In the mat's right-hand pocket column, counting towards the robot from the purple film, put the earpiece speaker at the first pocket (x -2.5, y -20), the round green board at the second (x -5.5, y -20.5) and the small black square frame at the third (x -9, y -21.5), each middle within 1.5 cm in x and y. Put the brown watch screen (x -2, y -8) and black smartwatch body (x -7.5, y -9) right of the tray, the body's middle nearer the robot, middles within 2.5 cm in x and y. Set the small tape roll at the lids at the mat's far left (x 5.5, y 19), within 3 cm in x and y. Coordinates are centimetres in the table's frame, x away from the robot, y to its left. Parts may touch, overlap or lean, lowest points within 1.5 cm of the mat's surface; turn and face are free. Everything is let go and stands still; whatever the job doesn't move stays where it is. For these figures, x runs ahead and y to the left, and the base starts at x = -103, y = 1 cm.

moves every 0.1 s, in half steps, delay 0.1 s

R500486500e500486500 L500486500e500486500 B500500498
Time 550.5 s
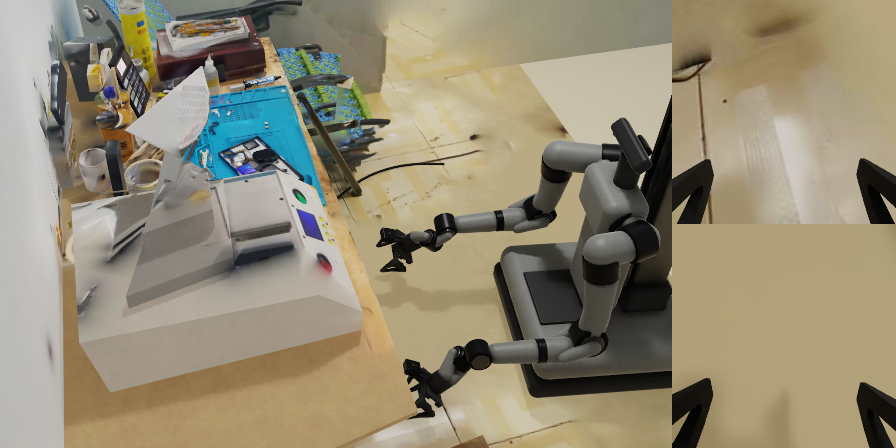C544 R530976707424564506490479597090e649924707 L541976570425565484496520598089e659924587

R498468504e500472500 L502476502e502472500
R498456504e500462500 L502464502e502462498
R496452504e498458500 L502460502e500458500
R498452504e498452498 L502460500e500454500
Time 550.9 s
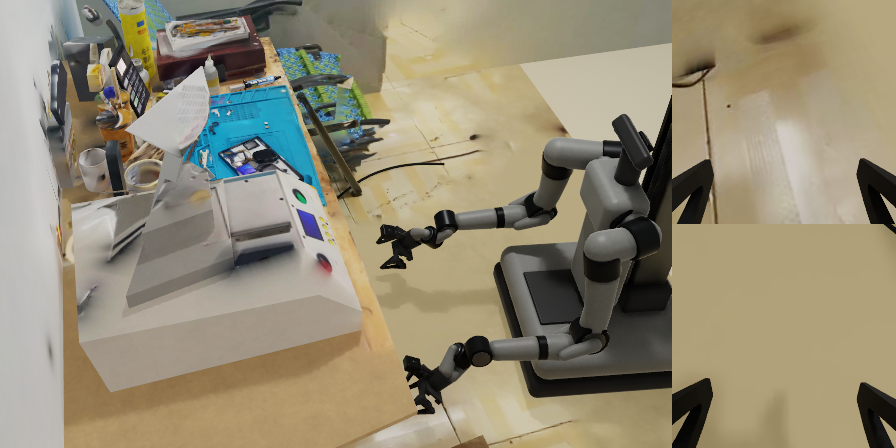C544 R530972707424564506490479597090e649921707 L541971570425564484496520598089e659920587

R498452504e498454500 L504460500e502454500
R496452504e498456500 L504462502e502456498
R496452504e498456500 L504462500e502456498
R496452504e498456500 L504462500e502456500
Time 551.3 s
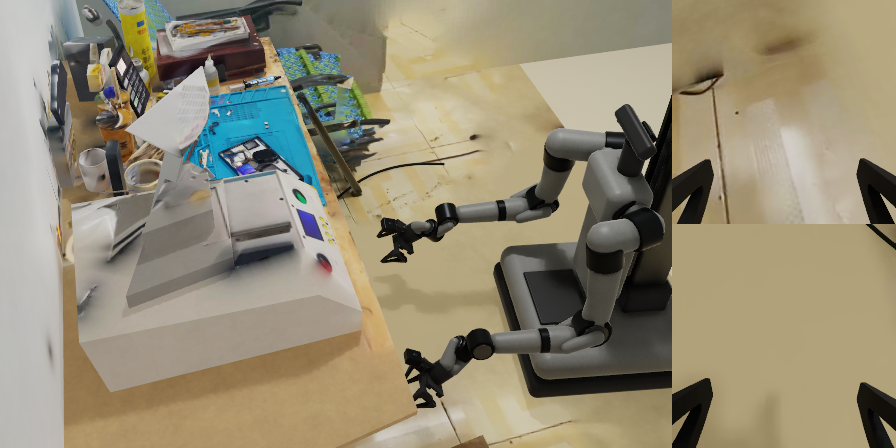C544 R530965707424564506490479597090e649913707 L541964570425564484496520598089e659913587

R498454504e498456500 L504462500e502456500
R498454504e498456500 L504462502e500456498
R498454500e500456500 L502462500e500456498
R498454502e498456500 L504462500e502456500
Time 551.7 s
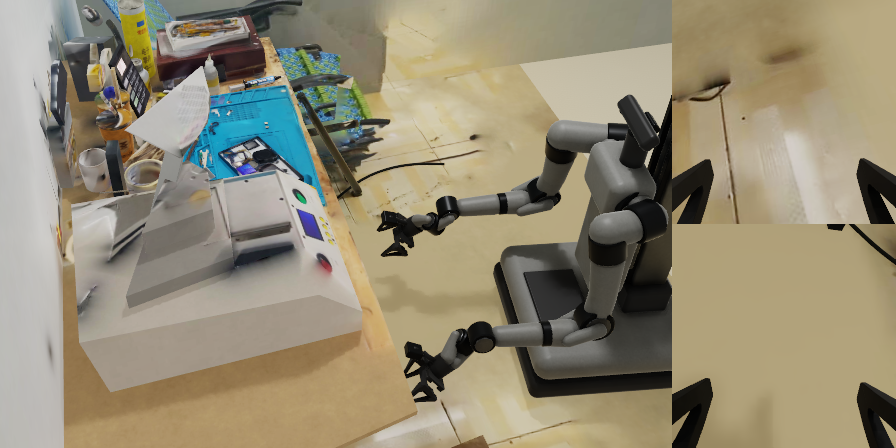C544 R530958707424564506490479597090e649906707 L541957570425564484496520598089e659906587

R498454502e498456500 L504462500e502456500
R498454502e498456500 L504462502e502456498
R498454502e500456500 L502462500e500456498
R498454502e500456500 L502462500e502458498
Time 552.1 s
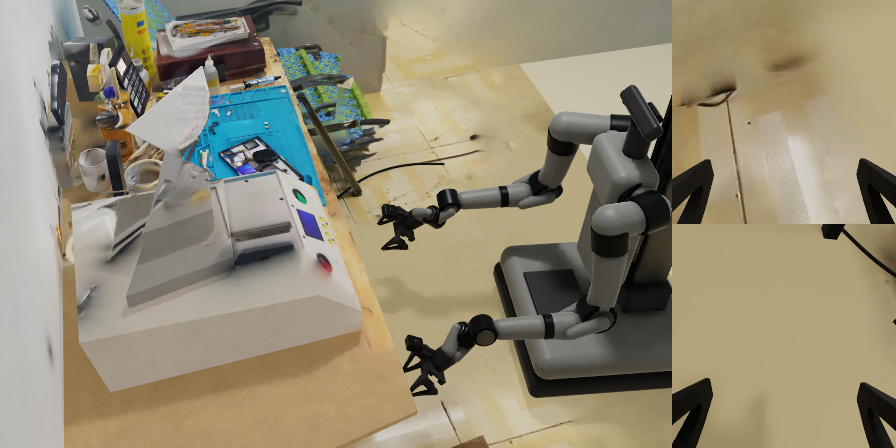C544 R530951707424564506490479597090e649899707 L541950570425564484496520598089e659899587

R498454502e500456500 L504462500e502458500
R498454502e500456498 L504462500e502456498
R498454502e500456500 L504462500e502456498
R500454500e500456500 L504462500e502456498
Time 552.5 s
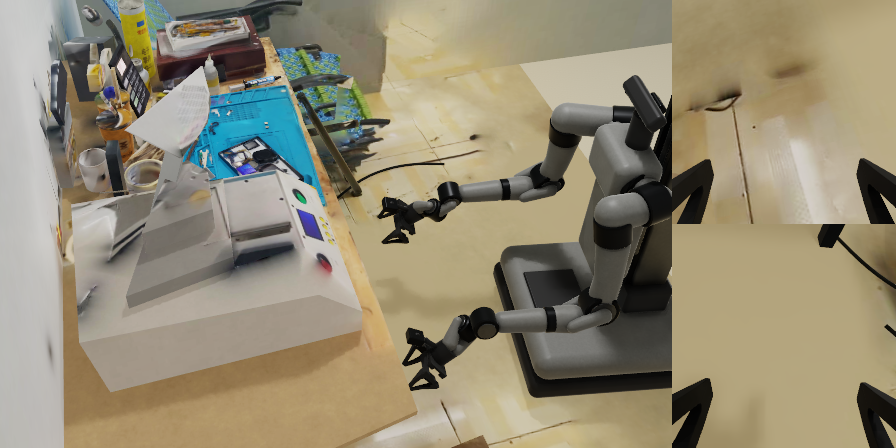C544 R530944707424564506490479597090e649892707 L541943570425564484496520598089e659892587

R498454500e500456500 L504462500e502456500
R498454500e500456500 L502462502e500456500
R498454500e500456500 L502460500e500456500
R498454502e500456500 L502462500e502456498
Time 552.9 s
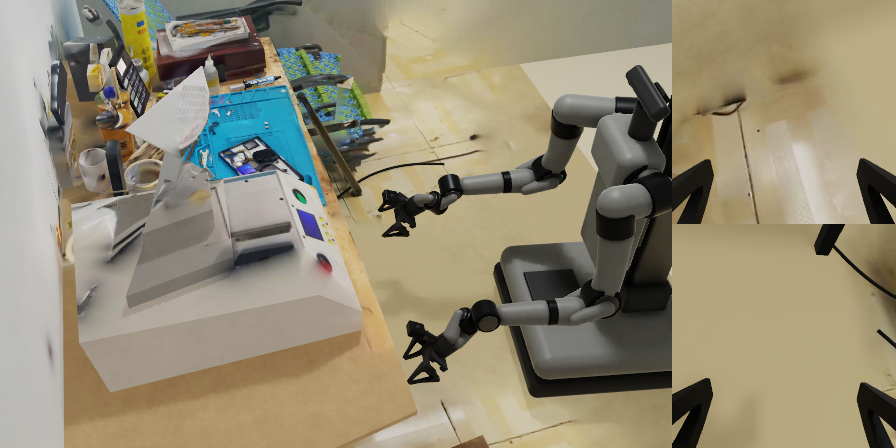C544 R530937707424564506490479597090e649885707 L541936570425564484496520598089e659885587

R498454502e500456500 L504462500e502456498
R498454502e500456500 L502462500e502456500
R498454502e500456500 L502460500e500456500
R500454500e500456500 L504462500e502456500
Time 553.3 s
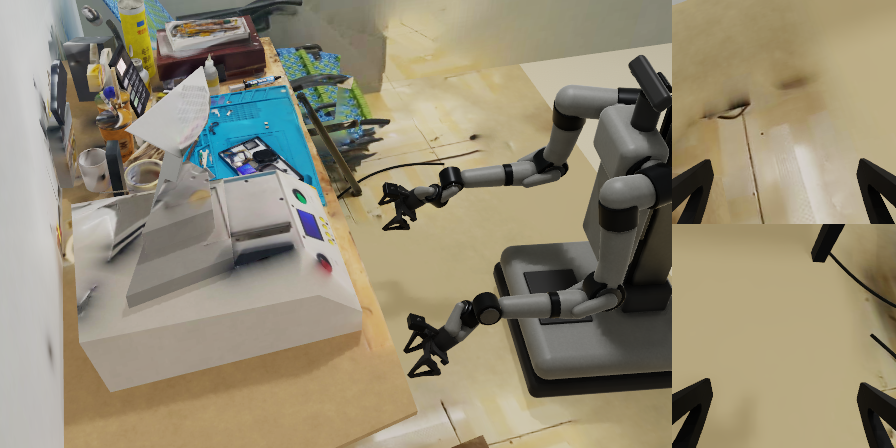C544 R530930707424564506490479597090e649878707 L541929570425564484496520598089e659878587

R498454500e500456500 L502462500e502456498
R498454502e500456500 L502460500e500456498
R500456502e500456500 L502462500e502458500
R498454500e500456500 L502460500e502456500
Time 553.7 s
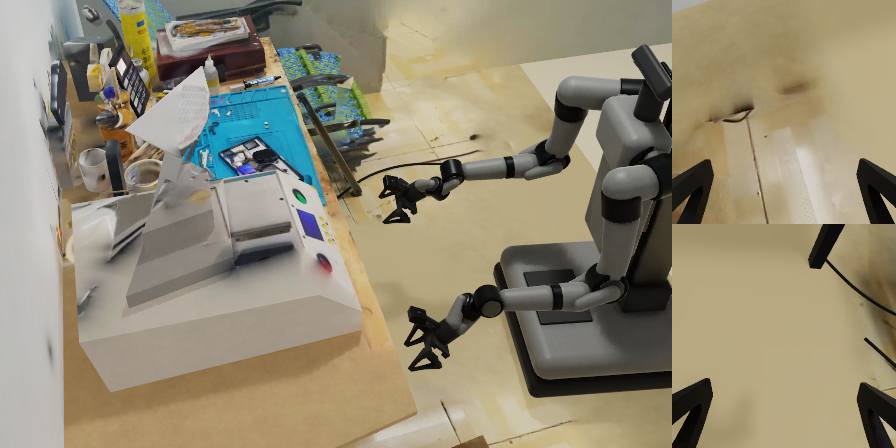C544 R530923707424564506490479597090e649871707 L541922570425564484496520598089e659871587

R498454500e500456500 L504460500e502456498
R498454502e500456500 L504460500e502456498
R498454502e500456500 L502460500e500456500
R498454502e500456500 L502460502e500456500
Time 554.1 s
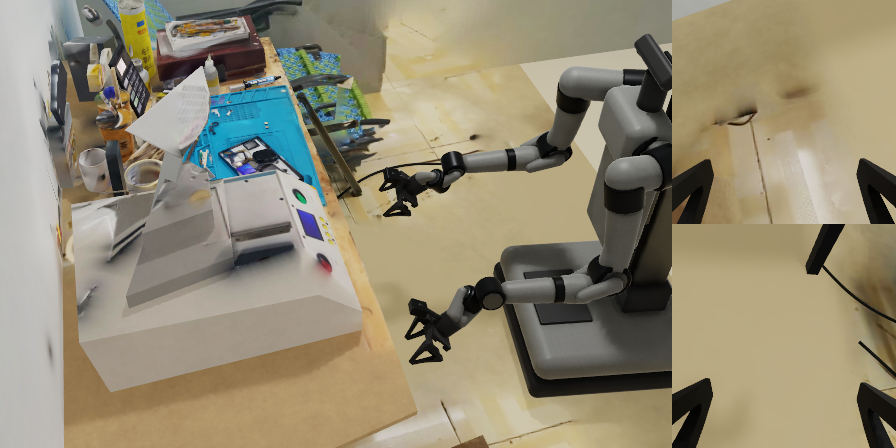C544 R530916707424564506490479597090e649864707 L541915570425564484496520598089e659864587

R498454502e500456500 L502460502e500456500
R498454500e500456500 L502460500e502456500
R500454500e500456500 L502460500e500456500
R498454502e500456500 L502460500e502456498
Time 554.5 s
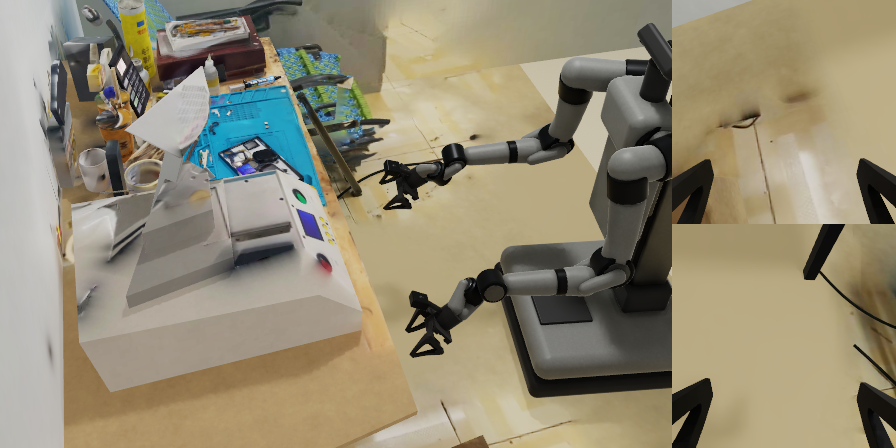C544 R530909707424564506490479597090e649857707 L541908570425564484496520598089e659857587

R498454502e500456500 L504460500e502456498
R498454500e500456500 L502462500e502458498
R498454500e500456500 L502460500e500456500
R498454500e500456500 L502460500e502456500
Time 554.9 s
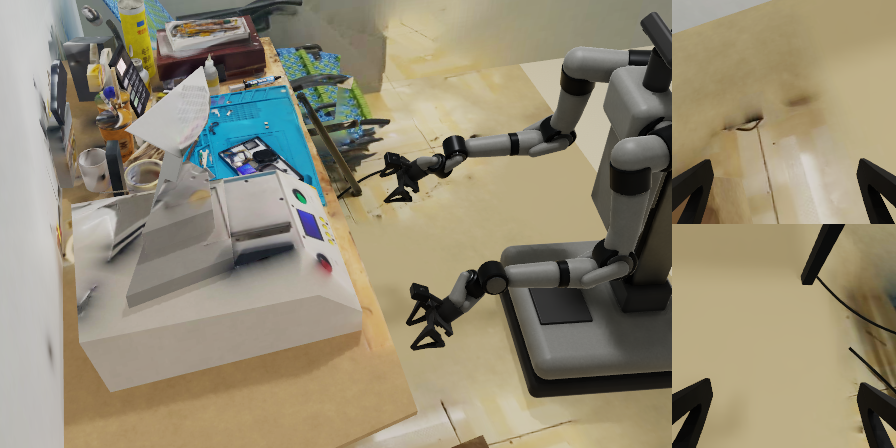C544 R530902707424564506490479597090e649850707 L541901570425564484496520598089e659850587

R500454502e500456500 L502460500e502456500
R498454502e500456500 L502460500e502456498
R498454500e500456500 L504460500e502456498
R498454500e500456500 L502460500e502456500
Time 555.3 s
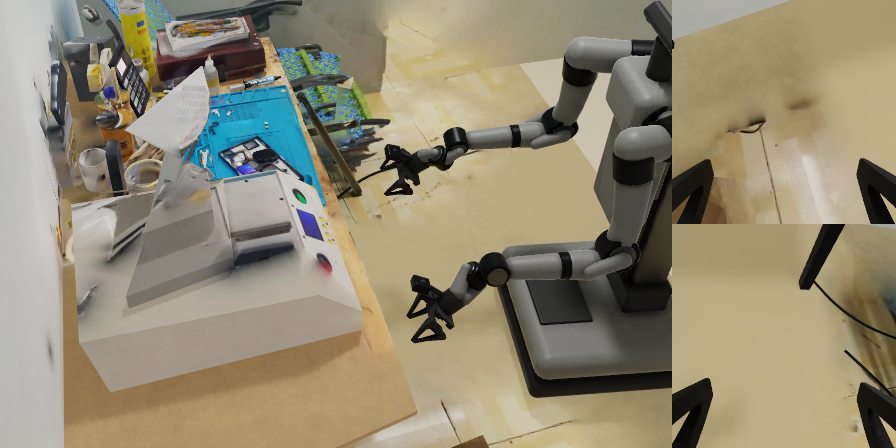C544 R530895707424564506490479597090e649843707 L541894570425564484496520598089e659843587

R498454502e500456500 L502460500e500456500
R500454502e500456500 L502460502e500456500
R498454500e500456500 L502460500e502456498
R498454500e500456500 L502460500e502456498
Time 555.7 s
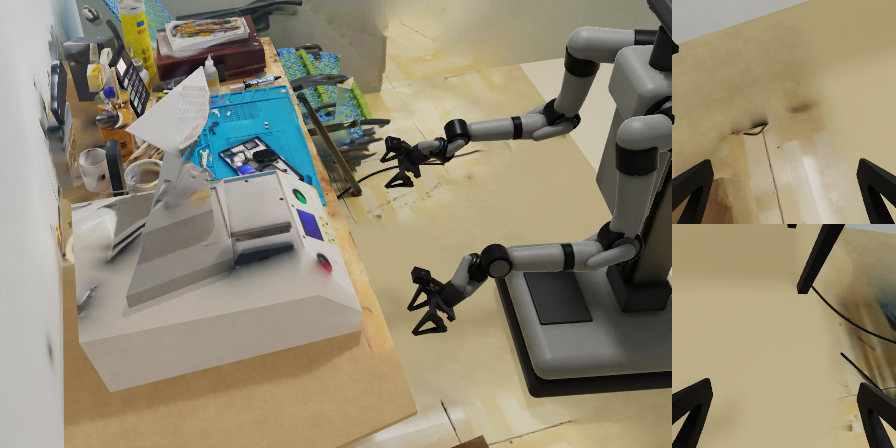C544 R530888707424564506490479597090e649836707 L541887570425564484496520598089e659836587

R498454502e500456500 L502460500e502456500
R498454502e500456500 L502460500e502456500
R498454500e500456500 L502460500e502456498
R498454500e500456500 L504460500e502456498
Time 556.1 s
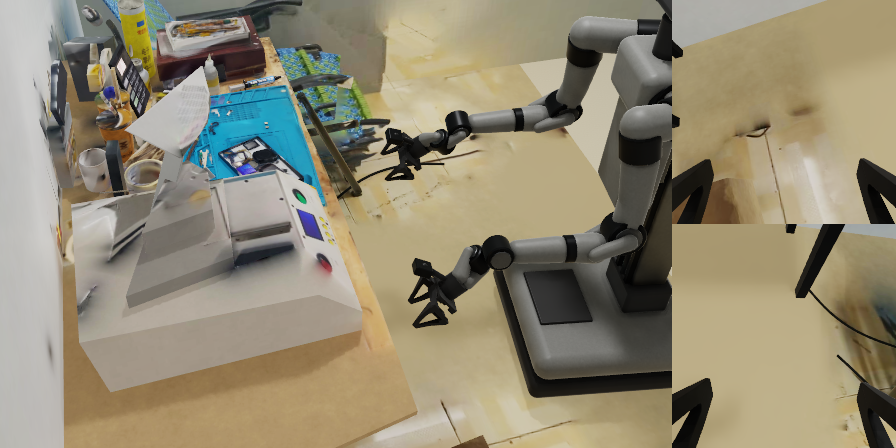C544 R530881707424564506490479597090e649830707 L541880570425564484496520598089e659829587

R500466502e500468500 L502472500e502468500
R498480502e500482500 L502486502e500482500
R498492500e500492500 Le500492500
R498494500e500496500 Le500496500
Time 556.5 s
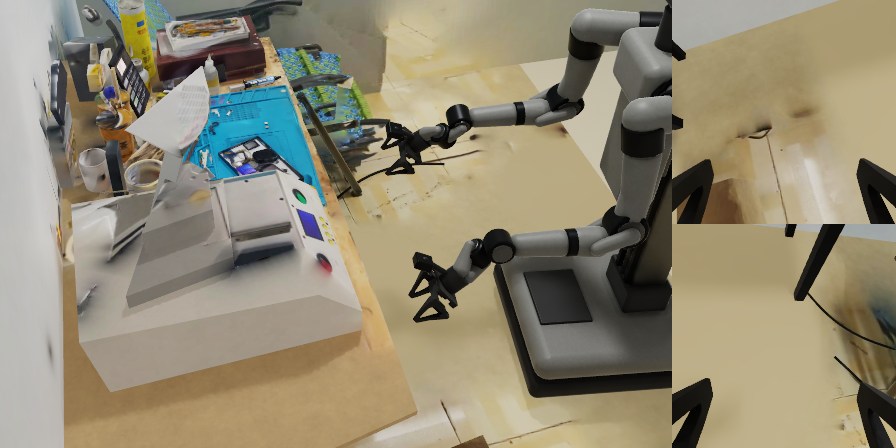C544 R530877707424564506490479597090e649825707 L541876570425564484496520598089e659825587

R498494502e500496500 Le500496500
R498494502e500496500 Le500496500
R498496500
R498496500
R498494500
R500496500
hold
R500484500e500484500 L500484500e500484500
R500470500e500470500 L500470500e500470500
R500460500e500460500 L500460500e500460500
R500456500e500458500 L500456500e500456500
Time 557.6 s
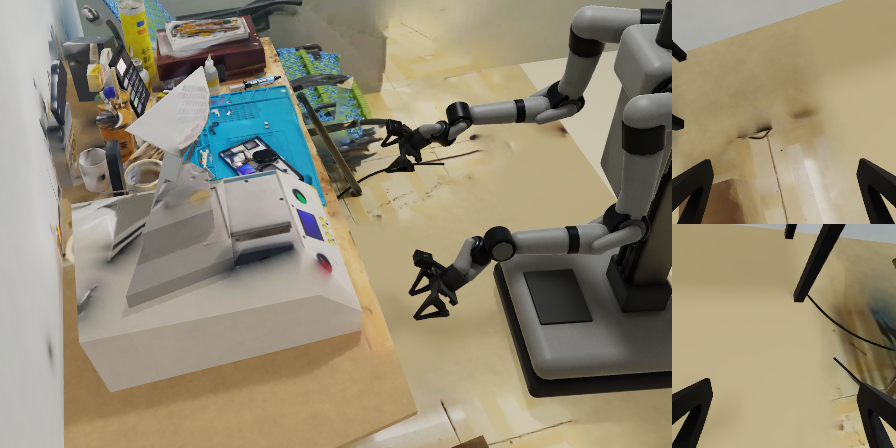C544 R530874707424564506490479597090e649822707 L541873570425564484496520598089e659822587

R500456500e500456500 L500456500e500456500
R500456498e500456500 L500456500e500456500
R500456500e500456500 L500456500e500456500
R500456500e500456500 L500458500e500456500
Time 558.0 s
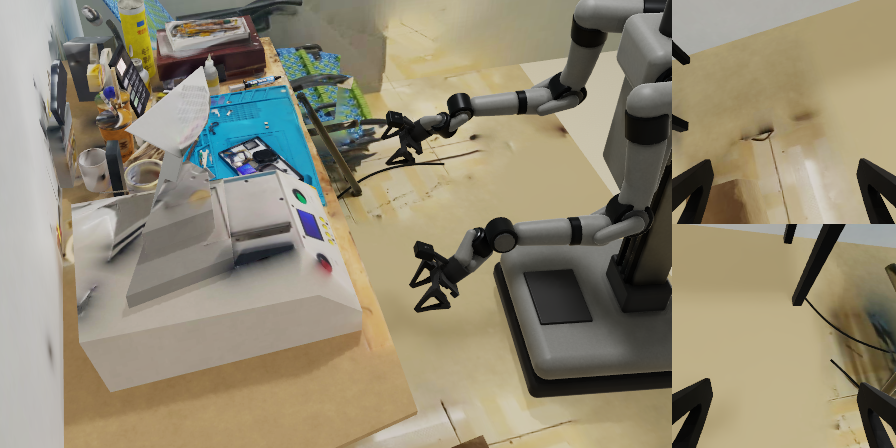C544 R530867707424564506490479597090e649815707 L541866570425564484496520598089e659815587

R500456500e500456500 L500458500e500456500
R500456500e500456500 L500456500e500456500
R500456500e500456500 L500458500e500456500
R500456500e500458500 L500456500e500458500
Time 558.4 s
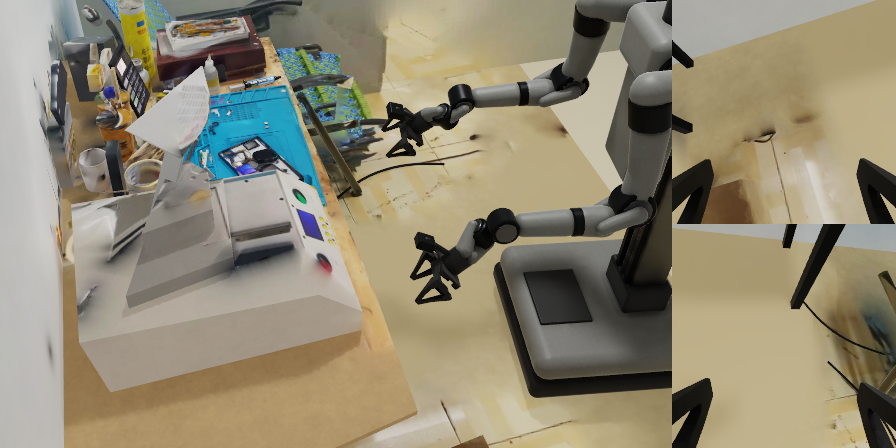C544 R530860707424564506490479597090e649808707 L541859570425564484496520598089e659808587

R500456500e500458500 L502458500e500458500
R500456500e500456500 L500458500e500456500
R500456500e500456500 L500456500e500456500
R500456502e500456500 L500456500e500456500
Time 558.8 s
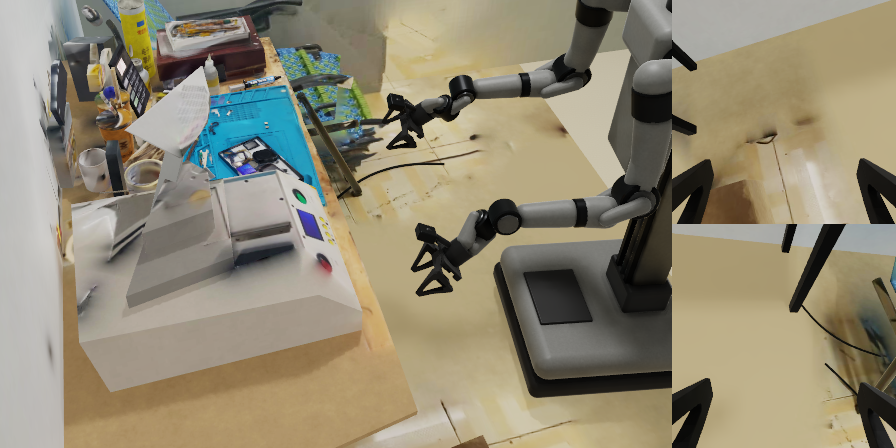C544 R530853707424564506490479597090e649801707 L541852570425564484496520598089e659801587

R500456502e500456500 L500456500e500456500
R500458500e500456500 L500456500e500456500
R500456500e500456500 L500456500e500456500
R500456500e500456500 L500458500e500456500
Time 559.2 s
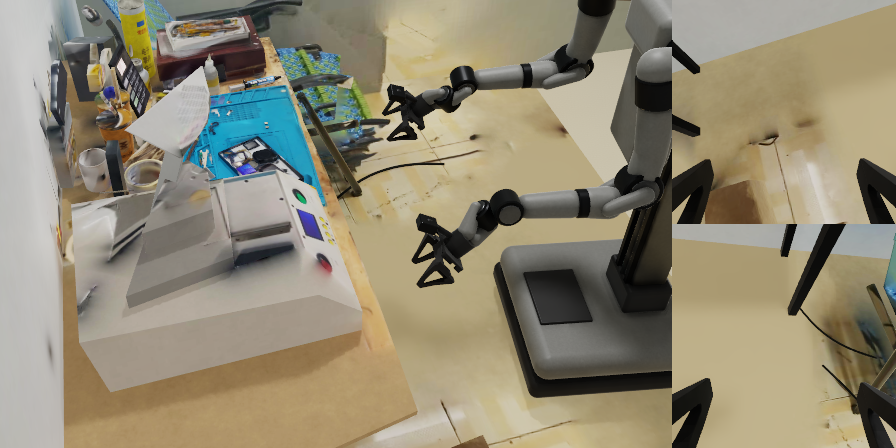C544 R530846707424564506490479597090e649794707 L541845570425564484496520598089e659794587

R502458500e500456500 L500458500e500456500
R502458500e500456500 L500456498e500456500
R502458500e500458500 L502458498e500458500
R500458502e500458500 L502458500e500458500
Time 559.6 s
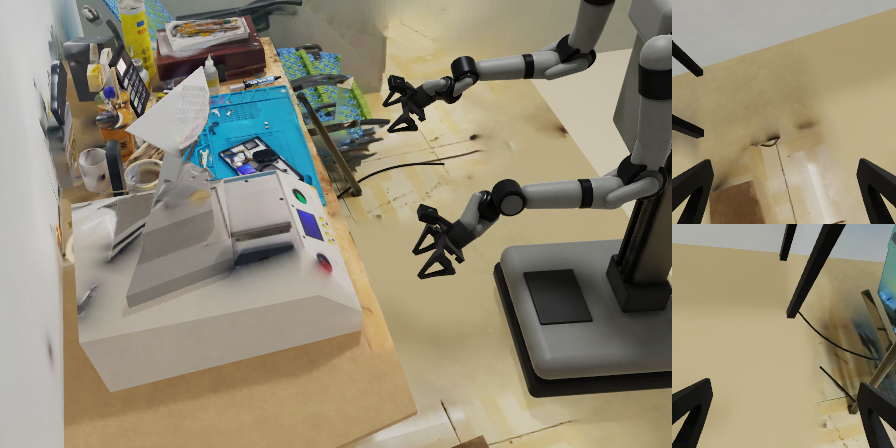C544 R530839707424564506490479597090e649787708 L541838570425564484496520598089e659787587

R500458502e500458500 L500458500e500456500
R502458500e500456500 L500456500e500456500
R502458500e500456500 L500456500e500456500
R502458500e500456500 L500456500e500456500
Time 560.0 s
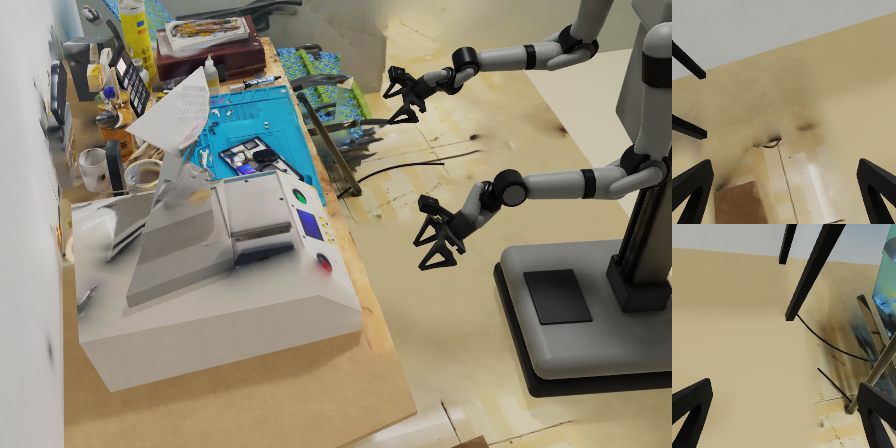C544 R530832707424564506490479597090e649780708 L541831570425564484496520598089e659780587

R502458500e500458500 L500456500e500456500
R502458500e500458500 L500456498e500456500
R500458500e500458500 L500456498e500456500
R500458500e500456500 L500456500e500456500
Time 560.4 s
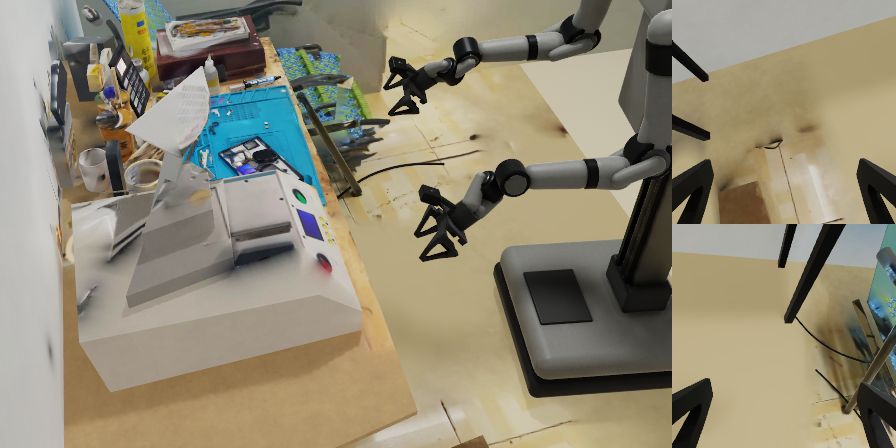C544 R530825707424564506490479597090e649773708 L541824570425564484496520598089e659773587

R502458500e500456500 L500458500e500456500
R500456500e500456500 L500456500e500456500
R502458500e500458500 L500456500e500456500
R502458500e500458500 L500456500e500456500
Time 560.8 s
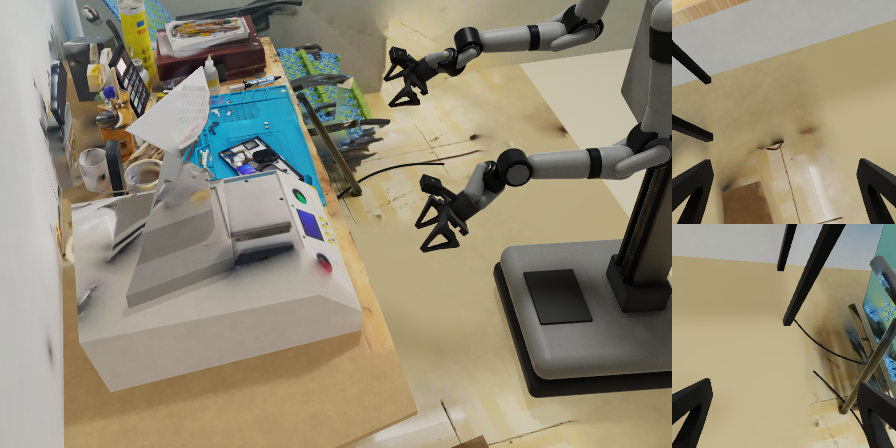C544 R530818707424564506490479597090e649766708 L541817570425564484496520598089e659766587

R502458502e500458500 L500458500e500456500
R500458500e500456500 L500458500e500456500
R500458500e500456500 L500456500e500456500
R502458502e500456500 L502458498e500456500
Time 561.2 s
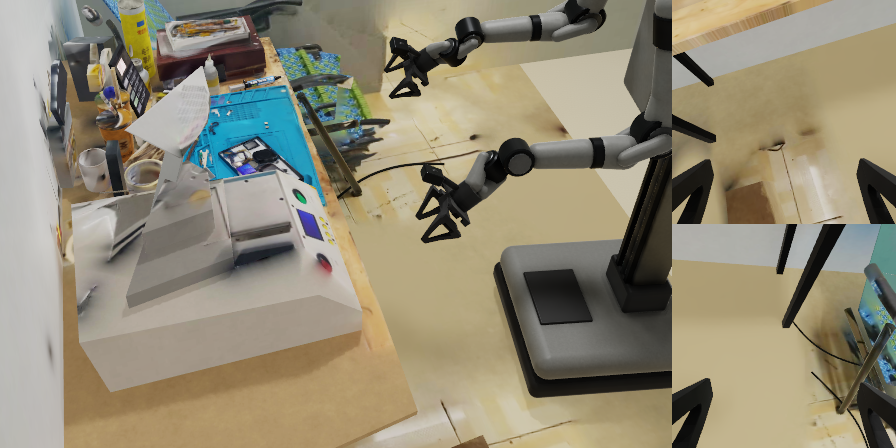C544 R530811707423564506490479597090e649759708 L541810570425564484496520598089e659759587

R502456500e500458500 L500456500e500456500
R502458500e500458500 L500456500e500458500
R500460500e500460500 L500458500e500460500
R500474500e500472500 L502474500e500472500
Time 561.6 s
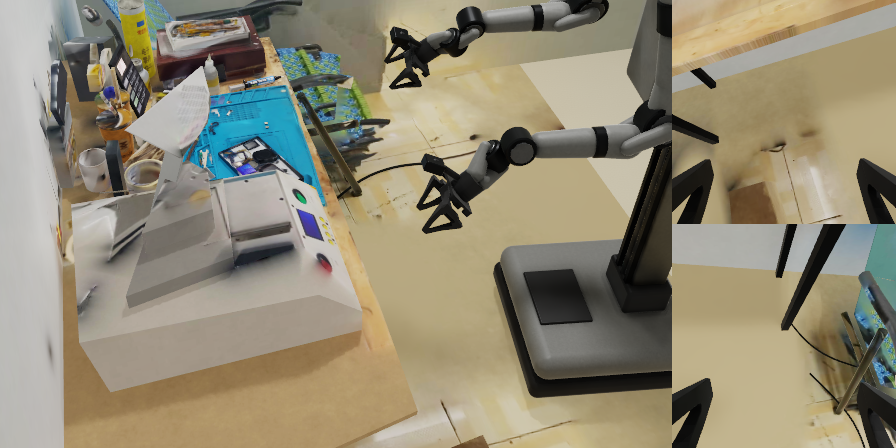C544 R530804707423564506490479597090e649753708 L541803570425564484496520598089e659752587

R502486500e500486500 L500486500e500486500
Re502494500 L500494498e500494500
Re500498500 Le500496500
Re500498500 Le500498500
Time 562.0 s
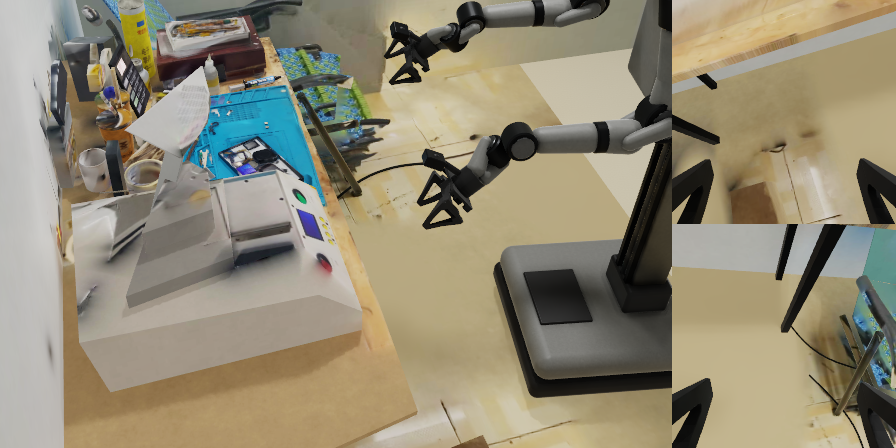C544 R530801707423564506490479597090e649750708 L541801570425564484496520598089e659750587

L498496500
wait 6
R504498496504490496460 L506498505500500500460
R509496493509480493460 L509498509502500500460
R513494489513470491460 L511494513502502500471
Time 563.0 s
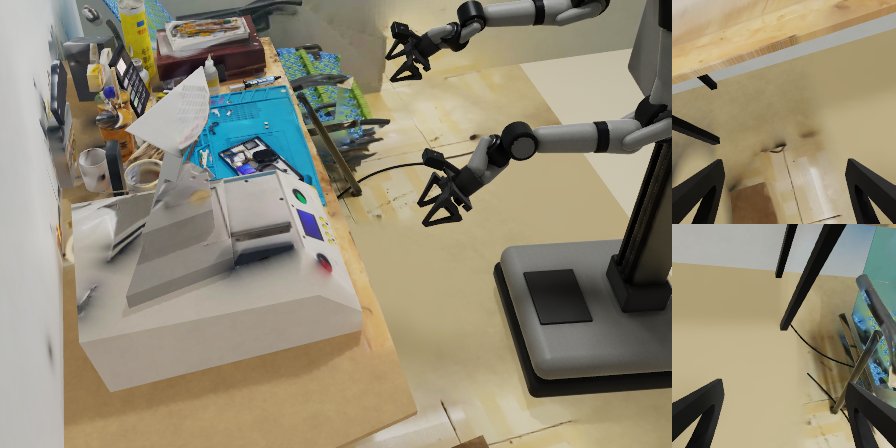C544 R531801707424565504486478596065e649749710 L541800570425564484496520598065e659750587

R513488489517466489467 L519502514502502498491
R511484493517464489483 L523504518
R511484493517464489500 L522502522502502496500
R513486493517466489500 L524502524504502496500
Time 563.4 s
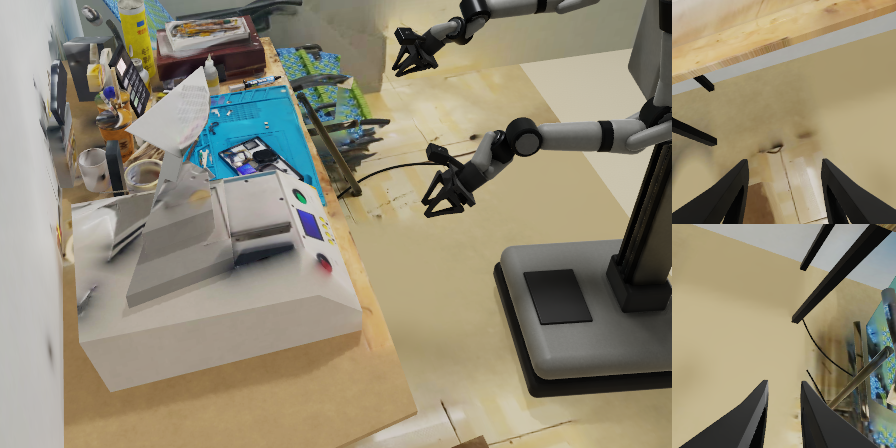C544 R535801704430571493462471588020e649745719 L543799573425564486497518598045e662751587

R513488491517466489500 L524500522e523512516
R513486493517464489500 L526502522502502498500e525512518
R511484493517464489500 L526504526504502496500
R509484493517464491500 L524500526
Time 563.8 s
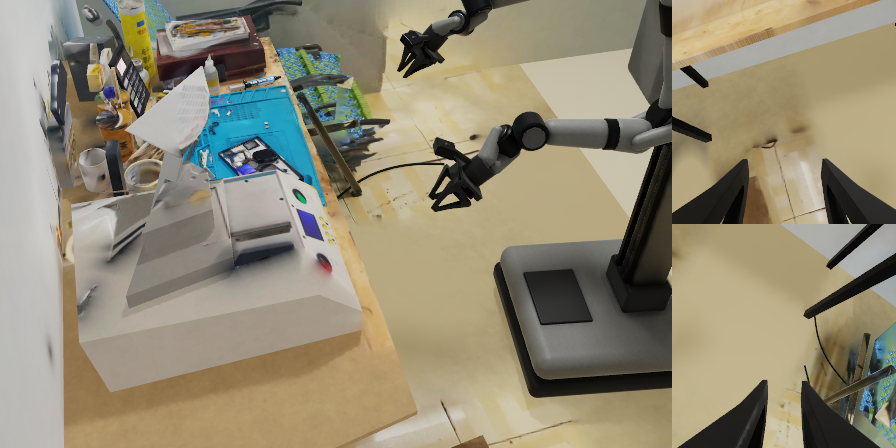C544 R539800701440579486439467572021e647738728 L548799577425565487498517599045e666753589

R509482491517464491500 L522496526504502498500
R511484491517464491500 L524500528504504498500
R511482491517464491500 L526500526504502498500
R511482491517464489500 L526500528504502498500
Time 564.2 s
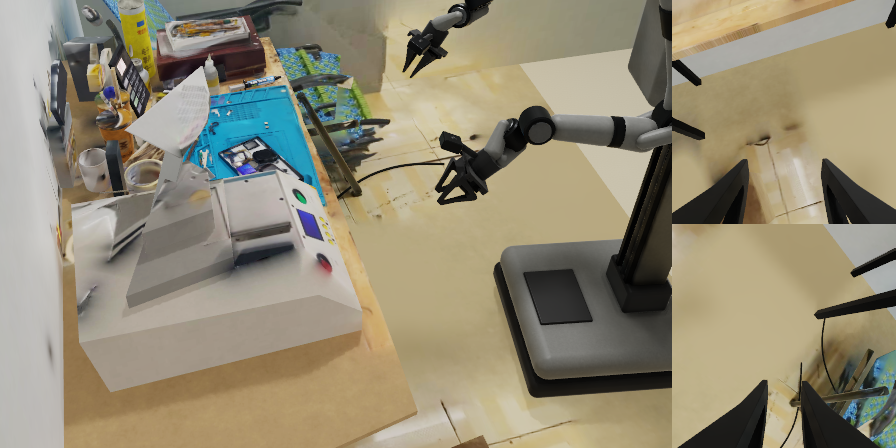C544 R542799699451585481421465550021e644729734 L551797581425566490500515599045e669754590

R511484491517464489500 L526502526504502498500
R507484491515464491500 L528502526
R510488497517466489500 L528500525504502496500e525506516
R512490497517466489500 L526500524
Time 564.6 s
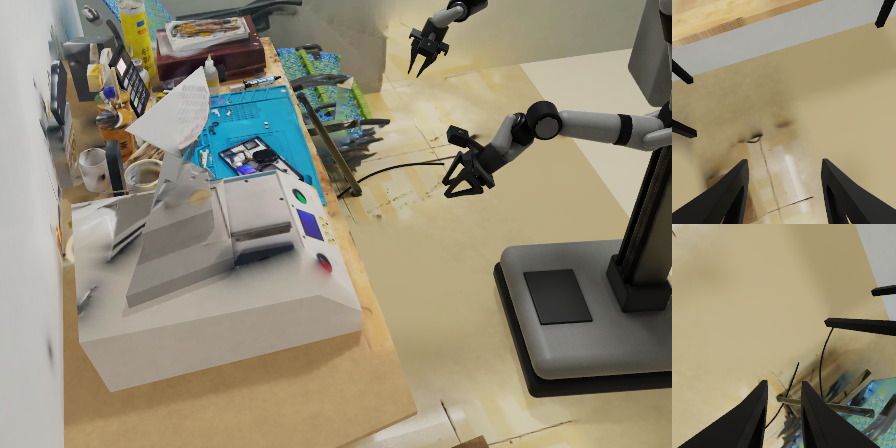C544 R545797696463590479409468525021e640721737 L555797586426567492501513599045e674755592

R513486493517466489500 L524500526504502498500
R512486495517466489500 L524498526504502498500
R513486493515464489500 L526498528
R512488495515464491500 L526498524504502498500
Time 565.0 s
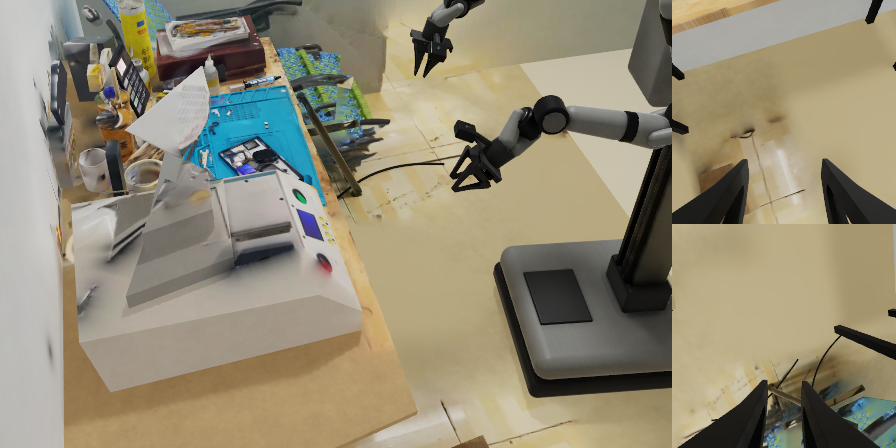C544 R549796693475595481403474498021e637716738 L559796591426567495503510599045e677756594

R514488495517464491500 L526500524
R517490493517464491500 L526500524502502498500
R515488491515464491500 L526500526504504496500
R515488489513464491500 L526498522
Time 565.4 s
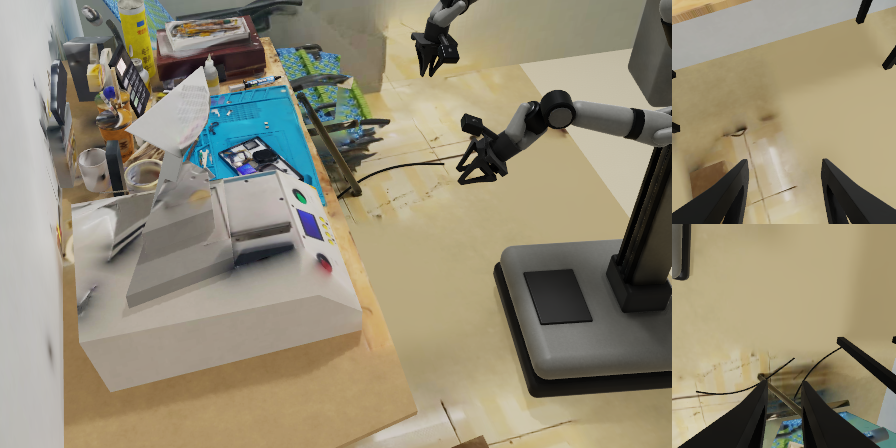C544 R553795691486598486406482471021e634711738 L563795596427568498504508600045e681757595

R517488489513462493500 L524498524e523502516
R517488485512462495500 L526500528504502498500e523502518
R519490484513462493500 L526500524
R517488483512462495500 L524496528504504498500
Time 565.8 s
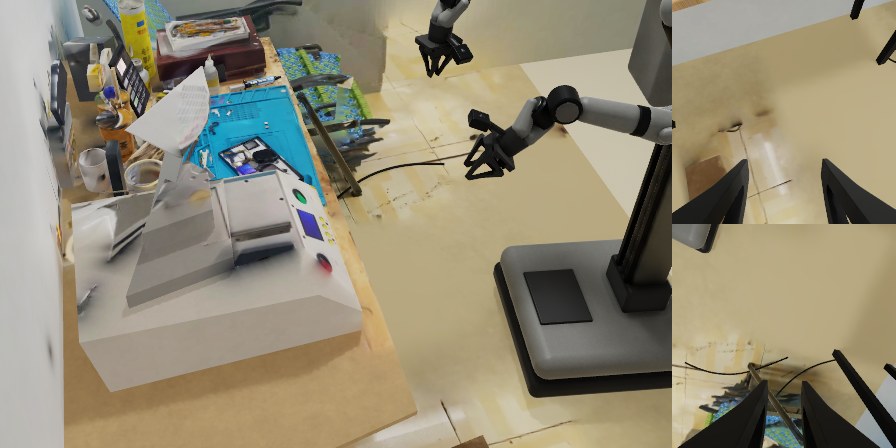C544 R558793689494600492417491446021e632708737 L568795599427569500505506600045e685757597

R518486481510460495500 L526498528504504498500
R522486482508460497500 L524498524
R521488484506460497500 L526500524504502496500
R523490484506460499500 L524498520
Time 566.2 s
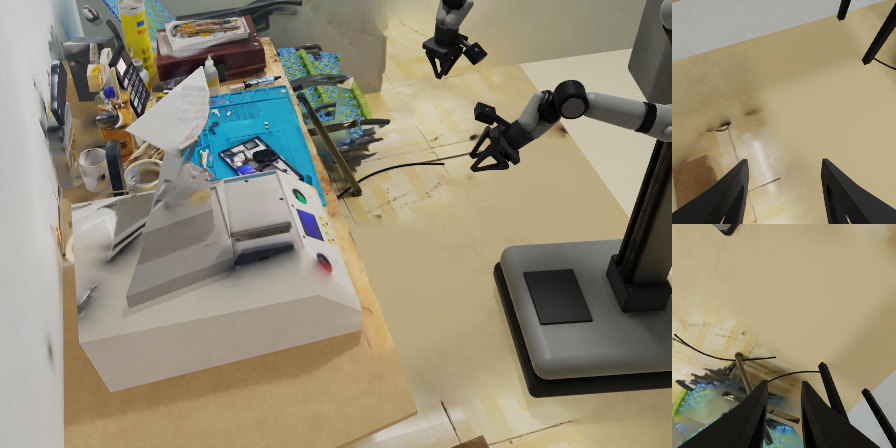C544 R562792685498600497434497425021e631706737 L571794605428569504508503600045e688758598

R521488484506462499500 L521498518
R513490489504476500500 L515500513
R509488487502478500500 L513500507500502498500
R511490487500476500500 L512498503
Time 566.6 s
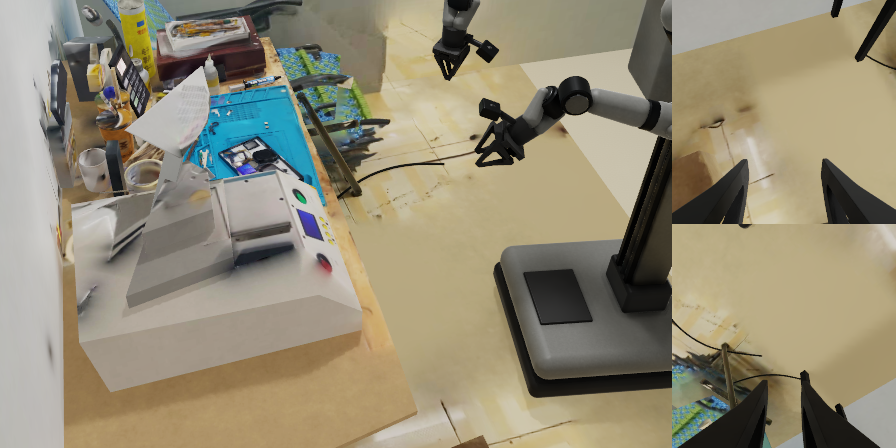C544 R567790683500600500452500412021e630704736 L574794608428569505508501600045e690758599

R513490487500478500500 L511500507e511500511
R509492489502482502500 L511502509e509500513
R509492489502482502500 L511500511504500498500
R509492491500482502500 L507496511
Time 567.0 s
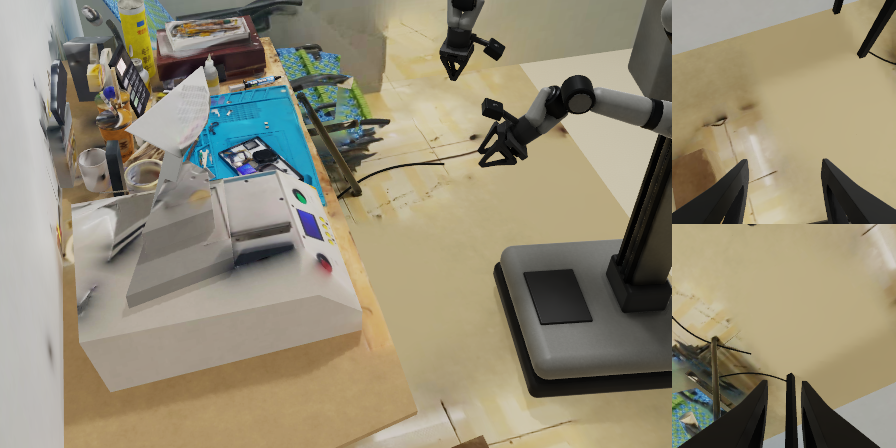C544 R569790681500600500464500407021e630703736 L576794608429570504509503600045e692758600

R509492489500482500500 L509498511
R507492491500484500500 L509500511
R500492496502492502500 L507500509
R498494498 L504498504
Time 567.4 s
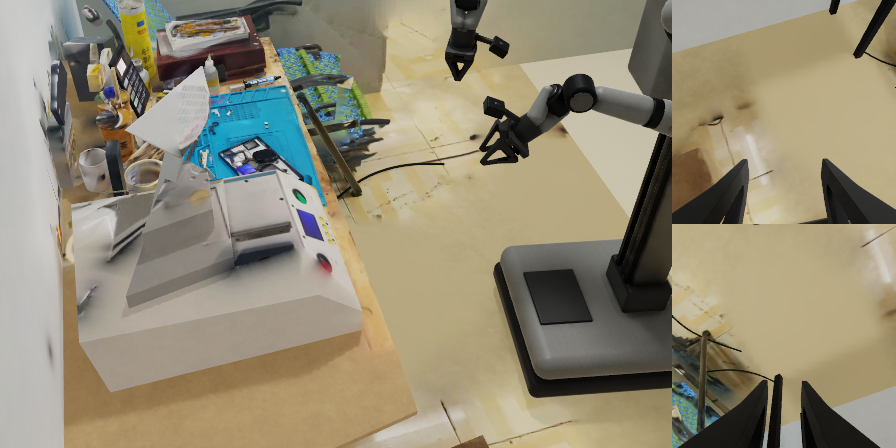C544 R571789680500600500474500404021e630703736 L577794610429570506509501600045e693758600

R500496498 L502498504
R498496500 L502498504
R498496498
R498496498
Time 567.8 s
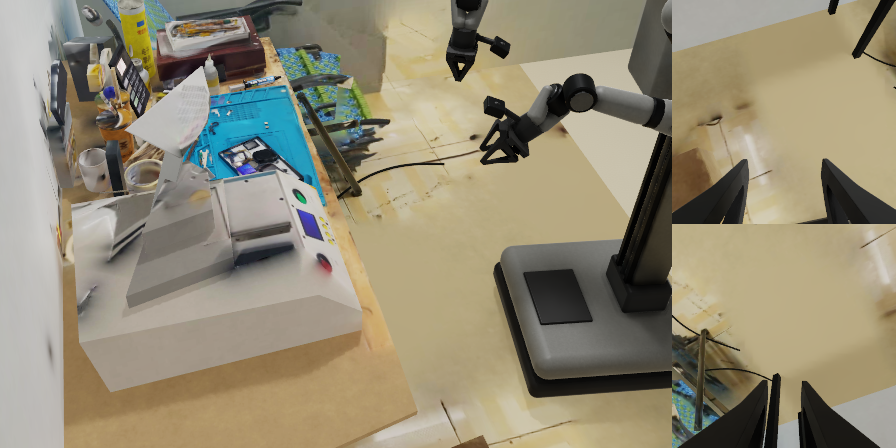C544 R572789679500600500475500403021e629703736 L577794610429570506509501600045e692758600

R498496498
R498498500
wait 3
B505499500
B510499500
B515499500
B518498500
B519498500
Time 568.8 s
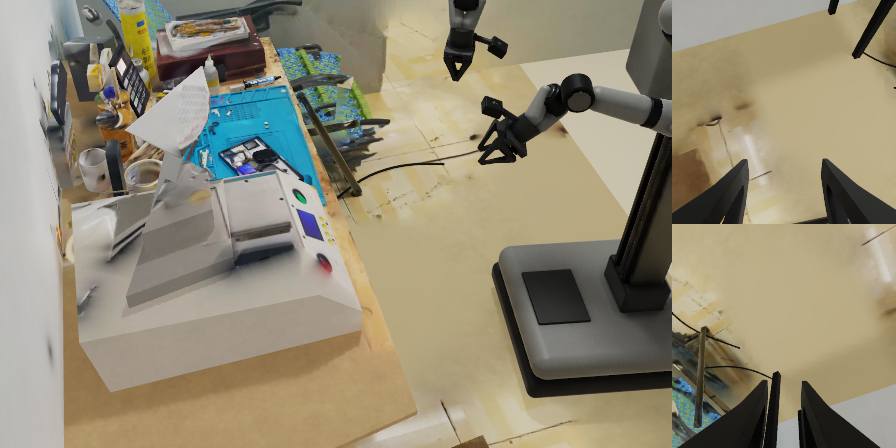C544 R569789679500600500475500403021e627703736 L575794610429570506509501600045e691758601

B519497500
B519497500
B519497500
B519497500
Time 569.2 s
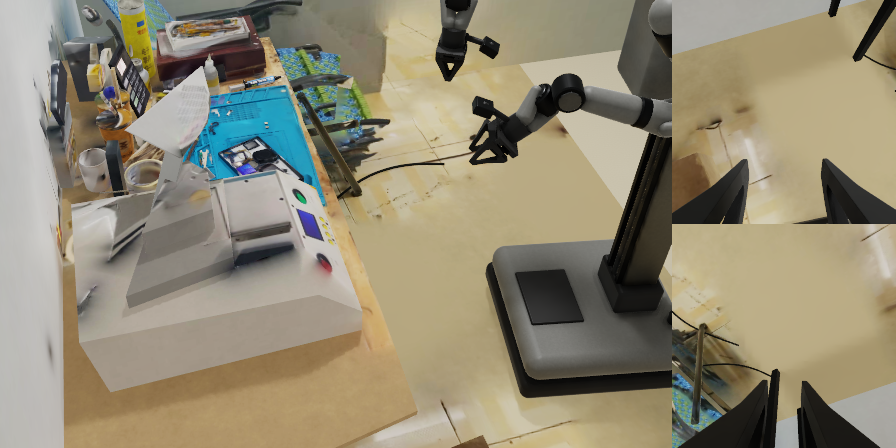C544 R565789679500600500475500403021e623703736 L570794610429570506509501600045e686758601

B519497500
B519497500
B519497500
B520497500
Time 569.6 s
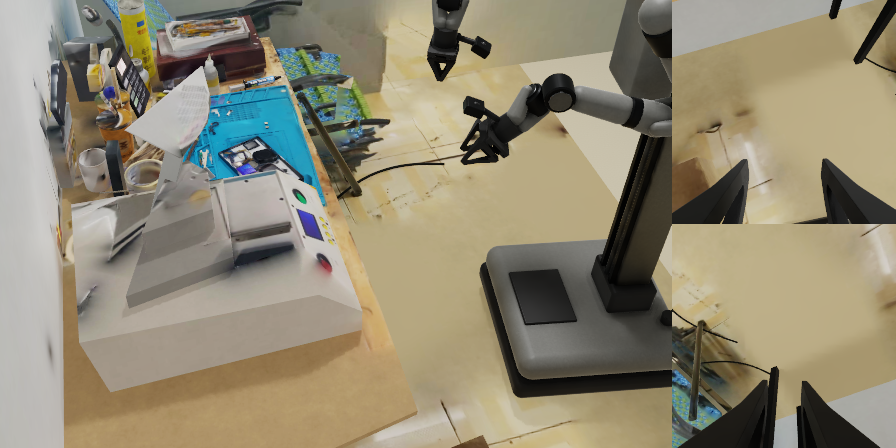C544 R560789679500600500475500403021e618703736 L566794611429570506509501600045e681758601

B520498500
B520498500
B519498500
B519497500
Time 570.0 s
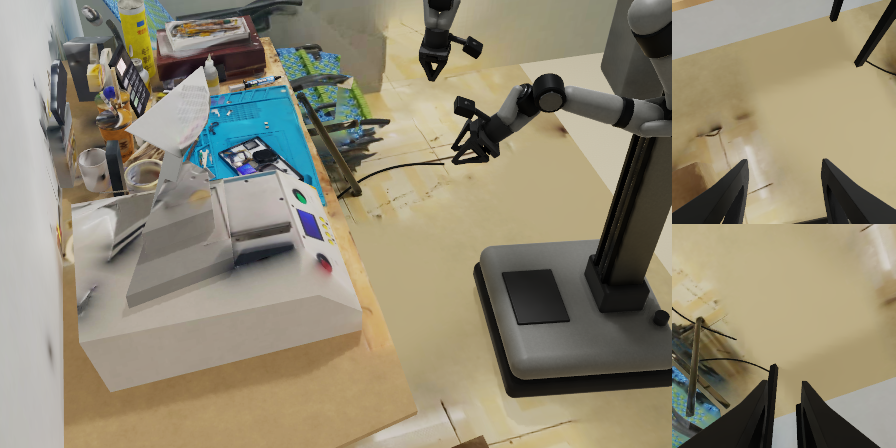C544 R555789679500600500475500403021e613703736 L561794610429570506509501600045e676758601

B519497500
B519497500
B519497500
B519497500
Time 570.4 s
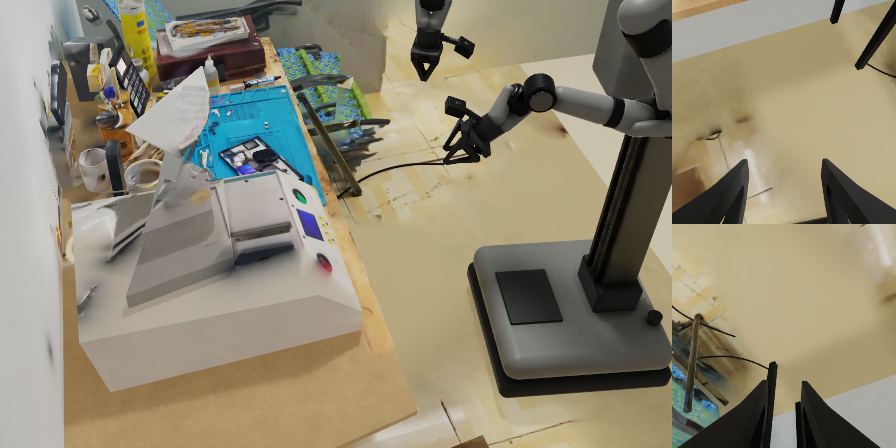C544 R550789679500600500475500403021e608703736 L556794611429570506509501600045e671758601

B519497500
B519497500
B520497500
B520497499
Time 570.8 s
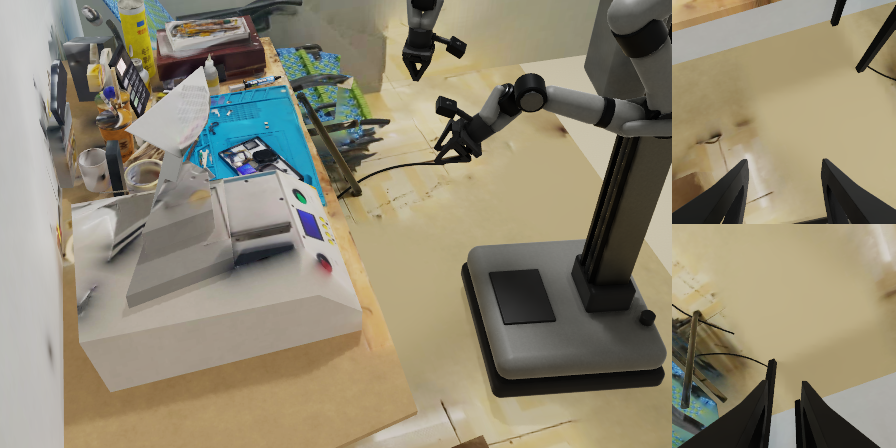C544 R545789679500600500475500403021e603703736 L551794611429570506509501600045e667758601

B520497500
B519497500
B519498500
B519498500
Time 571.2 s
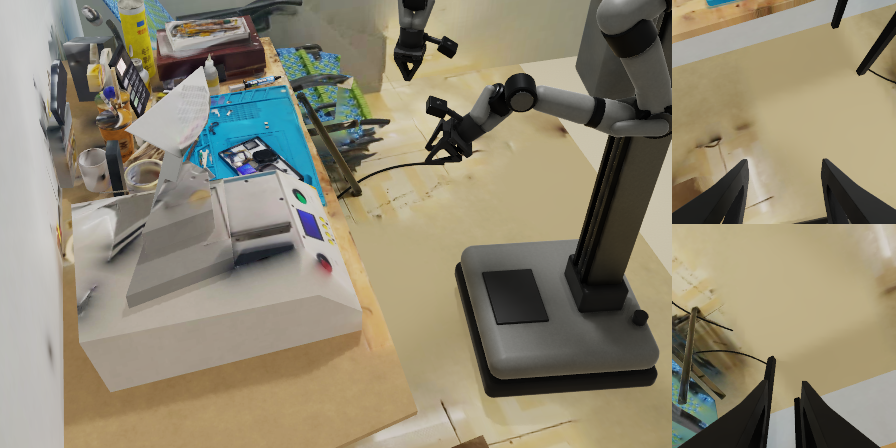C544 R540789679500600500475500403021e598703736 L546794611429570506509501600045e662758601

B519498500
B519497500
B519497500
B519497500
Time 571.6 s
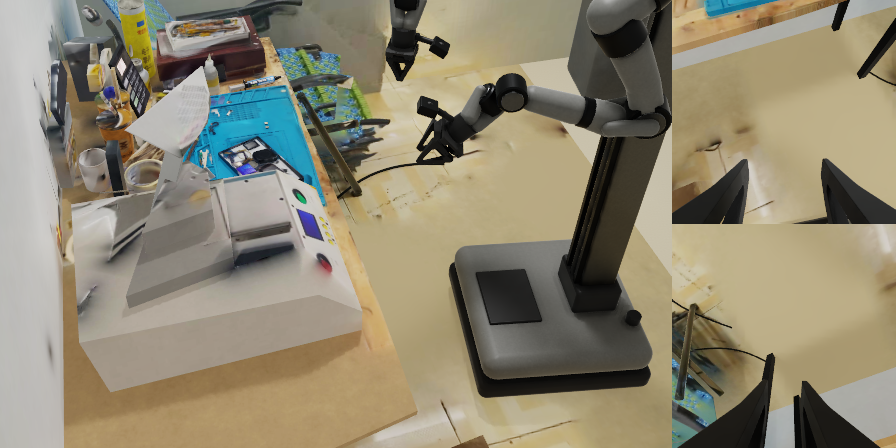C544 R535789679500600500475500403021e593703736 L541794611429570506509501600045e657758601

B519497500
B520497500
B520497500
B520497500
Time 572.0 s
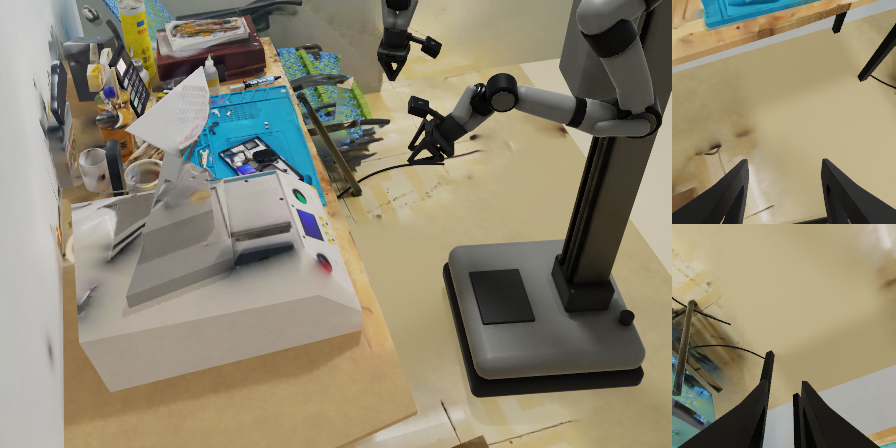C544 R531789679500600500475500403021e589703736 L536794611429570506509501600045e652758601

B519497500
B519497500
B519498500
B519498500
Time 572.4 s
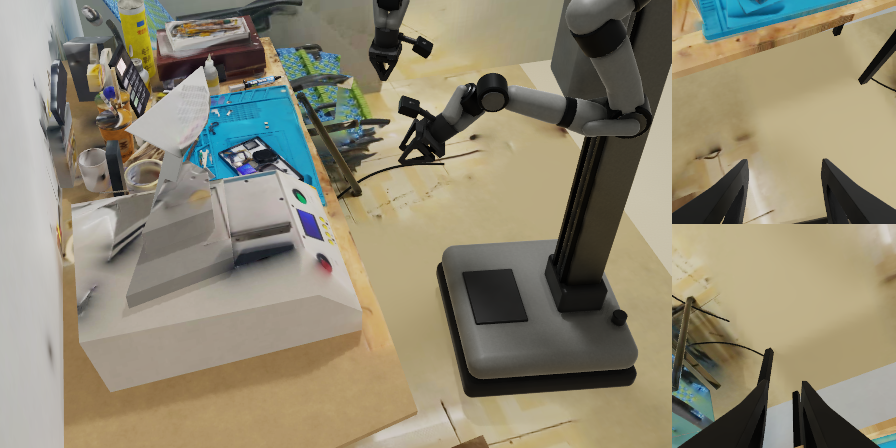C544 R526789680500600500475500403021e584703736 L531794611429570506509501600045e647758601

B519498500
B519497500
B519497500
B519497500
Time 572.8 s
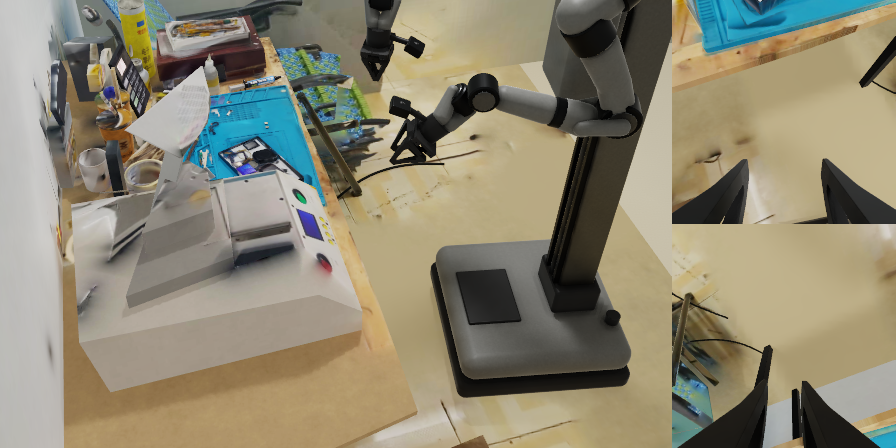C544 R521789679500600500475500403021e579703736 L527794611429570506509501600045e642758601

B520497500
B520497500
B520497500
B519497500
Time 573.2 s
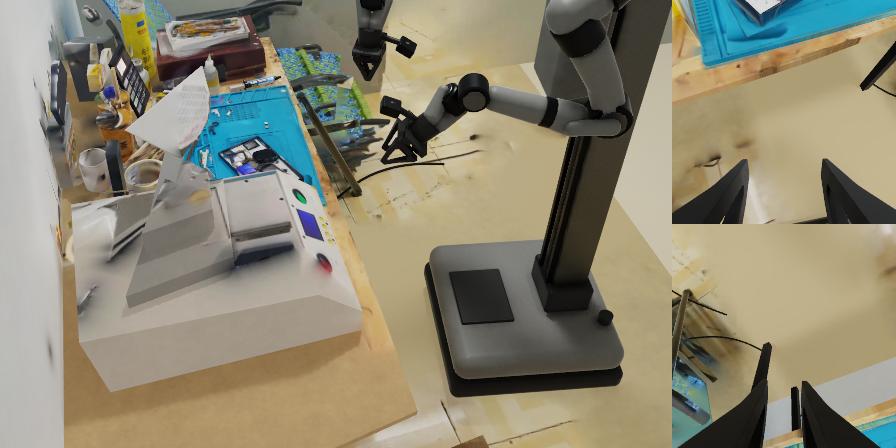C544 R516789680500600500475500403021e574703736 L522794611429570506509501600045e637758601

B519497500
B519497500
B519497500
B519498500
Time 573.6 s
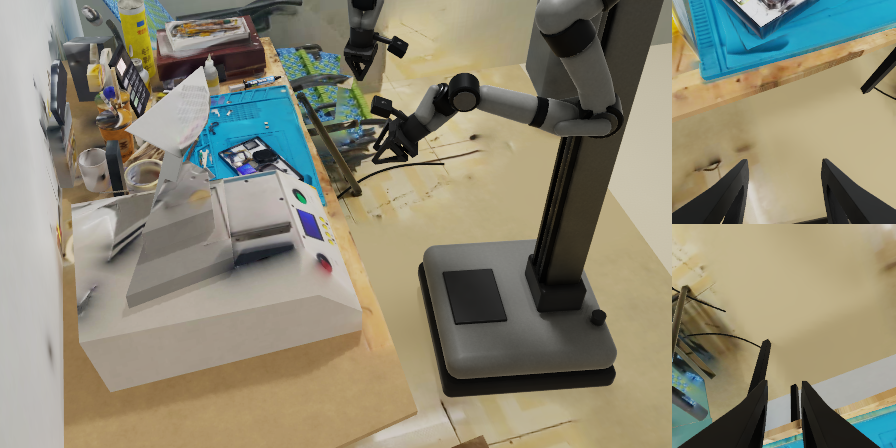C544 R511789680500600500475500403021e569703736 L517794611429570506509501600045e632758601

B519498500
B519498500
B519497500
B519497500
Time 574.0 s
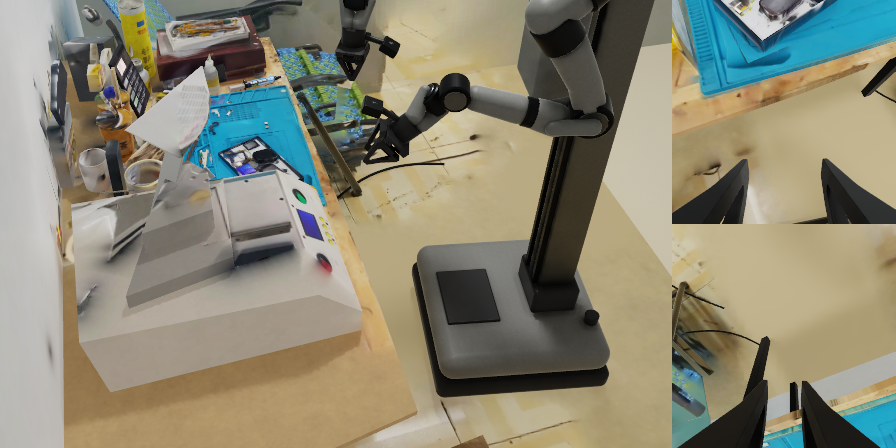C544 R506789680500600500475500403021e564703736 L512794611429570506509501600045e628758601

B519497500
B520497500
B520497500
B520497500
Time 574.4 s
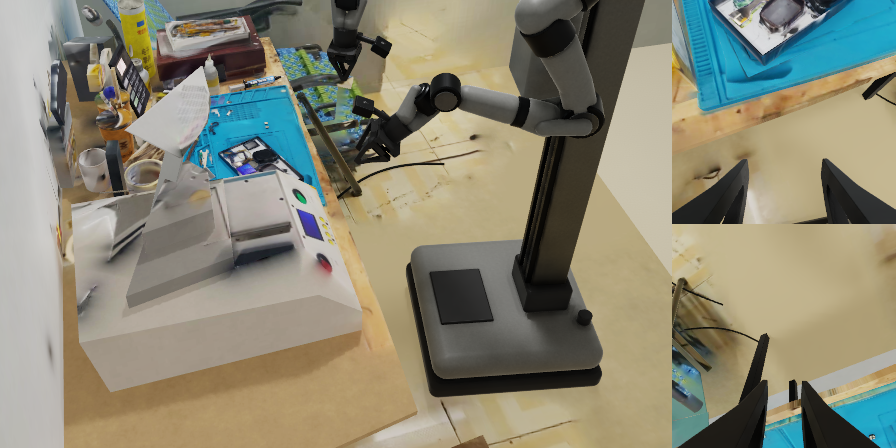C544 R501789680500600500475500403021e559703736 L507794611429570506509501600045e623758601

B519497500
B519497500
B519497500
B519497500
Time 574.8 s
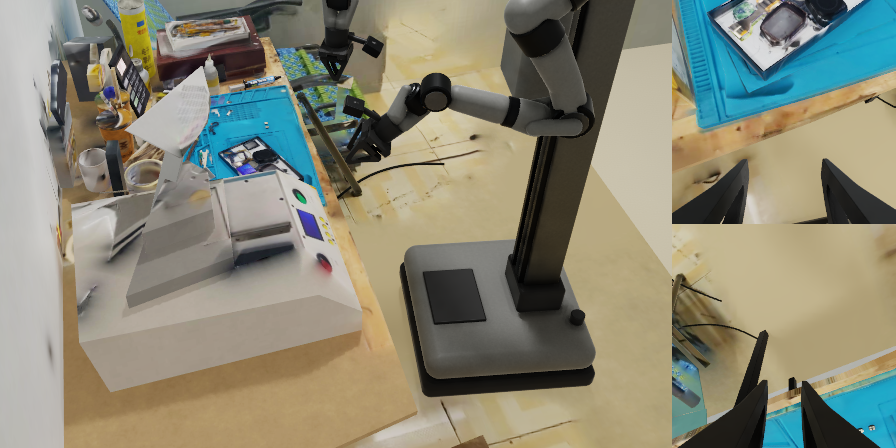C544 R496789680500600500475500403021e554703737 L502794611429570506509501600045e618758601

B519498500
B519498500
B519498500
B519497500
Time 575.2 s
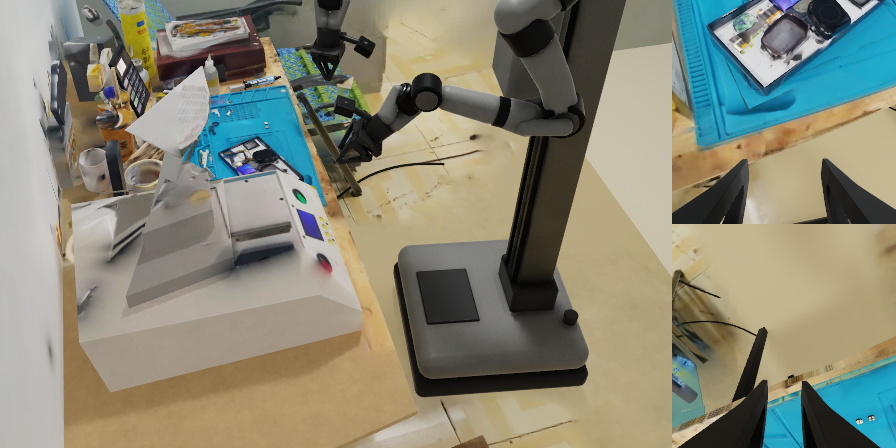C544 R492789680500600500475500403021e550703737 L497794611429570506509501600045e613758601

B520497500
B520497500
B520497500
B519497500
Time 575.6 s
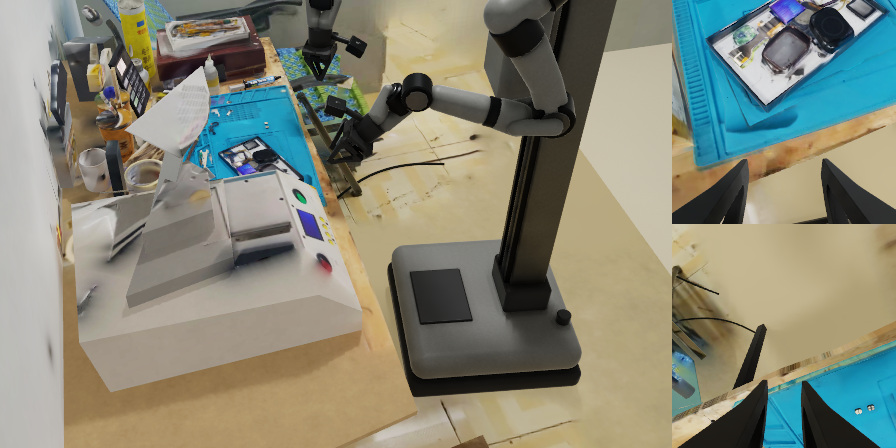C544 R487789680500600500475500403021e545703737 L492794611429570506509501600045e608758601

B519497500
B519497500
B519497500
B519497500
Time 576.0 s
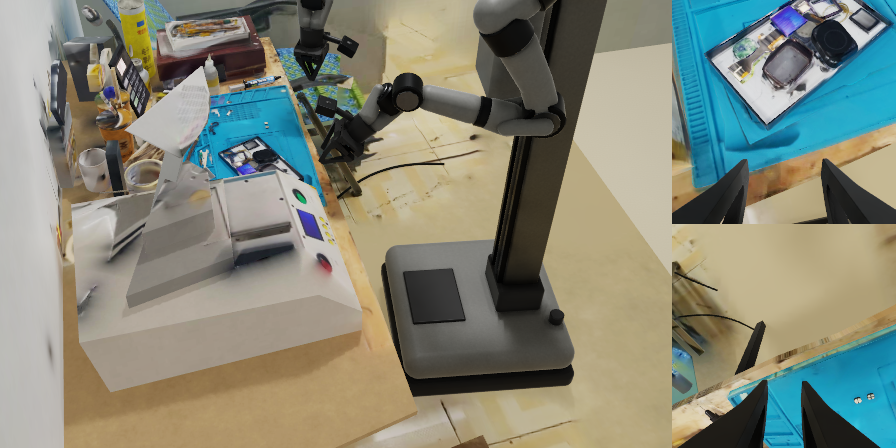C544 R482789680500600500475500403021e540703737 L488794611429570506509501600045e603758601

B519497500
B519498500
B519498500
B520498500
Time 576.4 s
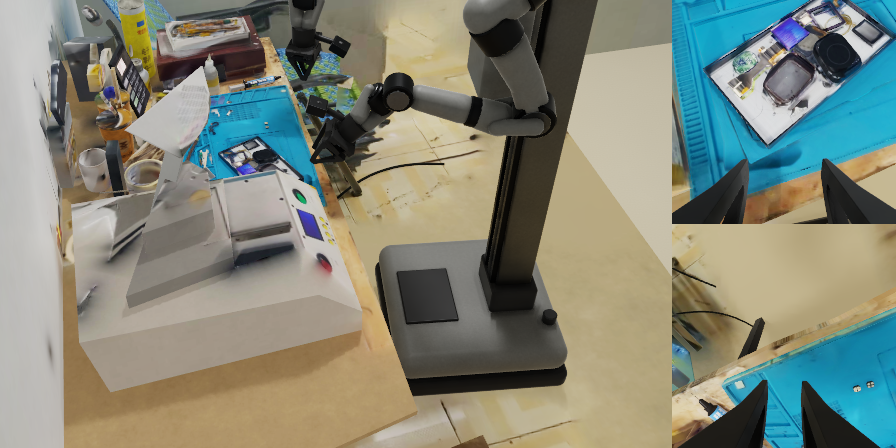C544 R477789680500600500475500403021e535703737 L483794611429570506509501600045e598758601

B520497500
B520497500
B519497500
B519497500
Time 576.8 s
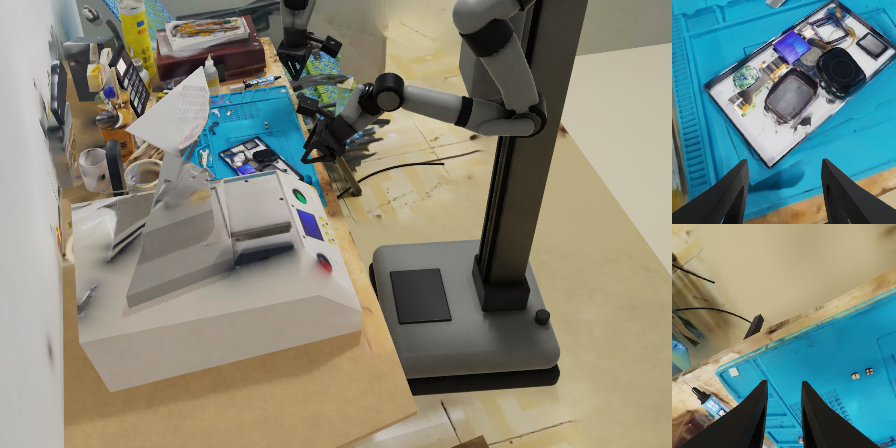C544 R472789680500600500475500403021e530703737 L478794611429570506509501600045e593758601

B519497500
B519497500
B519497500
B519497500
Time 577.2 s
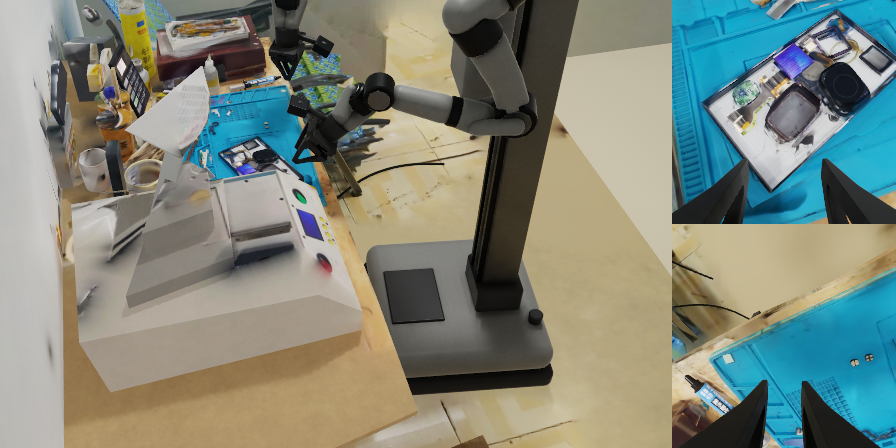C544 R467789680500600500475500403021e525703737 L473794611429570506509501600045e589758601

B519497500
B519497500
B519498500
B520498500
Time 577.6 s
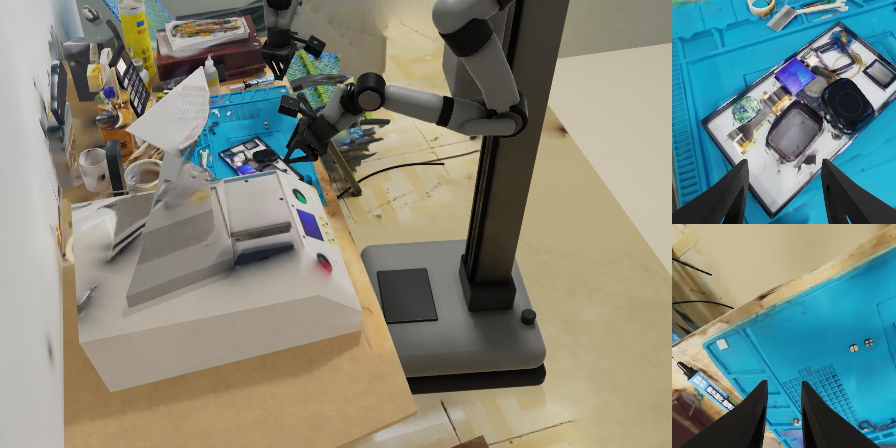C544 R462789680500600500475500403021e520703737 L468794611429570506509501600045e584758602

B520498500
B520497500
B519497500
B519497500
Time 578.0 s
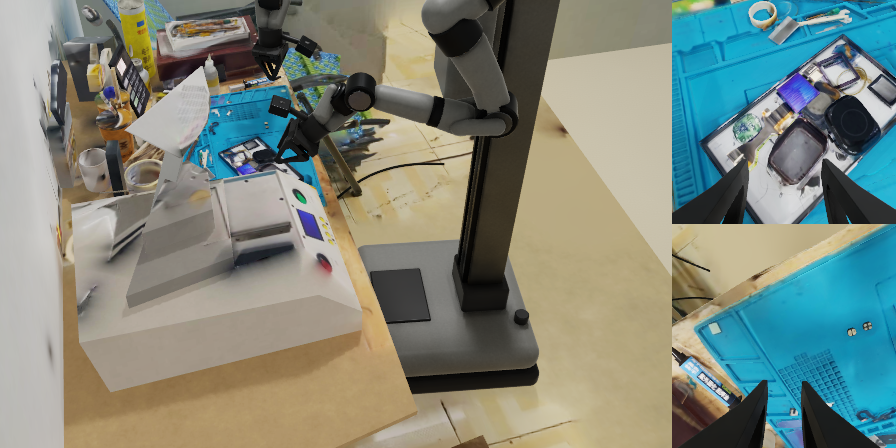C544 R457789680500600500475500403021e515703737 L463794611429570506509501600045e579758601

B519497500
B519497500
B519497500
B519497500
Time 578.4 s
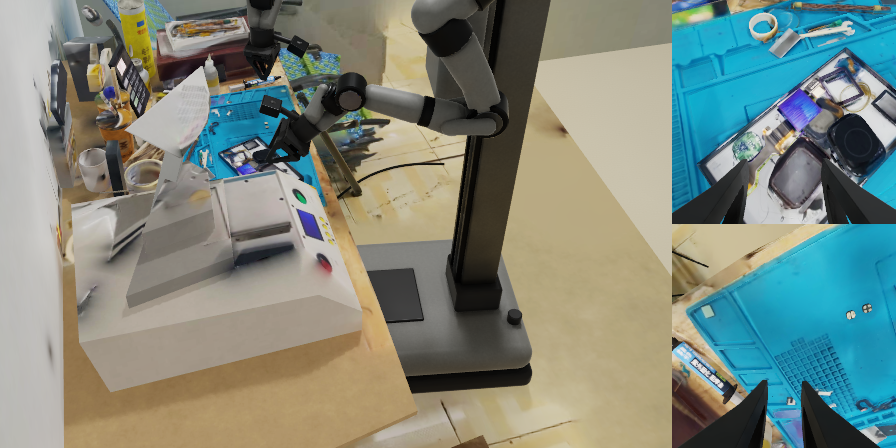C544 R453789680500600500475500403021e511703737 L458794611429570506509501600045e574758602

B519497500
B519497500
B520497500
B520497499
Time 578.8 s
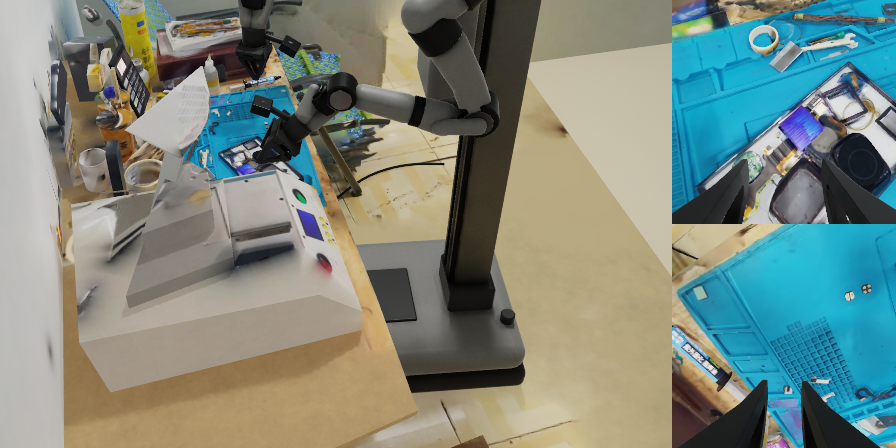C544 R448789680500600500475500403021e506703737 L454794612429570506509501600045e569758602

B520498499
B519498500
B519498500
B519497500
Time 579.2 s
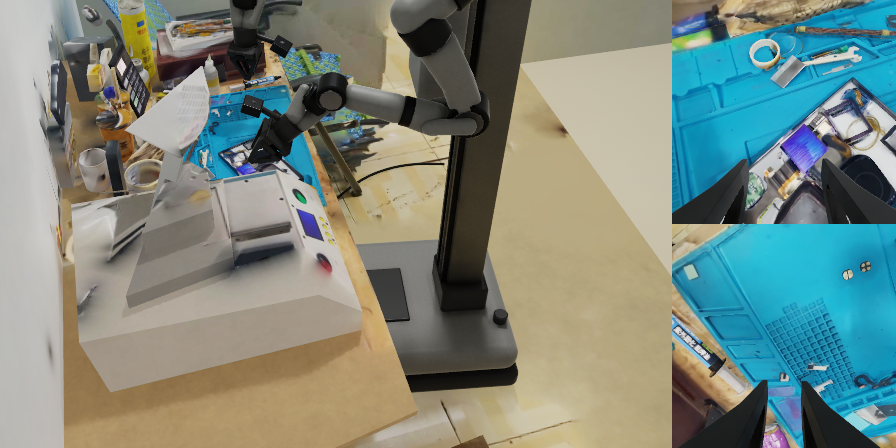C544 R443789680500600500475500403021e501703737 L449794612429570506509501600045e564758602

B514497500
B509498500
B505499500
hold
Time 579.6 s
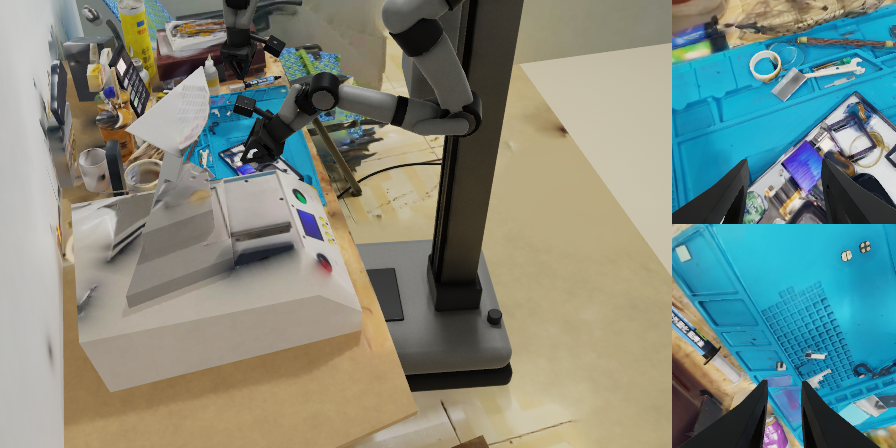C544 R439789680500600500475500403021e497703737 L445794612429570506509501600045e561758602

hold
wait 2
R481518508501500506500 L472508496500502500500
R463536515503502512500 L445518491
R475534512501502508500 L450514496502504500500
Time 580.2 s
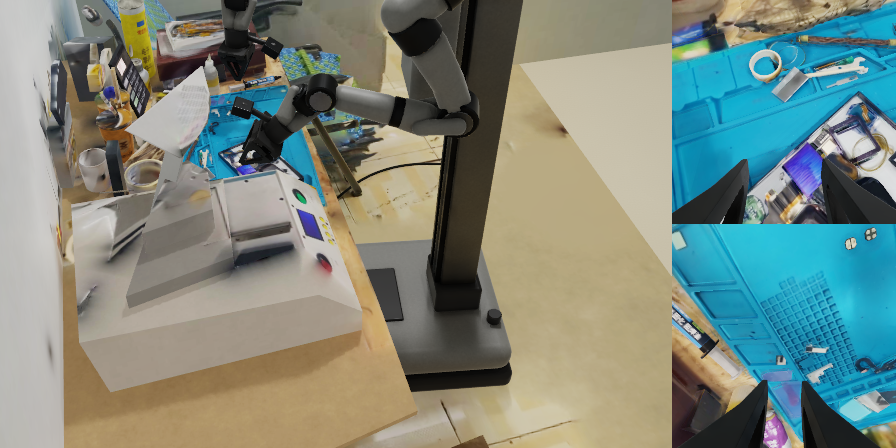C544 R436791682496600502475501403021e497704736 L443796611430571506509501600045e558758602

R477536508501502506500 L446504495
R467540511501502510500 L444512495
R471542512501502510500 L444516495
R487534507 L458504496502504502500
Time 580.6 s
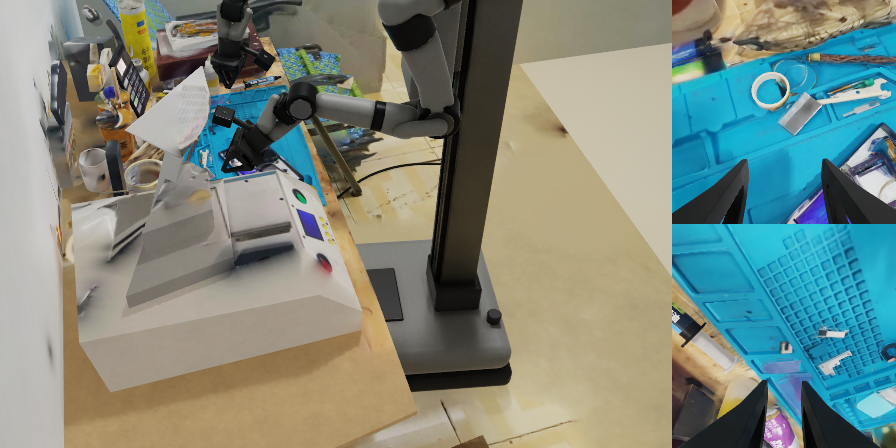C544 R430798684489599504474501403021e496708734 L433800610430571507510501599045e549758601

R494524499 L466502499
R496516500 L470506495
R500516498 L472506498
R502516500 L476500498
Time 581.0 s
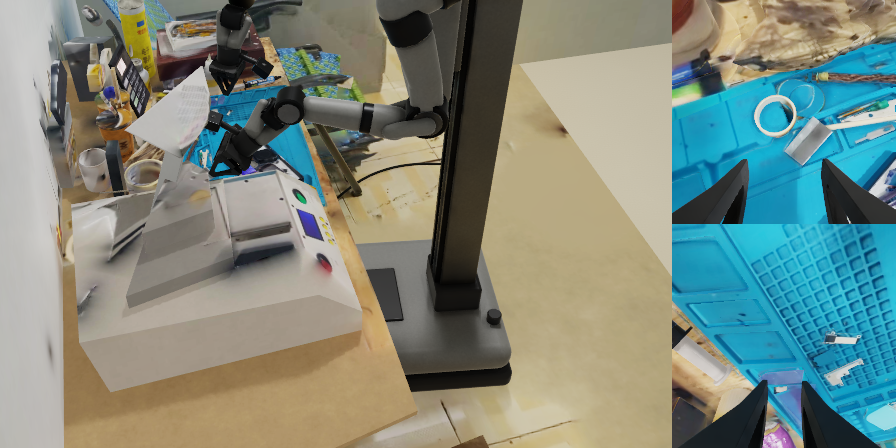C544 R429803685488599504474500404021e495712732 L427802610430571508512500599045e543757601

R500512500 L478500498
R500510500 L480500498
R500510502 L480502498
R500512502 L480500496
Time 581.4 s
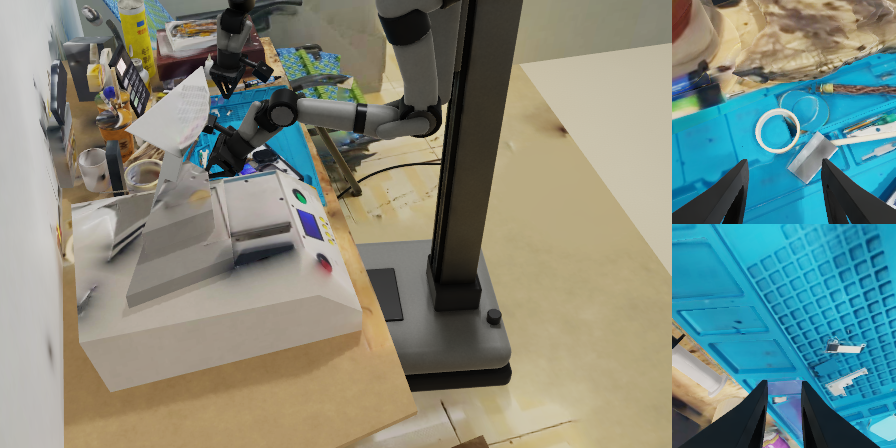C544 R429806685488599504474500404021e495713730 L424803609430571508512500599045e540757601

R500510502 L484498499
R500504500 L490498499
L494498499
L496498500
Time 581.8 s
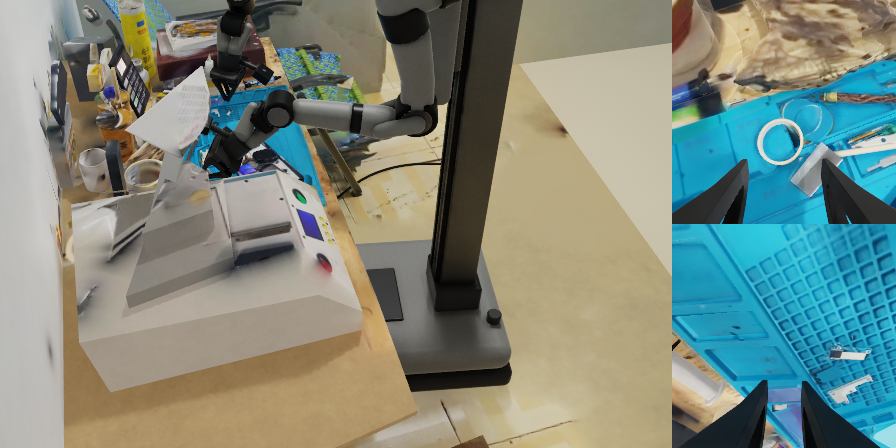C544 R428807685488599504474500404021e495714730 L422803609430571508512500599045e538757601

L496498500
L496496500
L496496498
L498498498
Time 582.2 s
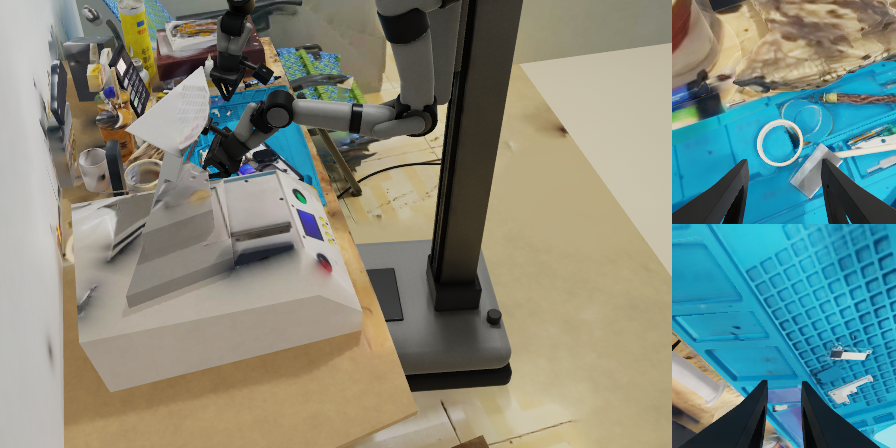C544 R428807685488599503474500404021e495714730 L421803609430570509512500599045e538757601

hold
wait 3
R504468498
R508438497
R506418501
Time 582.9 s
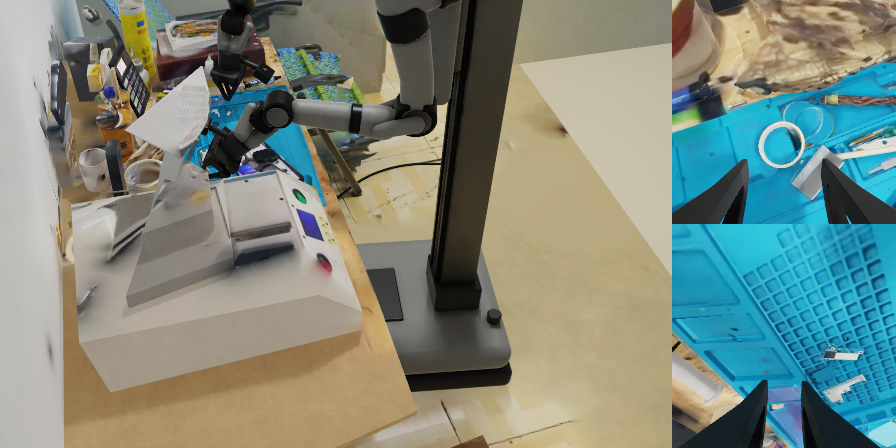C544 R429804683489599502474499403021e495713731 L421803609429570509512500599045e538757601

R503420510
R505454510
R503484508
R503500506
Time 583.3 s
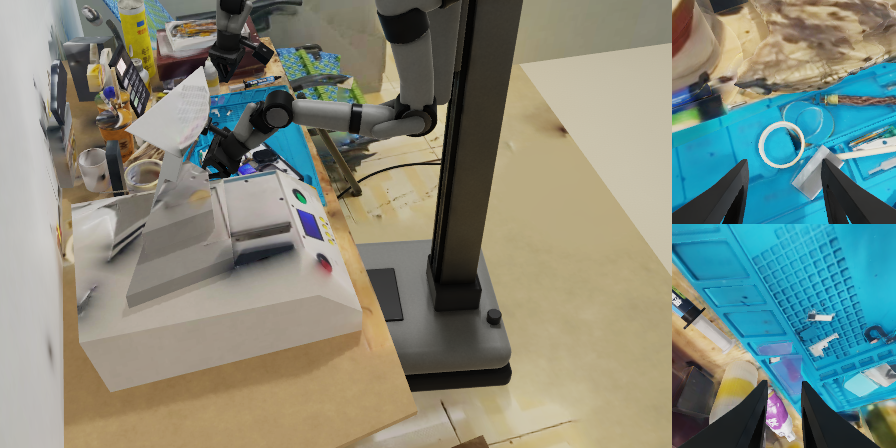C544 R429792683487599502474498403021e496706736 L421803609429570509512500599045e538757601

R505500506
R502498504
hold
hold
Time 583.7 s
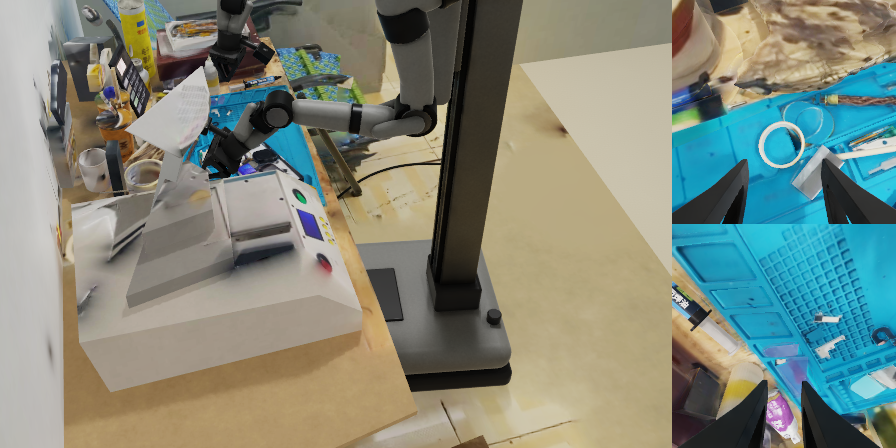C544 R430792684488599503474499404021e497706736 L421803609429570509512500599045e538757601

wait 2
R498500500502510502506
R496502502504522502506
R496506500502530502500
R496510502502536500500
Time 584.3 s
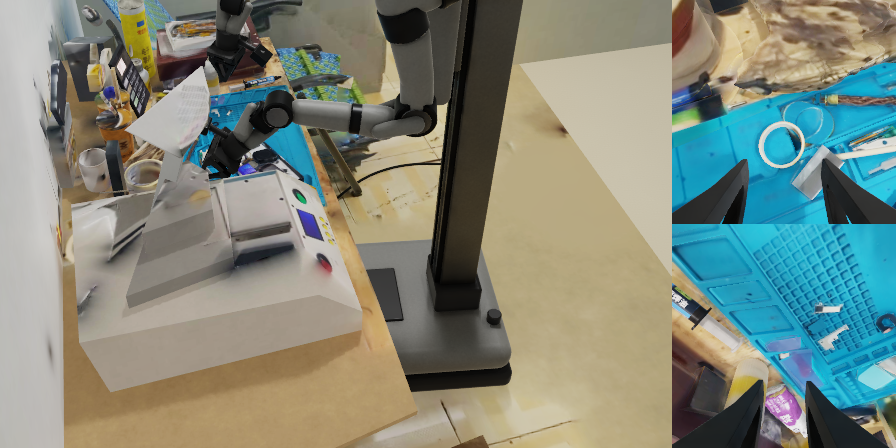C544 R428792685486599506463501407026e497706736 L421803609429570509512500599045e538757601

R496510500502538500500
R494508497502536502500
R495506490500534502500
R495506494500536500500
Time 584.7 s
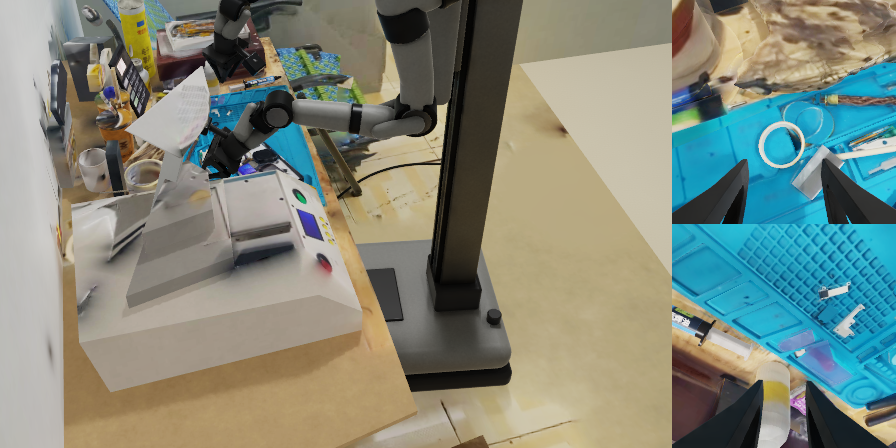C544 R427795687488598513439503420026e498709735 L421803609429570509512500599045e538757601

R493508493502538500500
R491506493502538502500
R489506491502536504500
R490508499502536502500
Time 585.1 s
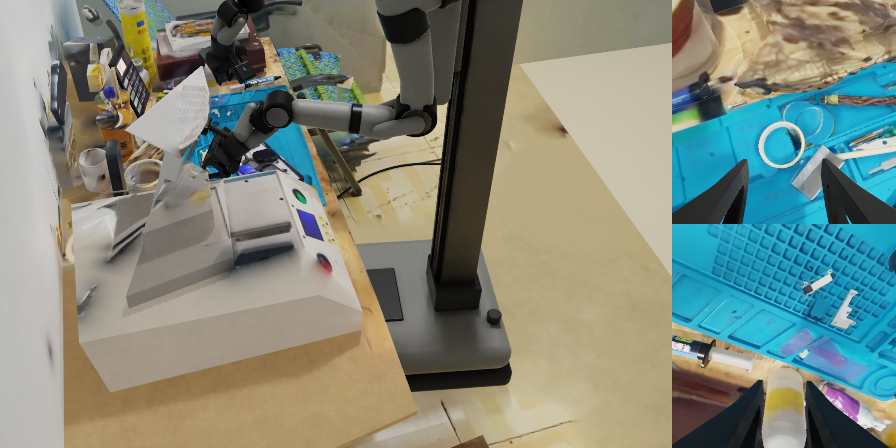C544 R426796686491598517420503440026e497714732 L421803609429570509512500599045e538757601

R490508499502538502500
R488506499502538502500
R488506497502536502500
R488506499502538502500e481504468
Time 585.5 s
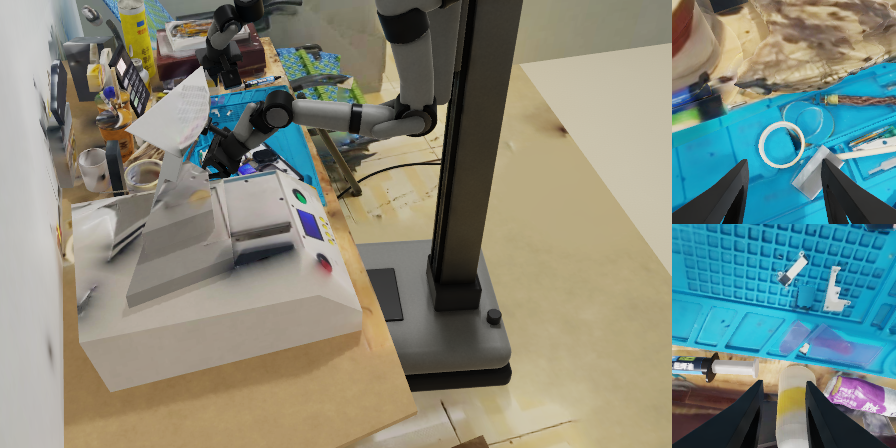C544 R425798687495598521407503464026e496718728 L421803609429570509512500599045e538757601

R488508499504538502500e477500466
R486502497504536504500
R485502491502536504500
R486506495502536504500
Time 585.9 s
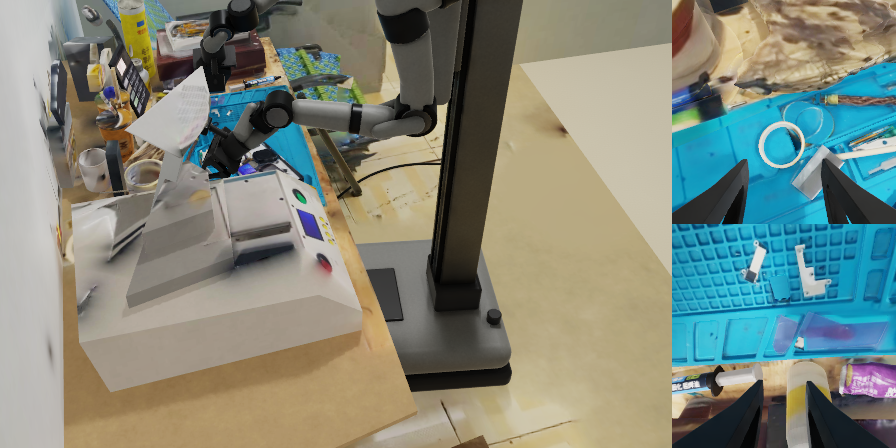C544 R423800688500597524400502491026e492719721 L421803609429570509512500599045e538757601

R486510497502538502500e476498456
R488512497502538502500e474494452
R486510495502524504500
R489508489502508504500
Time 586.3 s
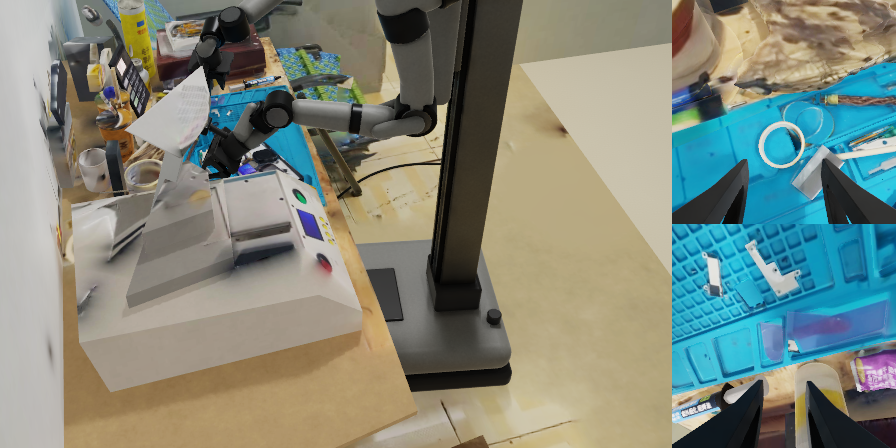C544 R422803690506596526402502517026e489721714 L421803609429570509512500599045e538757601

R493510493500506502500
R494512499500506502500
R496514500502506502500
R496514496502506502500e492496481
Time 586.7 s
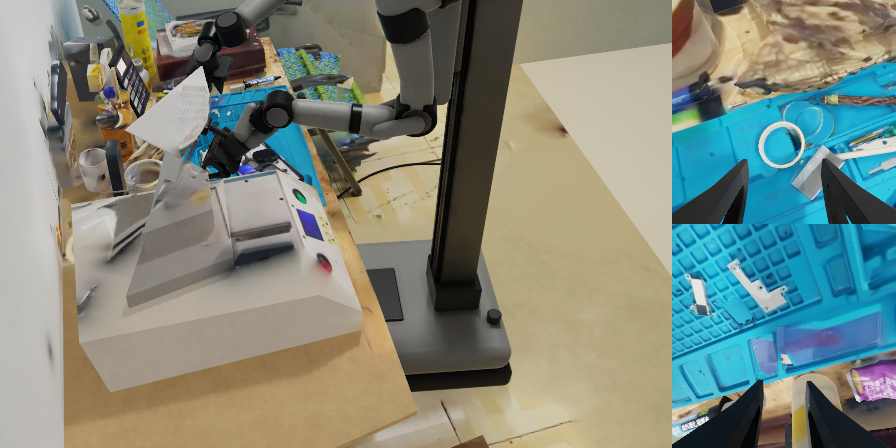C544 R421805689507596526402501522026e488722710 L421803609429570509512500599045e538757601

R496508496e493492487
R494496497
R490492497
R494494497
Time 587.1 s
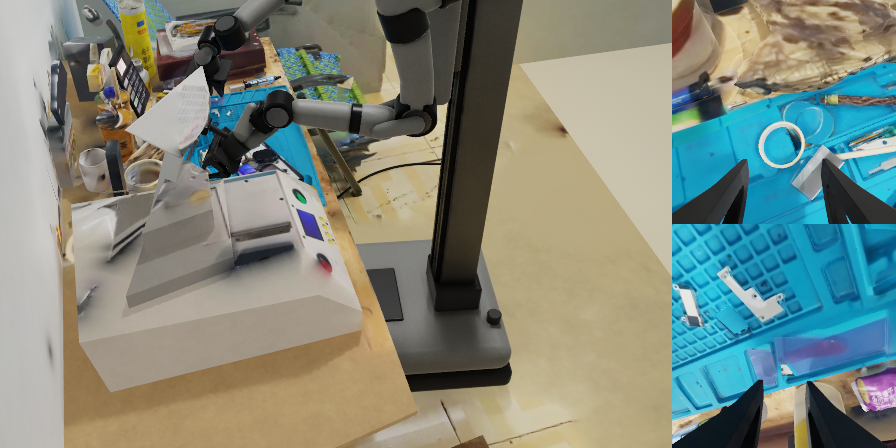C544 R421807689508596526403501524026e487721708 L421803609429570509512500599045e538757601

R494496497
R494496497
R496496498
R498496498
hold
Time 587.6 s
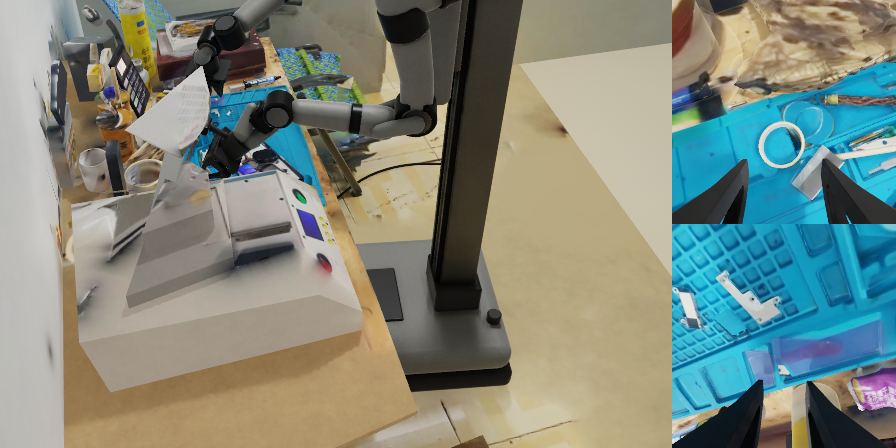C544 R420807688507596526403500524026e487721708 L421803609429570509512500599045e538757601

hold
R502502500 L496504500
R504504498 L492508499
R506512499 L488510499
R504518498 L480502498
R506516499 L482496498
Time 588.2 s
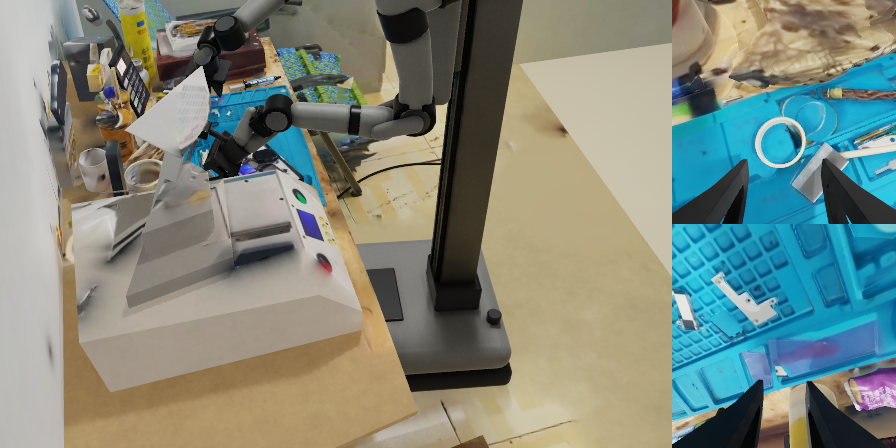C544 R420808688506596526403499524026e487722708 L421806609430571509512500599045e537756601

R504512500 L486496499
R500508500 L484500499
R502508500 L486502499
R504508498 L484500501
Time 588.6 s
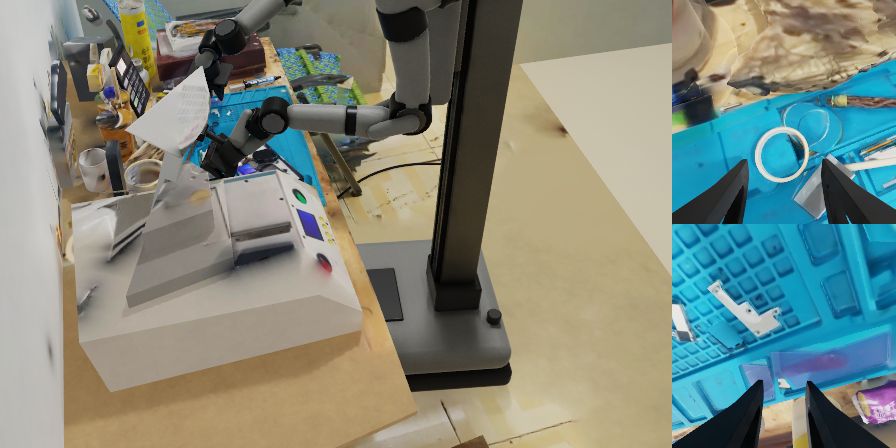C544 R421810688506596526403499524026e487723707 L419808609430571509512500599045e535756602

R502506500 L482498500
R502504500 L484498499
R502504500 L490494499
R502504500 L492492499
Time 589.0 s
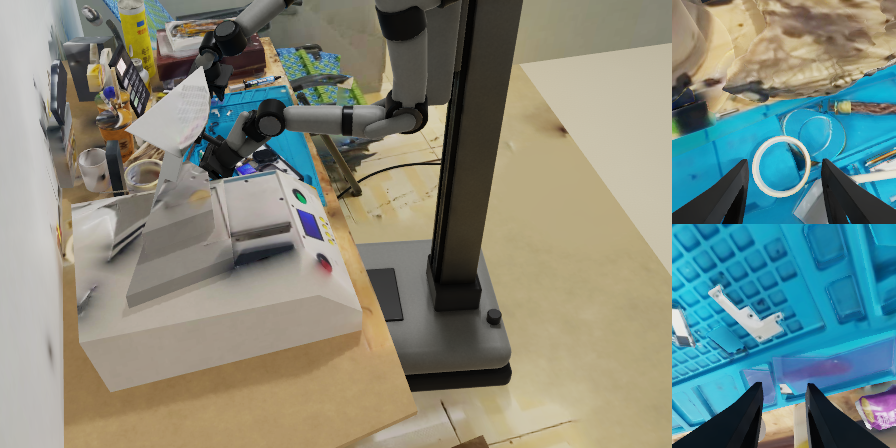C544 R421811688506596526403500524026e488723706 L417809609430571509512500599045e533756602

L494492499
L494492499
L494492499
L494492497
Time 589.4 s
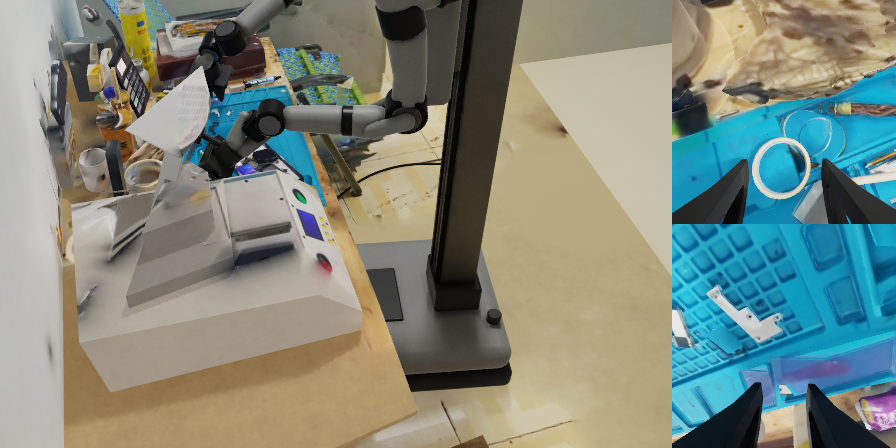C544 R421811688506596526403500524027e488723706 L417809609430571509512500599045e533756602

R504502500 L496496498
hold
hold
hold
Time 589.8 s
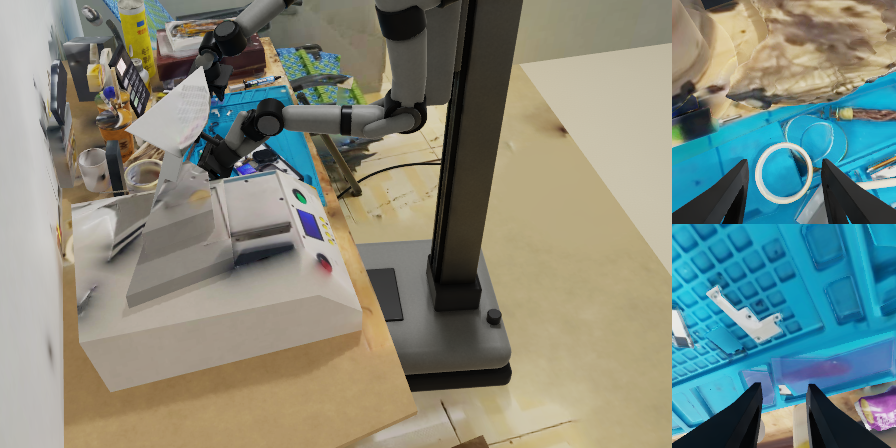C544 R421811688506596526403500524027e488723706 L416809609429570509512500599045e532755602

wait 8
R502502498500500500484 L500498500500500500477
R502502498498500500484 L500498500500500500477
R502498500500500500491 L500498500500500500489
R504498500 L500498500500500500493
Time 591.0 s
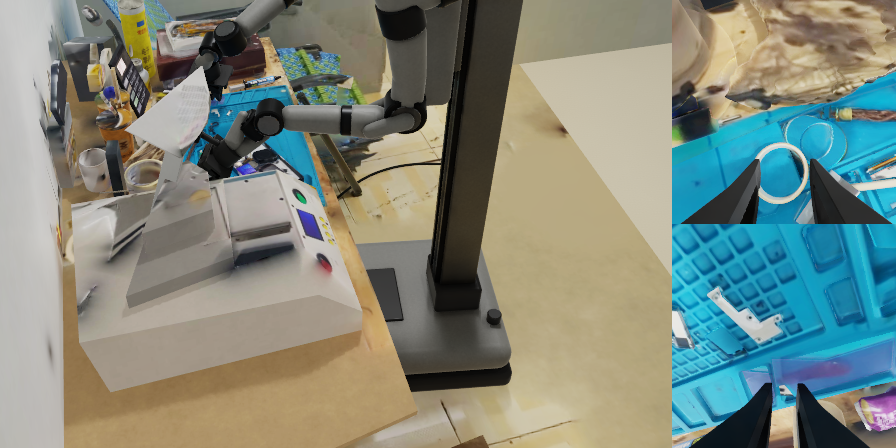C544 R421811688506596526403500524015e488723707 L416809609429570509512500599030e532755602

L500498500500500500493
L500498500500500500493
R504482500498494500506 L500490500
R506466501498488500500 L500482500
R509470509500480498500 L501476490500498500490
R507476515502472500500 L502476482500494500490
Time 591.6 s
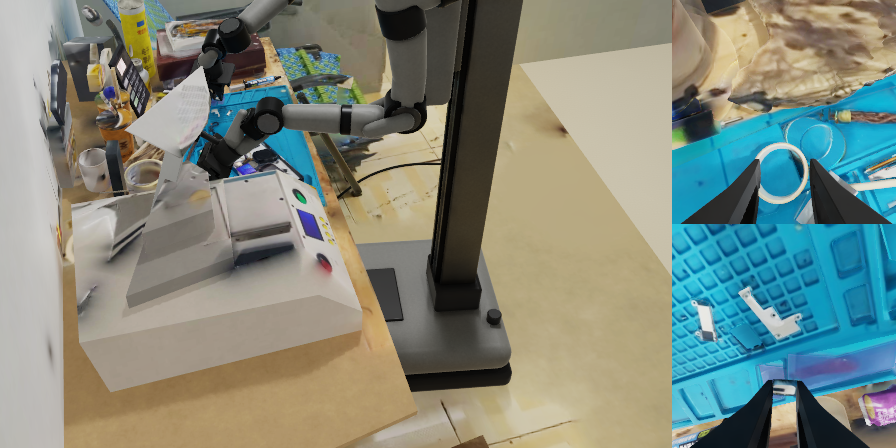C544 R422808687504597525401500517014e489722710 L416807609429570509512500599030e532755602

R513486513502466500500 L503486466500490500490
R515492511502464500500 L505494462500488500490
R513492513502466500500 L510498459500486498490
R511490513500466502500 L510496459500486498490
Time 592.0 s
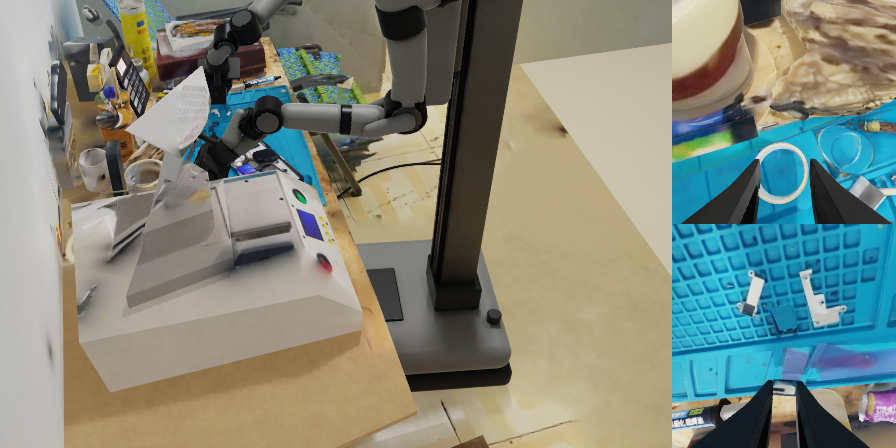C544 R426807688499597526400501493014e491719719 L415804602429570504506501600030e532755602

R509490511500466502500 L509502465502486500490
R511492513502466500500 L511508471502488498490
R511492511502466500500 L511518487502494498490
R511490509500464502500 L508524497
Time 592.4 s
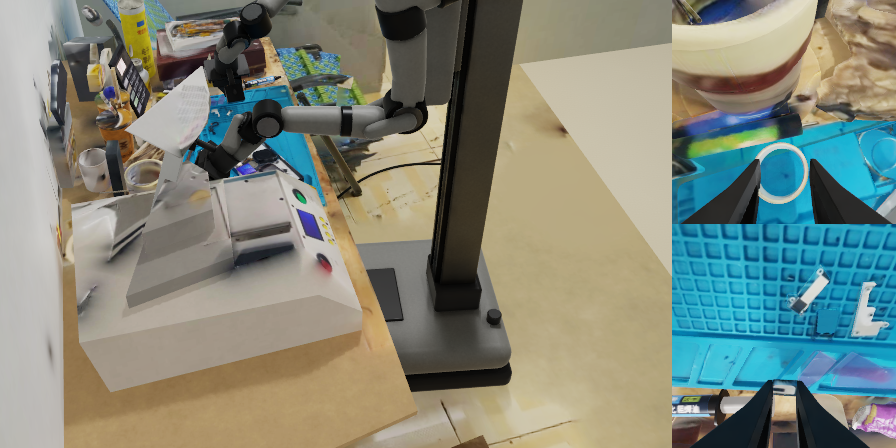C544 R429807688493597524405501468014e494716725 L415803595428570499498501600030e532756602

R507496511502470502500 L510526503
R503502514502480502500 L510520503
R499502508502486502500 L508512501
R499504508502494502500 L510514501
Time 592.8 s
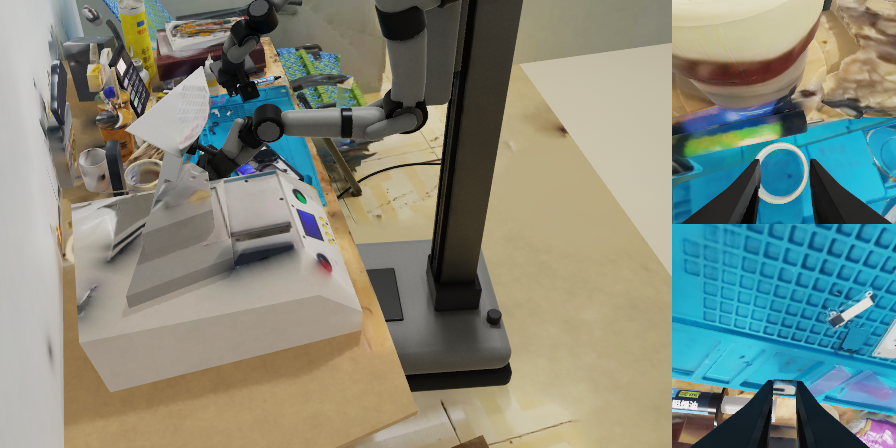C544 R431807689488597522413501450014e496713729 L416805594428570498498500600030e532756602

R497508506 L508514501
R496510506 L510514503
R500510504 L510512503
R498502496 L508508503
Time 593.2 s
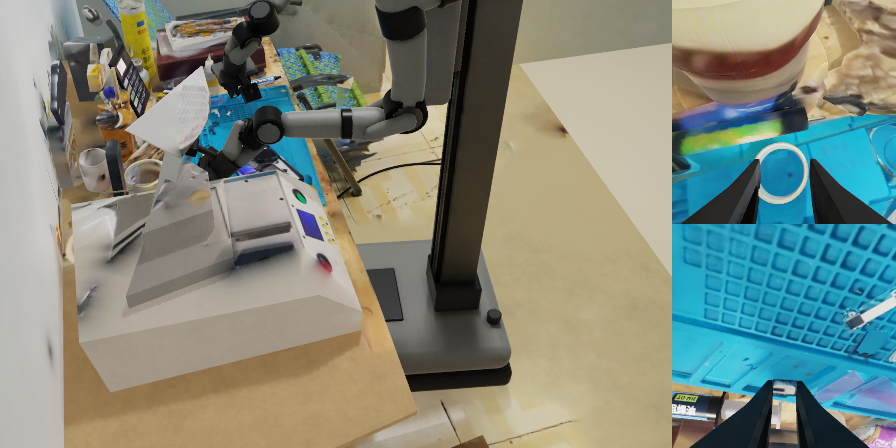C544 R431810690487596523414501449015e496714729 L416807594428570498498500600030e532756602

R494496497 L508510503
R496496500 L508510503
R496496502 L508508501
R496496500 L508506501
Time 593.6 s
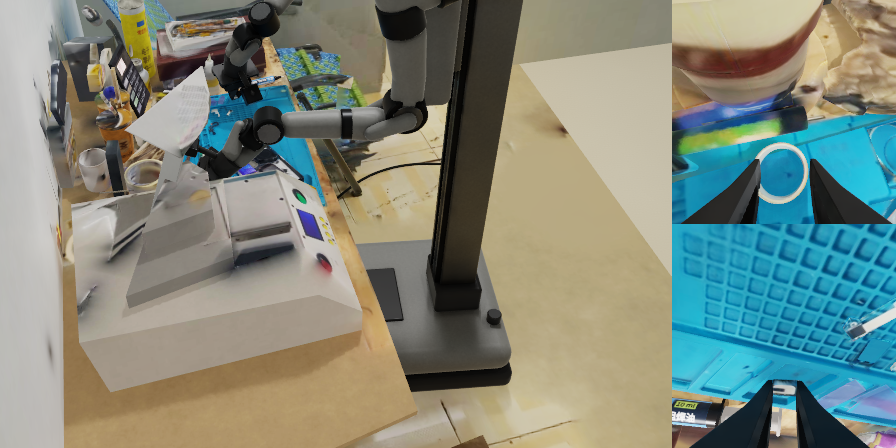C544 R432810690487597523414501449014e496714729 L416807594428570499498500600030e532756603

R498496500 L506504501
hold
R498496502
R498496500
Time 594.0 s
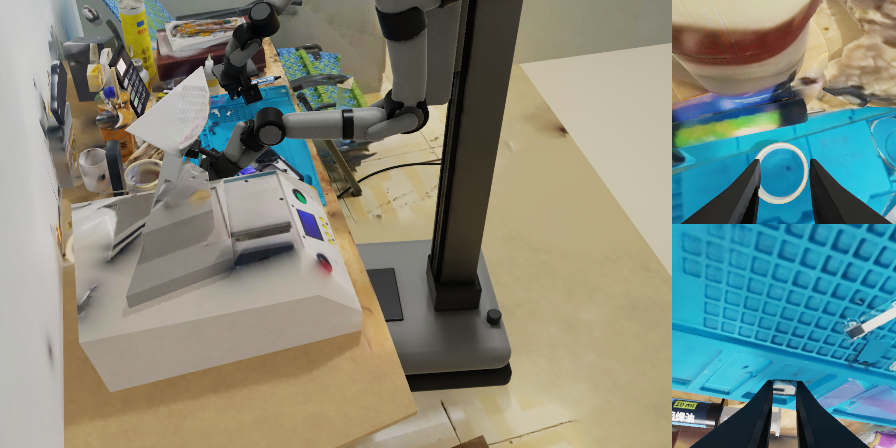C544 R431810690487597523414501449014e496714729 L417808595429570499498500600030e533756603

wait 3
R500498500500500500527 L500498500500498500514
R500498500500500500527 L500496500500498500508
R500496500500500500518 L504488502500500500505
R500492500 L508482503
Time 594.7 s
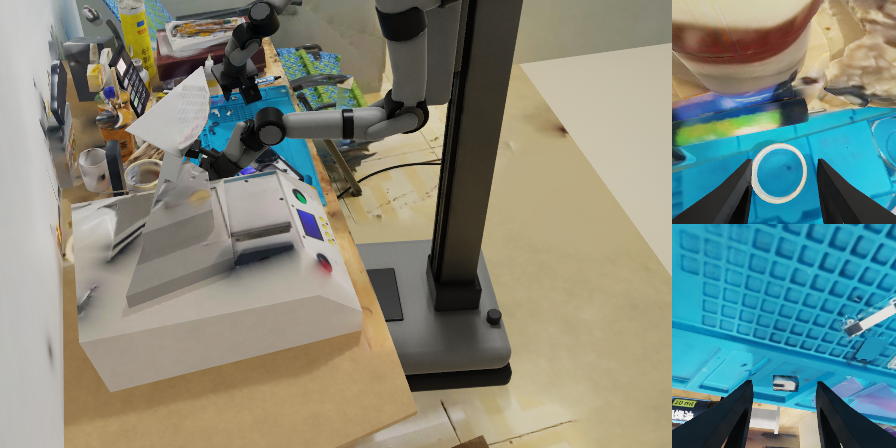C544 R431810690487596523414501449040e496714729 L417808595429570498497500600039e533756603

R500476502 L519462508
R500460500 L533452511
R505460492498500498500 L549454518500504500500
R512468481 L561464519500506498500
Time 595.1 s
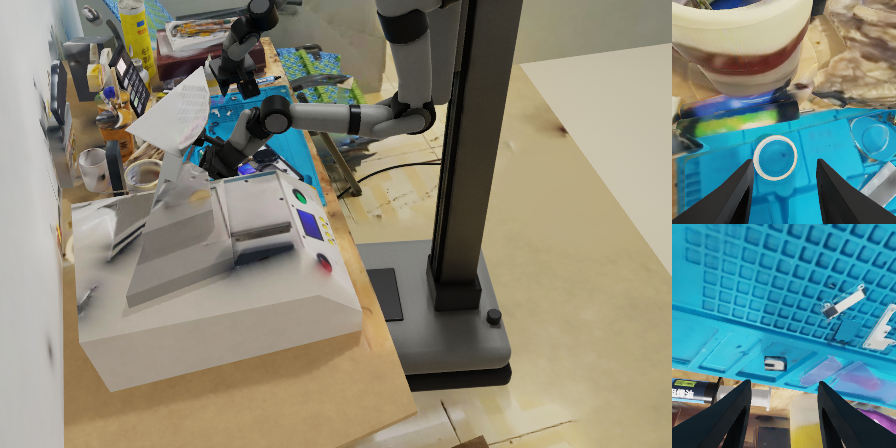C544 R430804688485597522415499448041e496712730 L421799596428569498497499600038e538757603

R516476473496500496500 L563474517498506496500
R517486461495498494500 L561470515498508498500
R518496453495498494500 L561462513500508500500
R521500442493498493500 L563460511500508498500
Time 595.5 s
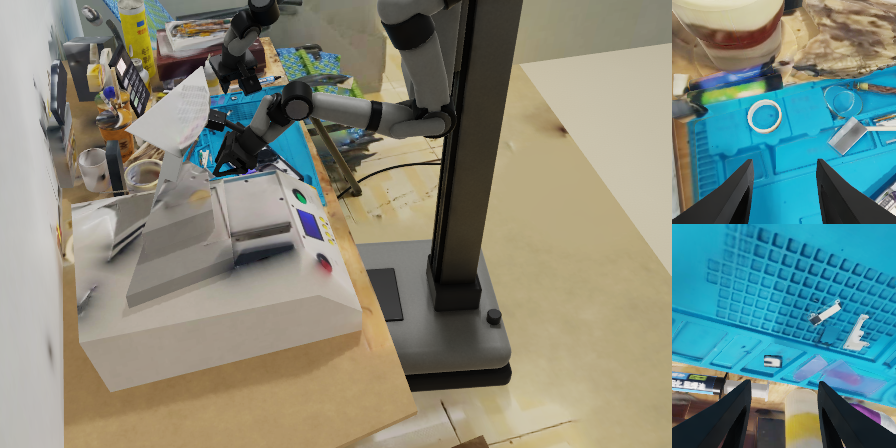C544 R432800683488597519415500447041e495710730 L432792599428569500501500600038e548758601

R526502432491498493500 L552454502500510496500
R526502436493498493500 L539442491500512498500
R529506438493496491500 L530434480498510500500
R528504436491496493500 L529444470500508500500
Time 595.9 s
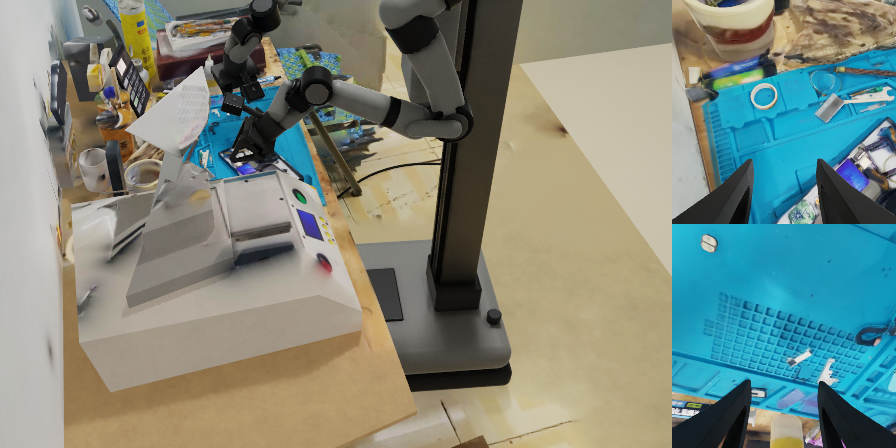C544 R435800671490598515416499446041e493713726 L442782599429570506507499600038e556756594

R526502436491498493500 L525454446494506499500
R527504438493498491500 L514446435492504503500
R528504436493498491500 L515464437494502501500
R527500442493498493500 L518478435498496500500
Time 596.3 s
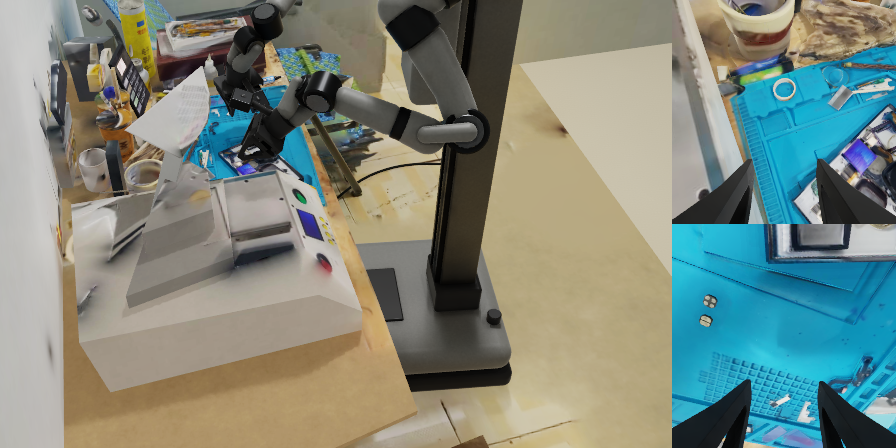C544 R439801659493599509417499444041e492716722 L447773589429570507509500600038e559745571

R523498440493498493500 L525496438500496496500
R519504466497498494500 L519502467
R519506464497498494500 L517500463500498498500
R519506462497498494500 L518500455
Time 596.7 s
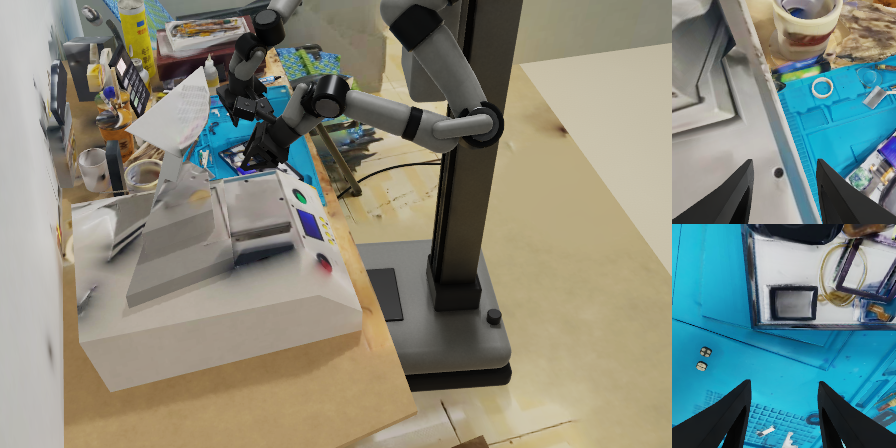C544 R441800649496600504418499443041e491717716 L450771577428570503505500600038e564740568

R522506456495498494500 L517498445498496500500
R520504460494498496500 L515504461502496498500e517502511
R514514479 L515504469e513504511
R511518491 L511500467
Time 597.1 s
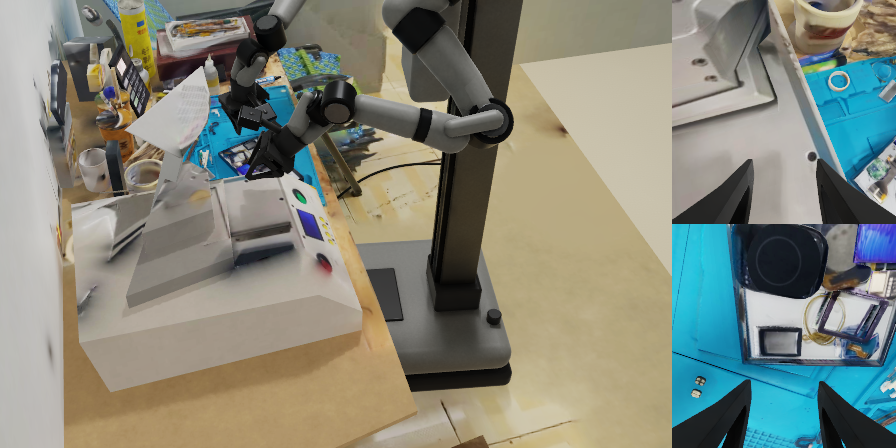C544 R444801642498600501419499442041e491719713 L453770568428569503504500600038e568739568

R510520497 L510504475500498498500
R506514495 L508504481
R506512495 L505502484
R504512494 L506500482500498498500
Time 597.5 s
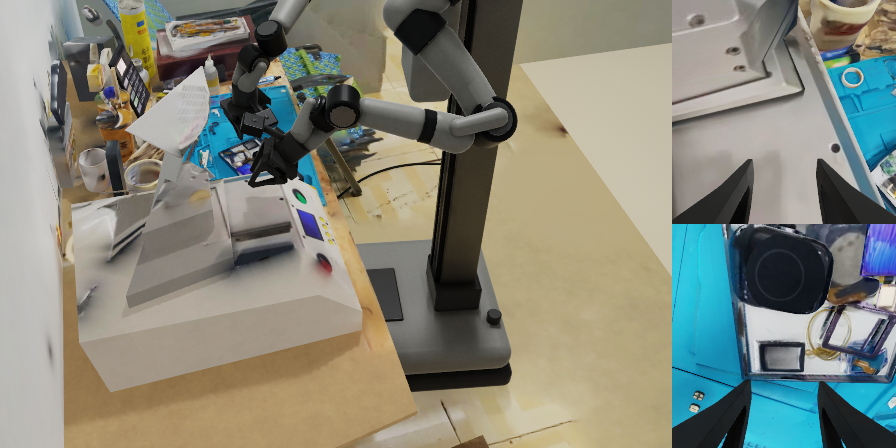C544 R445803641499600501418500442041e491721711 L454770564428570501502500600038e570739569

R506512497 L505500484
R506512495 L505502486
R506510497498500498500 L505502490
R506506497 L504502494
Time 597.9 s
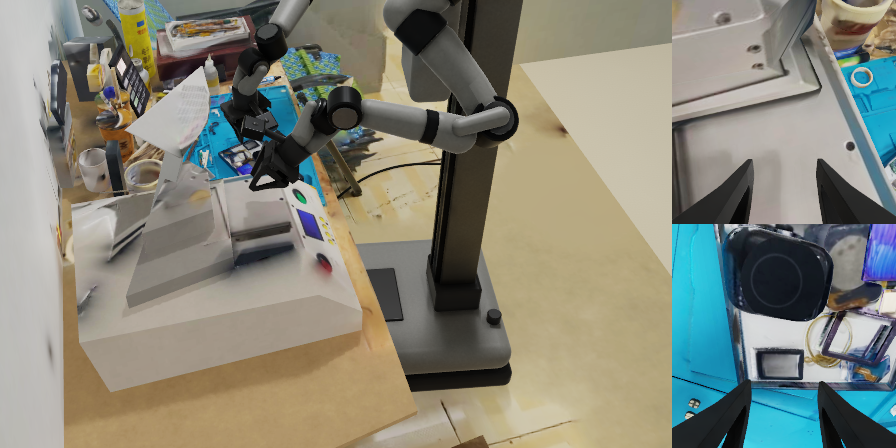C544 R445805641499600501418500442041e491722710 L455770561428570500501500600038e570739569

R506504499
R504502500
R504502500
R504502500
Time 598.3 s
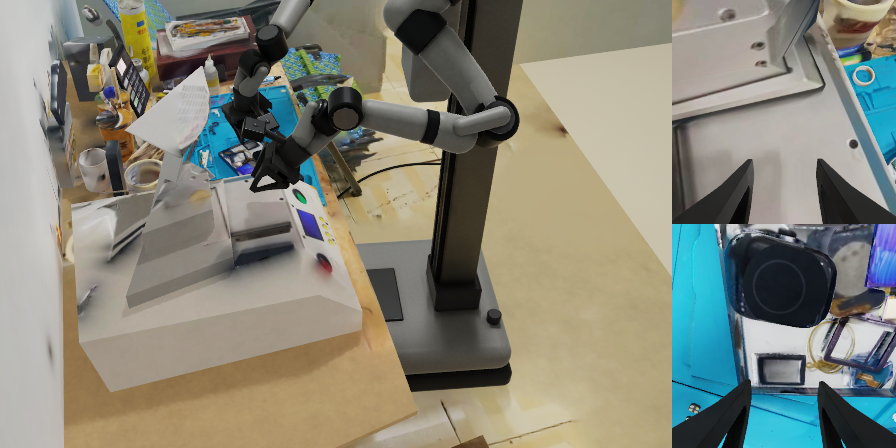C544 R445806640499600501419500442041e492722710 L455770560429570500501500600038e570738569

R504502500
hold
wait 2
R502508500
R502512500
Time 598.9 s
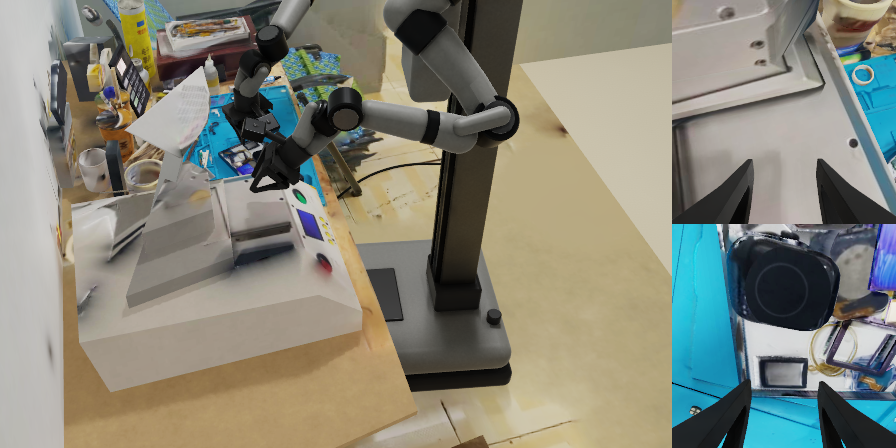C544 R446806640500600501419500442041e492722710 L455770560429570501501500600038e570738568

R504512498
R500508496
R501510494
R500508496
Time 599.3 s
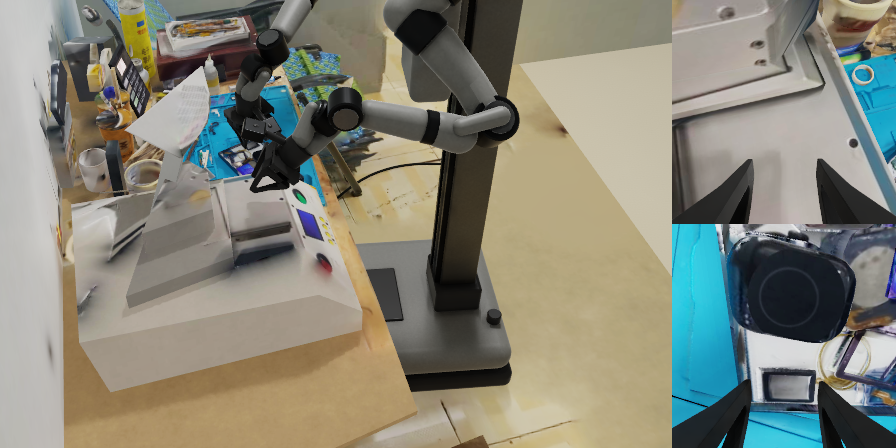C544 R447809641501600501419501442041e492723710 L455770560429570501501500600038e570738568

R498504498
R498506498
R498506498
R498506500
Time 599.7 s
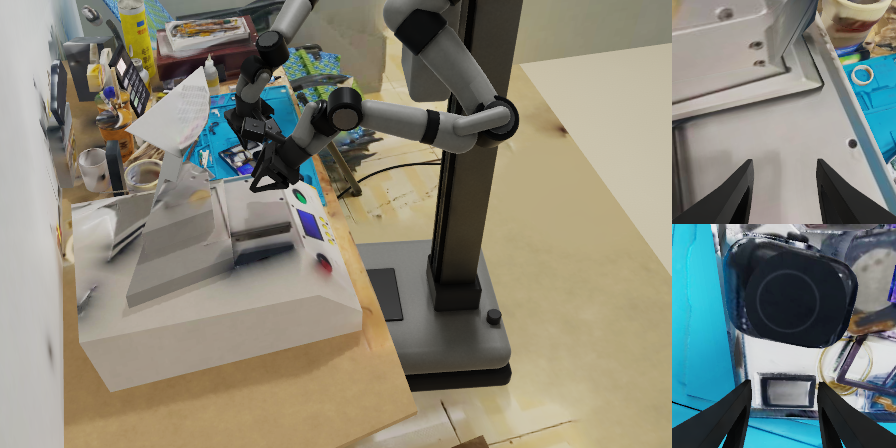C544 R447810640501600501419501442040e492724709 L455770560429570501501500600038e570738568

R498504502
R498504502
R498506502
R498504502
R498504502
R500504502
R498504504
R498504504
R500504502
R500504502
R498504504
R498504504500500502487
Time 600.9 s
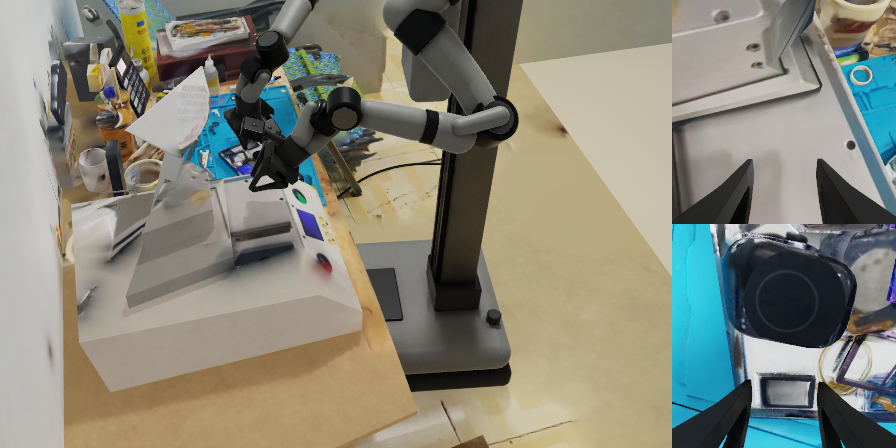C544 R447810640501600500418501442040e493724709 L455770561429570501502500600038e570738568

R498504502500500502487
R502500504502500500493
R502498504500500500495
R502498504500500500495
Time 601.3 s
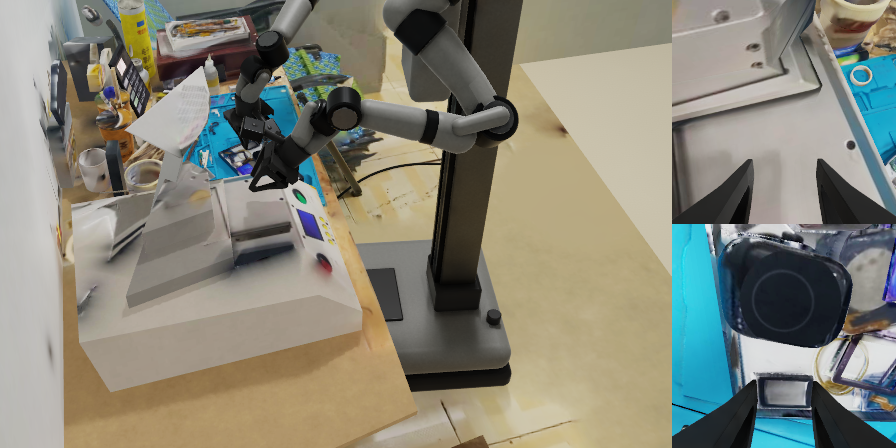C544 R446810640500600500418500442033e493724710 L455770561429570501502500600038e570738568

R502498504502500500495
R500480504502500500505
R498460504
R498454530
R497462558
R501484584
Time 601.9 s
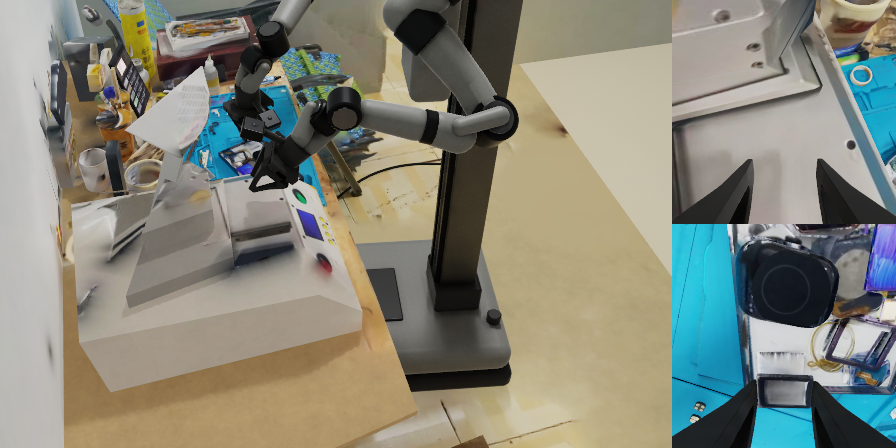C544 R446803642499600499419499441033e493721714 L455770561429570501502500600038e570738568

R501494588
R502496580
R500494578
R496492578
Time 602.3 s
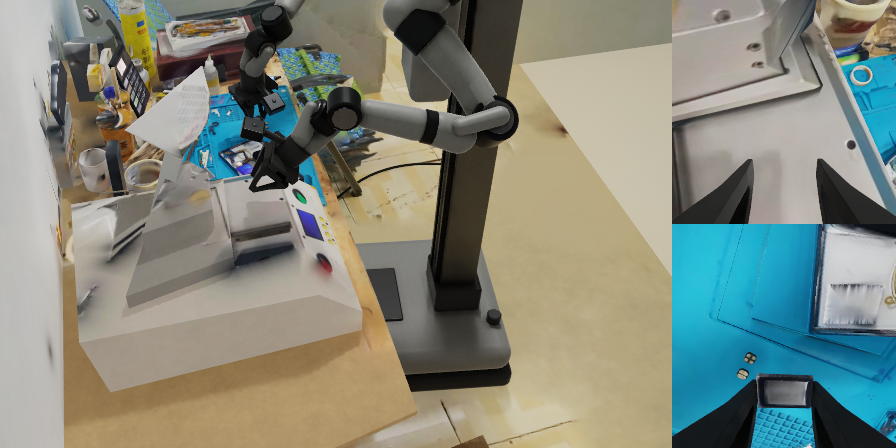C544 R449803658501600500419501442033e496716725 L455770561429570501502500600038e570738568

R498492578
R498492578500502502500
R498492578
R500492580
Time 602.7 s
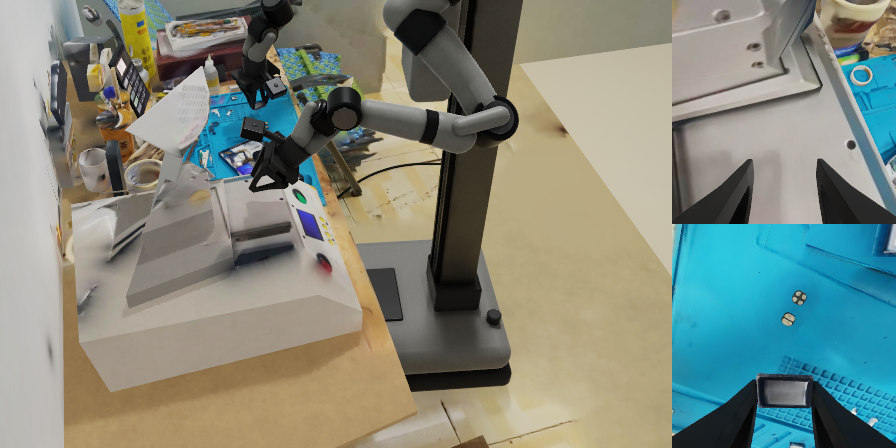C544 R449803673501600500419500442033e500710734 L455770561429570501502500600038e570738568

R502494578
R500494574
R501494564
R502494546
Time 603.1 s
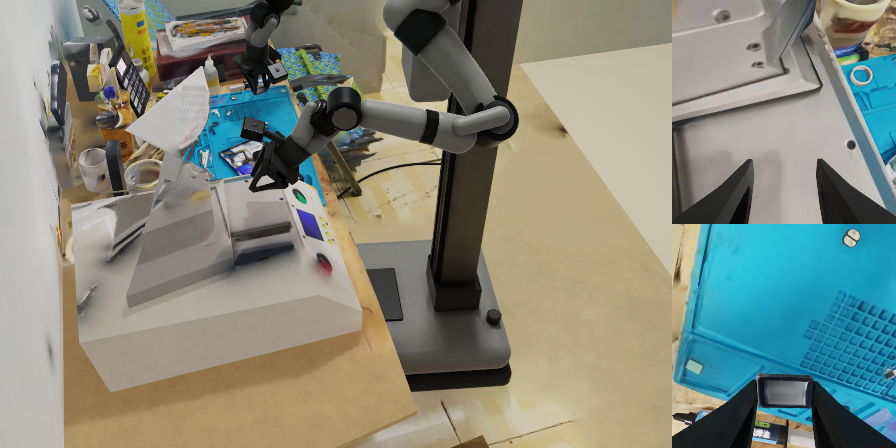C544 R449803687500600500418500442033e504704741 L455770561429570501502500600038e570738568

R502508528
R499518516
R501522514
R499518510
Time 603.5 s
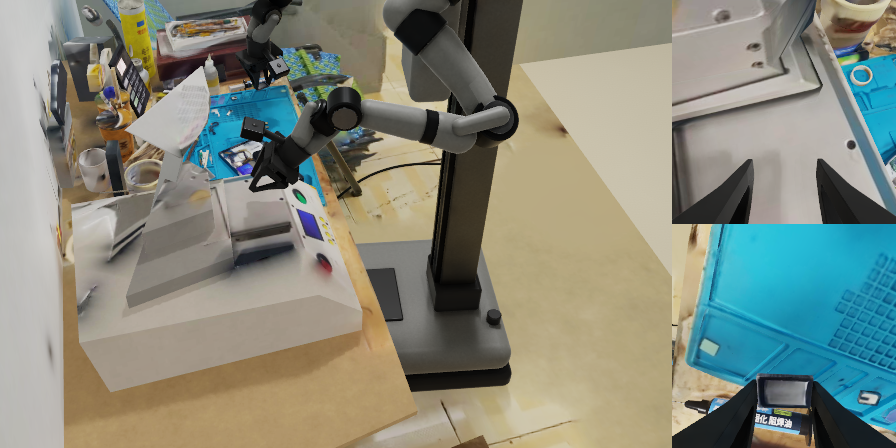C544 R450805694501600500418501443033e506703743 L455770561429570501502500600038e570738568

R496512502
R494506502
R496508500
R496510500
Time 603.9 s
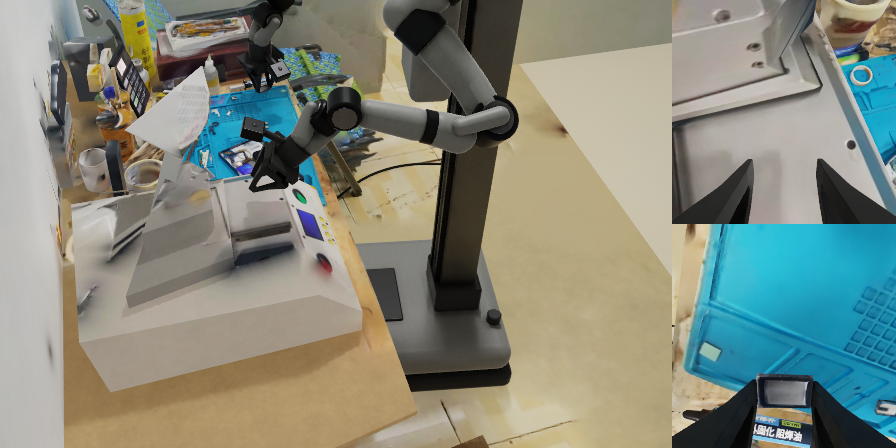C544 R450808695501600500418501443033e506705742 L455770561429570501502500600038e570738568

R496512498
R498510496
R496502496
R494498498
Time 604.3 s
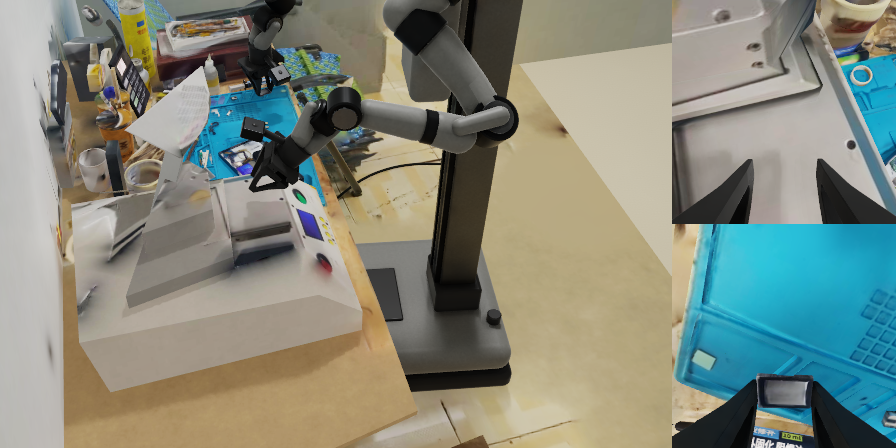C544 R450810695501600500418501443033e506706742 L455770561429570501502500600038e570738568

R494498500
R494496500
R496496498
R496496498
R496496498
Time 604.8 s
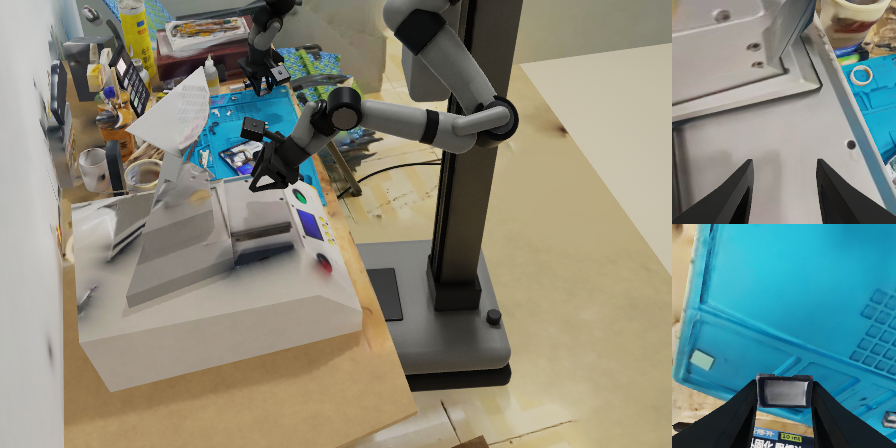C544 R450810695501600500418501443033e506706742 L455770561429570501502500600038e570738568

R496498498
hold
hold
hold
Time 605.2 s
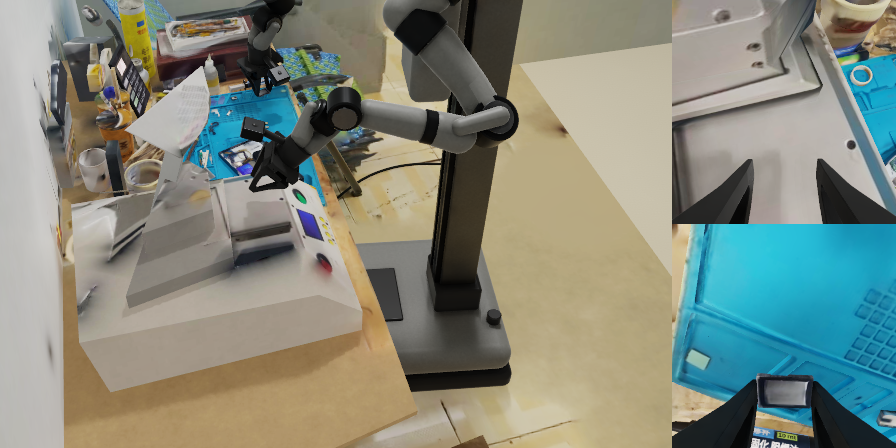C544 R449810695500600500418500443033e506706741 L455770561429570501502500600038e570738568

hold
R500498500500502500518
R500496500500502500518
R502488500500500498513
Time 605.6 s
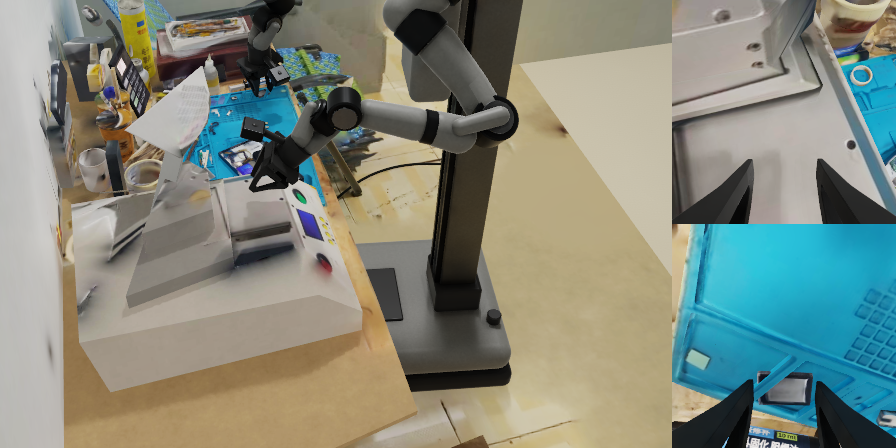C544 R449810695500600500418500443043e506706742 L455770561429570501502500600038e570738568

R502478502
R501454492500496500500
R501438492502492500500
R500454470502478500500
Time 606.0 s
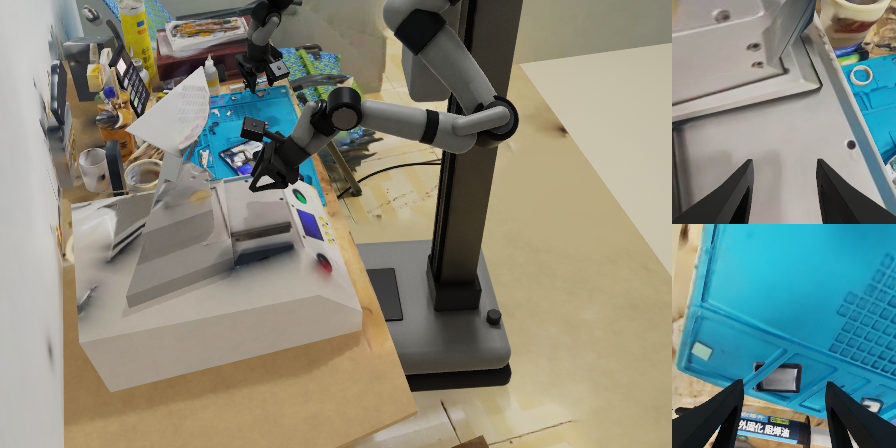C544 R449804692500600499420499440050e506704742 L455770561429570501502500600038e570738568

R508482456502468500500
R513498443502462498500
R513500437500462498500
R503498440500462500500
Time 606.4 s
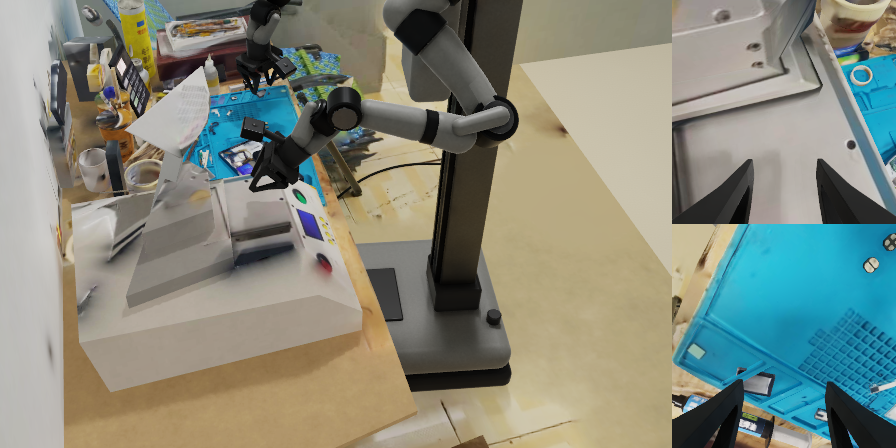C544 R450801683500600500435500424050e503703741 L455770561429570501502500600038e570738568

R503498442500462500500
R507500440502462500500
R507498438502462500500
R507498438500462498500
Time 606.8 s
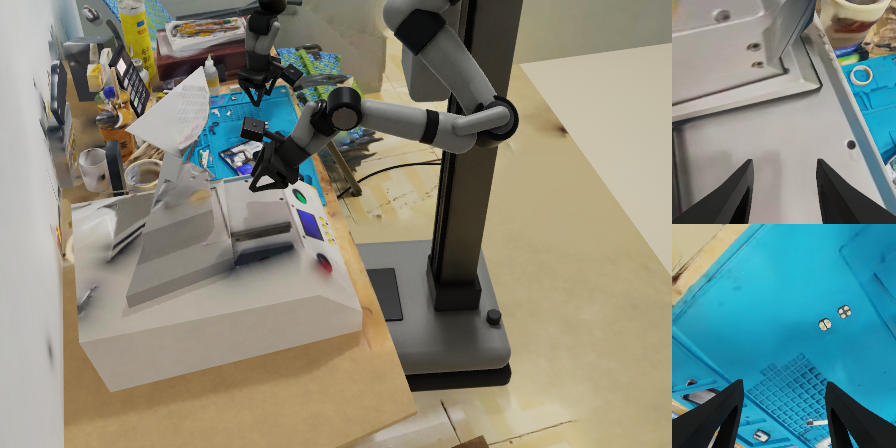C544 R451801671500600500458499409050e499706735 L455770561429570501502500600038e570738568

R505498442500462500500
R505498442502462500500
R507498438502462500500
R505496438500462500500
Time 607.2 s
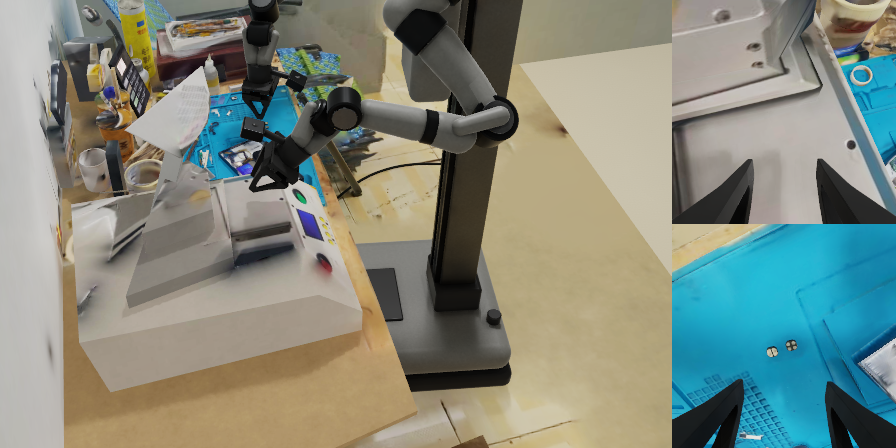C544 R452801660500600499484500401050e494708728 L455770561429570501502500600038e570738568

R505498438500462500500
R505498440502462500500
R507498436500462500500
R505496434500462502500
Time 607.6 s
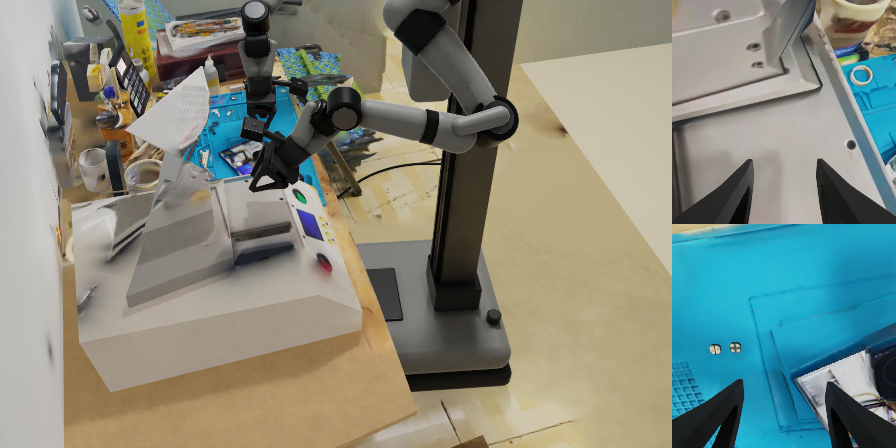C544 R454801648501600500511500401050e489711718 L455770561429570501502500600038e570738568

R505496438500464502500
R505496460500476500500
R503496466500480500500
R500500470500480500500
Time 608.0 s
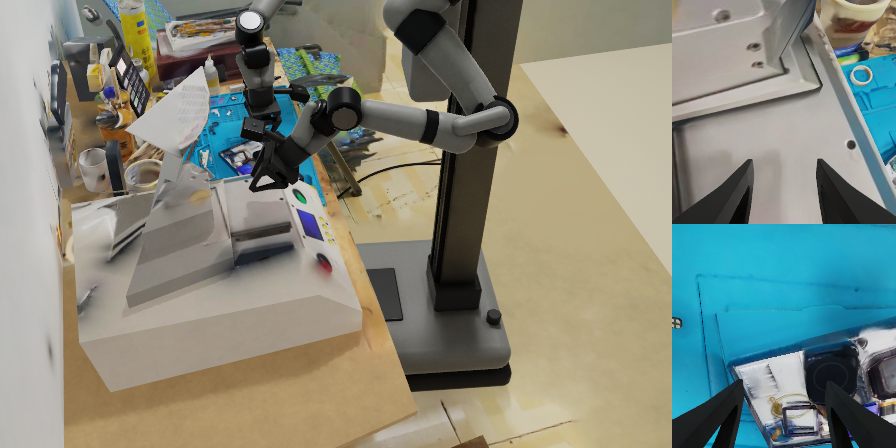C544 R455801638500600500532500405050e485712708 L455770561429570501502500600038e570738568

R503500468500480500500
R504496470498484500500
R500500480500488502500
R499506488502492500500
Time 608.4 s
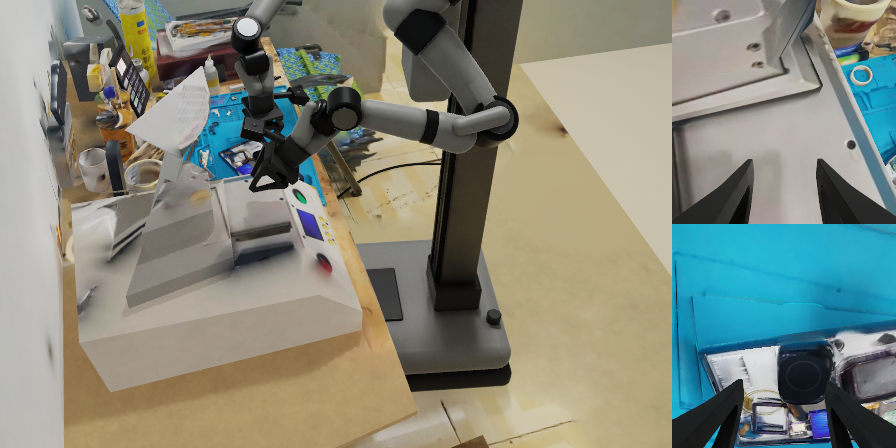C544 R455801632500600500543500410050e484712702 L455770561429570501502500600038e570738568

R501508488500492500500
R503508486500492500500
R505510486500492500500
R505508488500494500500
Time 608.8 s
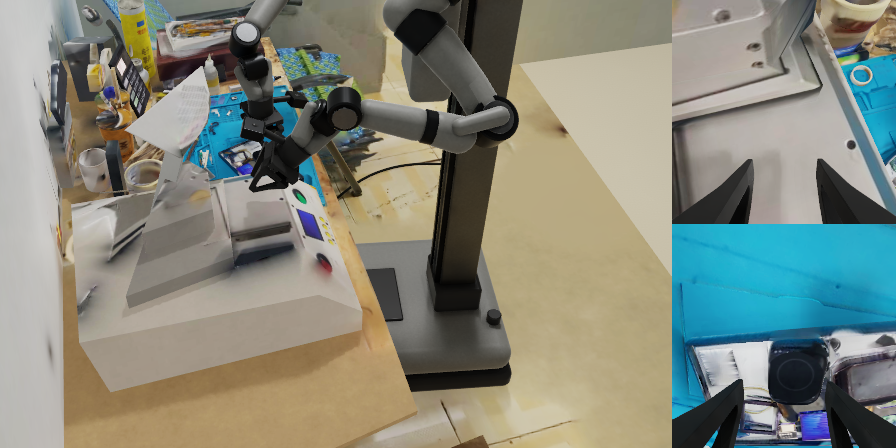C544 R455803630500600501549501413050e483713699 L455770561429570501502500600038e570738568

R505504492
hold
hold
hold
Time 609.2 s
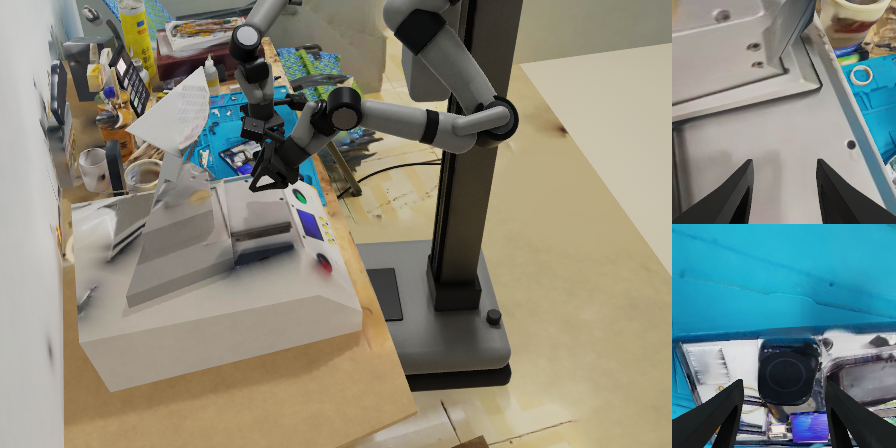C544 R455803629499600500550501413050e483713697 L455770561429570501502500600038e570738568

hold
R504508500
R506512498500502498500
R504516498
R502514498
R500512498
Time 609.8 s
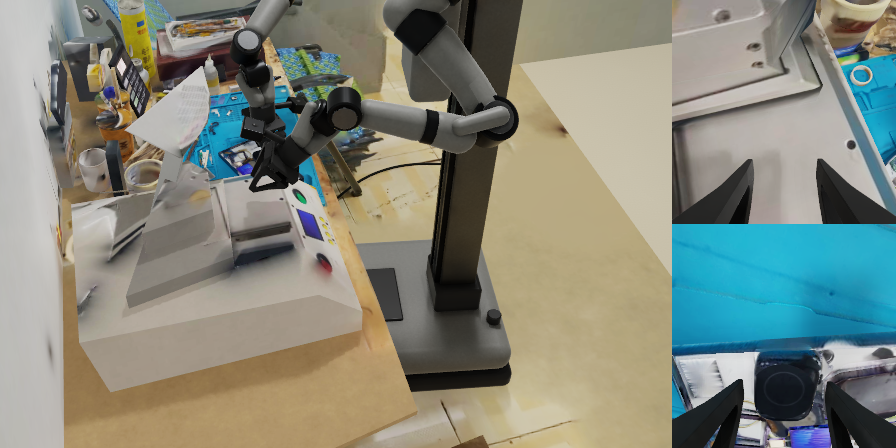C544 R456806629501600501550500413050e484715696 L455770561429570501502500600038e570738568

R500510498
R500512498
R500512498
R502506498
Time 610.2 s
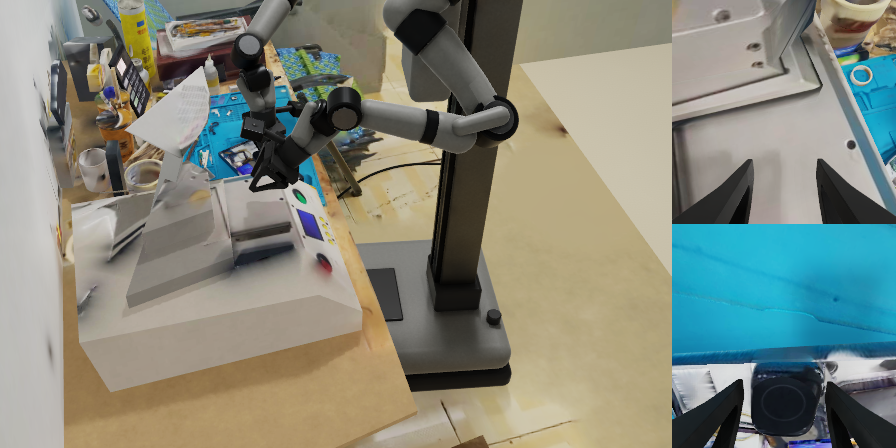C544 R456809629500600501550501413050e484716695 L455770561429570501502500600038e570738568

hold
hold
hold
hold
R498498500500502500486
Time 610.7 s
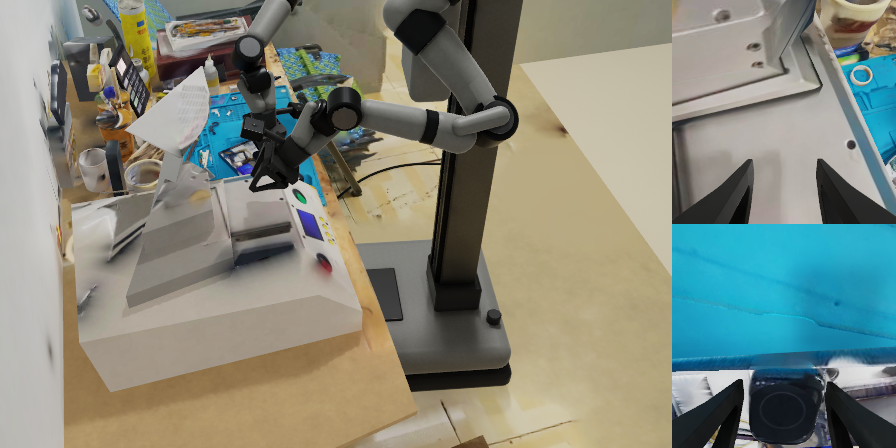C544 R456810629501600501550501413050e484716695 L455770561429570501502500600038e570738568

R498498500500500500486
R500498500500500500493
R498498498500500500494
R498498500500500500494
R498498500500500500504
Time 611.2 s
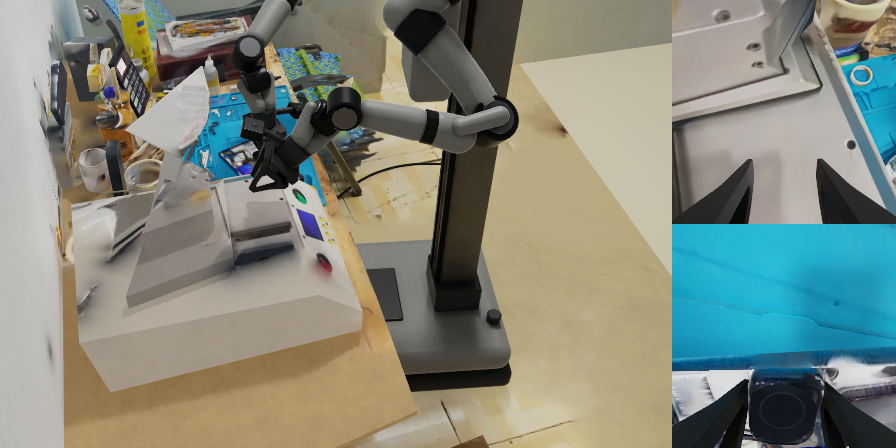C544 R456810629501600501550500413043e484716695 L455770561429570501502500600038e570738568

R498480502
R500462502
R490456525
R479466557
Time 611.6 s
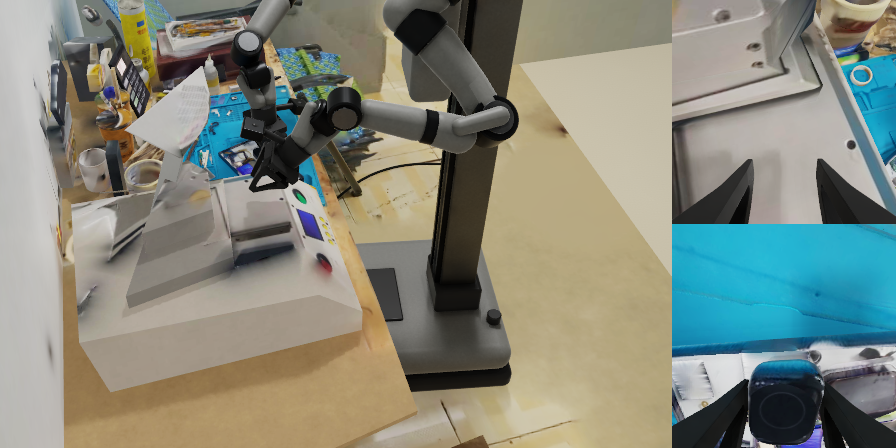C544 R457805628501600499550498413043e484714697 L455770561429570501502500600038e570738568

R475486582504498502500
R479496585
R482500579
R480498577502496500500
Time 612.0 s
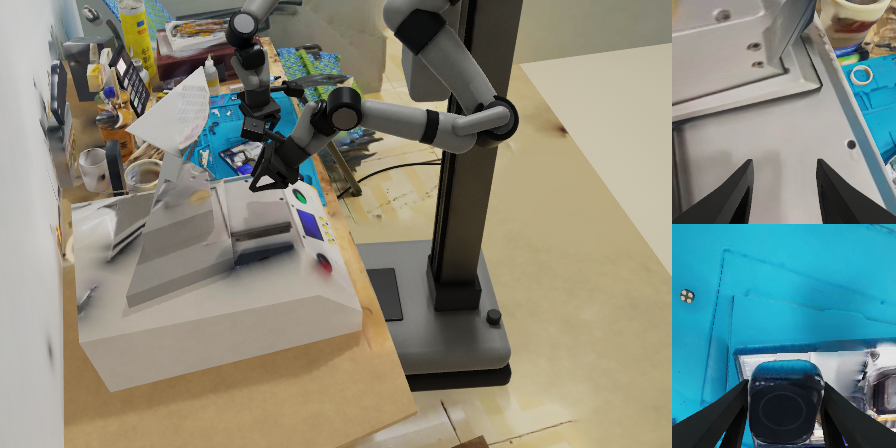C544 R453802641501600500550499414043e483710706 L455770561429570501501500600038e570738568

R480498579
R480496575
R478496576500498500500
R478498572
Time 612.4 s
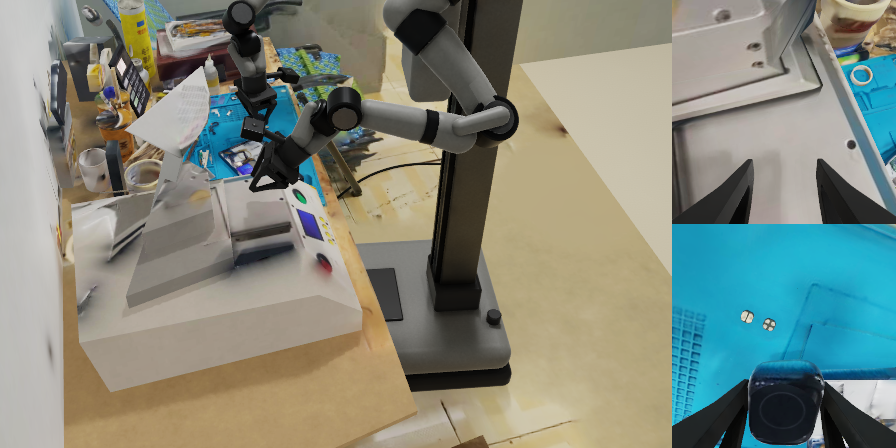C544 R449802655501600500552499415043e484707713 L455770561429570501501500600038e570738568

R481498565502498500500
R488498545
R492510525
R495522518
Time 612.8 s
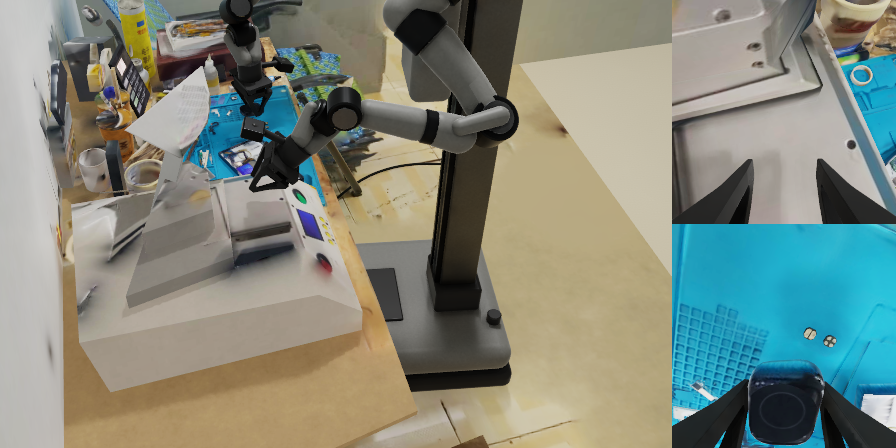C544 R446802665501600500554500416043e486705717 L455770561429570501501500600038e570738568

R499528514
R506524504
R502516500
R498510500
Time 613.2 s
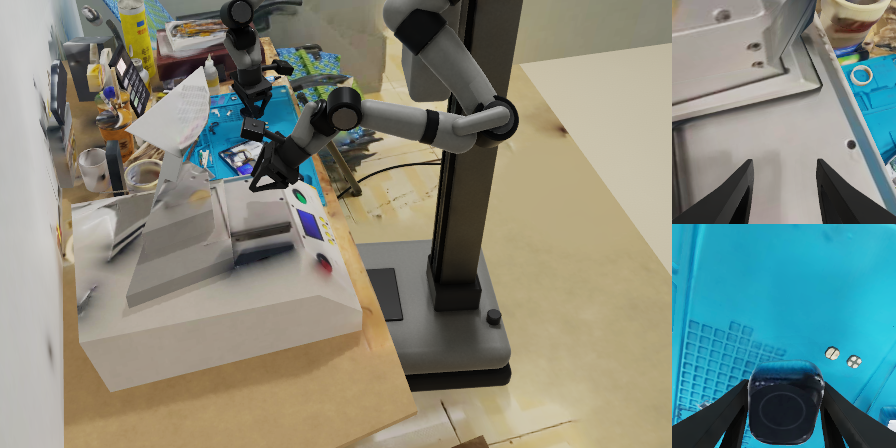C544 R446807668501600501554500416043e486707716 L455770561429570501501500600038e570738568

R498512500
R500514498
R500516498
R500512498
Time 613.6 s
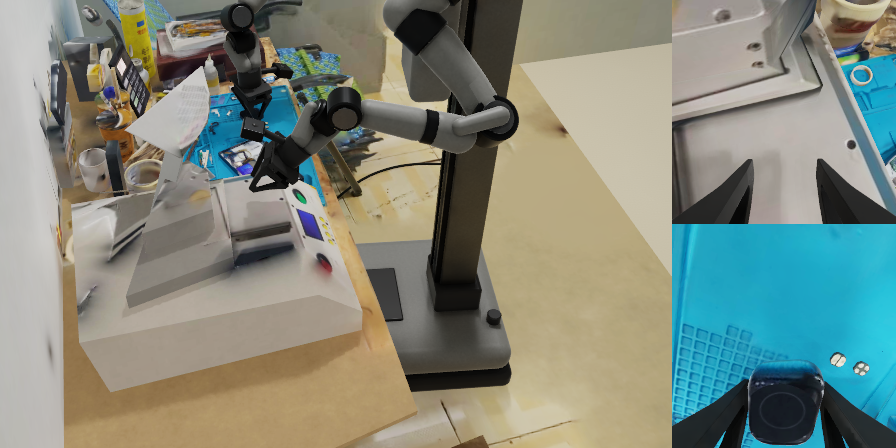C544 R446809668501600501554500416043e486708715 L455770561429570501501500600038e570738568

R500506498
hold
hold
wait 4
R500498500500498500514
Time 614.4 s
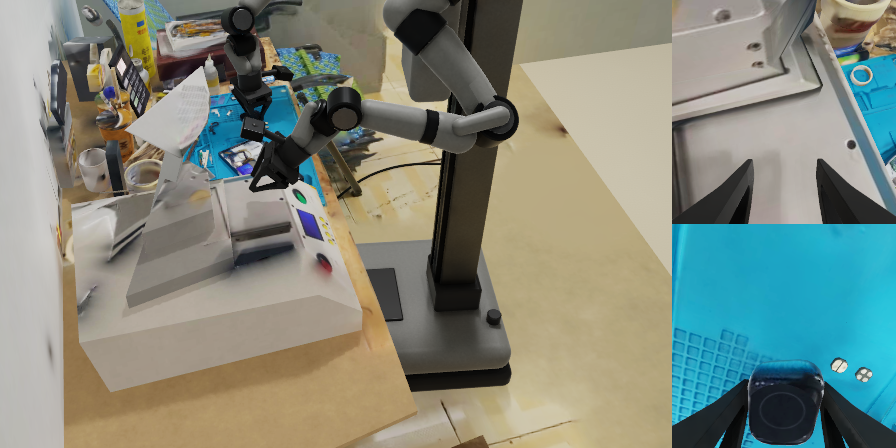C544 R446810668501600501554500416043e486709715 L455770561429570501501500600038e570738568

R500496500500498500512
R500488500500500500508
R502478500
R503456488
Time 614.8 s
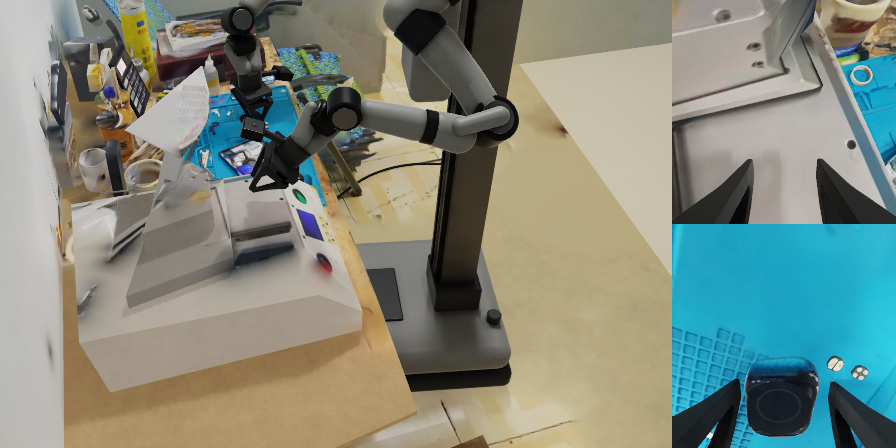C544 R446810667502600500554499416054e486709715 L455770561429570501501500600038e570738568

R503438484
R511456461
R518484445
R528502432
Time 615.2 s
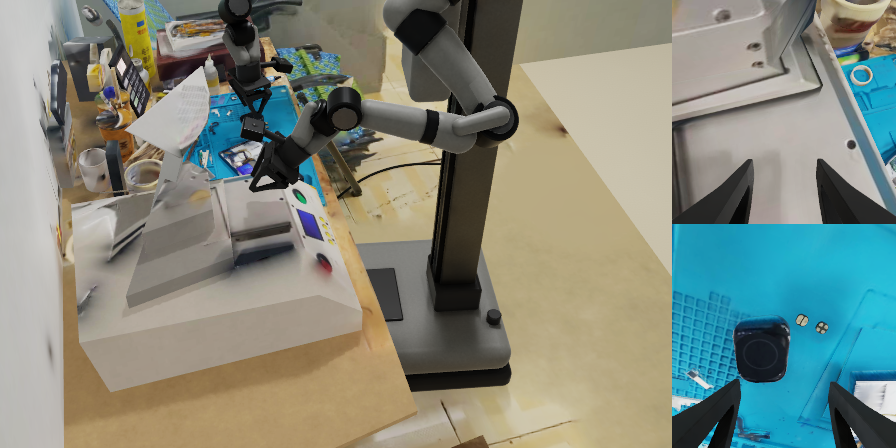C544 R446801661500600500553500415054e485705716 L455770561429570501501500600038e570738568

R518502451
R516500455
R518502449
R528502428
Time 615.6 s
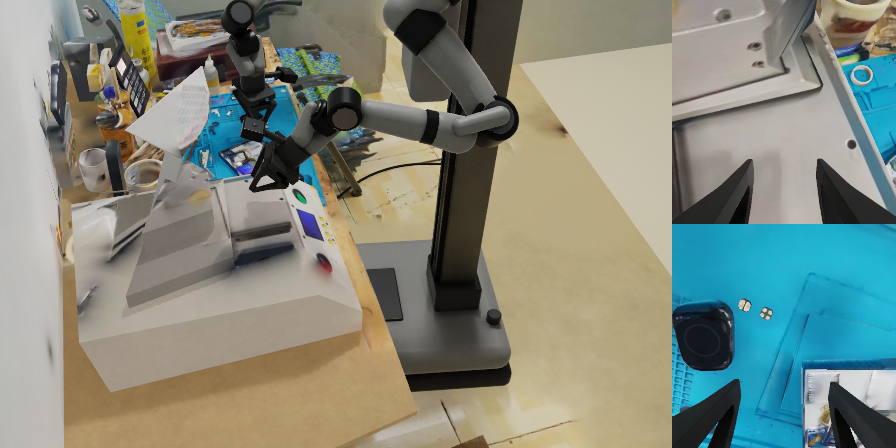C544 R450801650500600501553500415054e484707710 L455770561429570501501500600038e570738568

R520500447
R518500455
R518502451
R528502428
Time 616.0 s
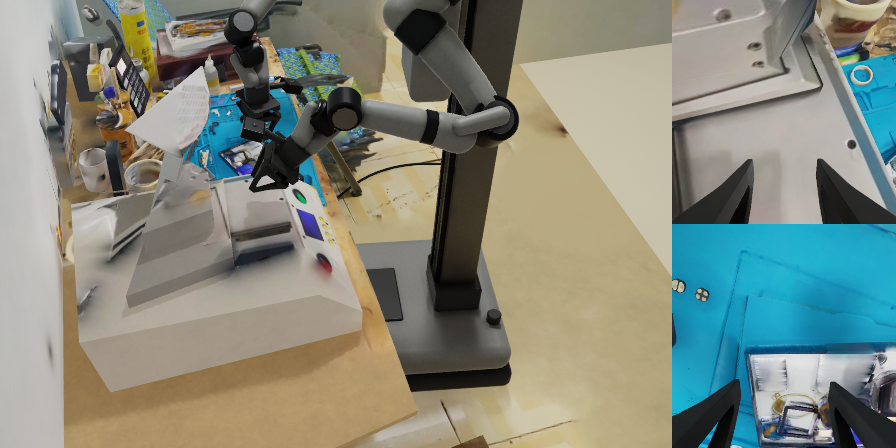C544 R453801640500600500553500415054e483709704 L455770561429570501501500600038e570738568

R522500448
R518500455
R516504457
R523502446
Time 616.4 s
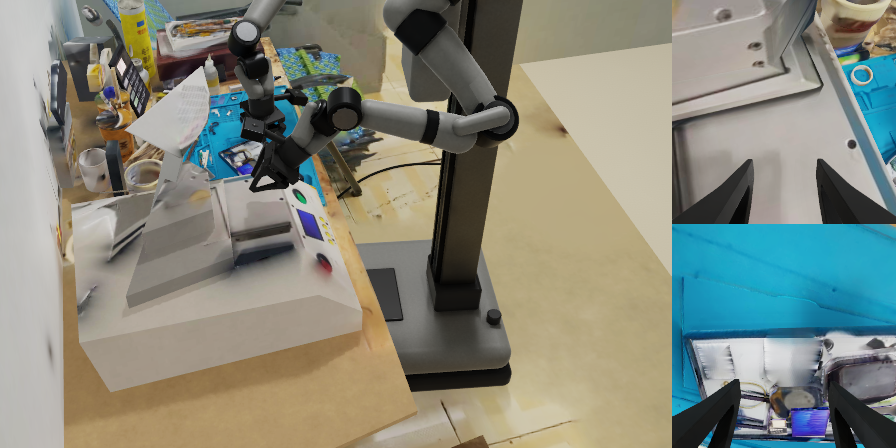C544 R456801629500600500553500415054e482711697 L455770561429570501501500600038e570738568

R522498450
R512500471
R509508483
R509512485
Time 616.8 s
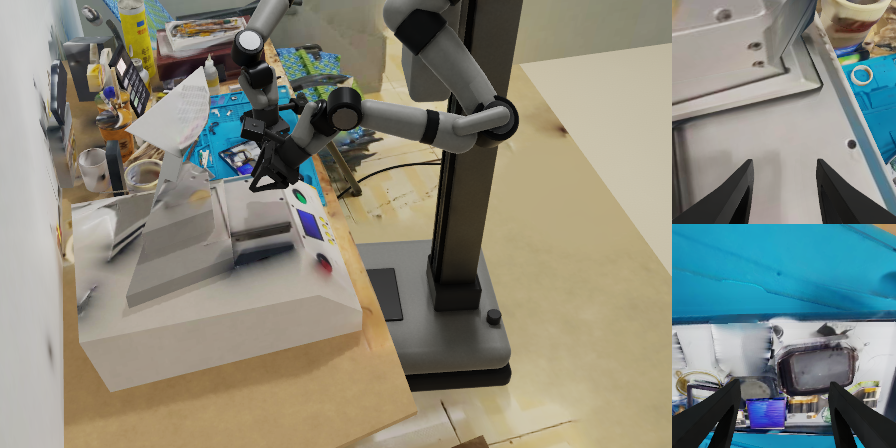C544 R459801620501600500554499416054e482713691 L455770561429570501501500600038e570738568

R509512485
R507510489
R505510488
R505510488500502500500
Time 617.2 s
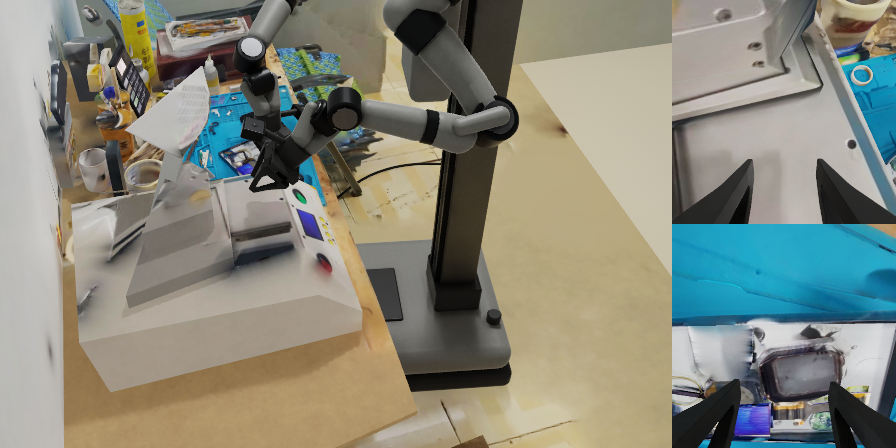C544 R460804618501600500554500416054e483714688 L455770561429570501501500600038e570738568

R507508489
R505506490
R502504496
hold
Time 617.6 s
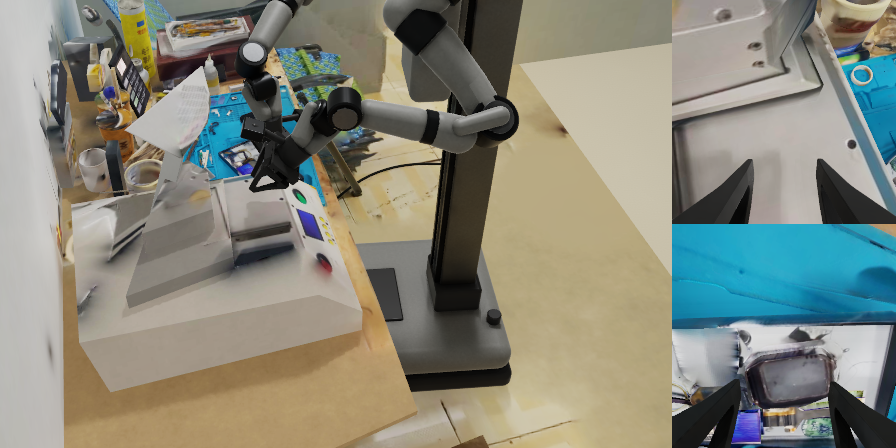C544 R461805616501600500553500415054e484715686 L455770561429570501501500600038e570738568

hold
hold
R502502500500498500522
R502502498500496500522
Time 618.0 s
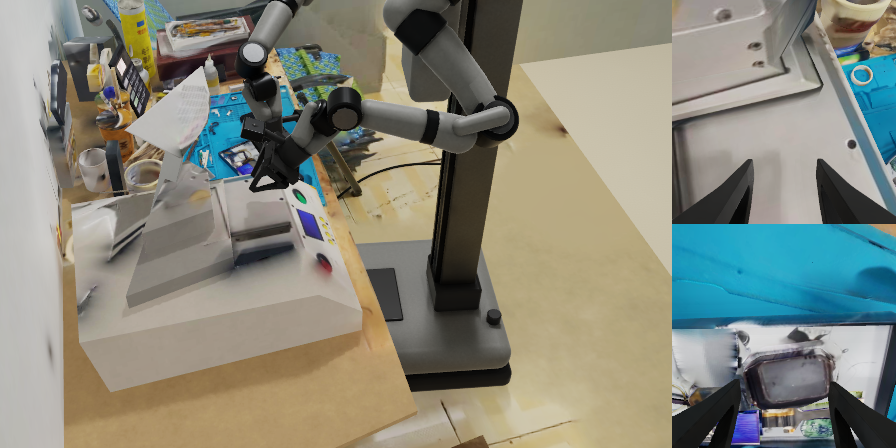C544 R461805616501600500553500415059e484715686 L455770561429570501501500600038e570738568

R504504498500494500512
R504506498500494500500
R504512500
R504516500
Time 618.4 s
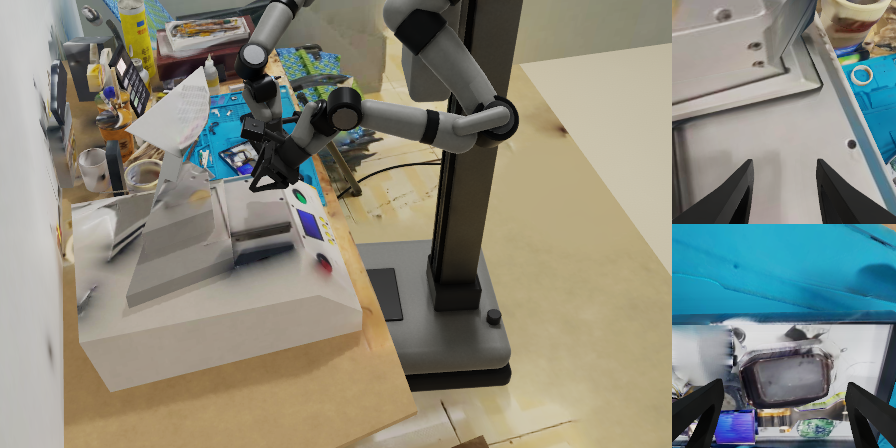C544 R460806615500600500554500416075e484716685 L455770561429570501501500600038e570738568

R504516500
R504510500
R504504500
hold
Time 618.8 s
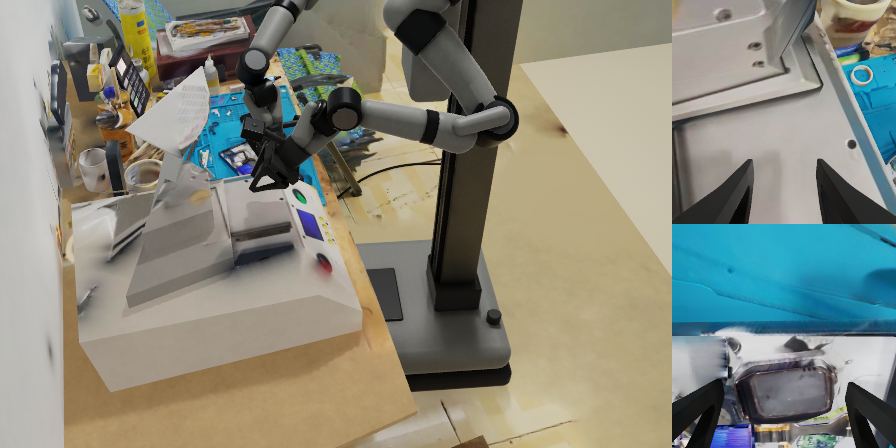C544 R461809615500600500555500416075e484716684 L455770561429570501501500600038e570738568

hold
hold
R502500502502498500477
R502500502502498500477
R500500502500498500488
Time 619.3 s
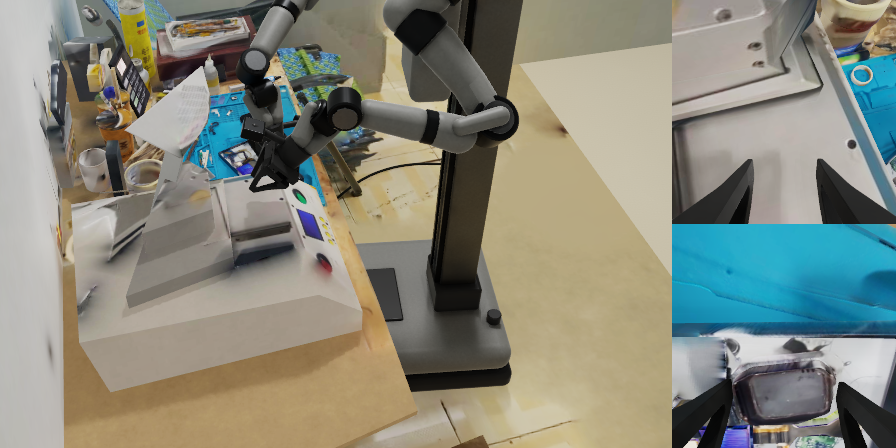C544 R461809615501600500555500417061e484717684 L455770561429570501501500600038e570738568

R498498502500500500494
R500498502500500500494
R498498502500500500494
R502486502500500500504
R504474504
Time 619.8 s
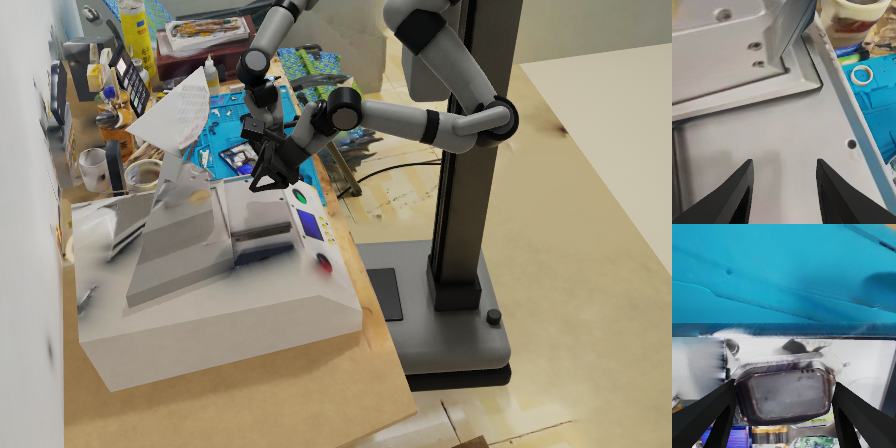C544 R461809615501600500556499417058e484716684 L455770561429570501501500600038e570738568

R493462515500502502500
R477456530502506502500
R464472553502512502500
R455488563502514502500
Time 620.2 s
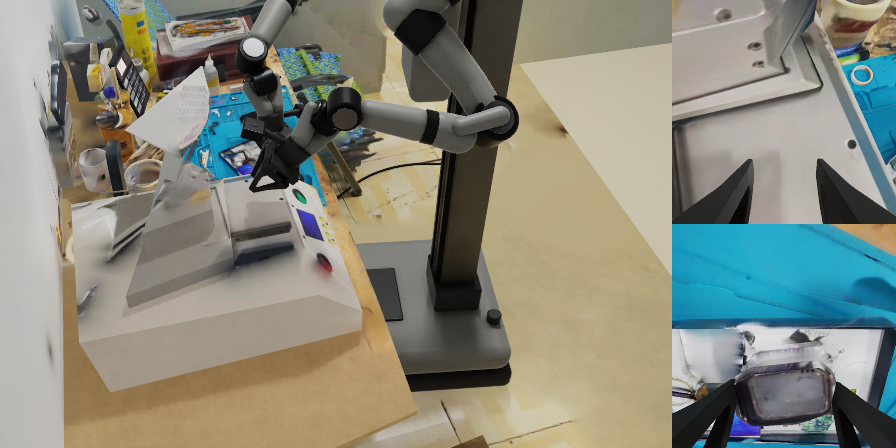C544 R461802618501600500554499416058e483714689 L455770561429570501501500600038e570738568

R454498572502516502500
R468496546500512500500
R469494542498512500500
R464494547496514500500
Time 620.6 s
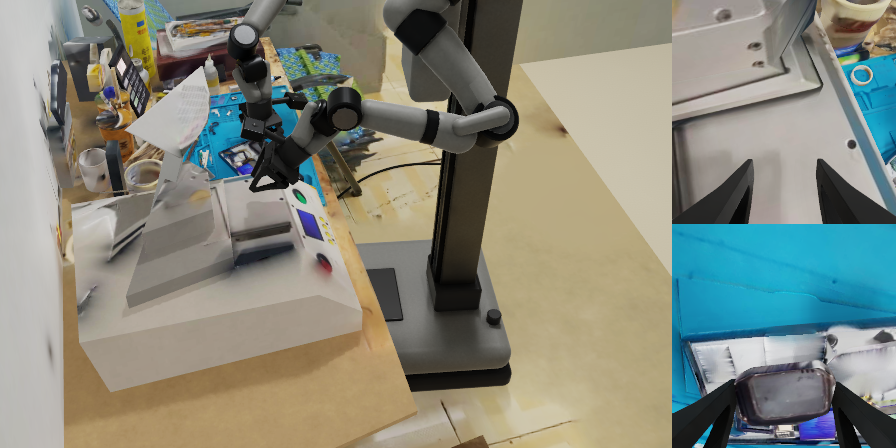C544 R454802630501600502547501412058e482711697 L455770561429570501501500600038e570738568

R452494566500516502500
R466496549502512502500
R468494542500510502500
R464492547498512500500
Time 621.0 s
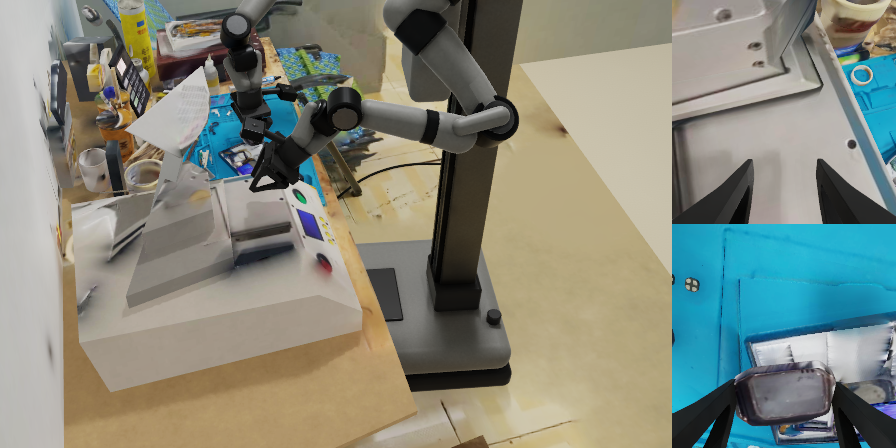C544 R448802640501600502540501408058e482709703 L455770561429570501501500600038e570738568

R452492566498516500500
R466496553500512500500
R470498550502510500500
R466496551500512500500
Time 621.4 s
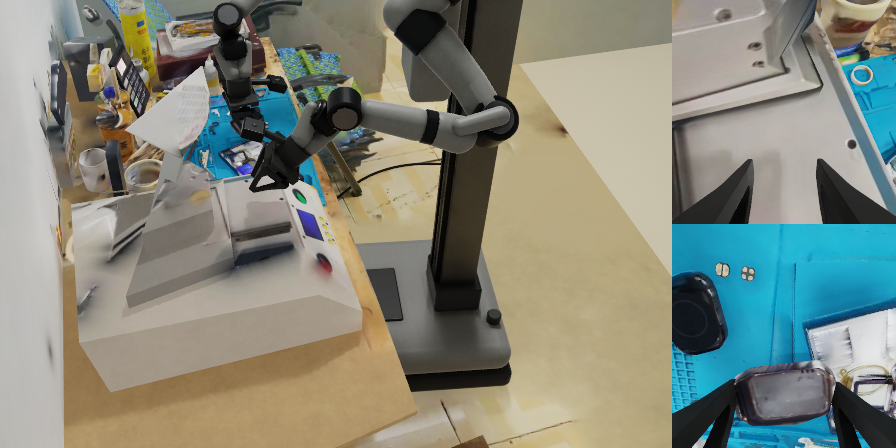C544 R442802649501600501532500405058e482707706 L455770561429570501501500600038e570738568

R457492557500514502500
R466496553502510502500
R479510532500506502500
R487520517
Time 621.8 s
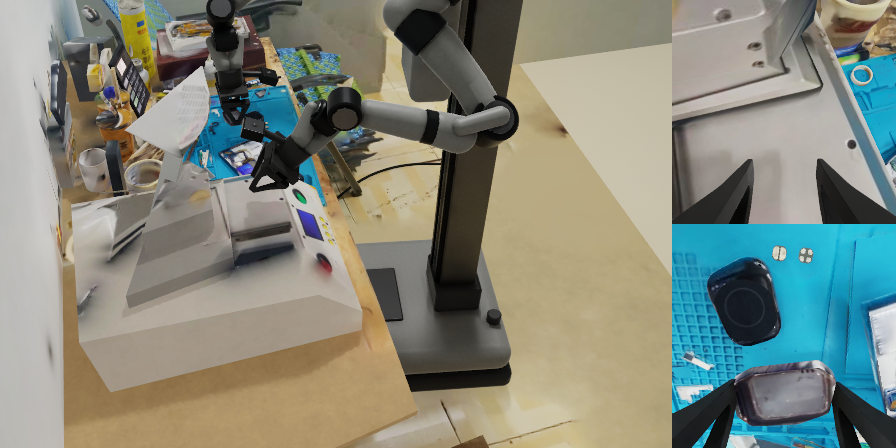C544 R435802658500600501525501403058e482706708 L455770561429570501501500600038e570738568

R491524513500504500500
R498522504
R496514498
R496506498
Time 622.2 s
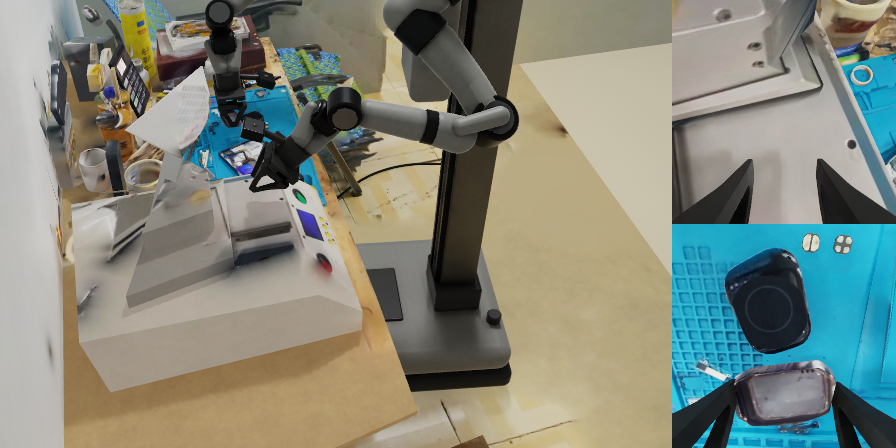C544 R433807662500600502523502403058e482708707 L455770561429570501501500600038e570738568

R498508498
R500510496
R502514494
R500514494
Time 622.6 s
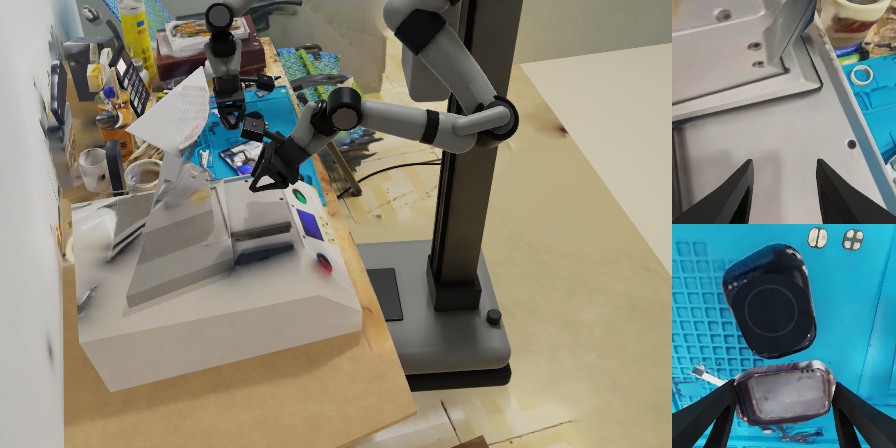C544 R433809662500600502523502403058e482709706 L455770561429570501501500600038e570738568

R498506496
R500500496
R502500496
hold
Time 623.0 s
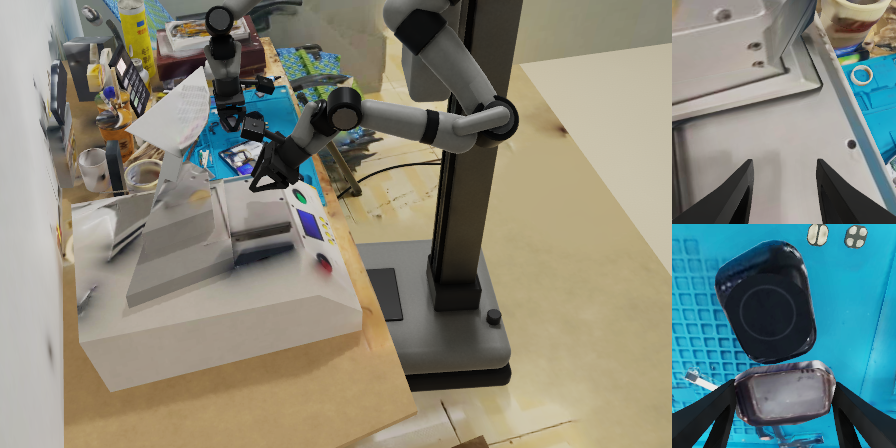C544 R433810662500600501523501403058e482710704 L455770561429570501501500600038e570738568

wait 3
R502500498498502500514
R502500500498502500510
R500490500500500500506
R494480503
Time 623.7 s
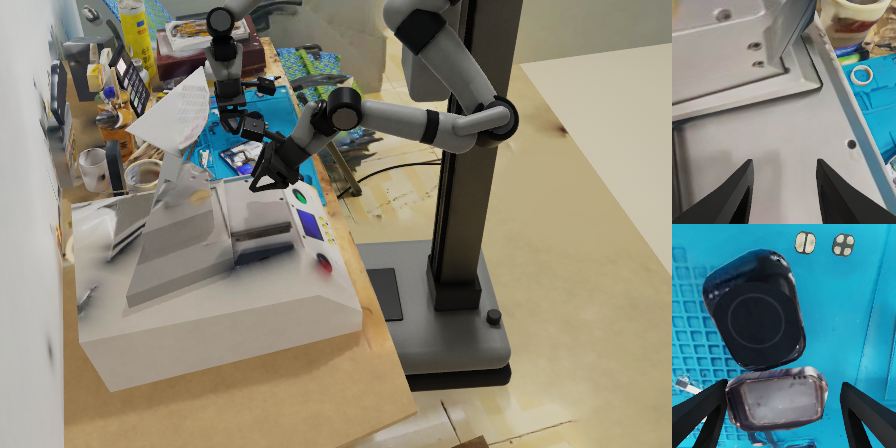C544 R434811661501600500523500403069e482710705 L455770561429570501501500600038e570738568

R495454494
R499436488500498502500
R505454464501492508500
R508480450503490510500
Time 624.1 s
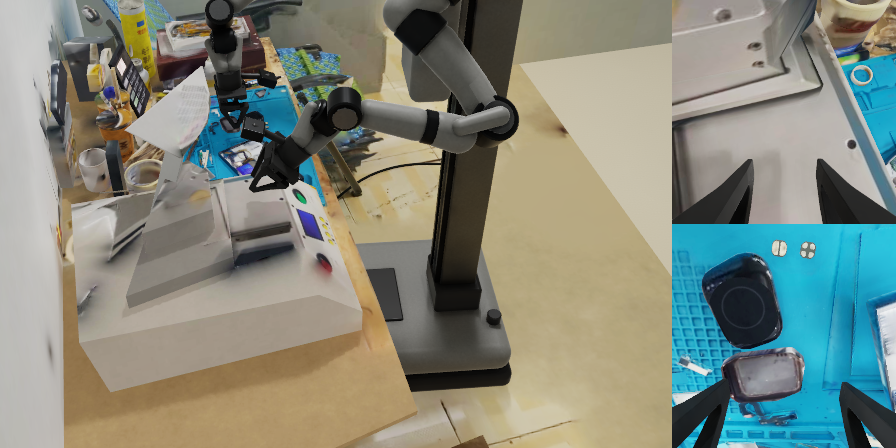C544 R435803657500600499524499403068e482707707 L455770561429570501501500600038e570738568

R523498440501488508500
R524496428499488508500
R524494424499486508500
R522496426499486508500
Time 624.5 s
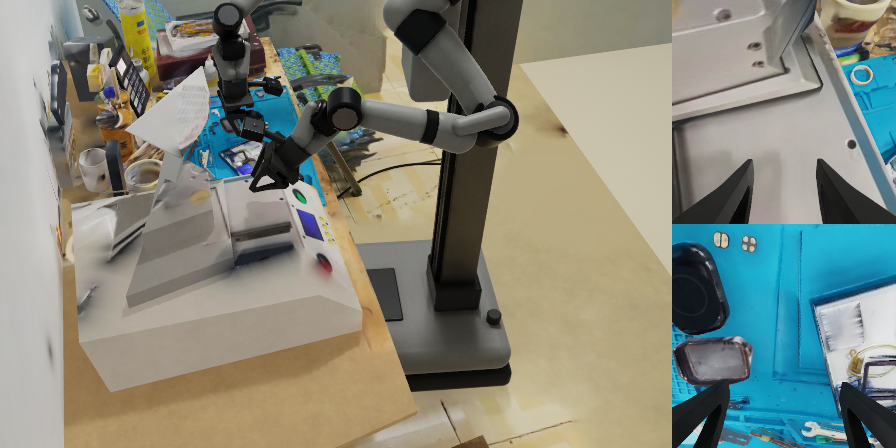C544 R438802646494600501531502405068e482708705 L455770561429570501501500600038e570738568

R522496426499486510500
R524496426501488510500
R524496426501488508500
R522496424499486508500
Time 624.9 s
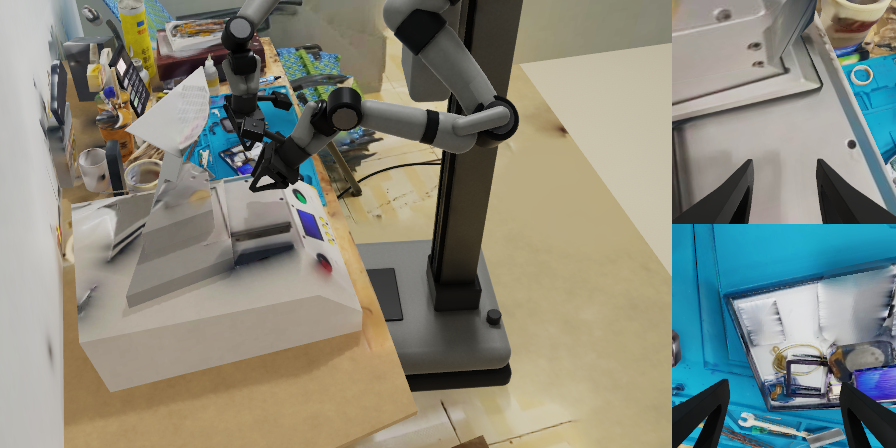C544 R443802632489599501539505408068e482710699 L455770561429570501501500600038e570738568

R522496426499486510500
R524498432501488508500
R523498434501490508500
R517498439501490508500
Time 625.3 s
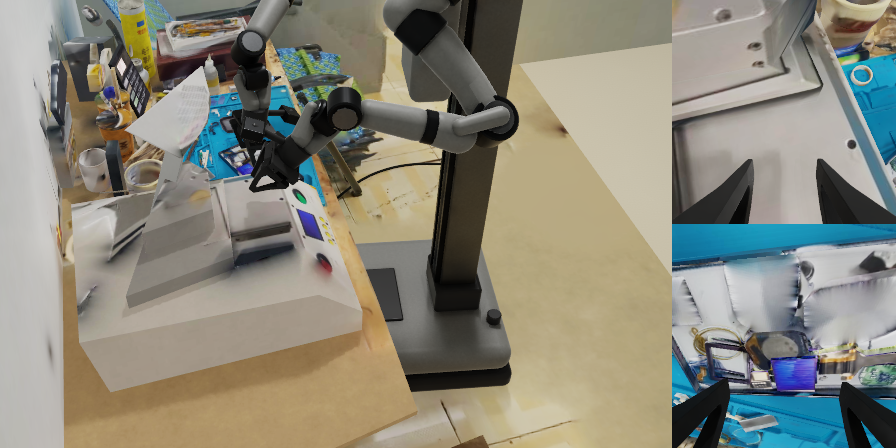C544 R448802618483599499547507412068e482713690 L455770561429570501501500600038e570738568

R516498447500490506500
R511498459502492506500
R508498473502496504500
R508502479500496504500
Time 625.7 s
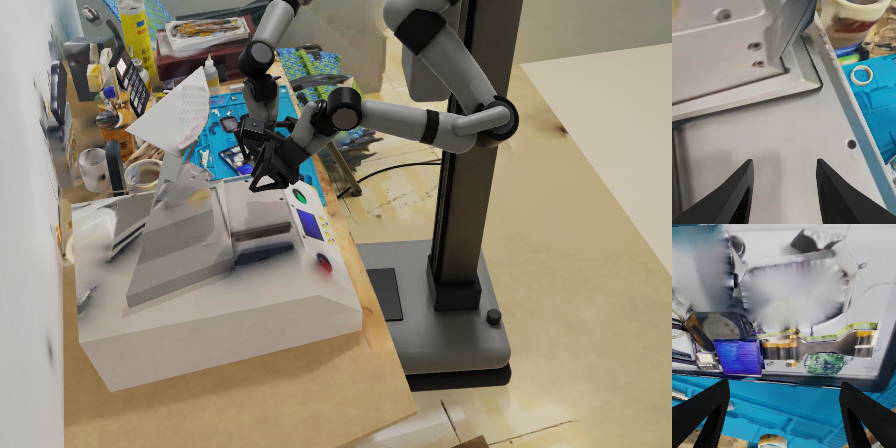C544 R451802608480598498552509415068e483714683 L455770561429570501501500600038e570738568

R503506482
R505510486
R505506484500498502500
R503504484
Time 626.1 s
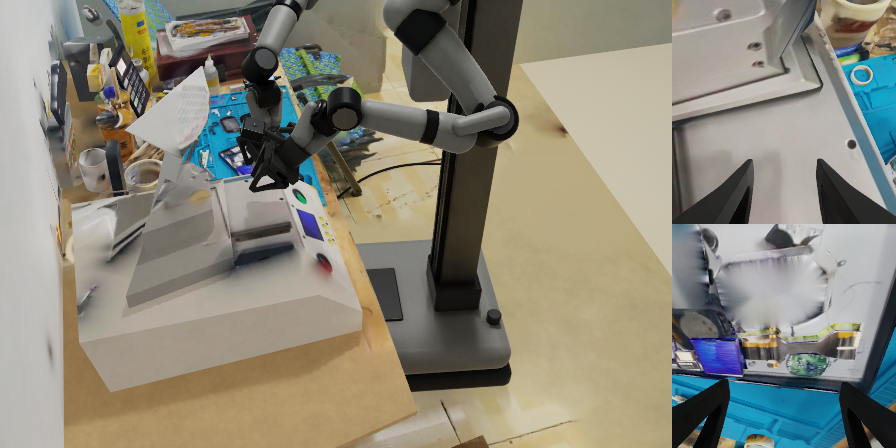C544 R452803605478598499553511416068e484715680 L455770561429570501501500600038e570738568

R503504484500496502500
R503504484
R503502488
R503500492
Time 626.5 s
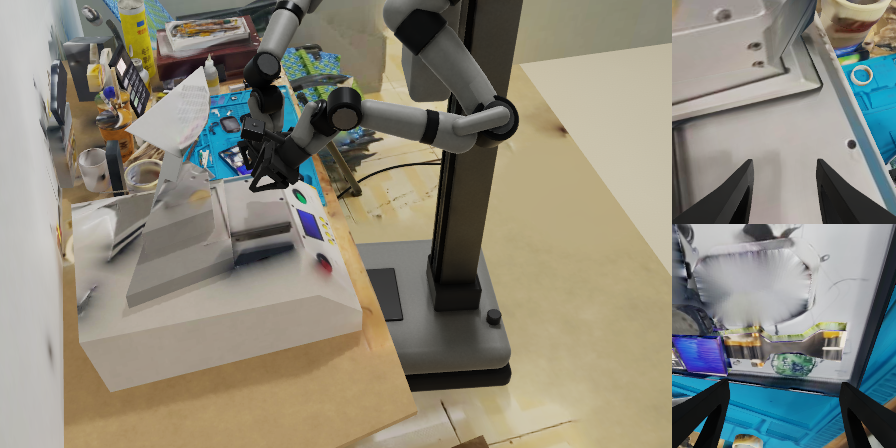C544 R453804603477597498554511417068e485715677 L455770561429570501501500600038e570738568

hold
hold
hold
R502502500500498502473
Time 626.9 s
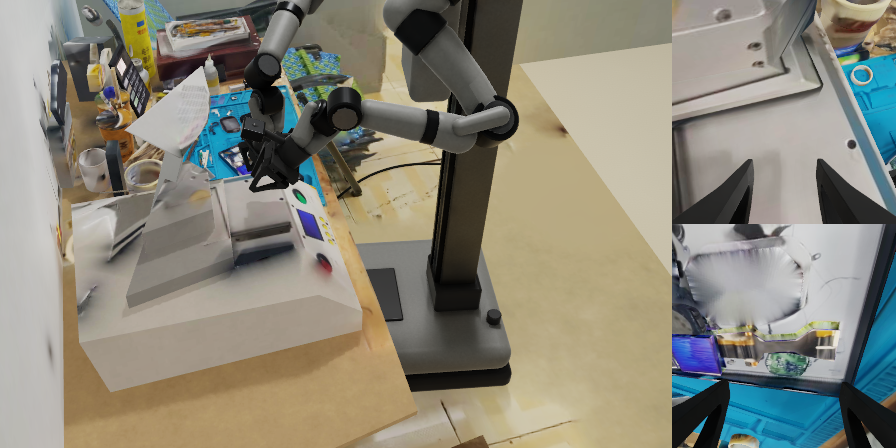C544 R453805602477597498554511417068e485715677 L455770561429570501501500600038e570738568

R504506498500498502473
R500512498500500500486
R498514496
R496512496
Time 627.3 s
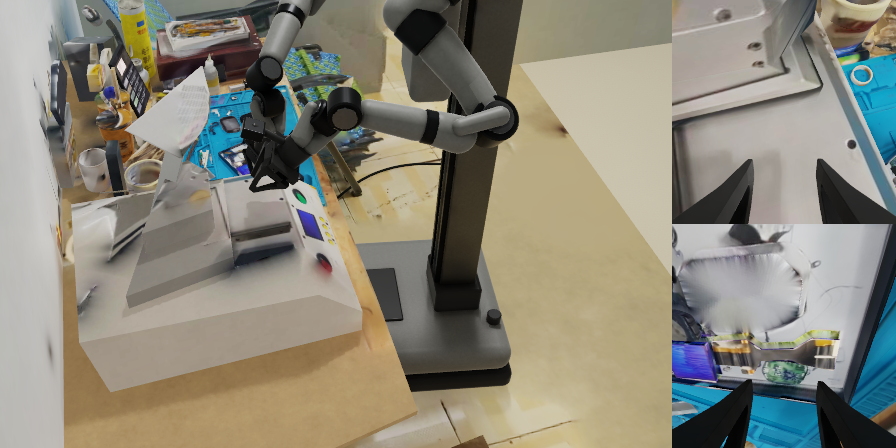C544 R453807602477597498555512417040e485716676 L455770561429570501501500600038e570738568

R498506494
R498504496
R498504498
R500502500
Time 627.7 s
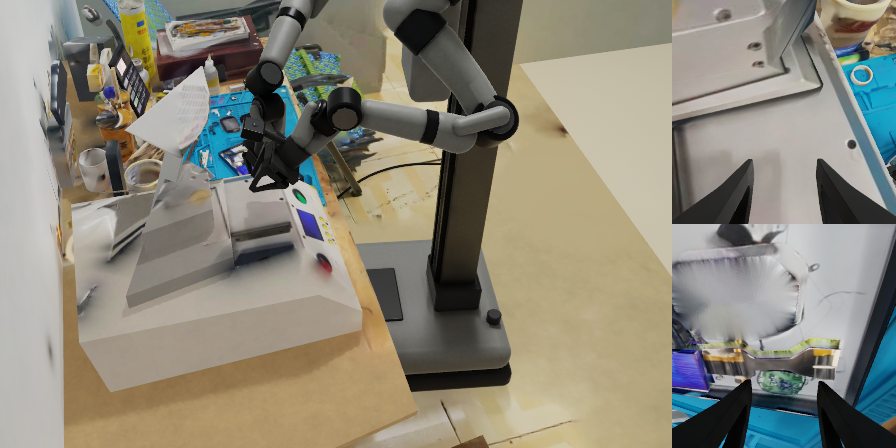C544 R453809602477597498556512418040e486716674 L455770561429570501501500600038e570738568

hold
R502498502
R506498504
R511498509
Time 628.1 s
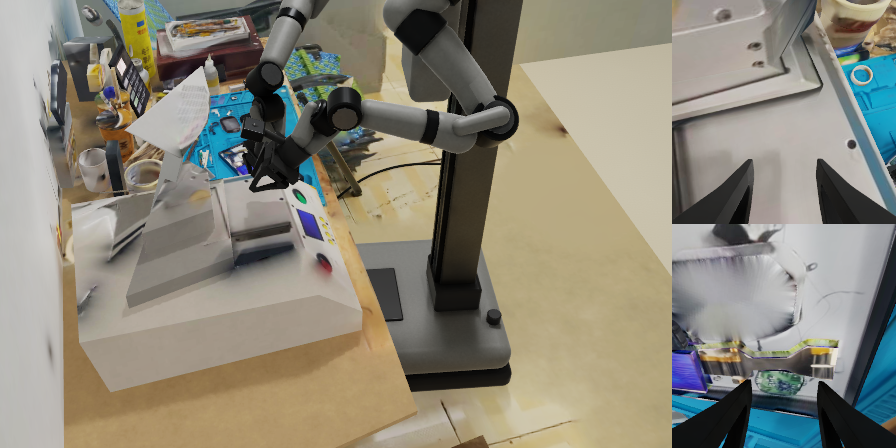C544 R454809601477597498556511418040e486716674 L455770561429570501501500600038e570738568

R515502517
R514502521
R514500519
R509500515
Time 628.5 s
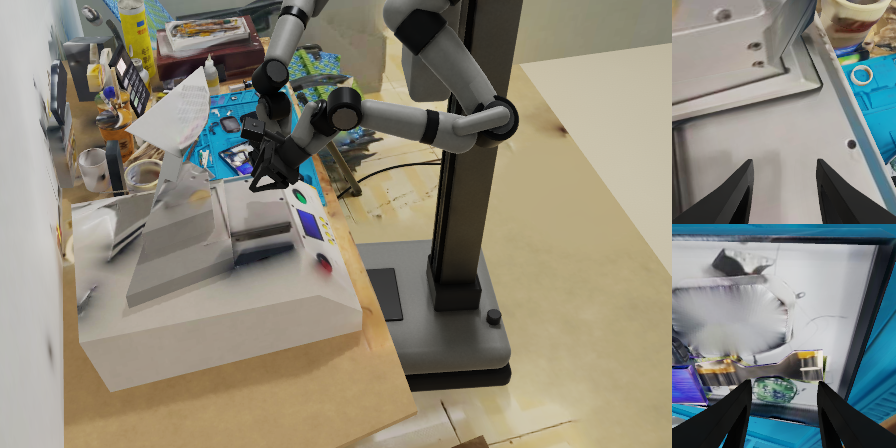C544 R457808603477597497556511418040e486717678 L455770561429570501501500600038e570738568

R501500510
R498494506
R496490504
R488482499496496498500
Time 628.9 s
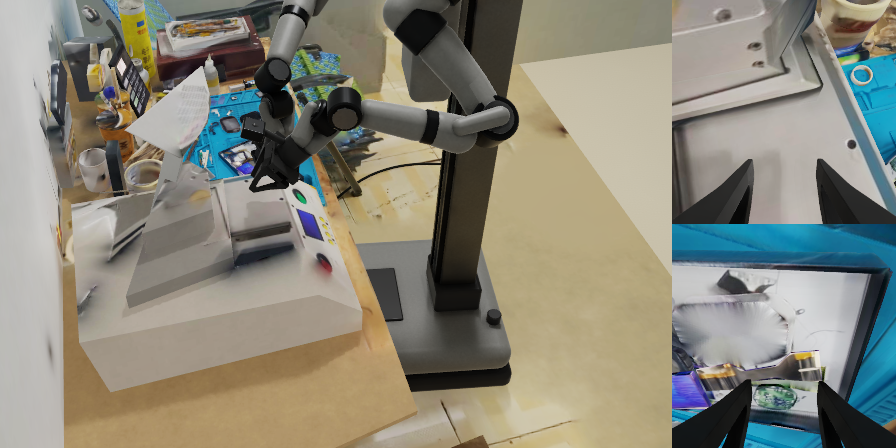C544 R458808604477597497556511418040e486717680 L455770561429570501501500600038e570738568

R478476496491490493500
R476482496491490493500
R472492502492494495500
R482498501494494496500
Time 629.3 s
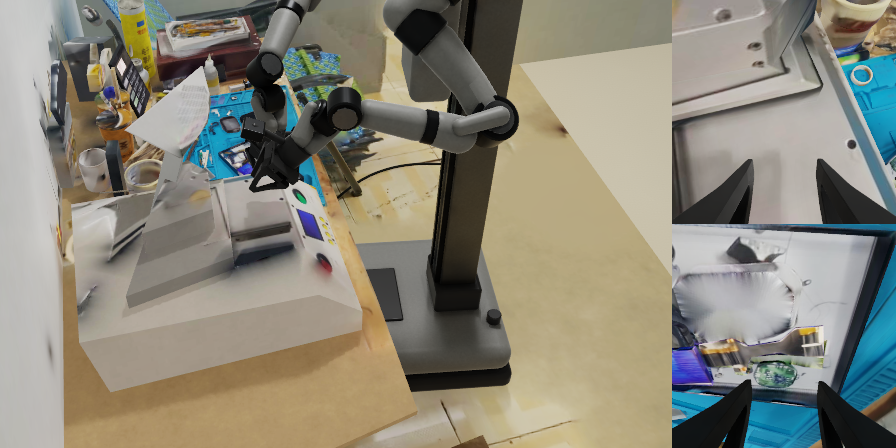C544 R456806603482598491560504420040e484715680 L455770561429570501501500600038e570738568

R488494495496494498500
R491496493
R494504496
R496506500
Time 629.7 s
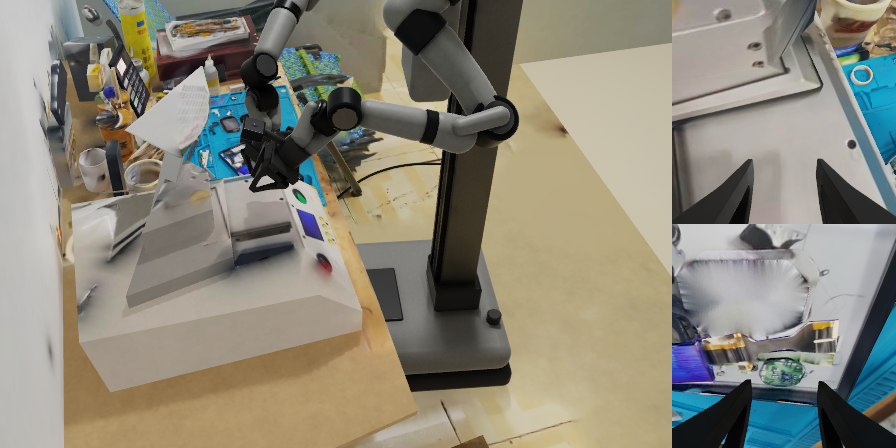C544 R454806603483598488563501422040e484714678 L455770561429570501501500600038e570738568

hold
hold
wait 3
R496500500
R494500498
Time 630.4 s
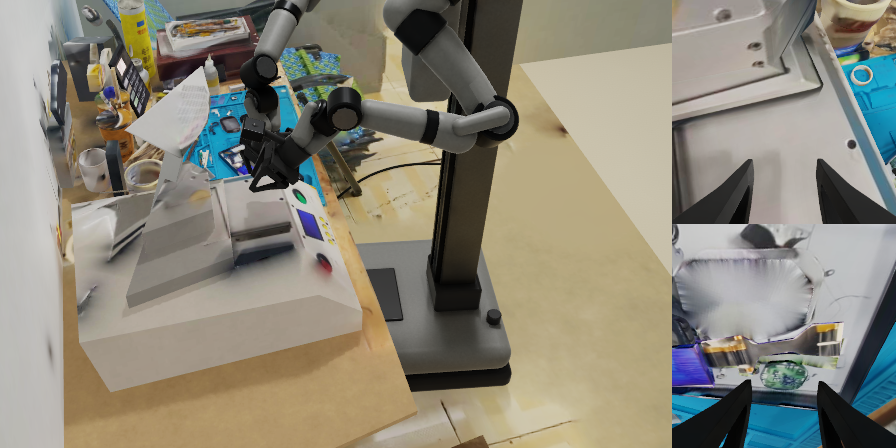C544 R453807603483598488563501422040e484714678 L455770561429570501501500600038e570738568

R494502496498502500500
R495504494
R496510498
R498512498
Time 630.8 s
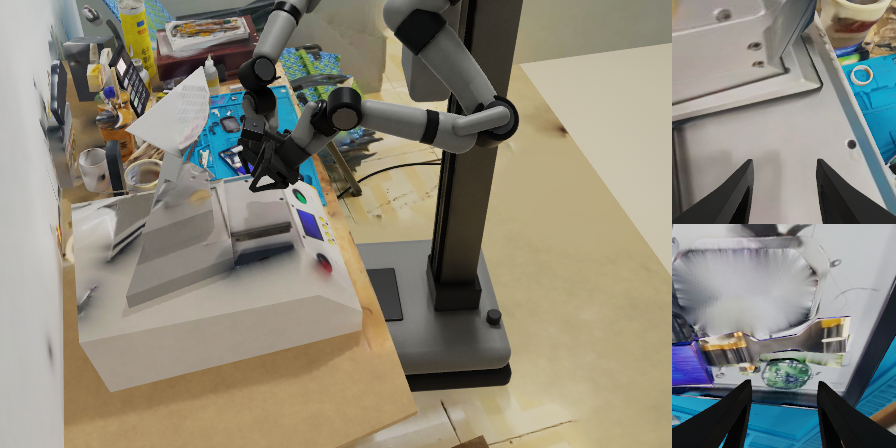C544 R452808602483598488562501422040e484714676 L455770561429570501501500600038e570738568

R502508498
R502506498
R500504498
hold
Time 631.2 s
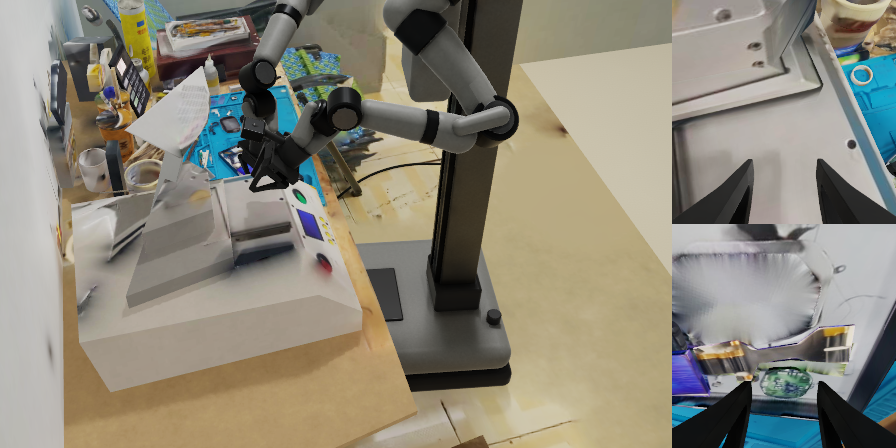C544 R452810602484598488562501422040e485715675 L455770561429570501501500600038e570738568

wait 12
R500504502
R500506502
R500506502
R500506502
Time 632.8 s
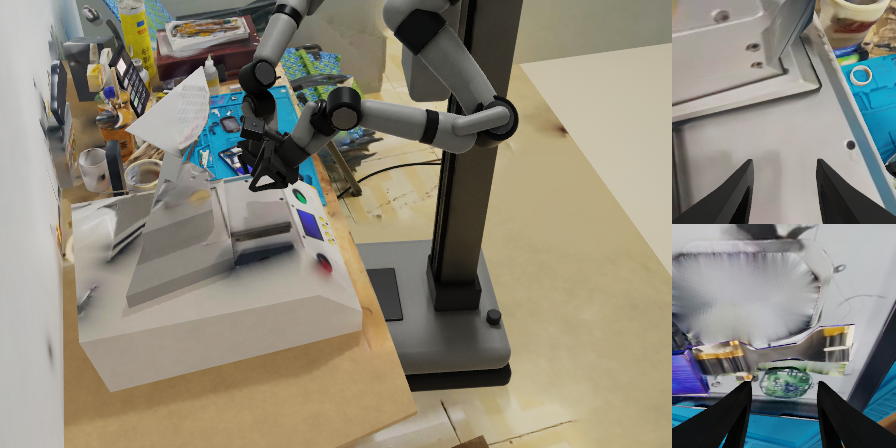C544 R452810602484598487563500422040e485715675 L455770561429570501502500600038e570738568

R500506502
R500506504
R500506504
R500506504
R500506504
R500506502
R500504502
R500506502
R500506504
R498506504 B501499506
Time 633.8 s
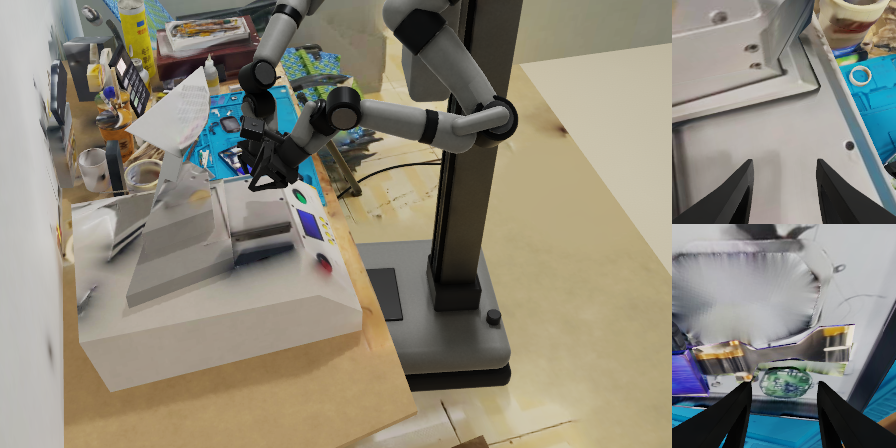C544 R452810602484598487563500422040e485714675 L455770561429570501502500600038e570738568

R498504504 B501499506
R498504506
R498504506
R498504506
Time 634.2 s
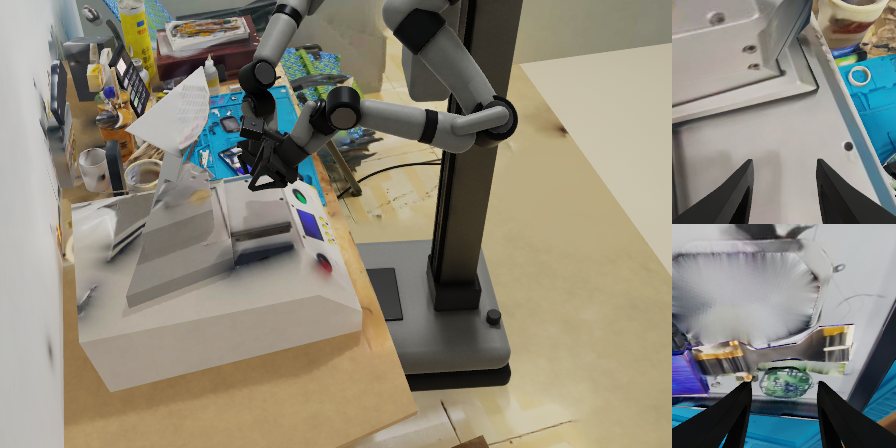C544 R452810602484598487562500422040e485715675 L454770561429570501502500600038e570738568

R498504504500502500483
R498504502500502500483
R500502504500502500489
R500504506502500500495
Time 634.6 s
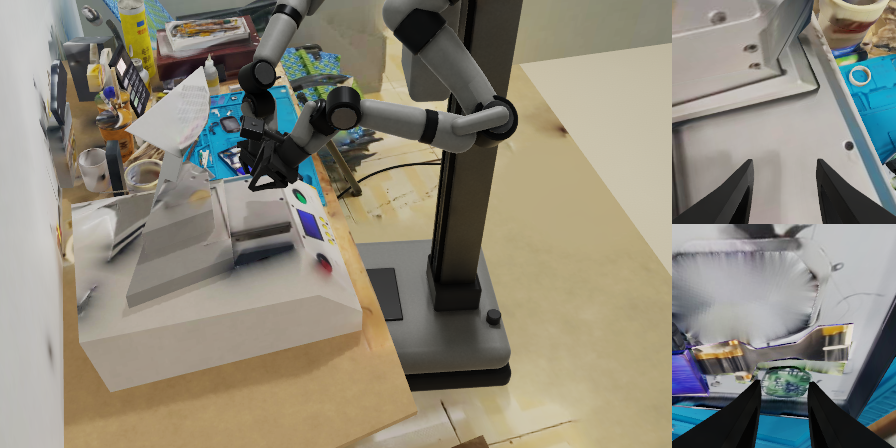C544 R452810602484598487562500422029e485715675 L455770561429570501502500600038e570738569

R500502504500500500495
R500502504500500500495
R502500502500500500505
R502496498
R505496492
R509496487
R509482489
R509464489
R496462524500504500500
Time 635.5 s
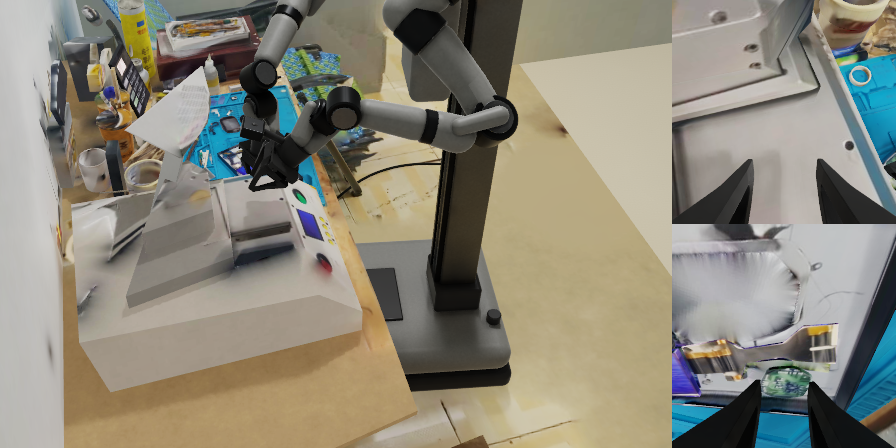C544 R454808599484598486562499422029e485714676 L455770561429570501502500600038e570738569

R483472565504508502500
R480492569506508502500
R482500569504508502500
R489498567502508500500
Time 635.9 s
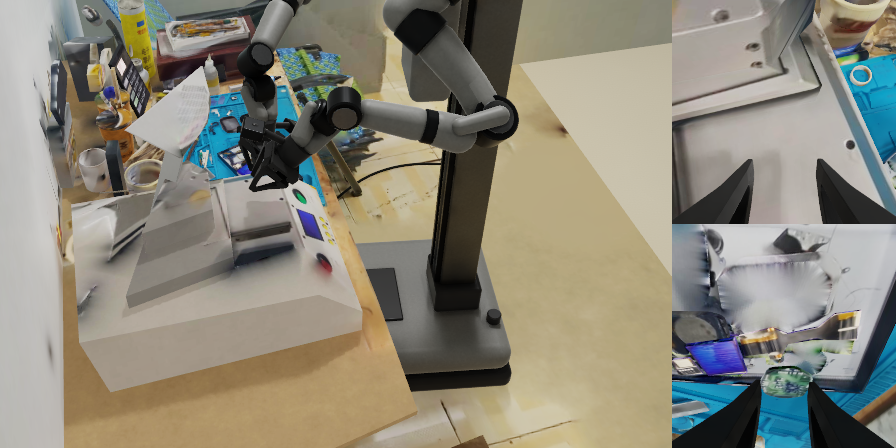C544 R452803607483598487559499419029e483713685 L455770561429570501501500600038e570738569

R486496579502510500500
R483502565504508500500
R489502561504508500500
R491496563500508500500
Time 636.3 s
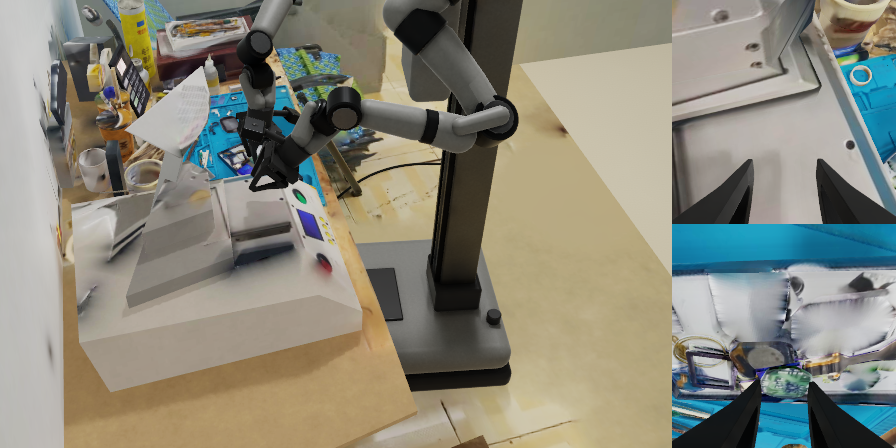C544 R450803619483598488554499416029e483711696 L455770561429570501502500600038e570738569

R486496579502510500500
R485502565504508500500
R489500557502508500500
R493494558498508500500
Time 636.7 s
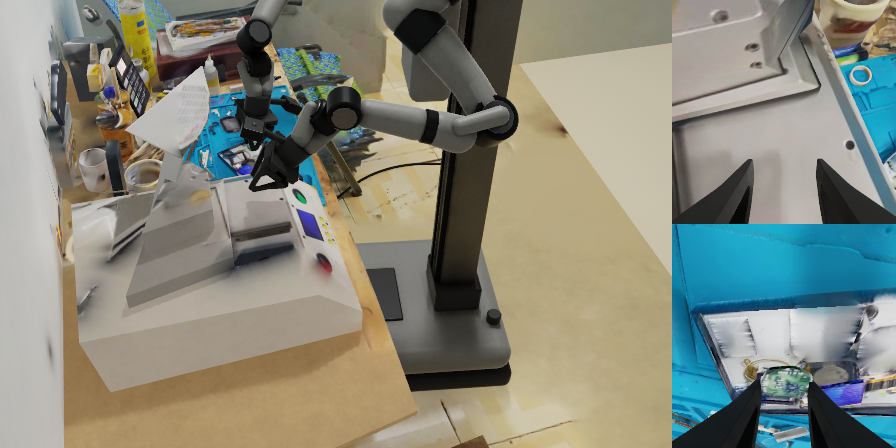C544 R447803631482598491548500413029e483709705 L455770561429570501502500600038e570738569

R488496577500510500500
R489500563504508500500
R492498556502508500500
R493494558498508500500
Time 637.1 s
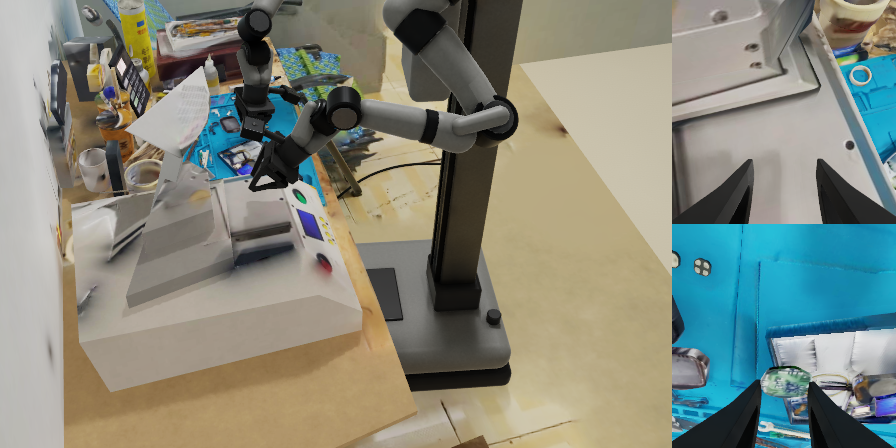C544 R446803642481598492543501410029e485706713 L455770561429570501502500600038e570738569

R488494577500510500500
R489500563504508500500
R494496554502506500500
R494494556498508500500
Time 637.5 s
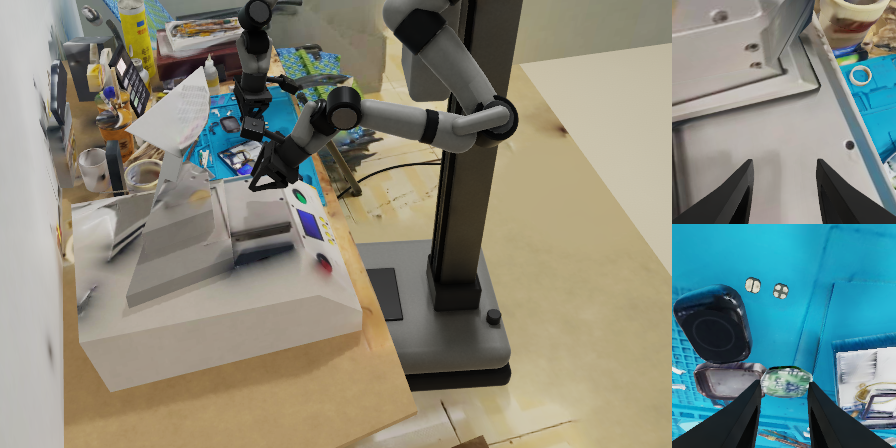C544 R444803654481598493538501408029e487703720 L455770561429570501502500600038e570738569

R488496579500512500500
R489498563502508500500
R490494553502508500500
R489492557500508500500
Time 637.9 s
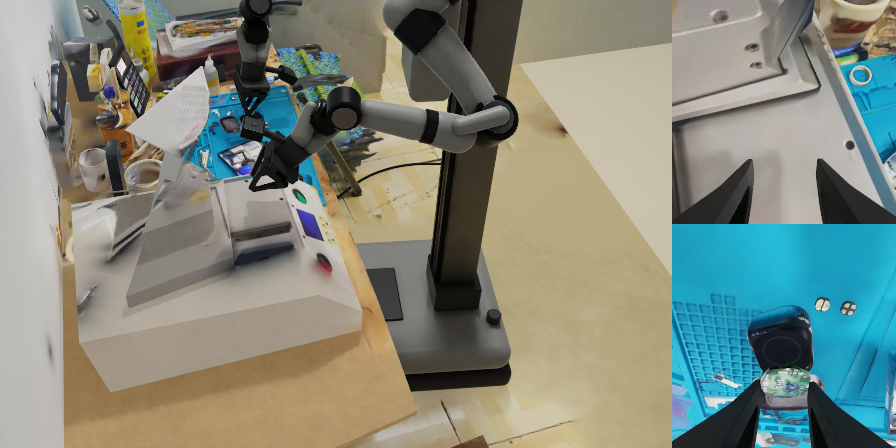C544 R442803666481598494533500405029e490700726 L455770561429570501502500600038e570738569

R486494577500510500500
R489496559502508500500
R490496555502508500500
R487494561500508502500
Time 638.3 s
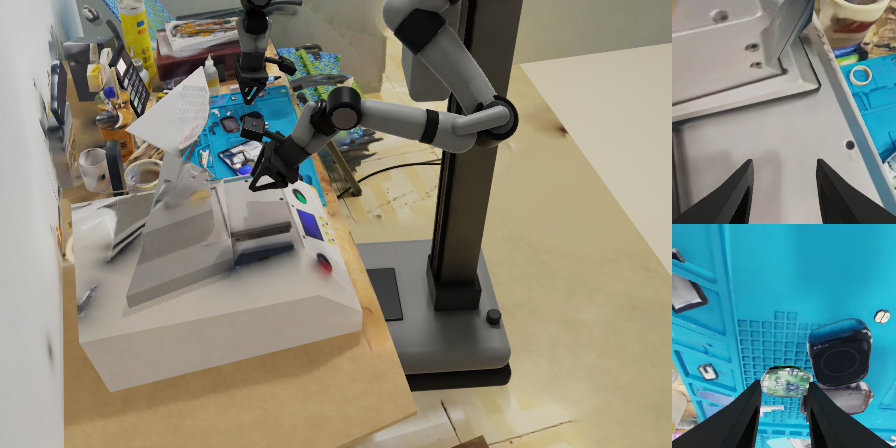C544 R441803676481598494528500404029e492698730 L455770561429570501502500600038e570738569

R484494573502510502500
R485494565504510502500
R489506539500506500500
R490516525
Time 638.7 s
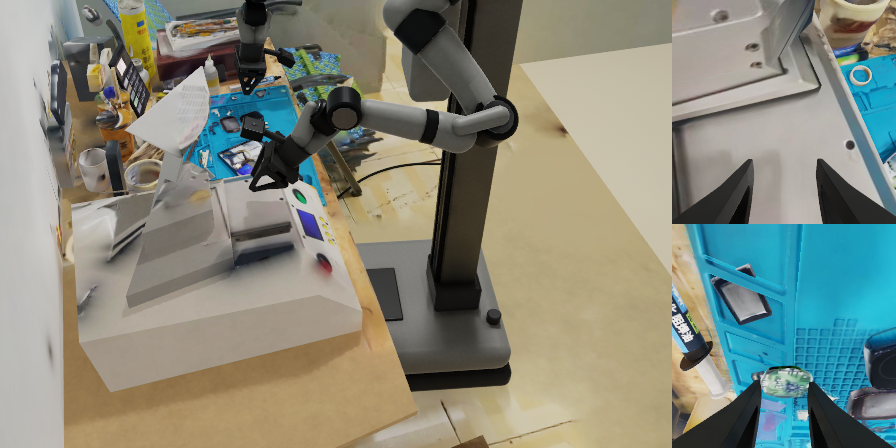C544 R439803687481598495523500403029e494696733 L455770561429570501502500600038e570738569

R494520524502504500500
R503520510
R500514504
R496506506
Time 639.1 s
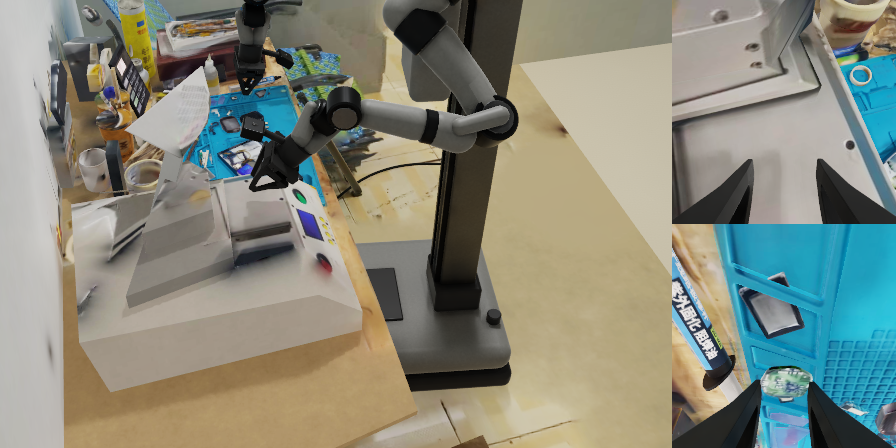C544 R439807691481598497521501402029e494697733 L455770561429570501502500600038e570738569

R496506502
R496510498
R500514498
R500514498
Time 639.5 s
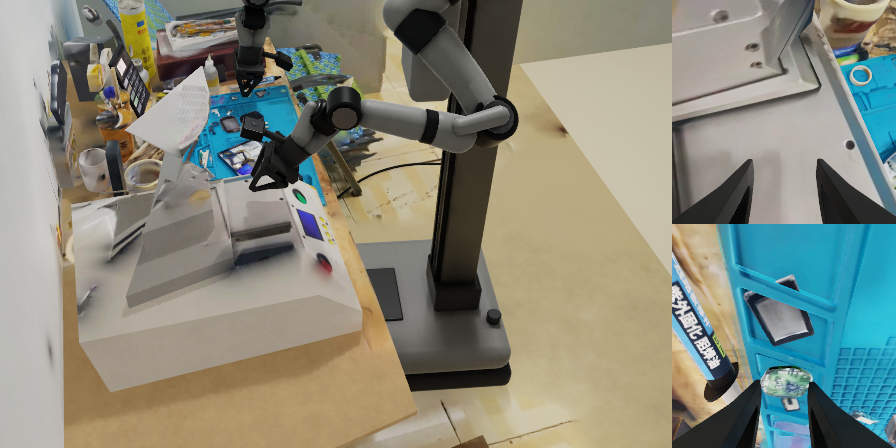C544 R438809692481598497521501402029e494699732 L455770561429570501502500600038e570738569

R498506498
hold
R498496498e506504504
R498496498e506504504
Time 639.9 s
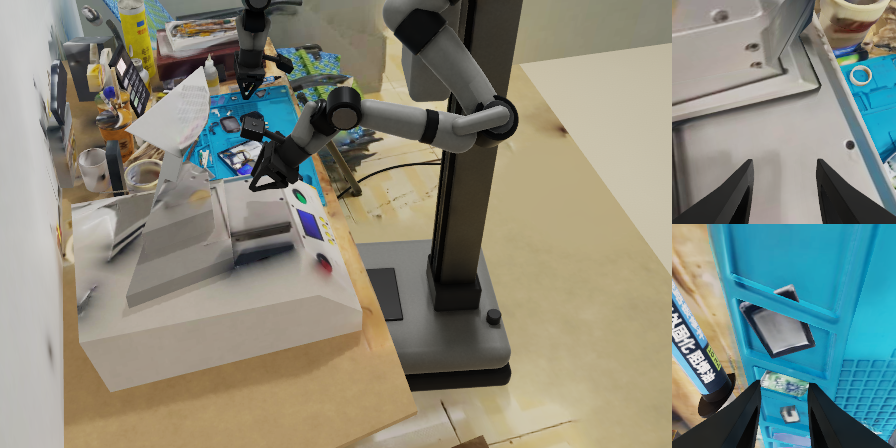C544 R438810692480598497521501402029e494700731 L455770561429570501502500600038e570738569

R504498498
R506500506
R504500506
R502500504
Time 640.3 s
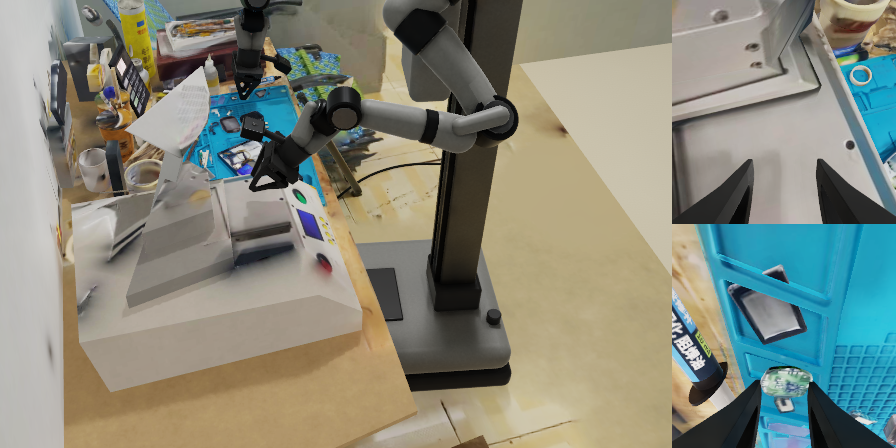C544 R437810691480598495520500402029e494701732 L455770561429570501502500600038e570738569

hold
hold
hold
hold
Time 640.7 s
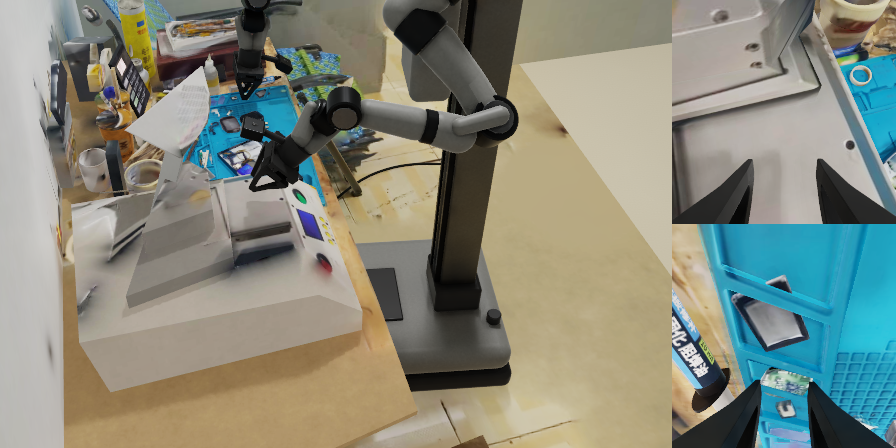C544 R438810691480598496521500402029e494701732 L455770561429570501502500600038e570738569

hold
R500498500500500500514
R500496500500500500508
R500490500
R498484500
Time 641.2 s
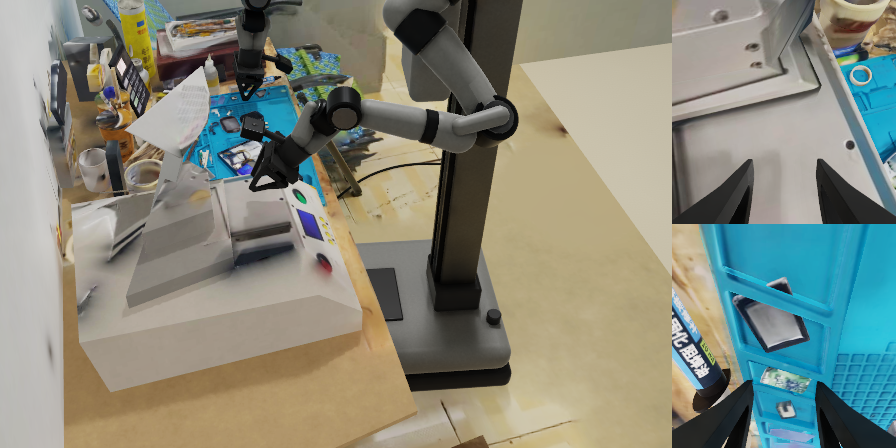C544 R438810691480598496521500402038e494700732 L455770561429570501502500600038e570738569

R498458496
R496436496
R504422472
R518422455
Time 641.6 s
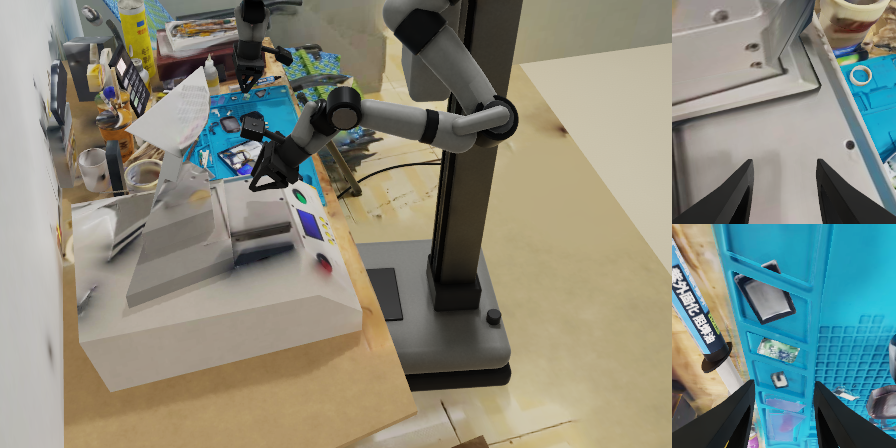C544 R438802689480598496521500402036e495696734 L455770561429570501502500600038e570738569

R530426432
R528426430
R523434442
R518442449
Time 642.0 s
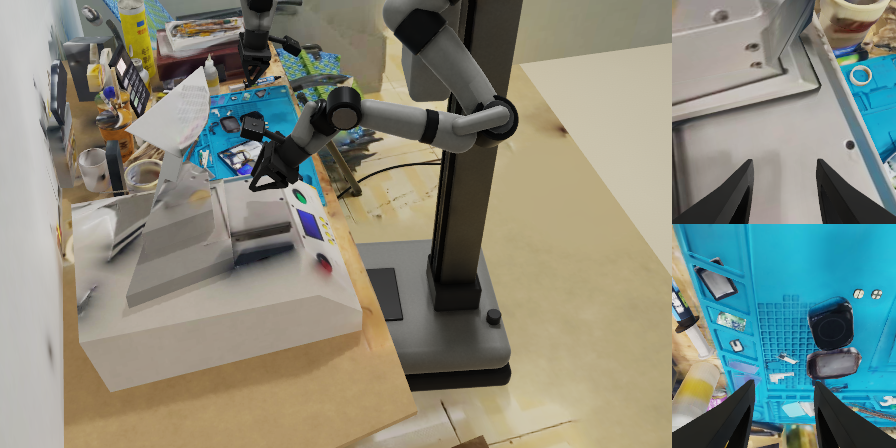C544 R445787676481598496521500402036e496688736 L455770561429570501502500600038e570738569

R508468475
R501488492
R496500504
R498500504
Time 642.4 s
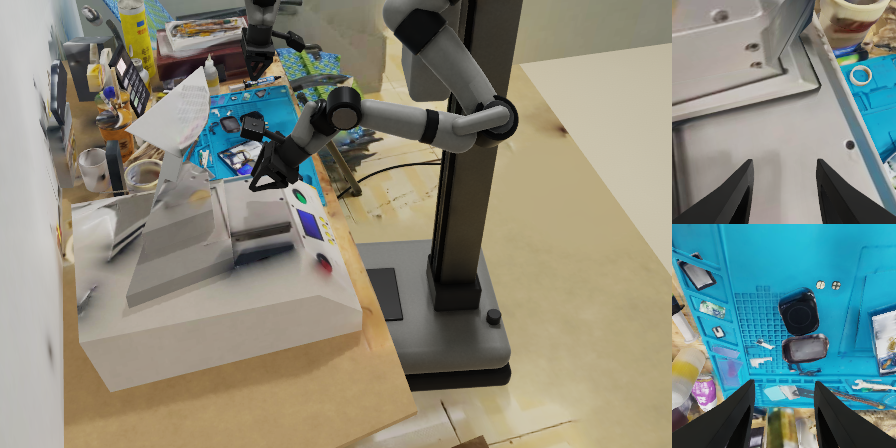C544 R447782671480598495522500402036e495686736 L455770561429570501502500600038e570738569

R498500504
hold
hold
hold
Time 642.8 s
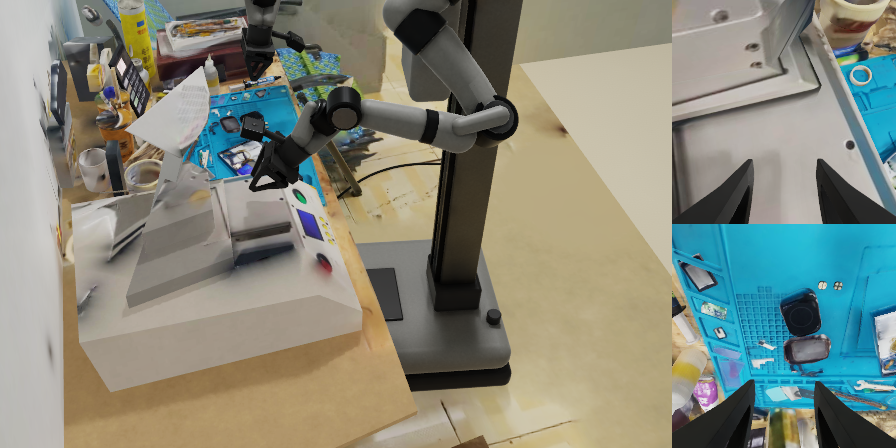C544 R447782671480598496521500402036e495686736 L455770561429570501502500600038e570738569

hold
hold
hold
hold
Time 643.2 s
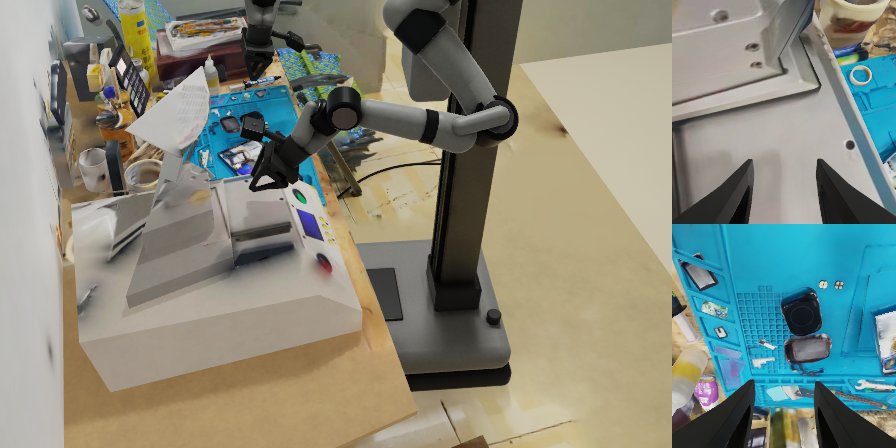C544 R446782672480598496521500402036e495686736 L455770561429570501502500600038e570738569

hold
hold
hold
hold
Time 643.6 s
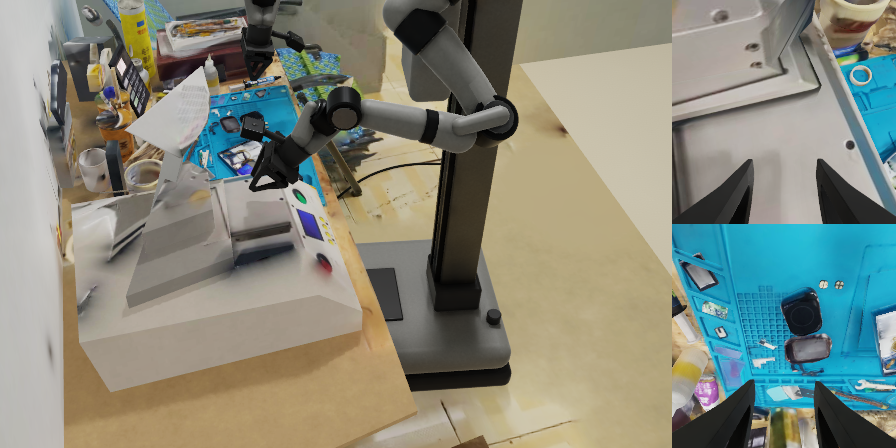C544 R446782672480598496521500402036e495686736 L455770561429570501502500600038e570738569

hold
hold
hold
hold
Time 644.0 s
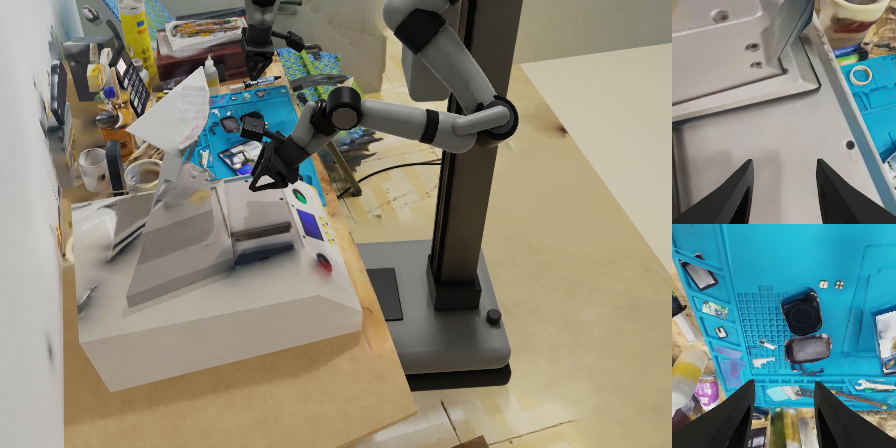C544 R446782672480598496521500402036e495686736 L455770561429570501502500600038e570738569

done
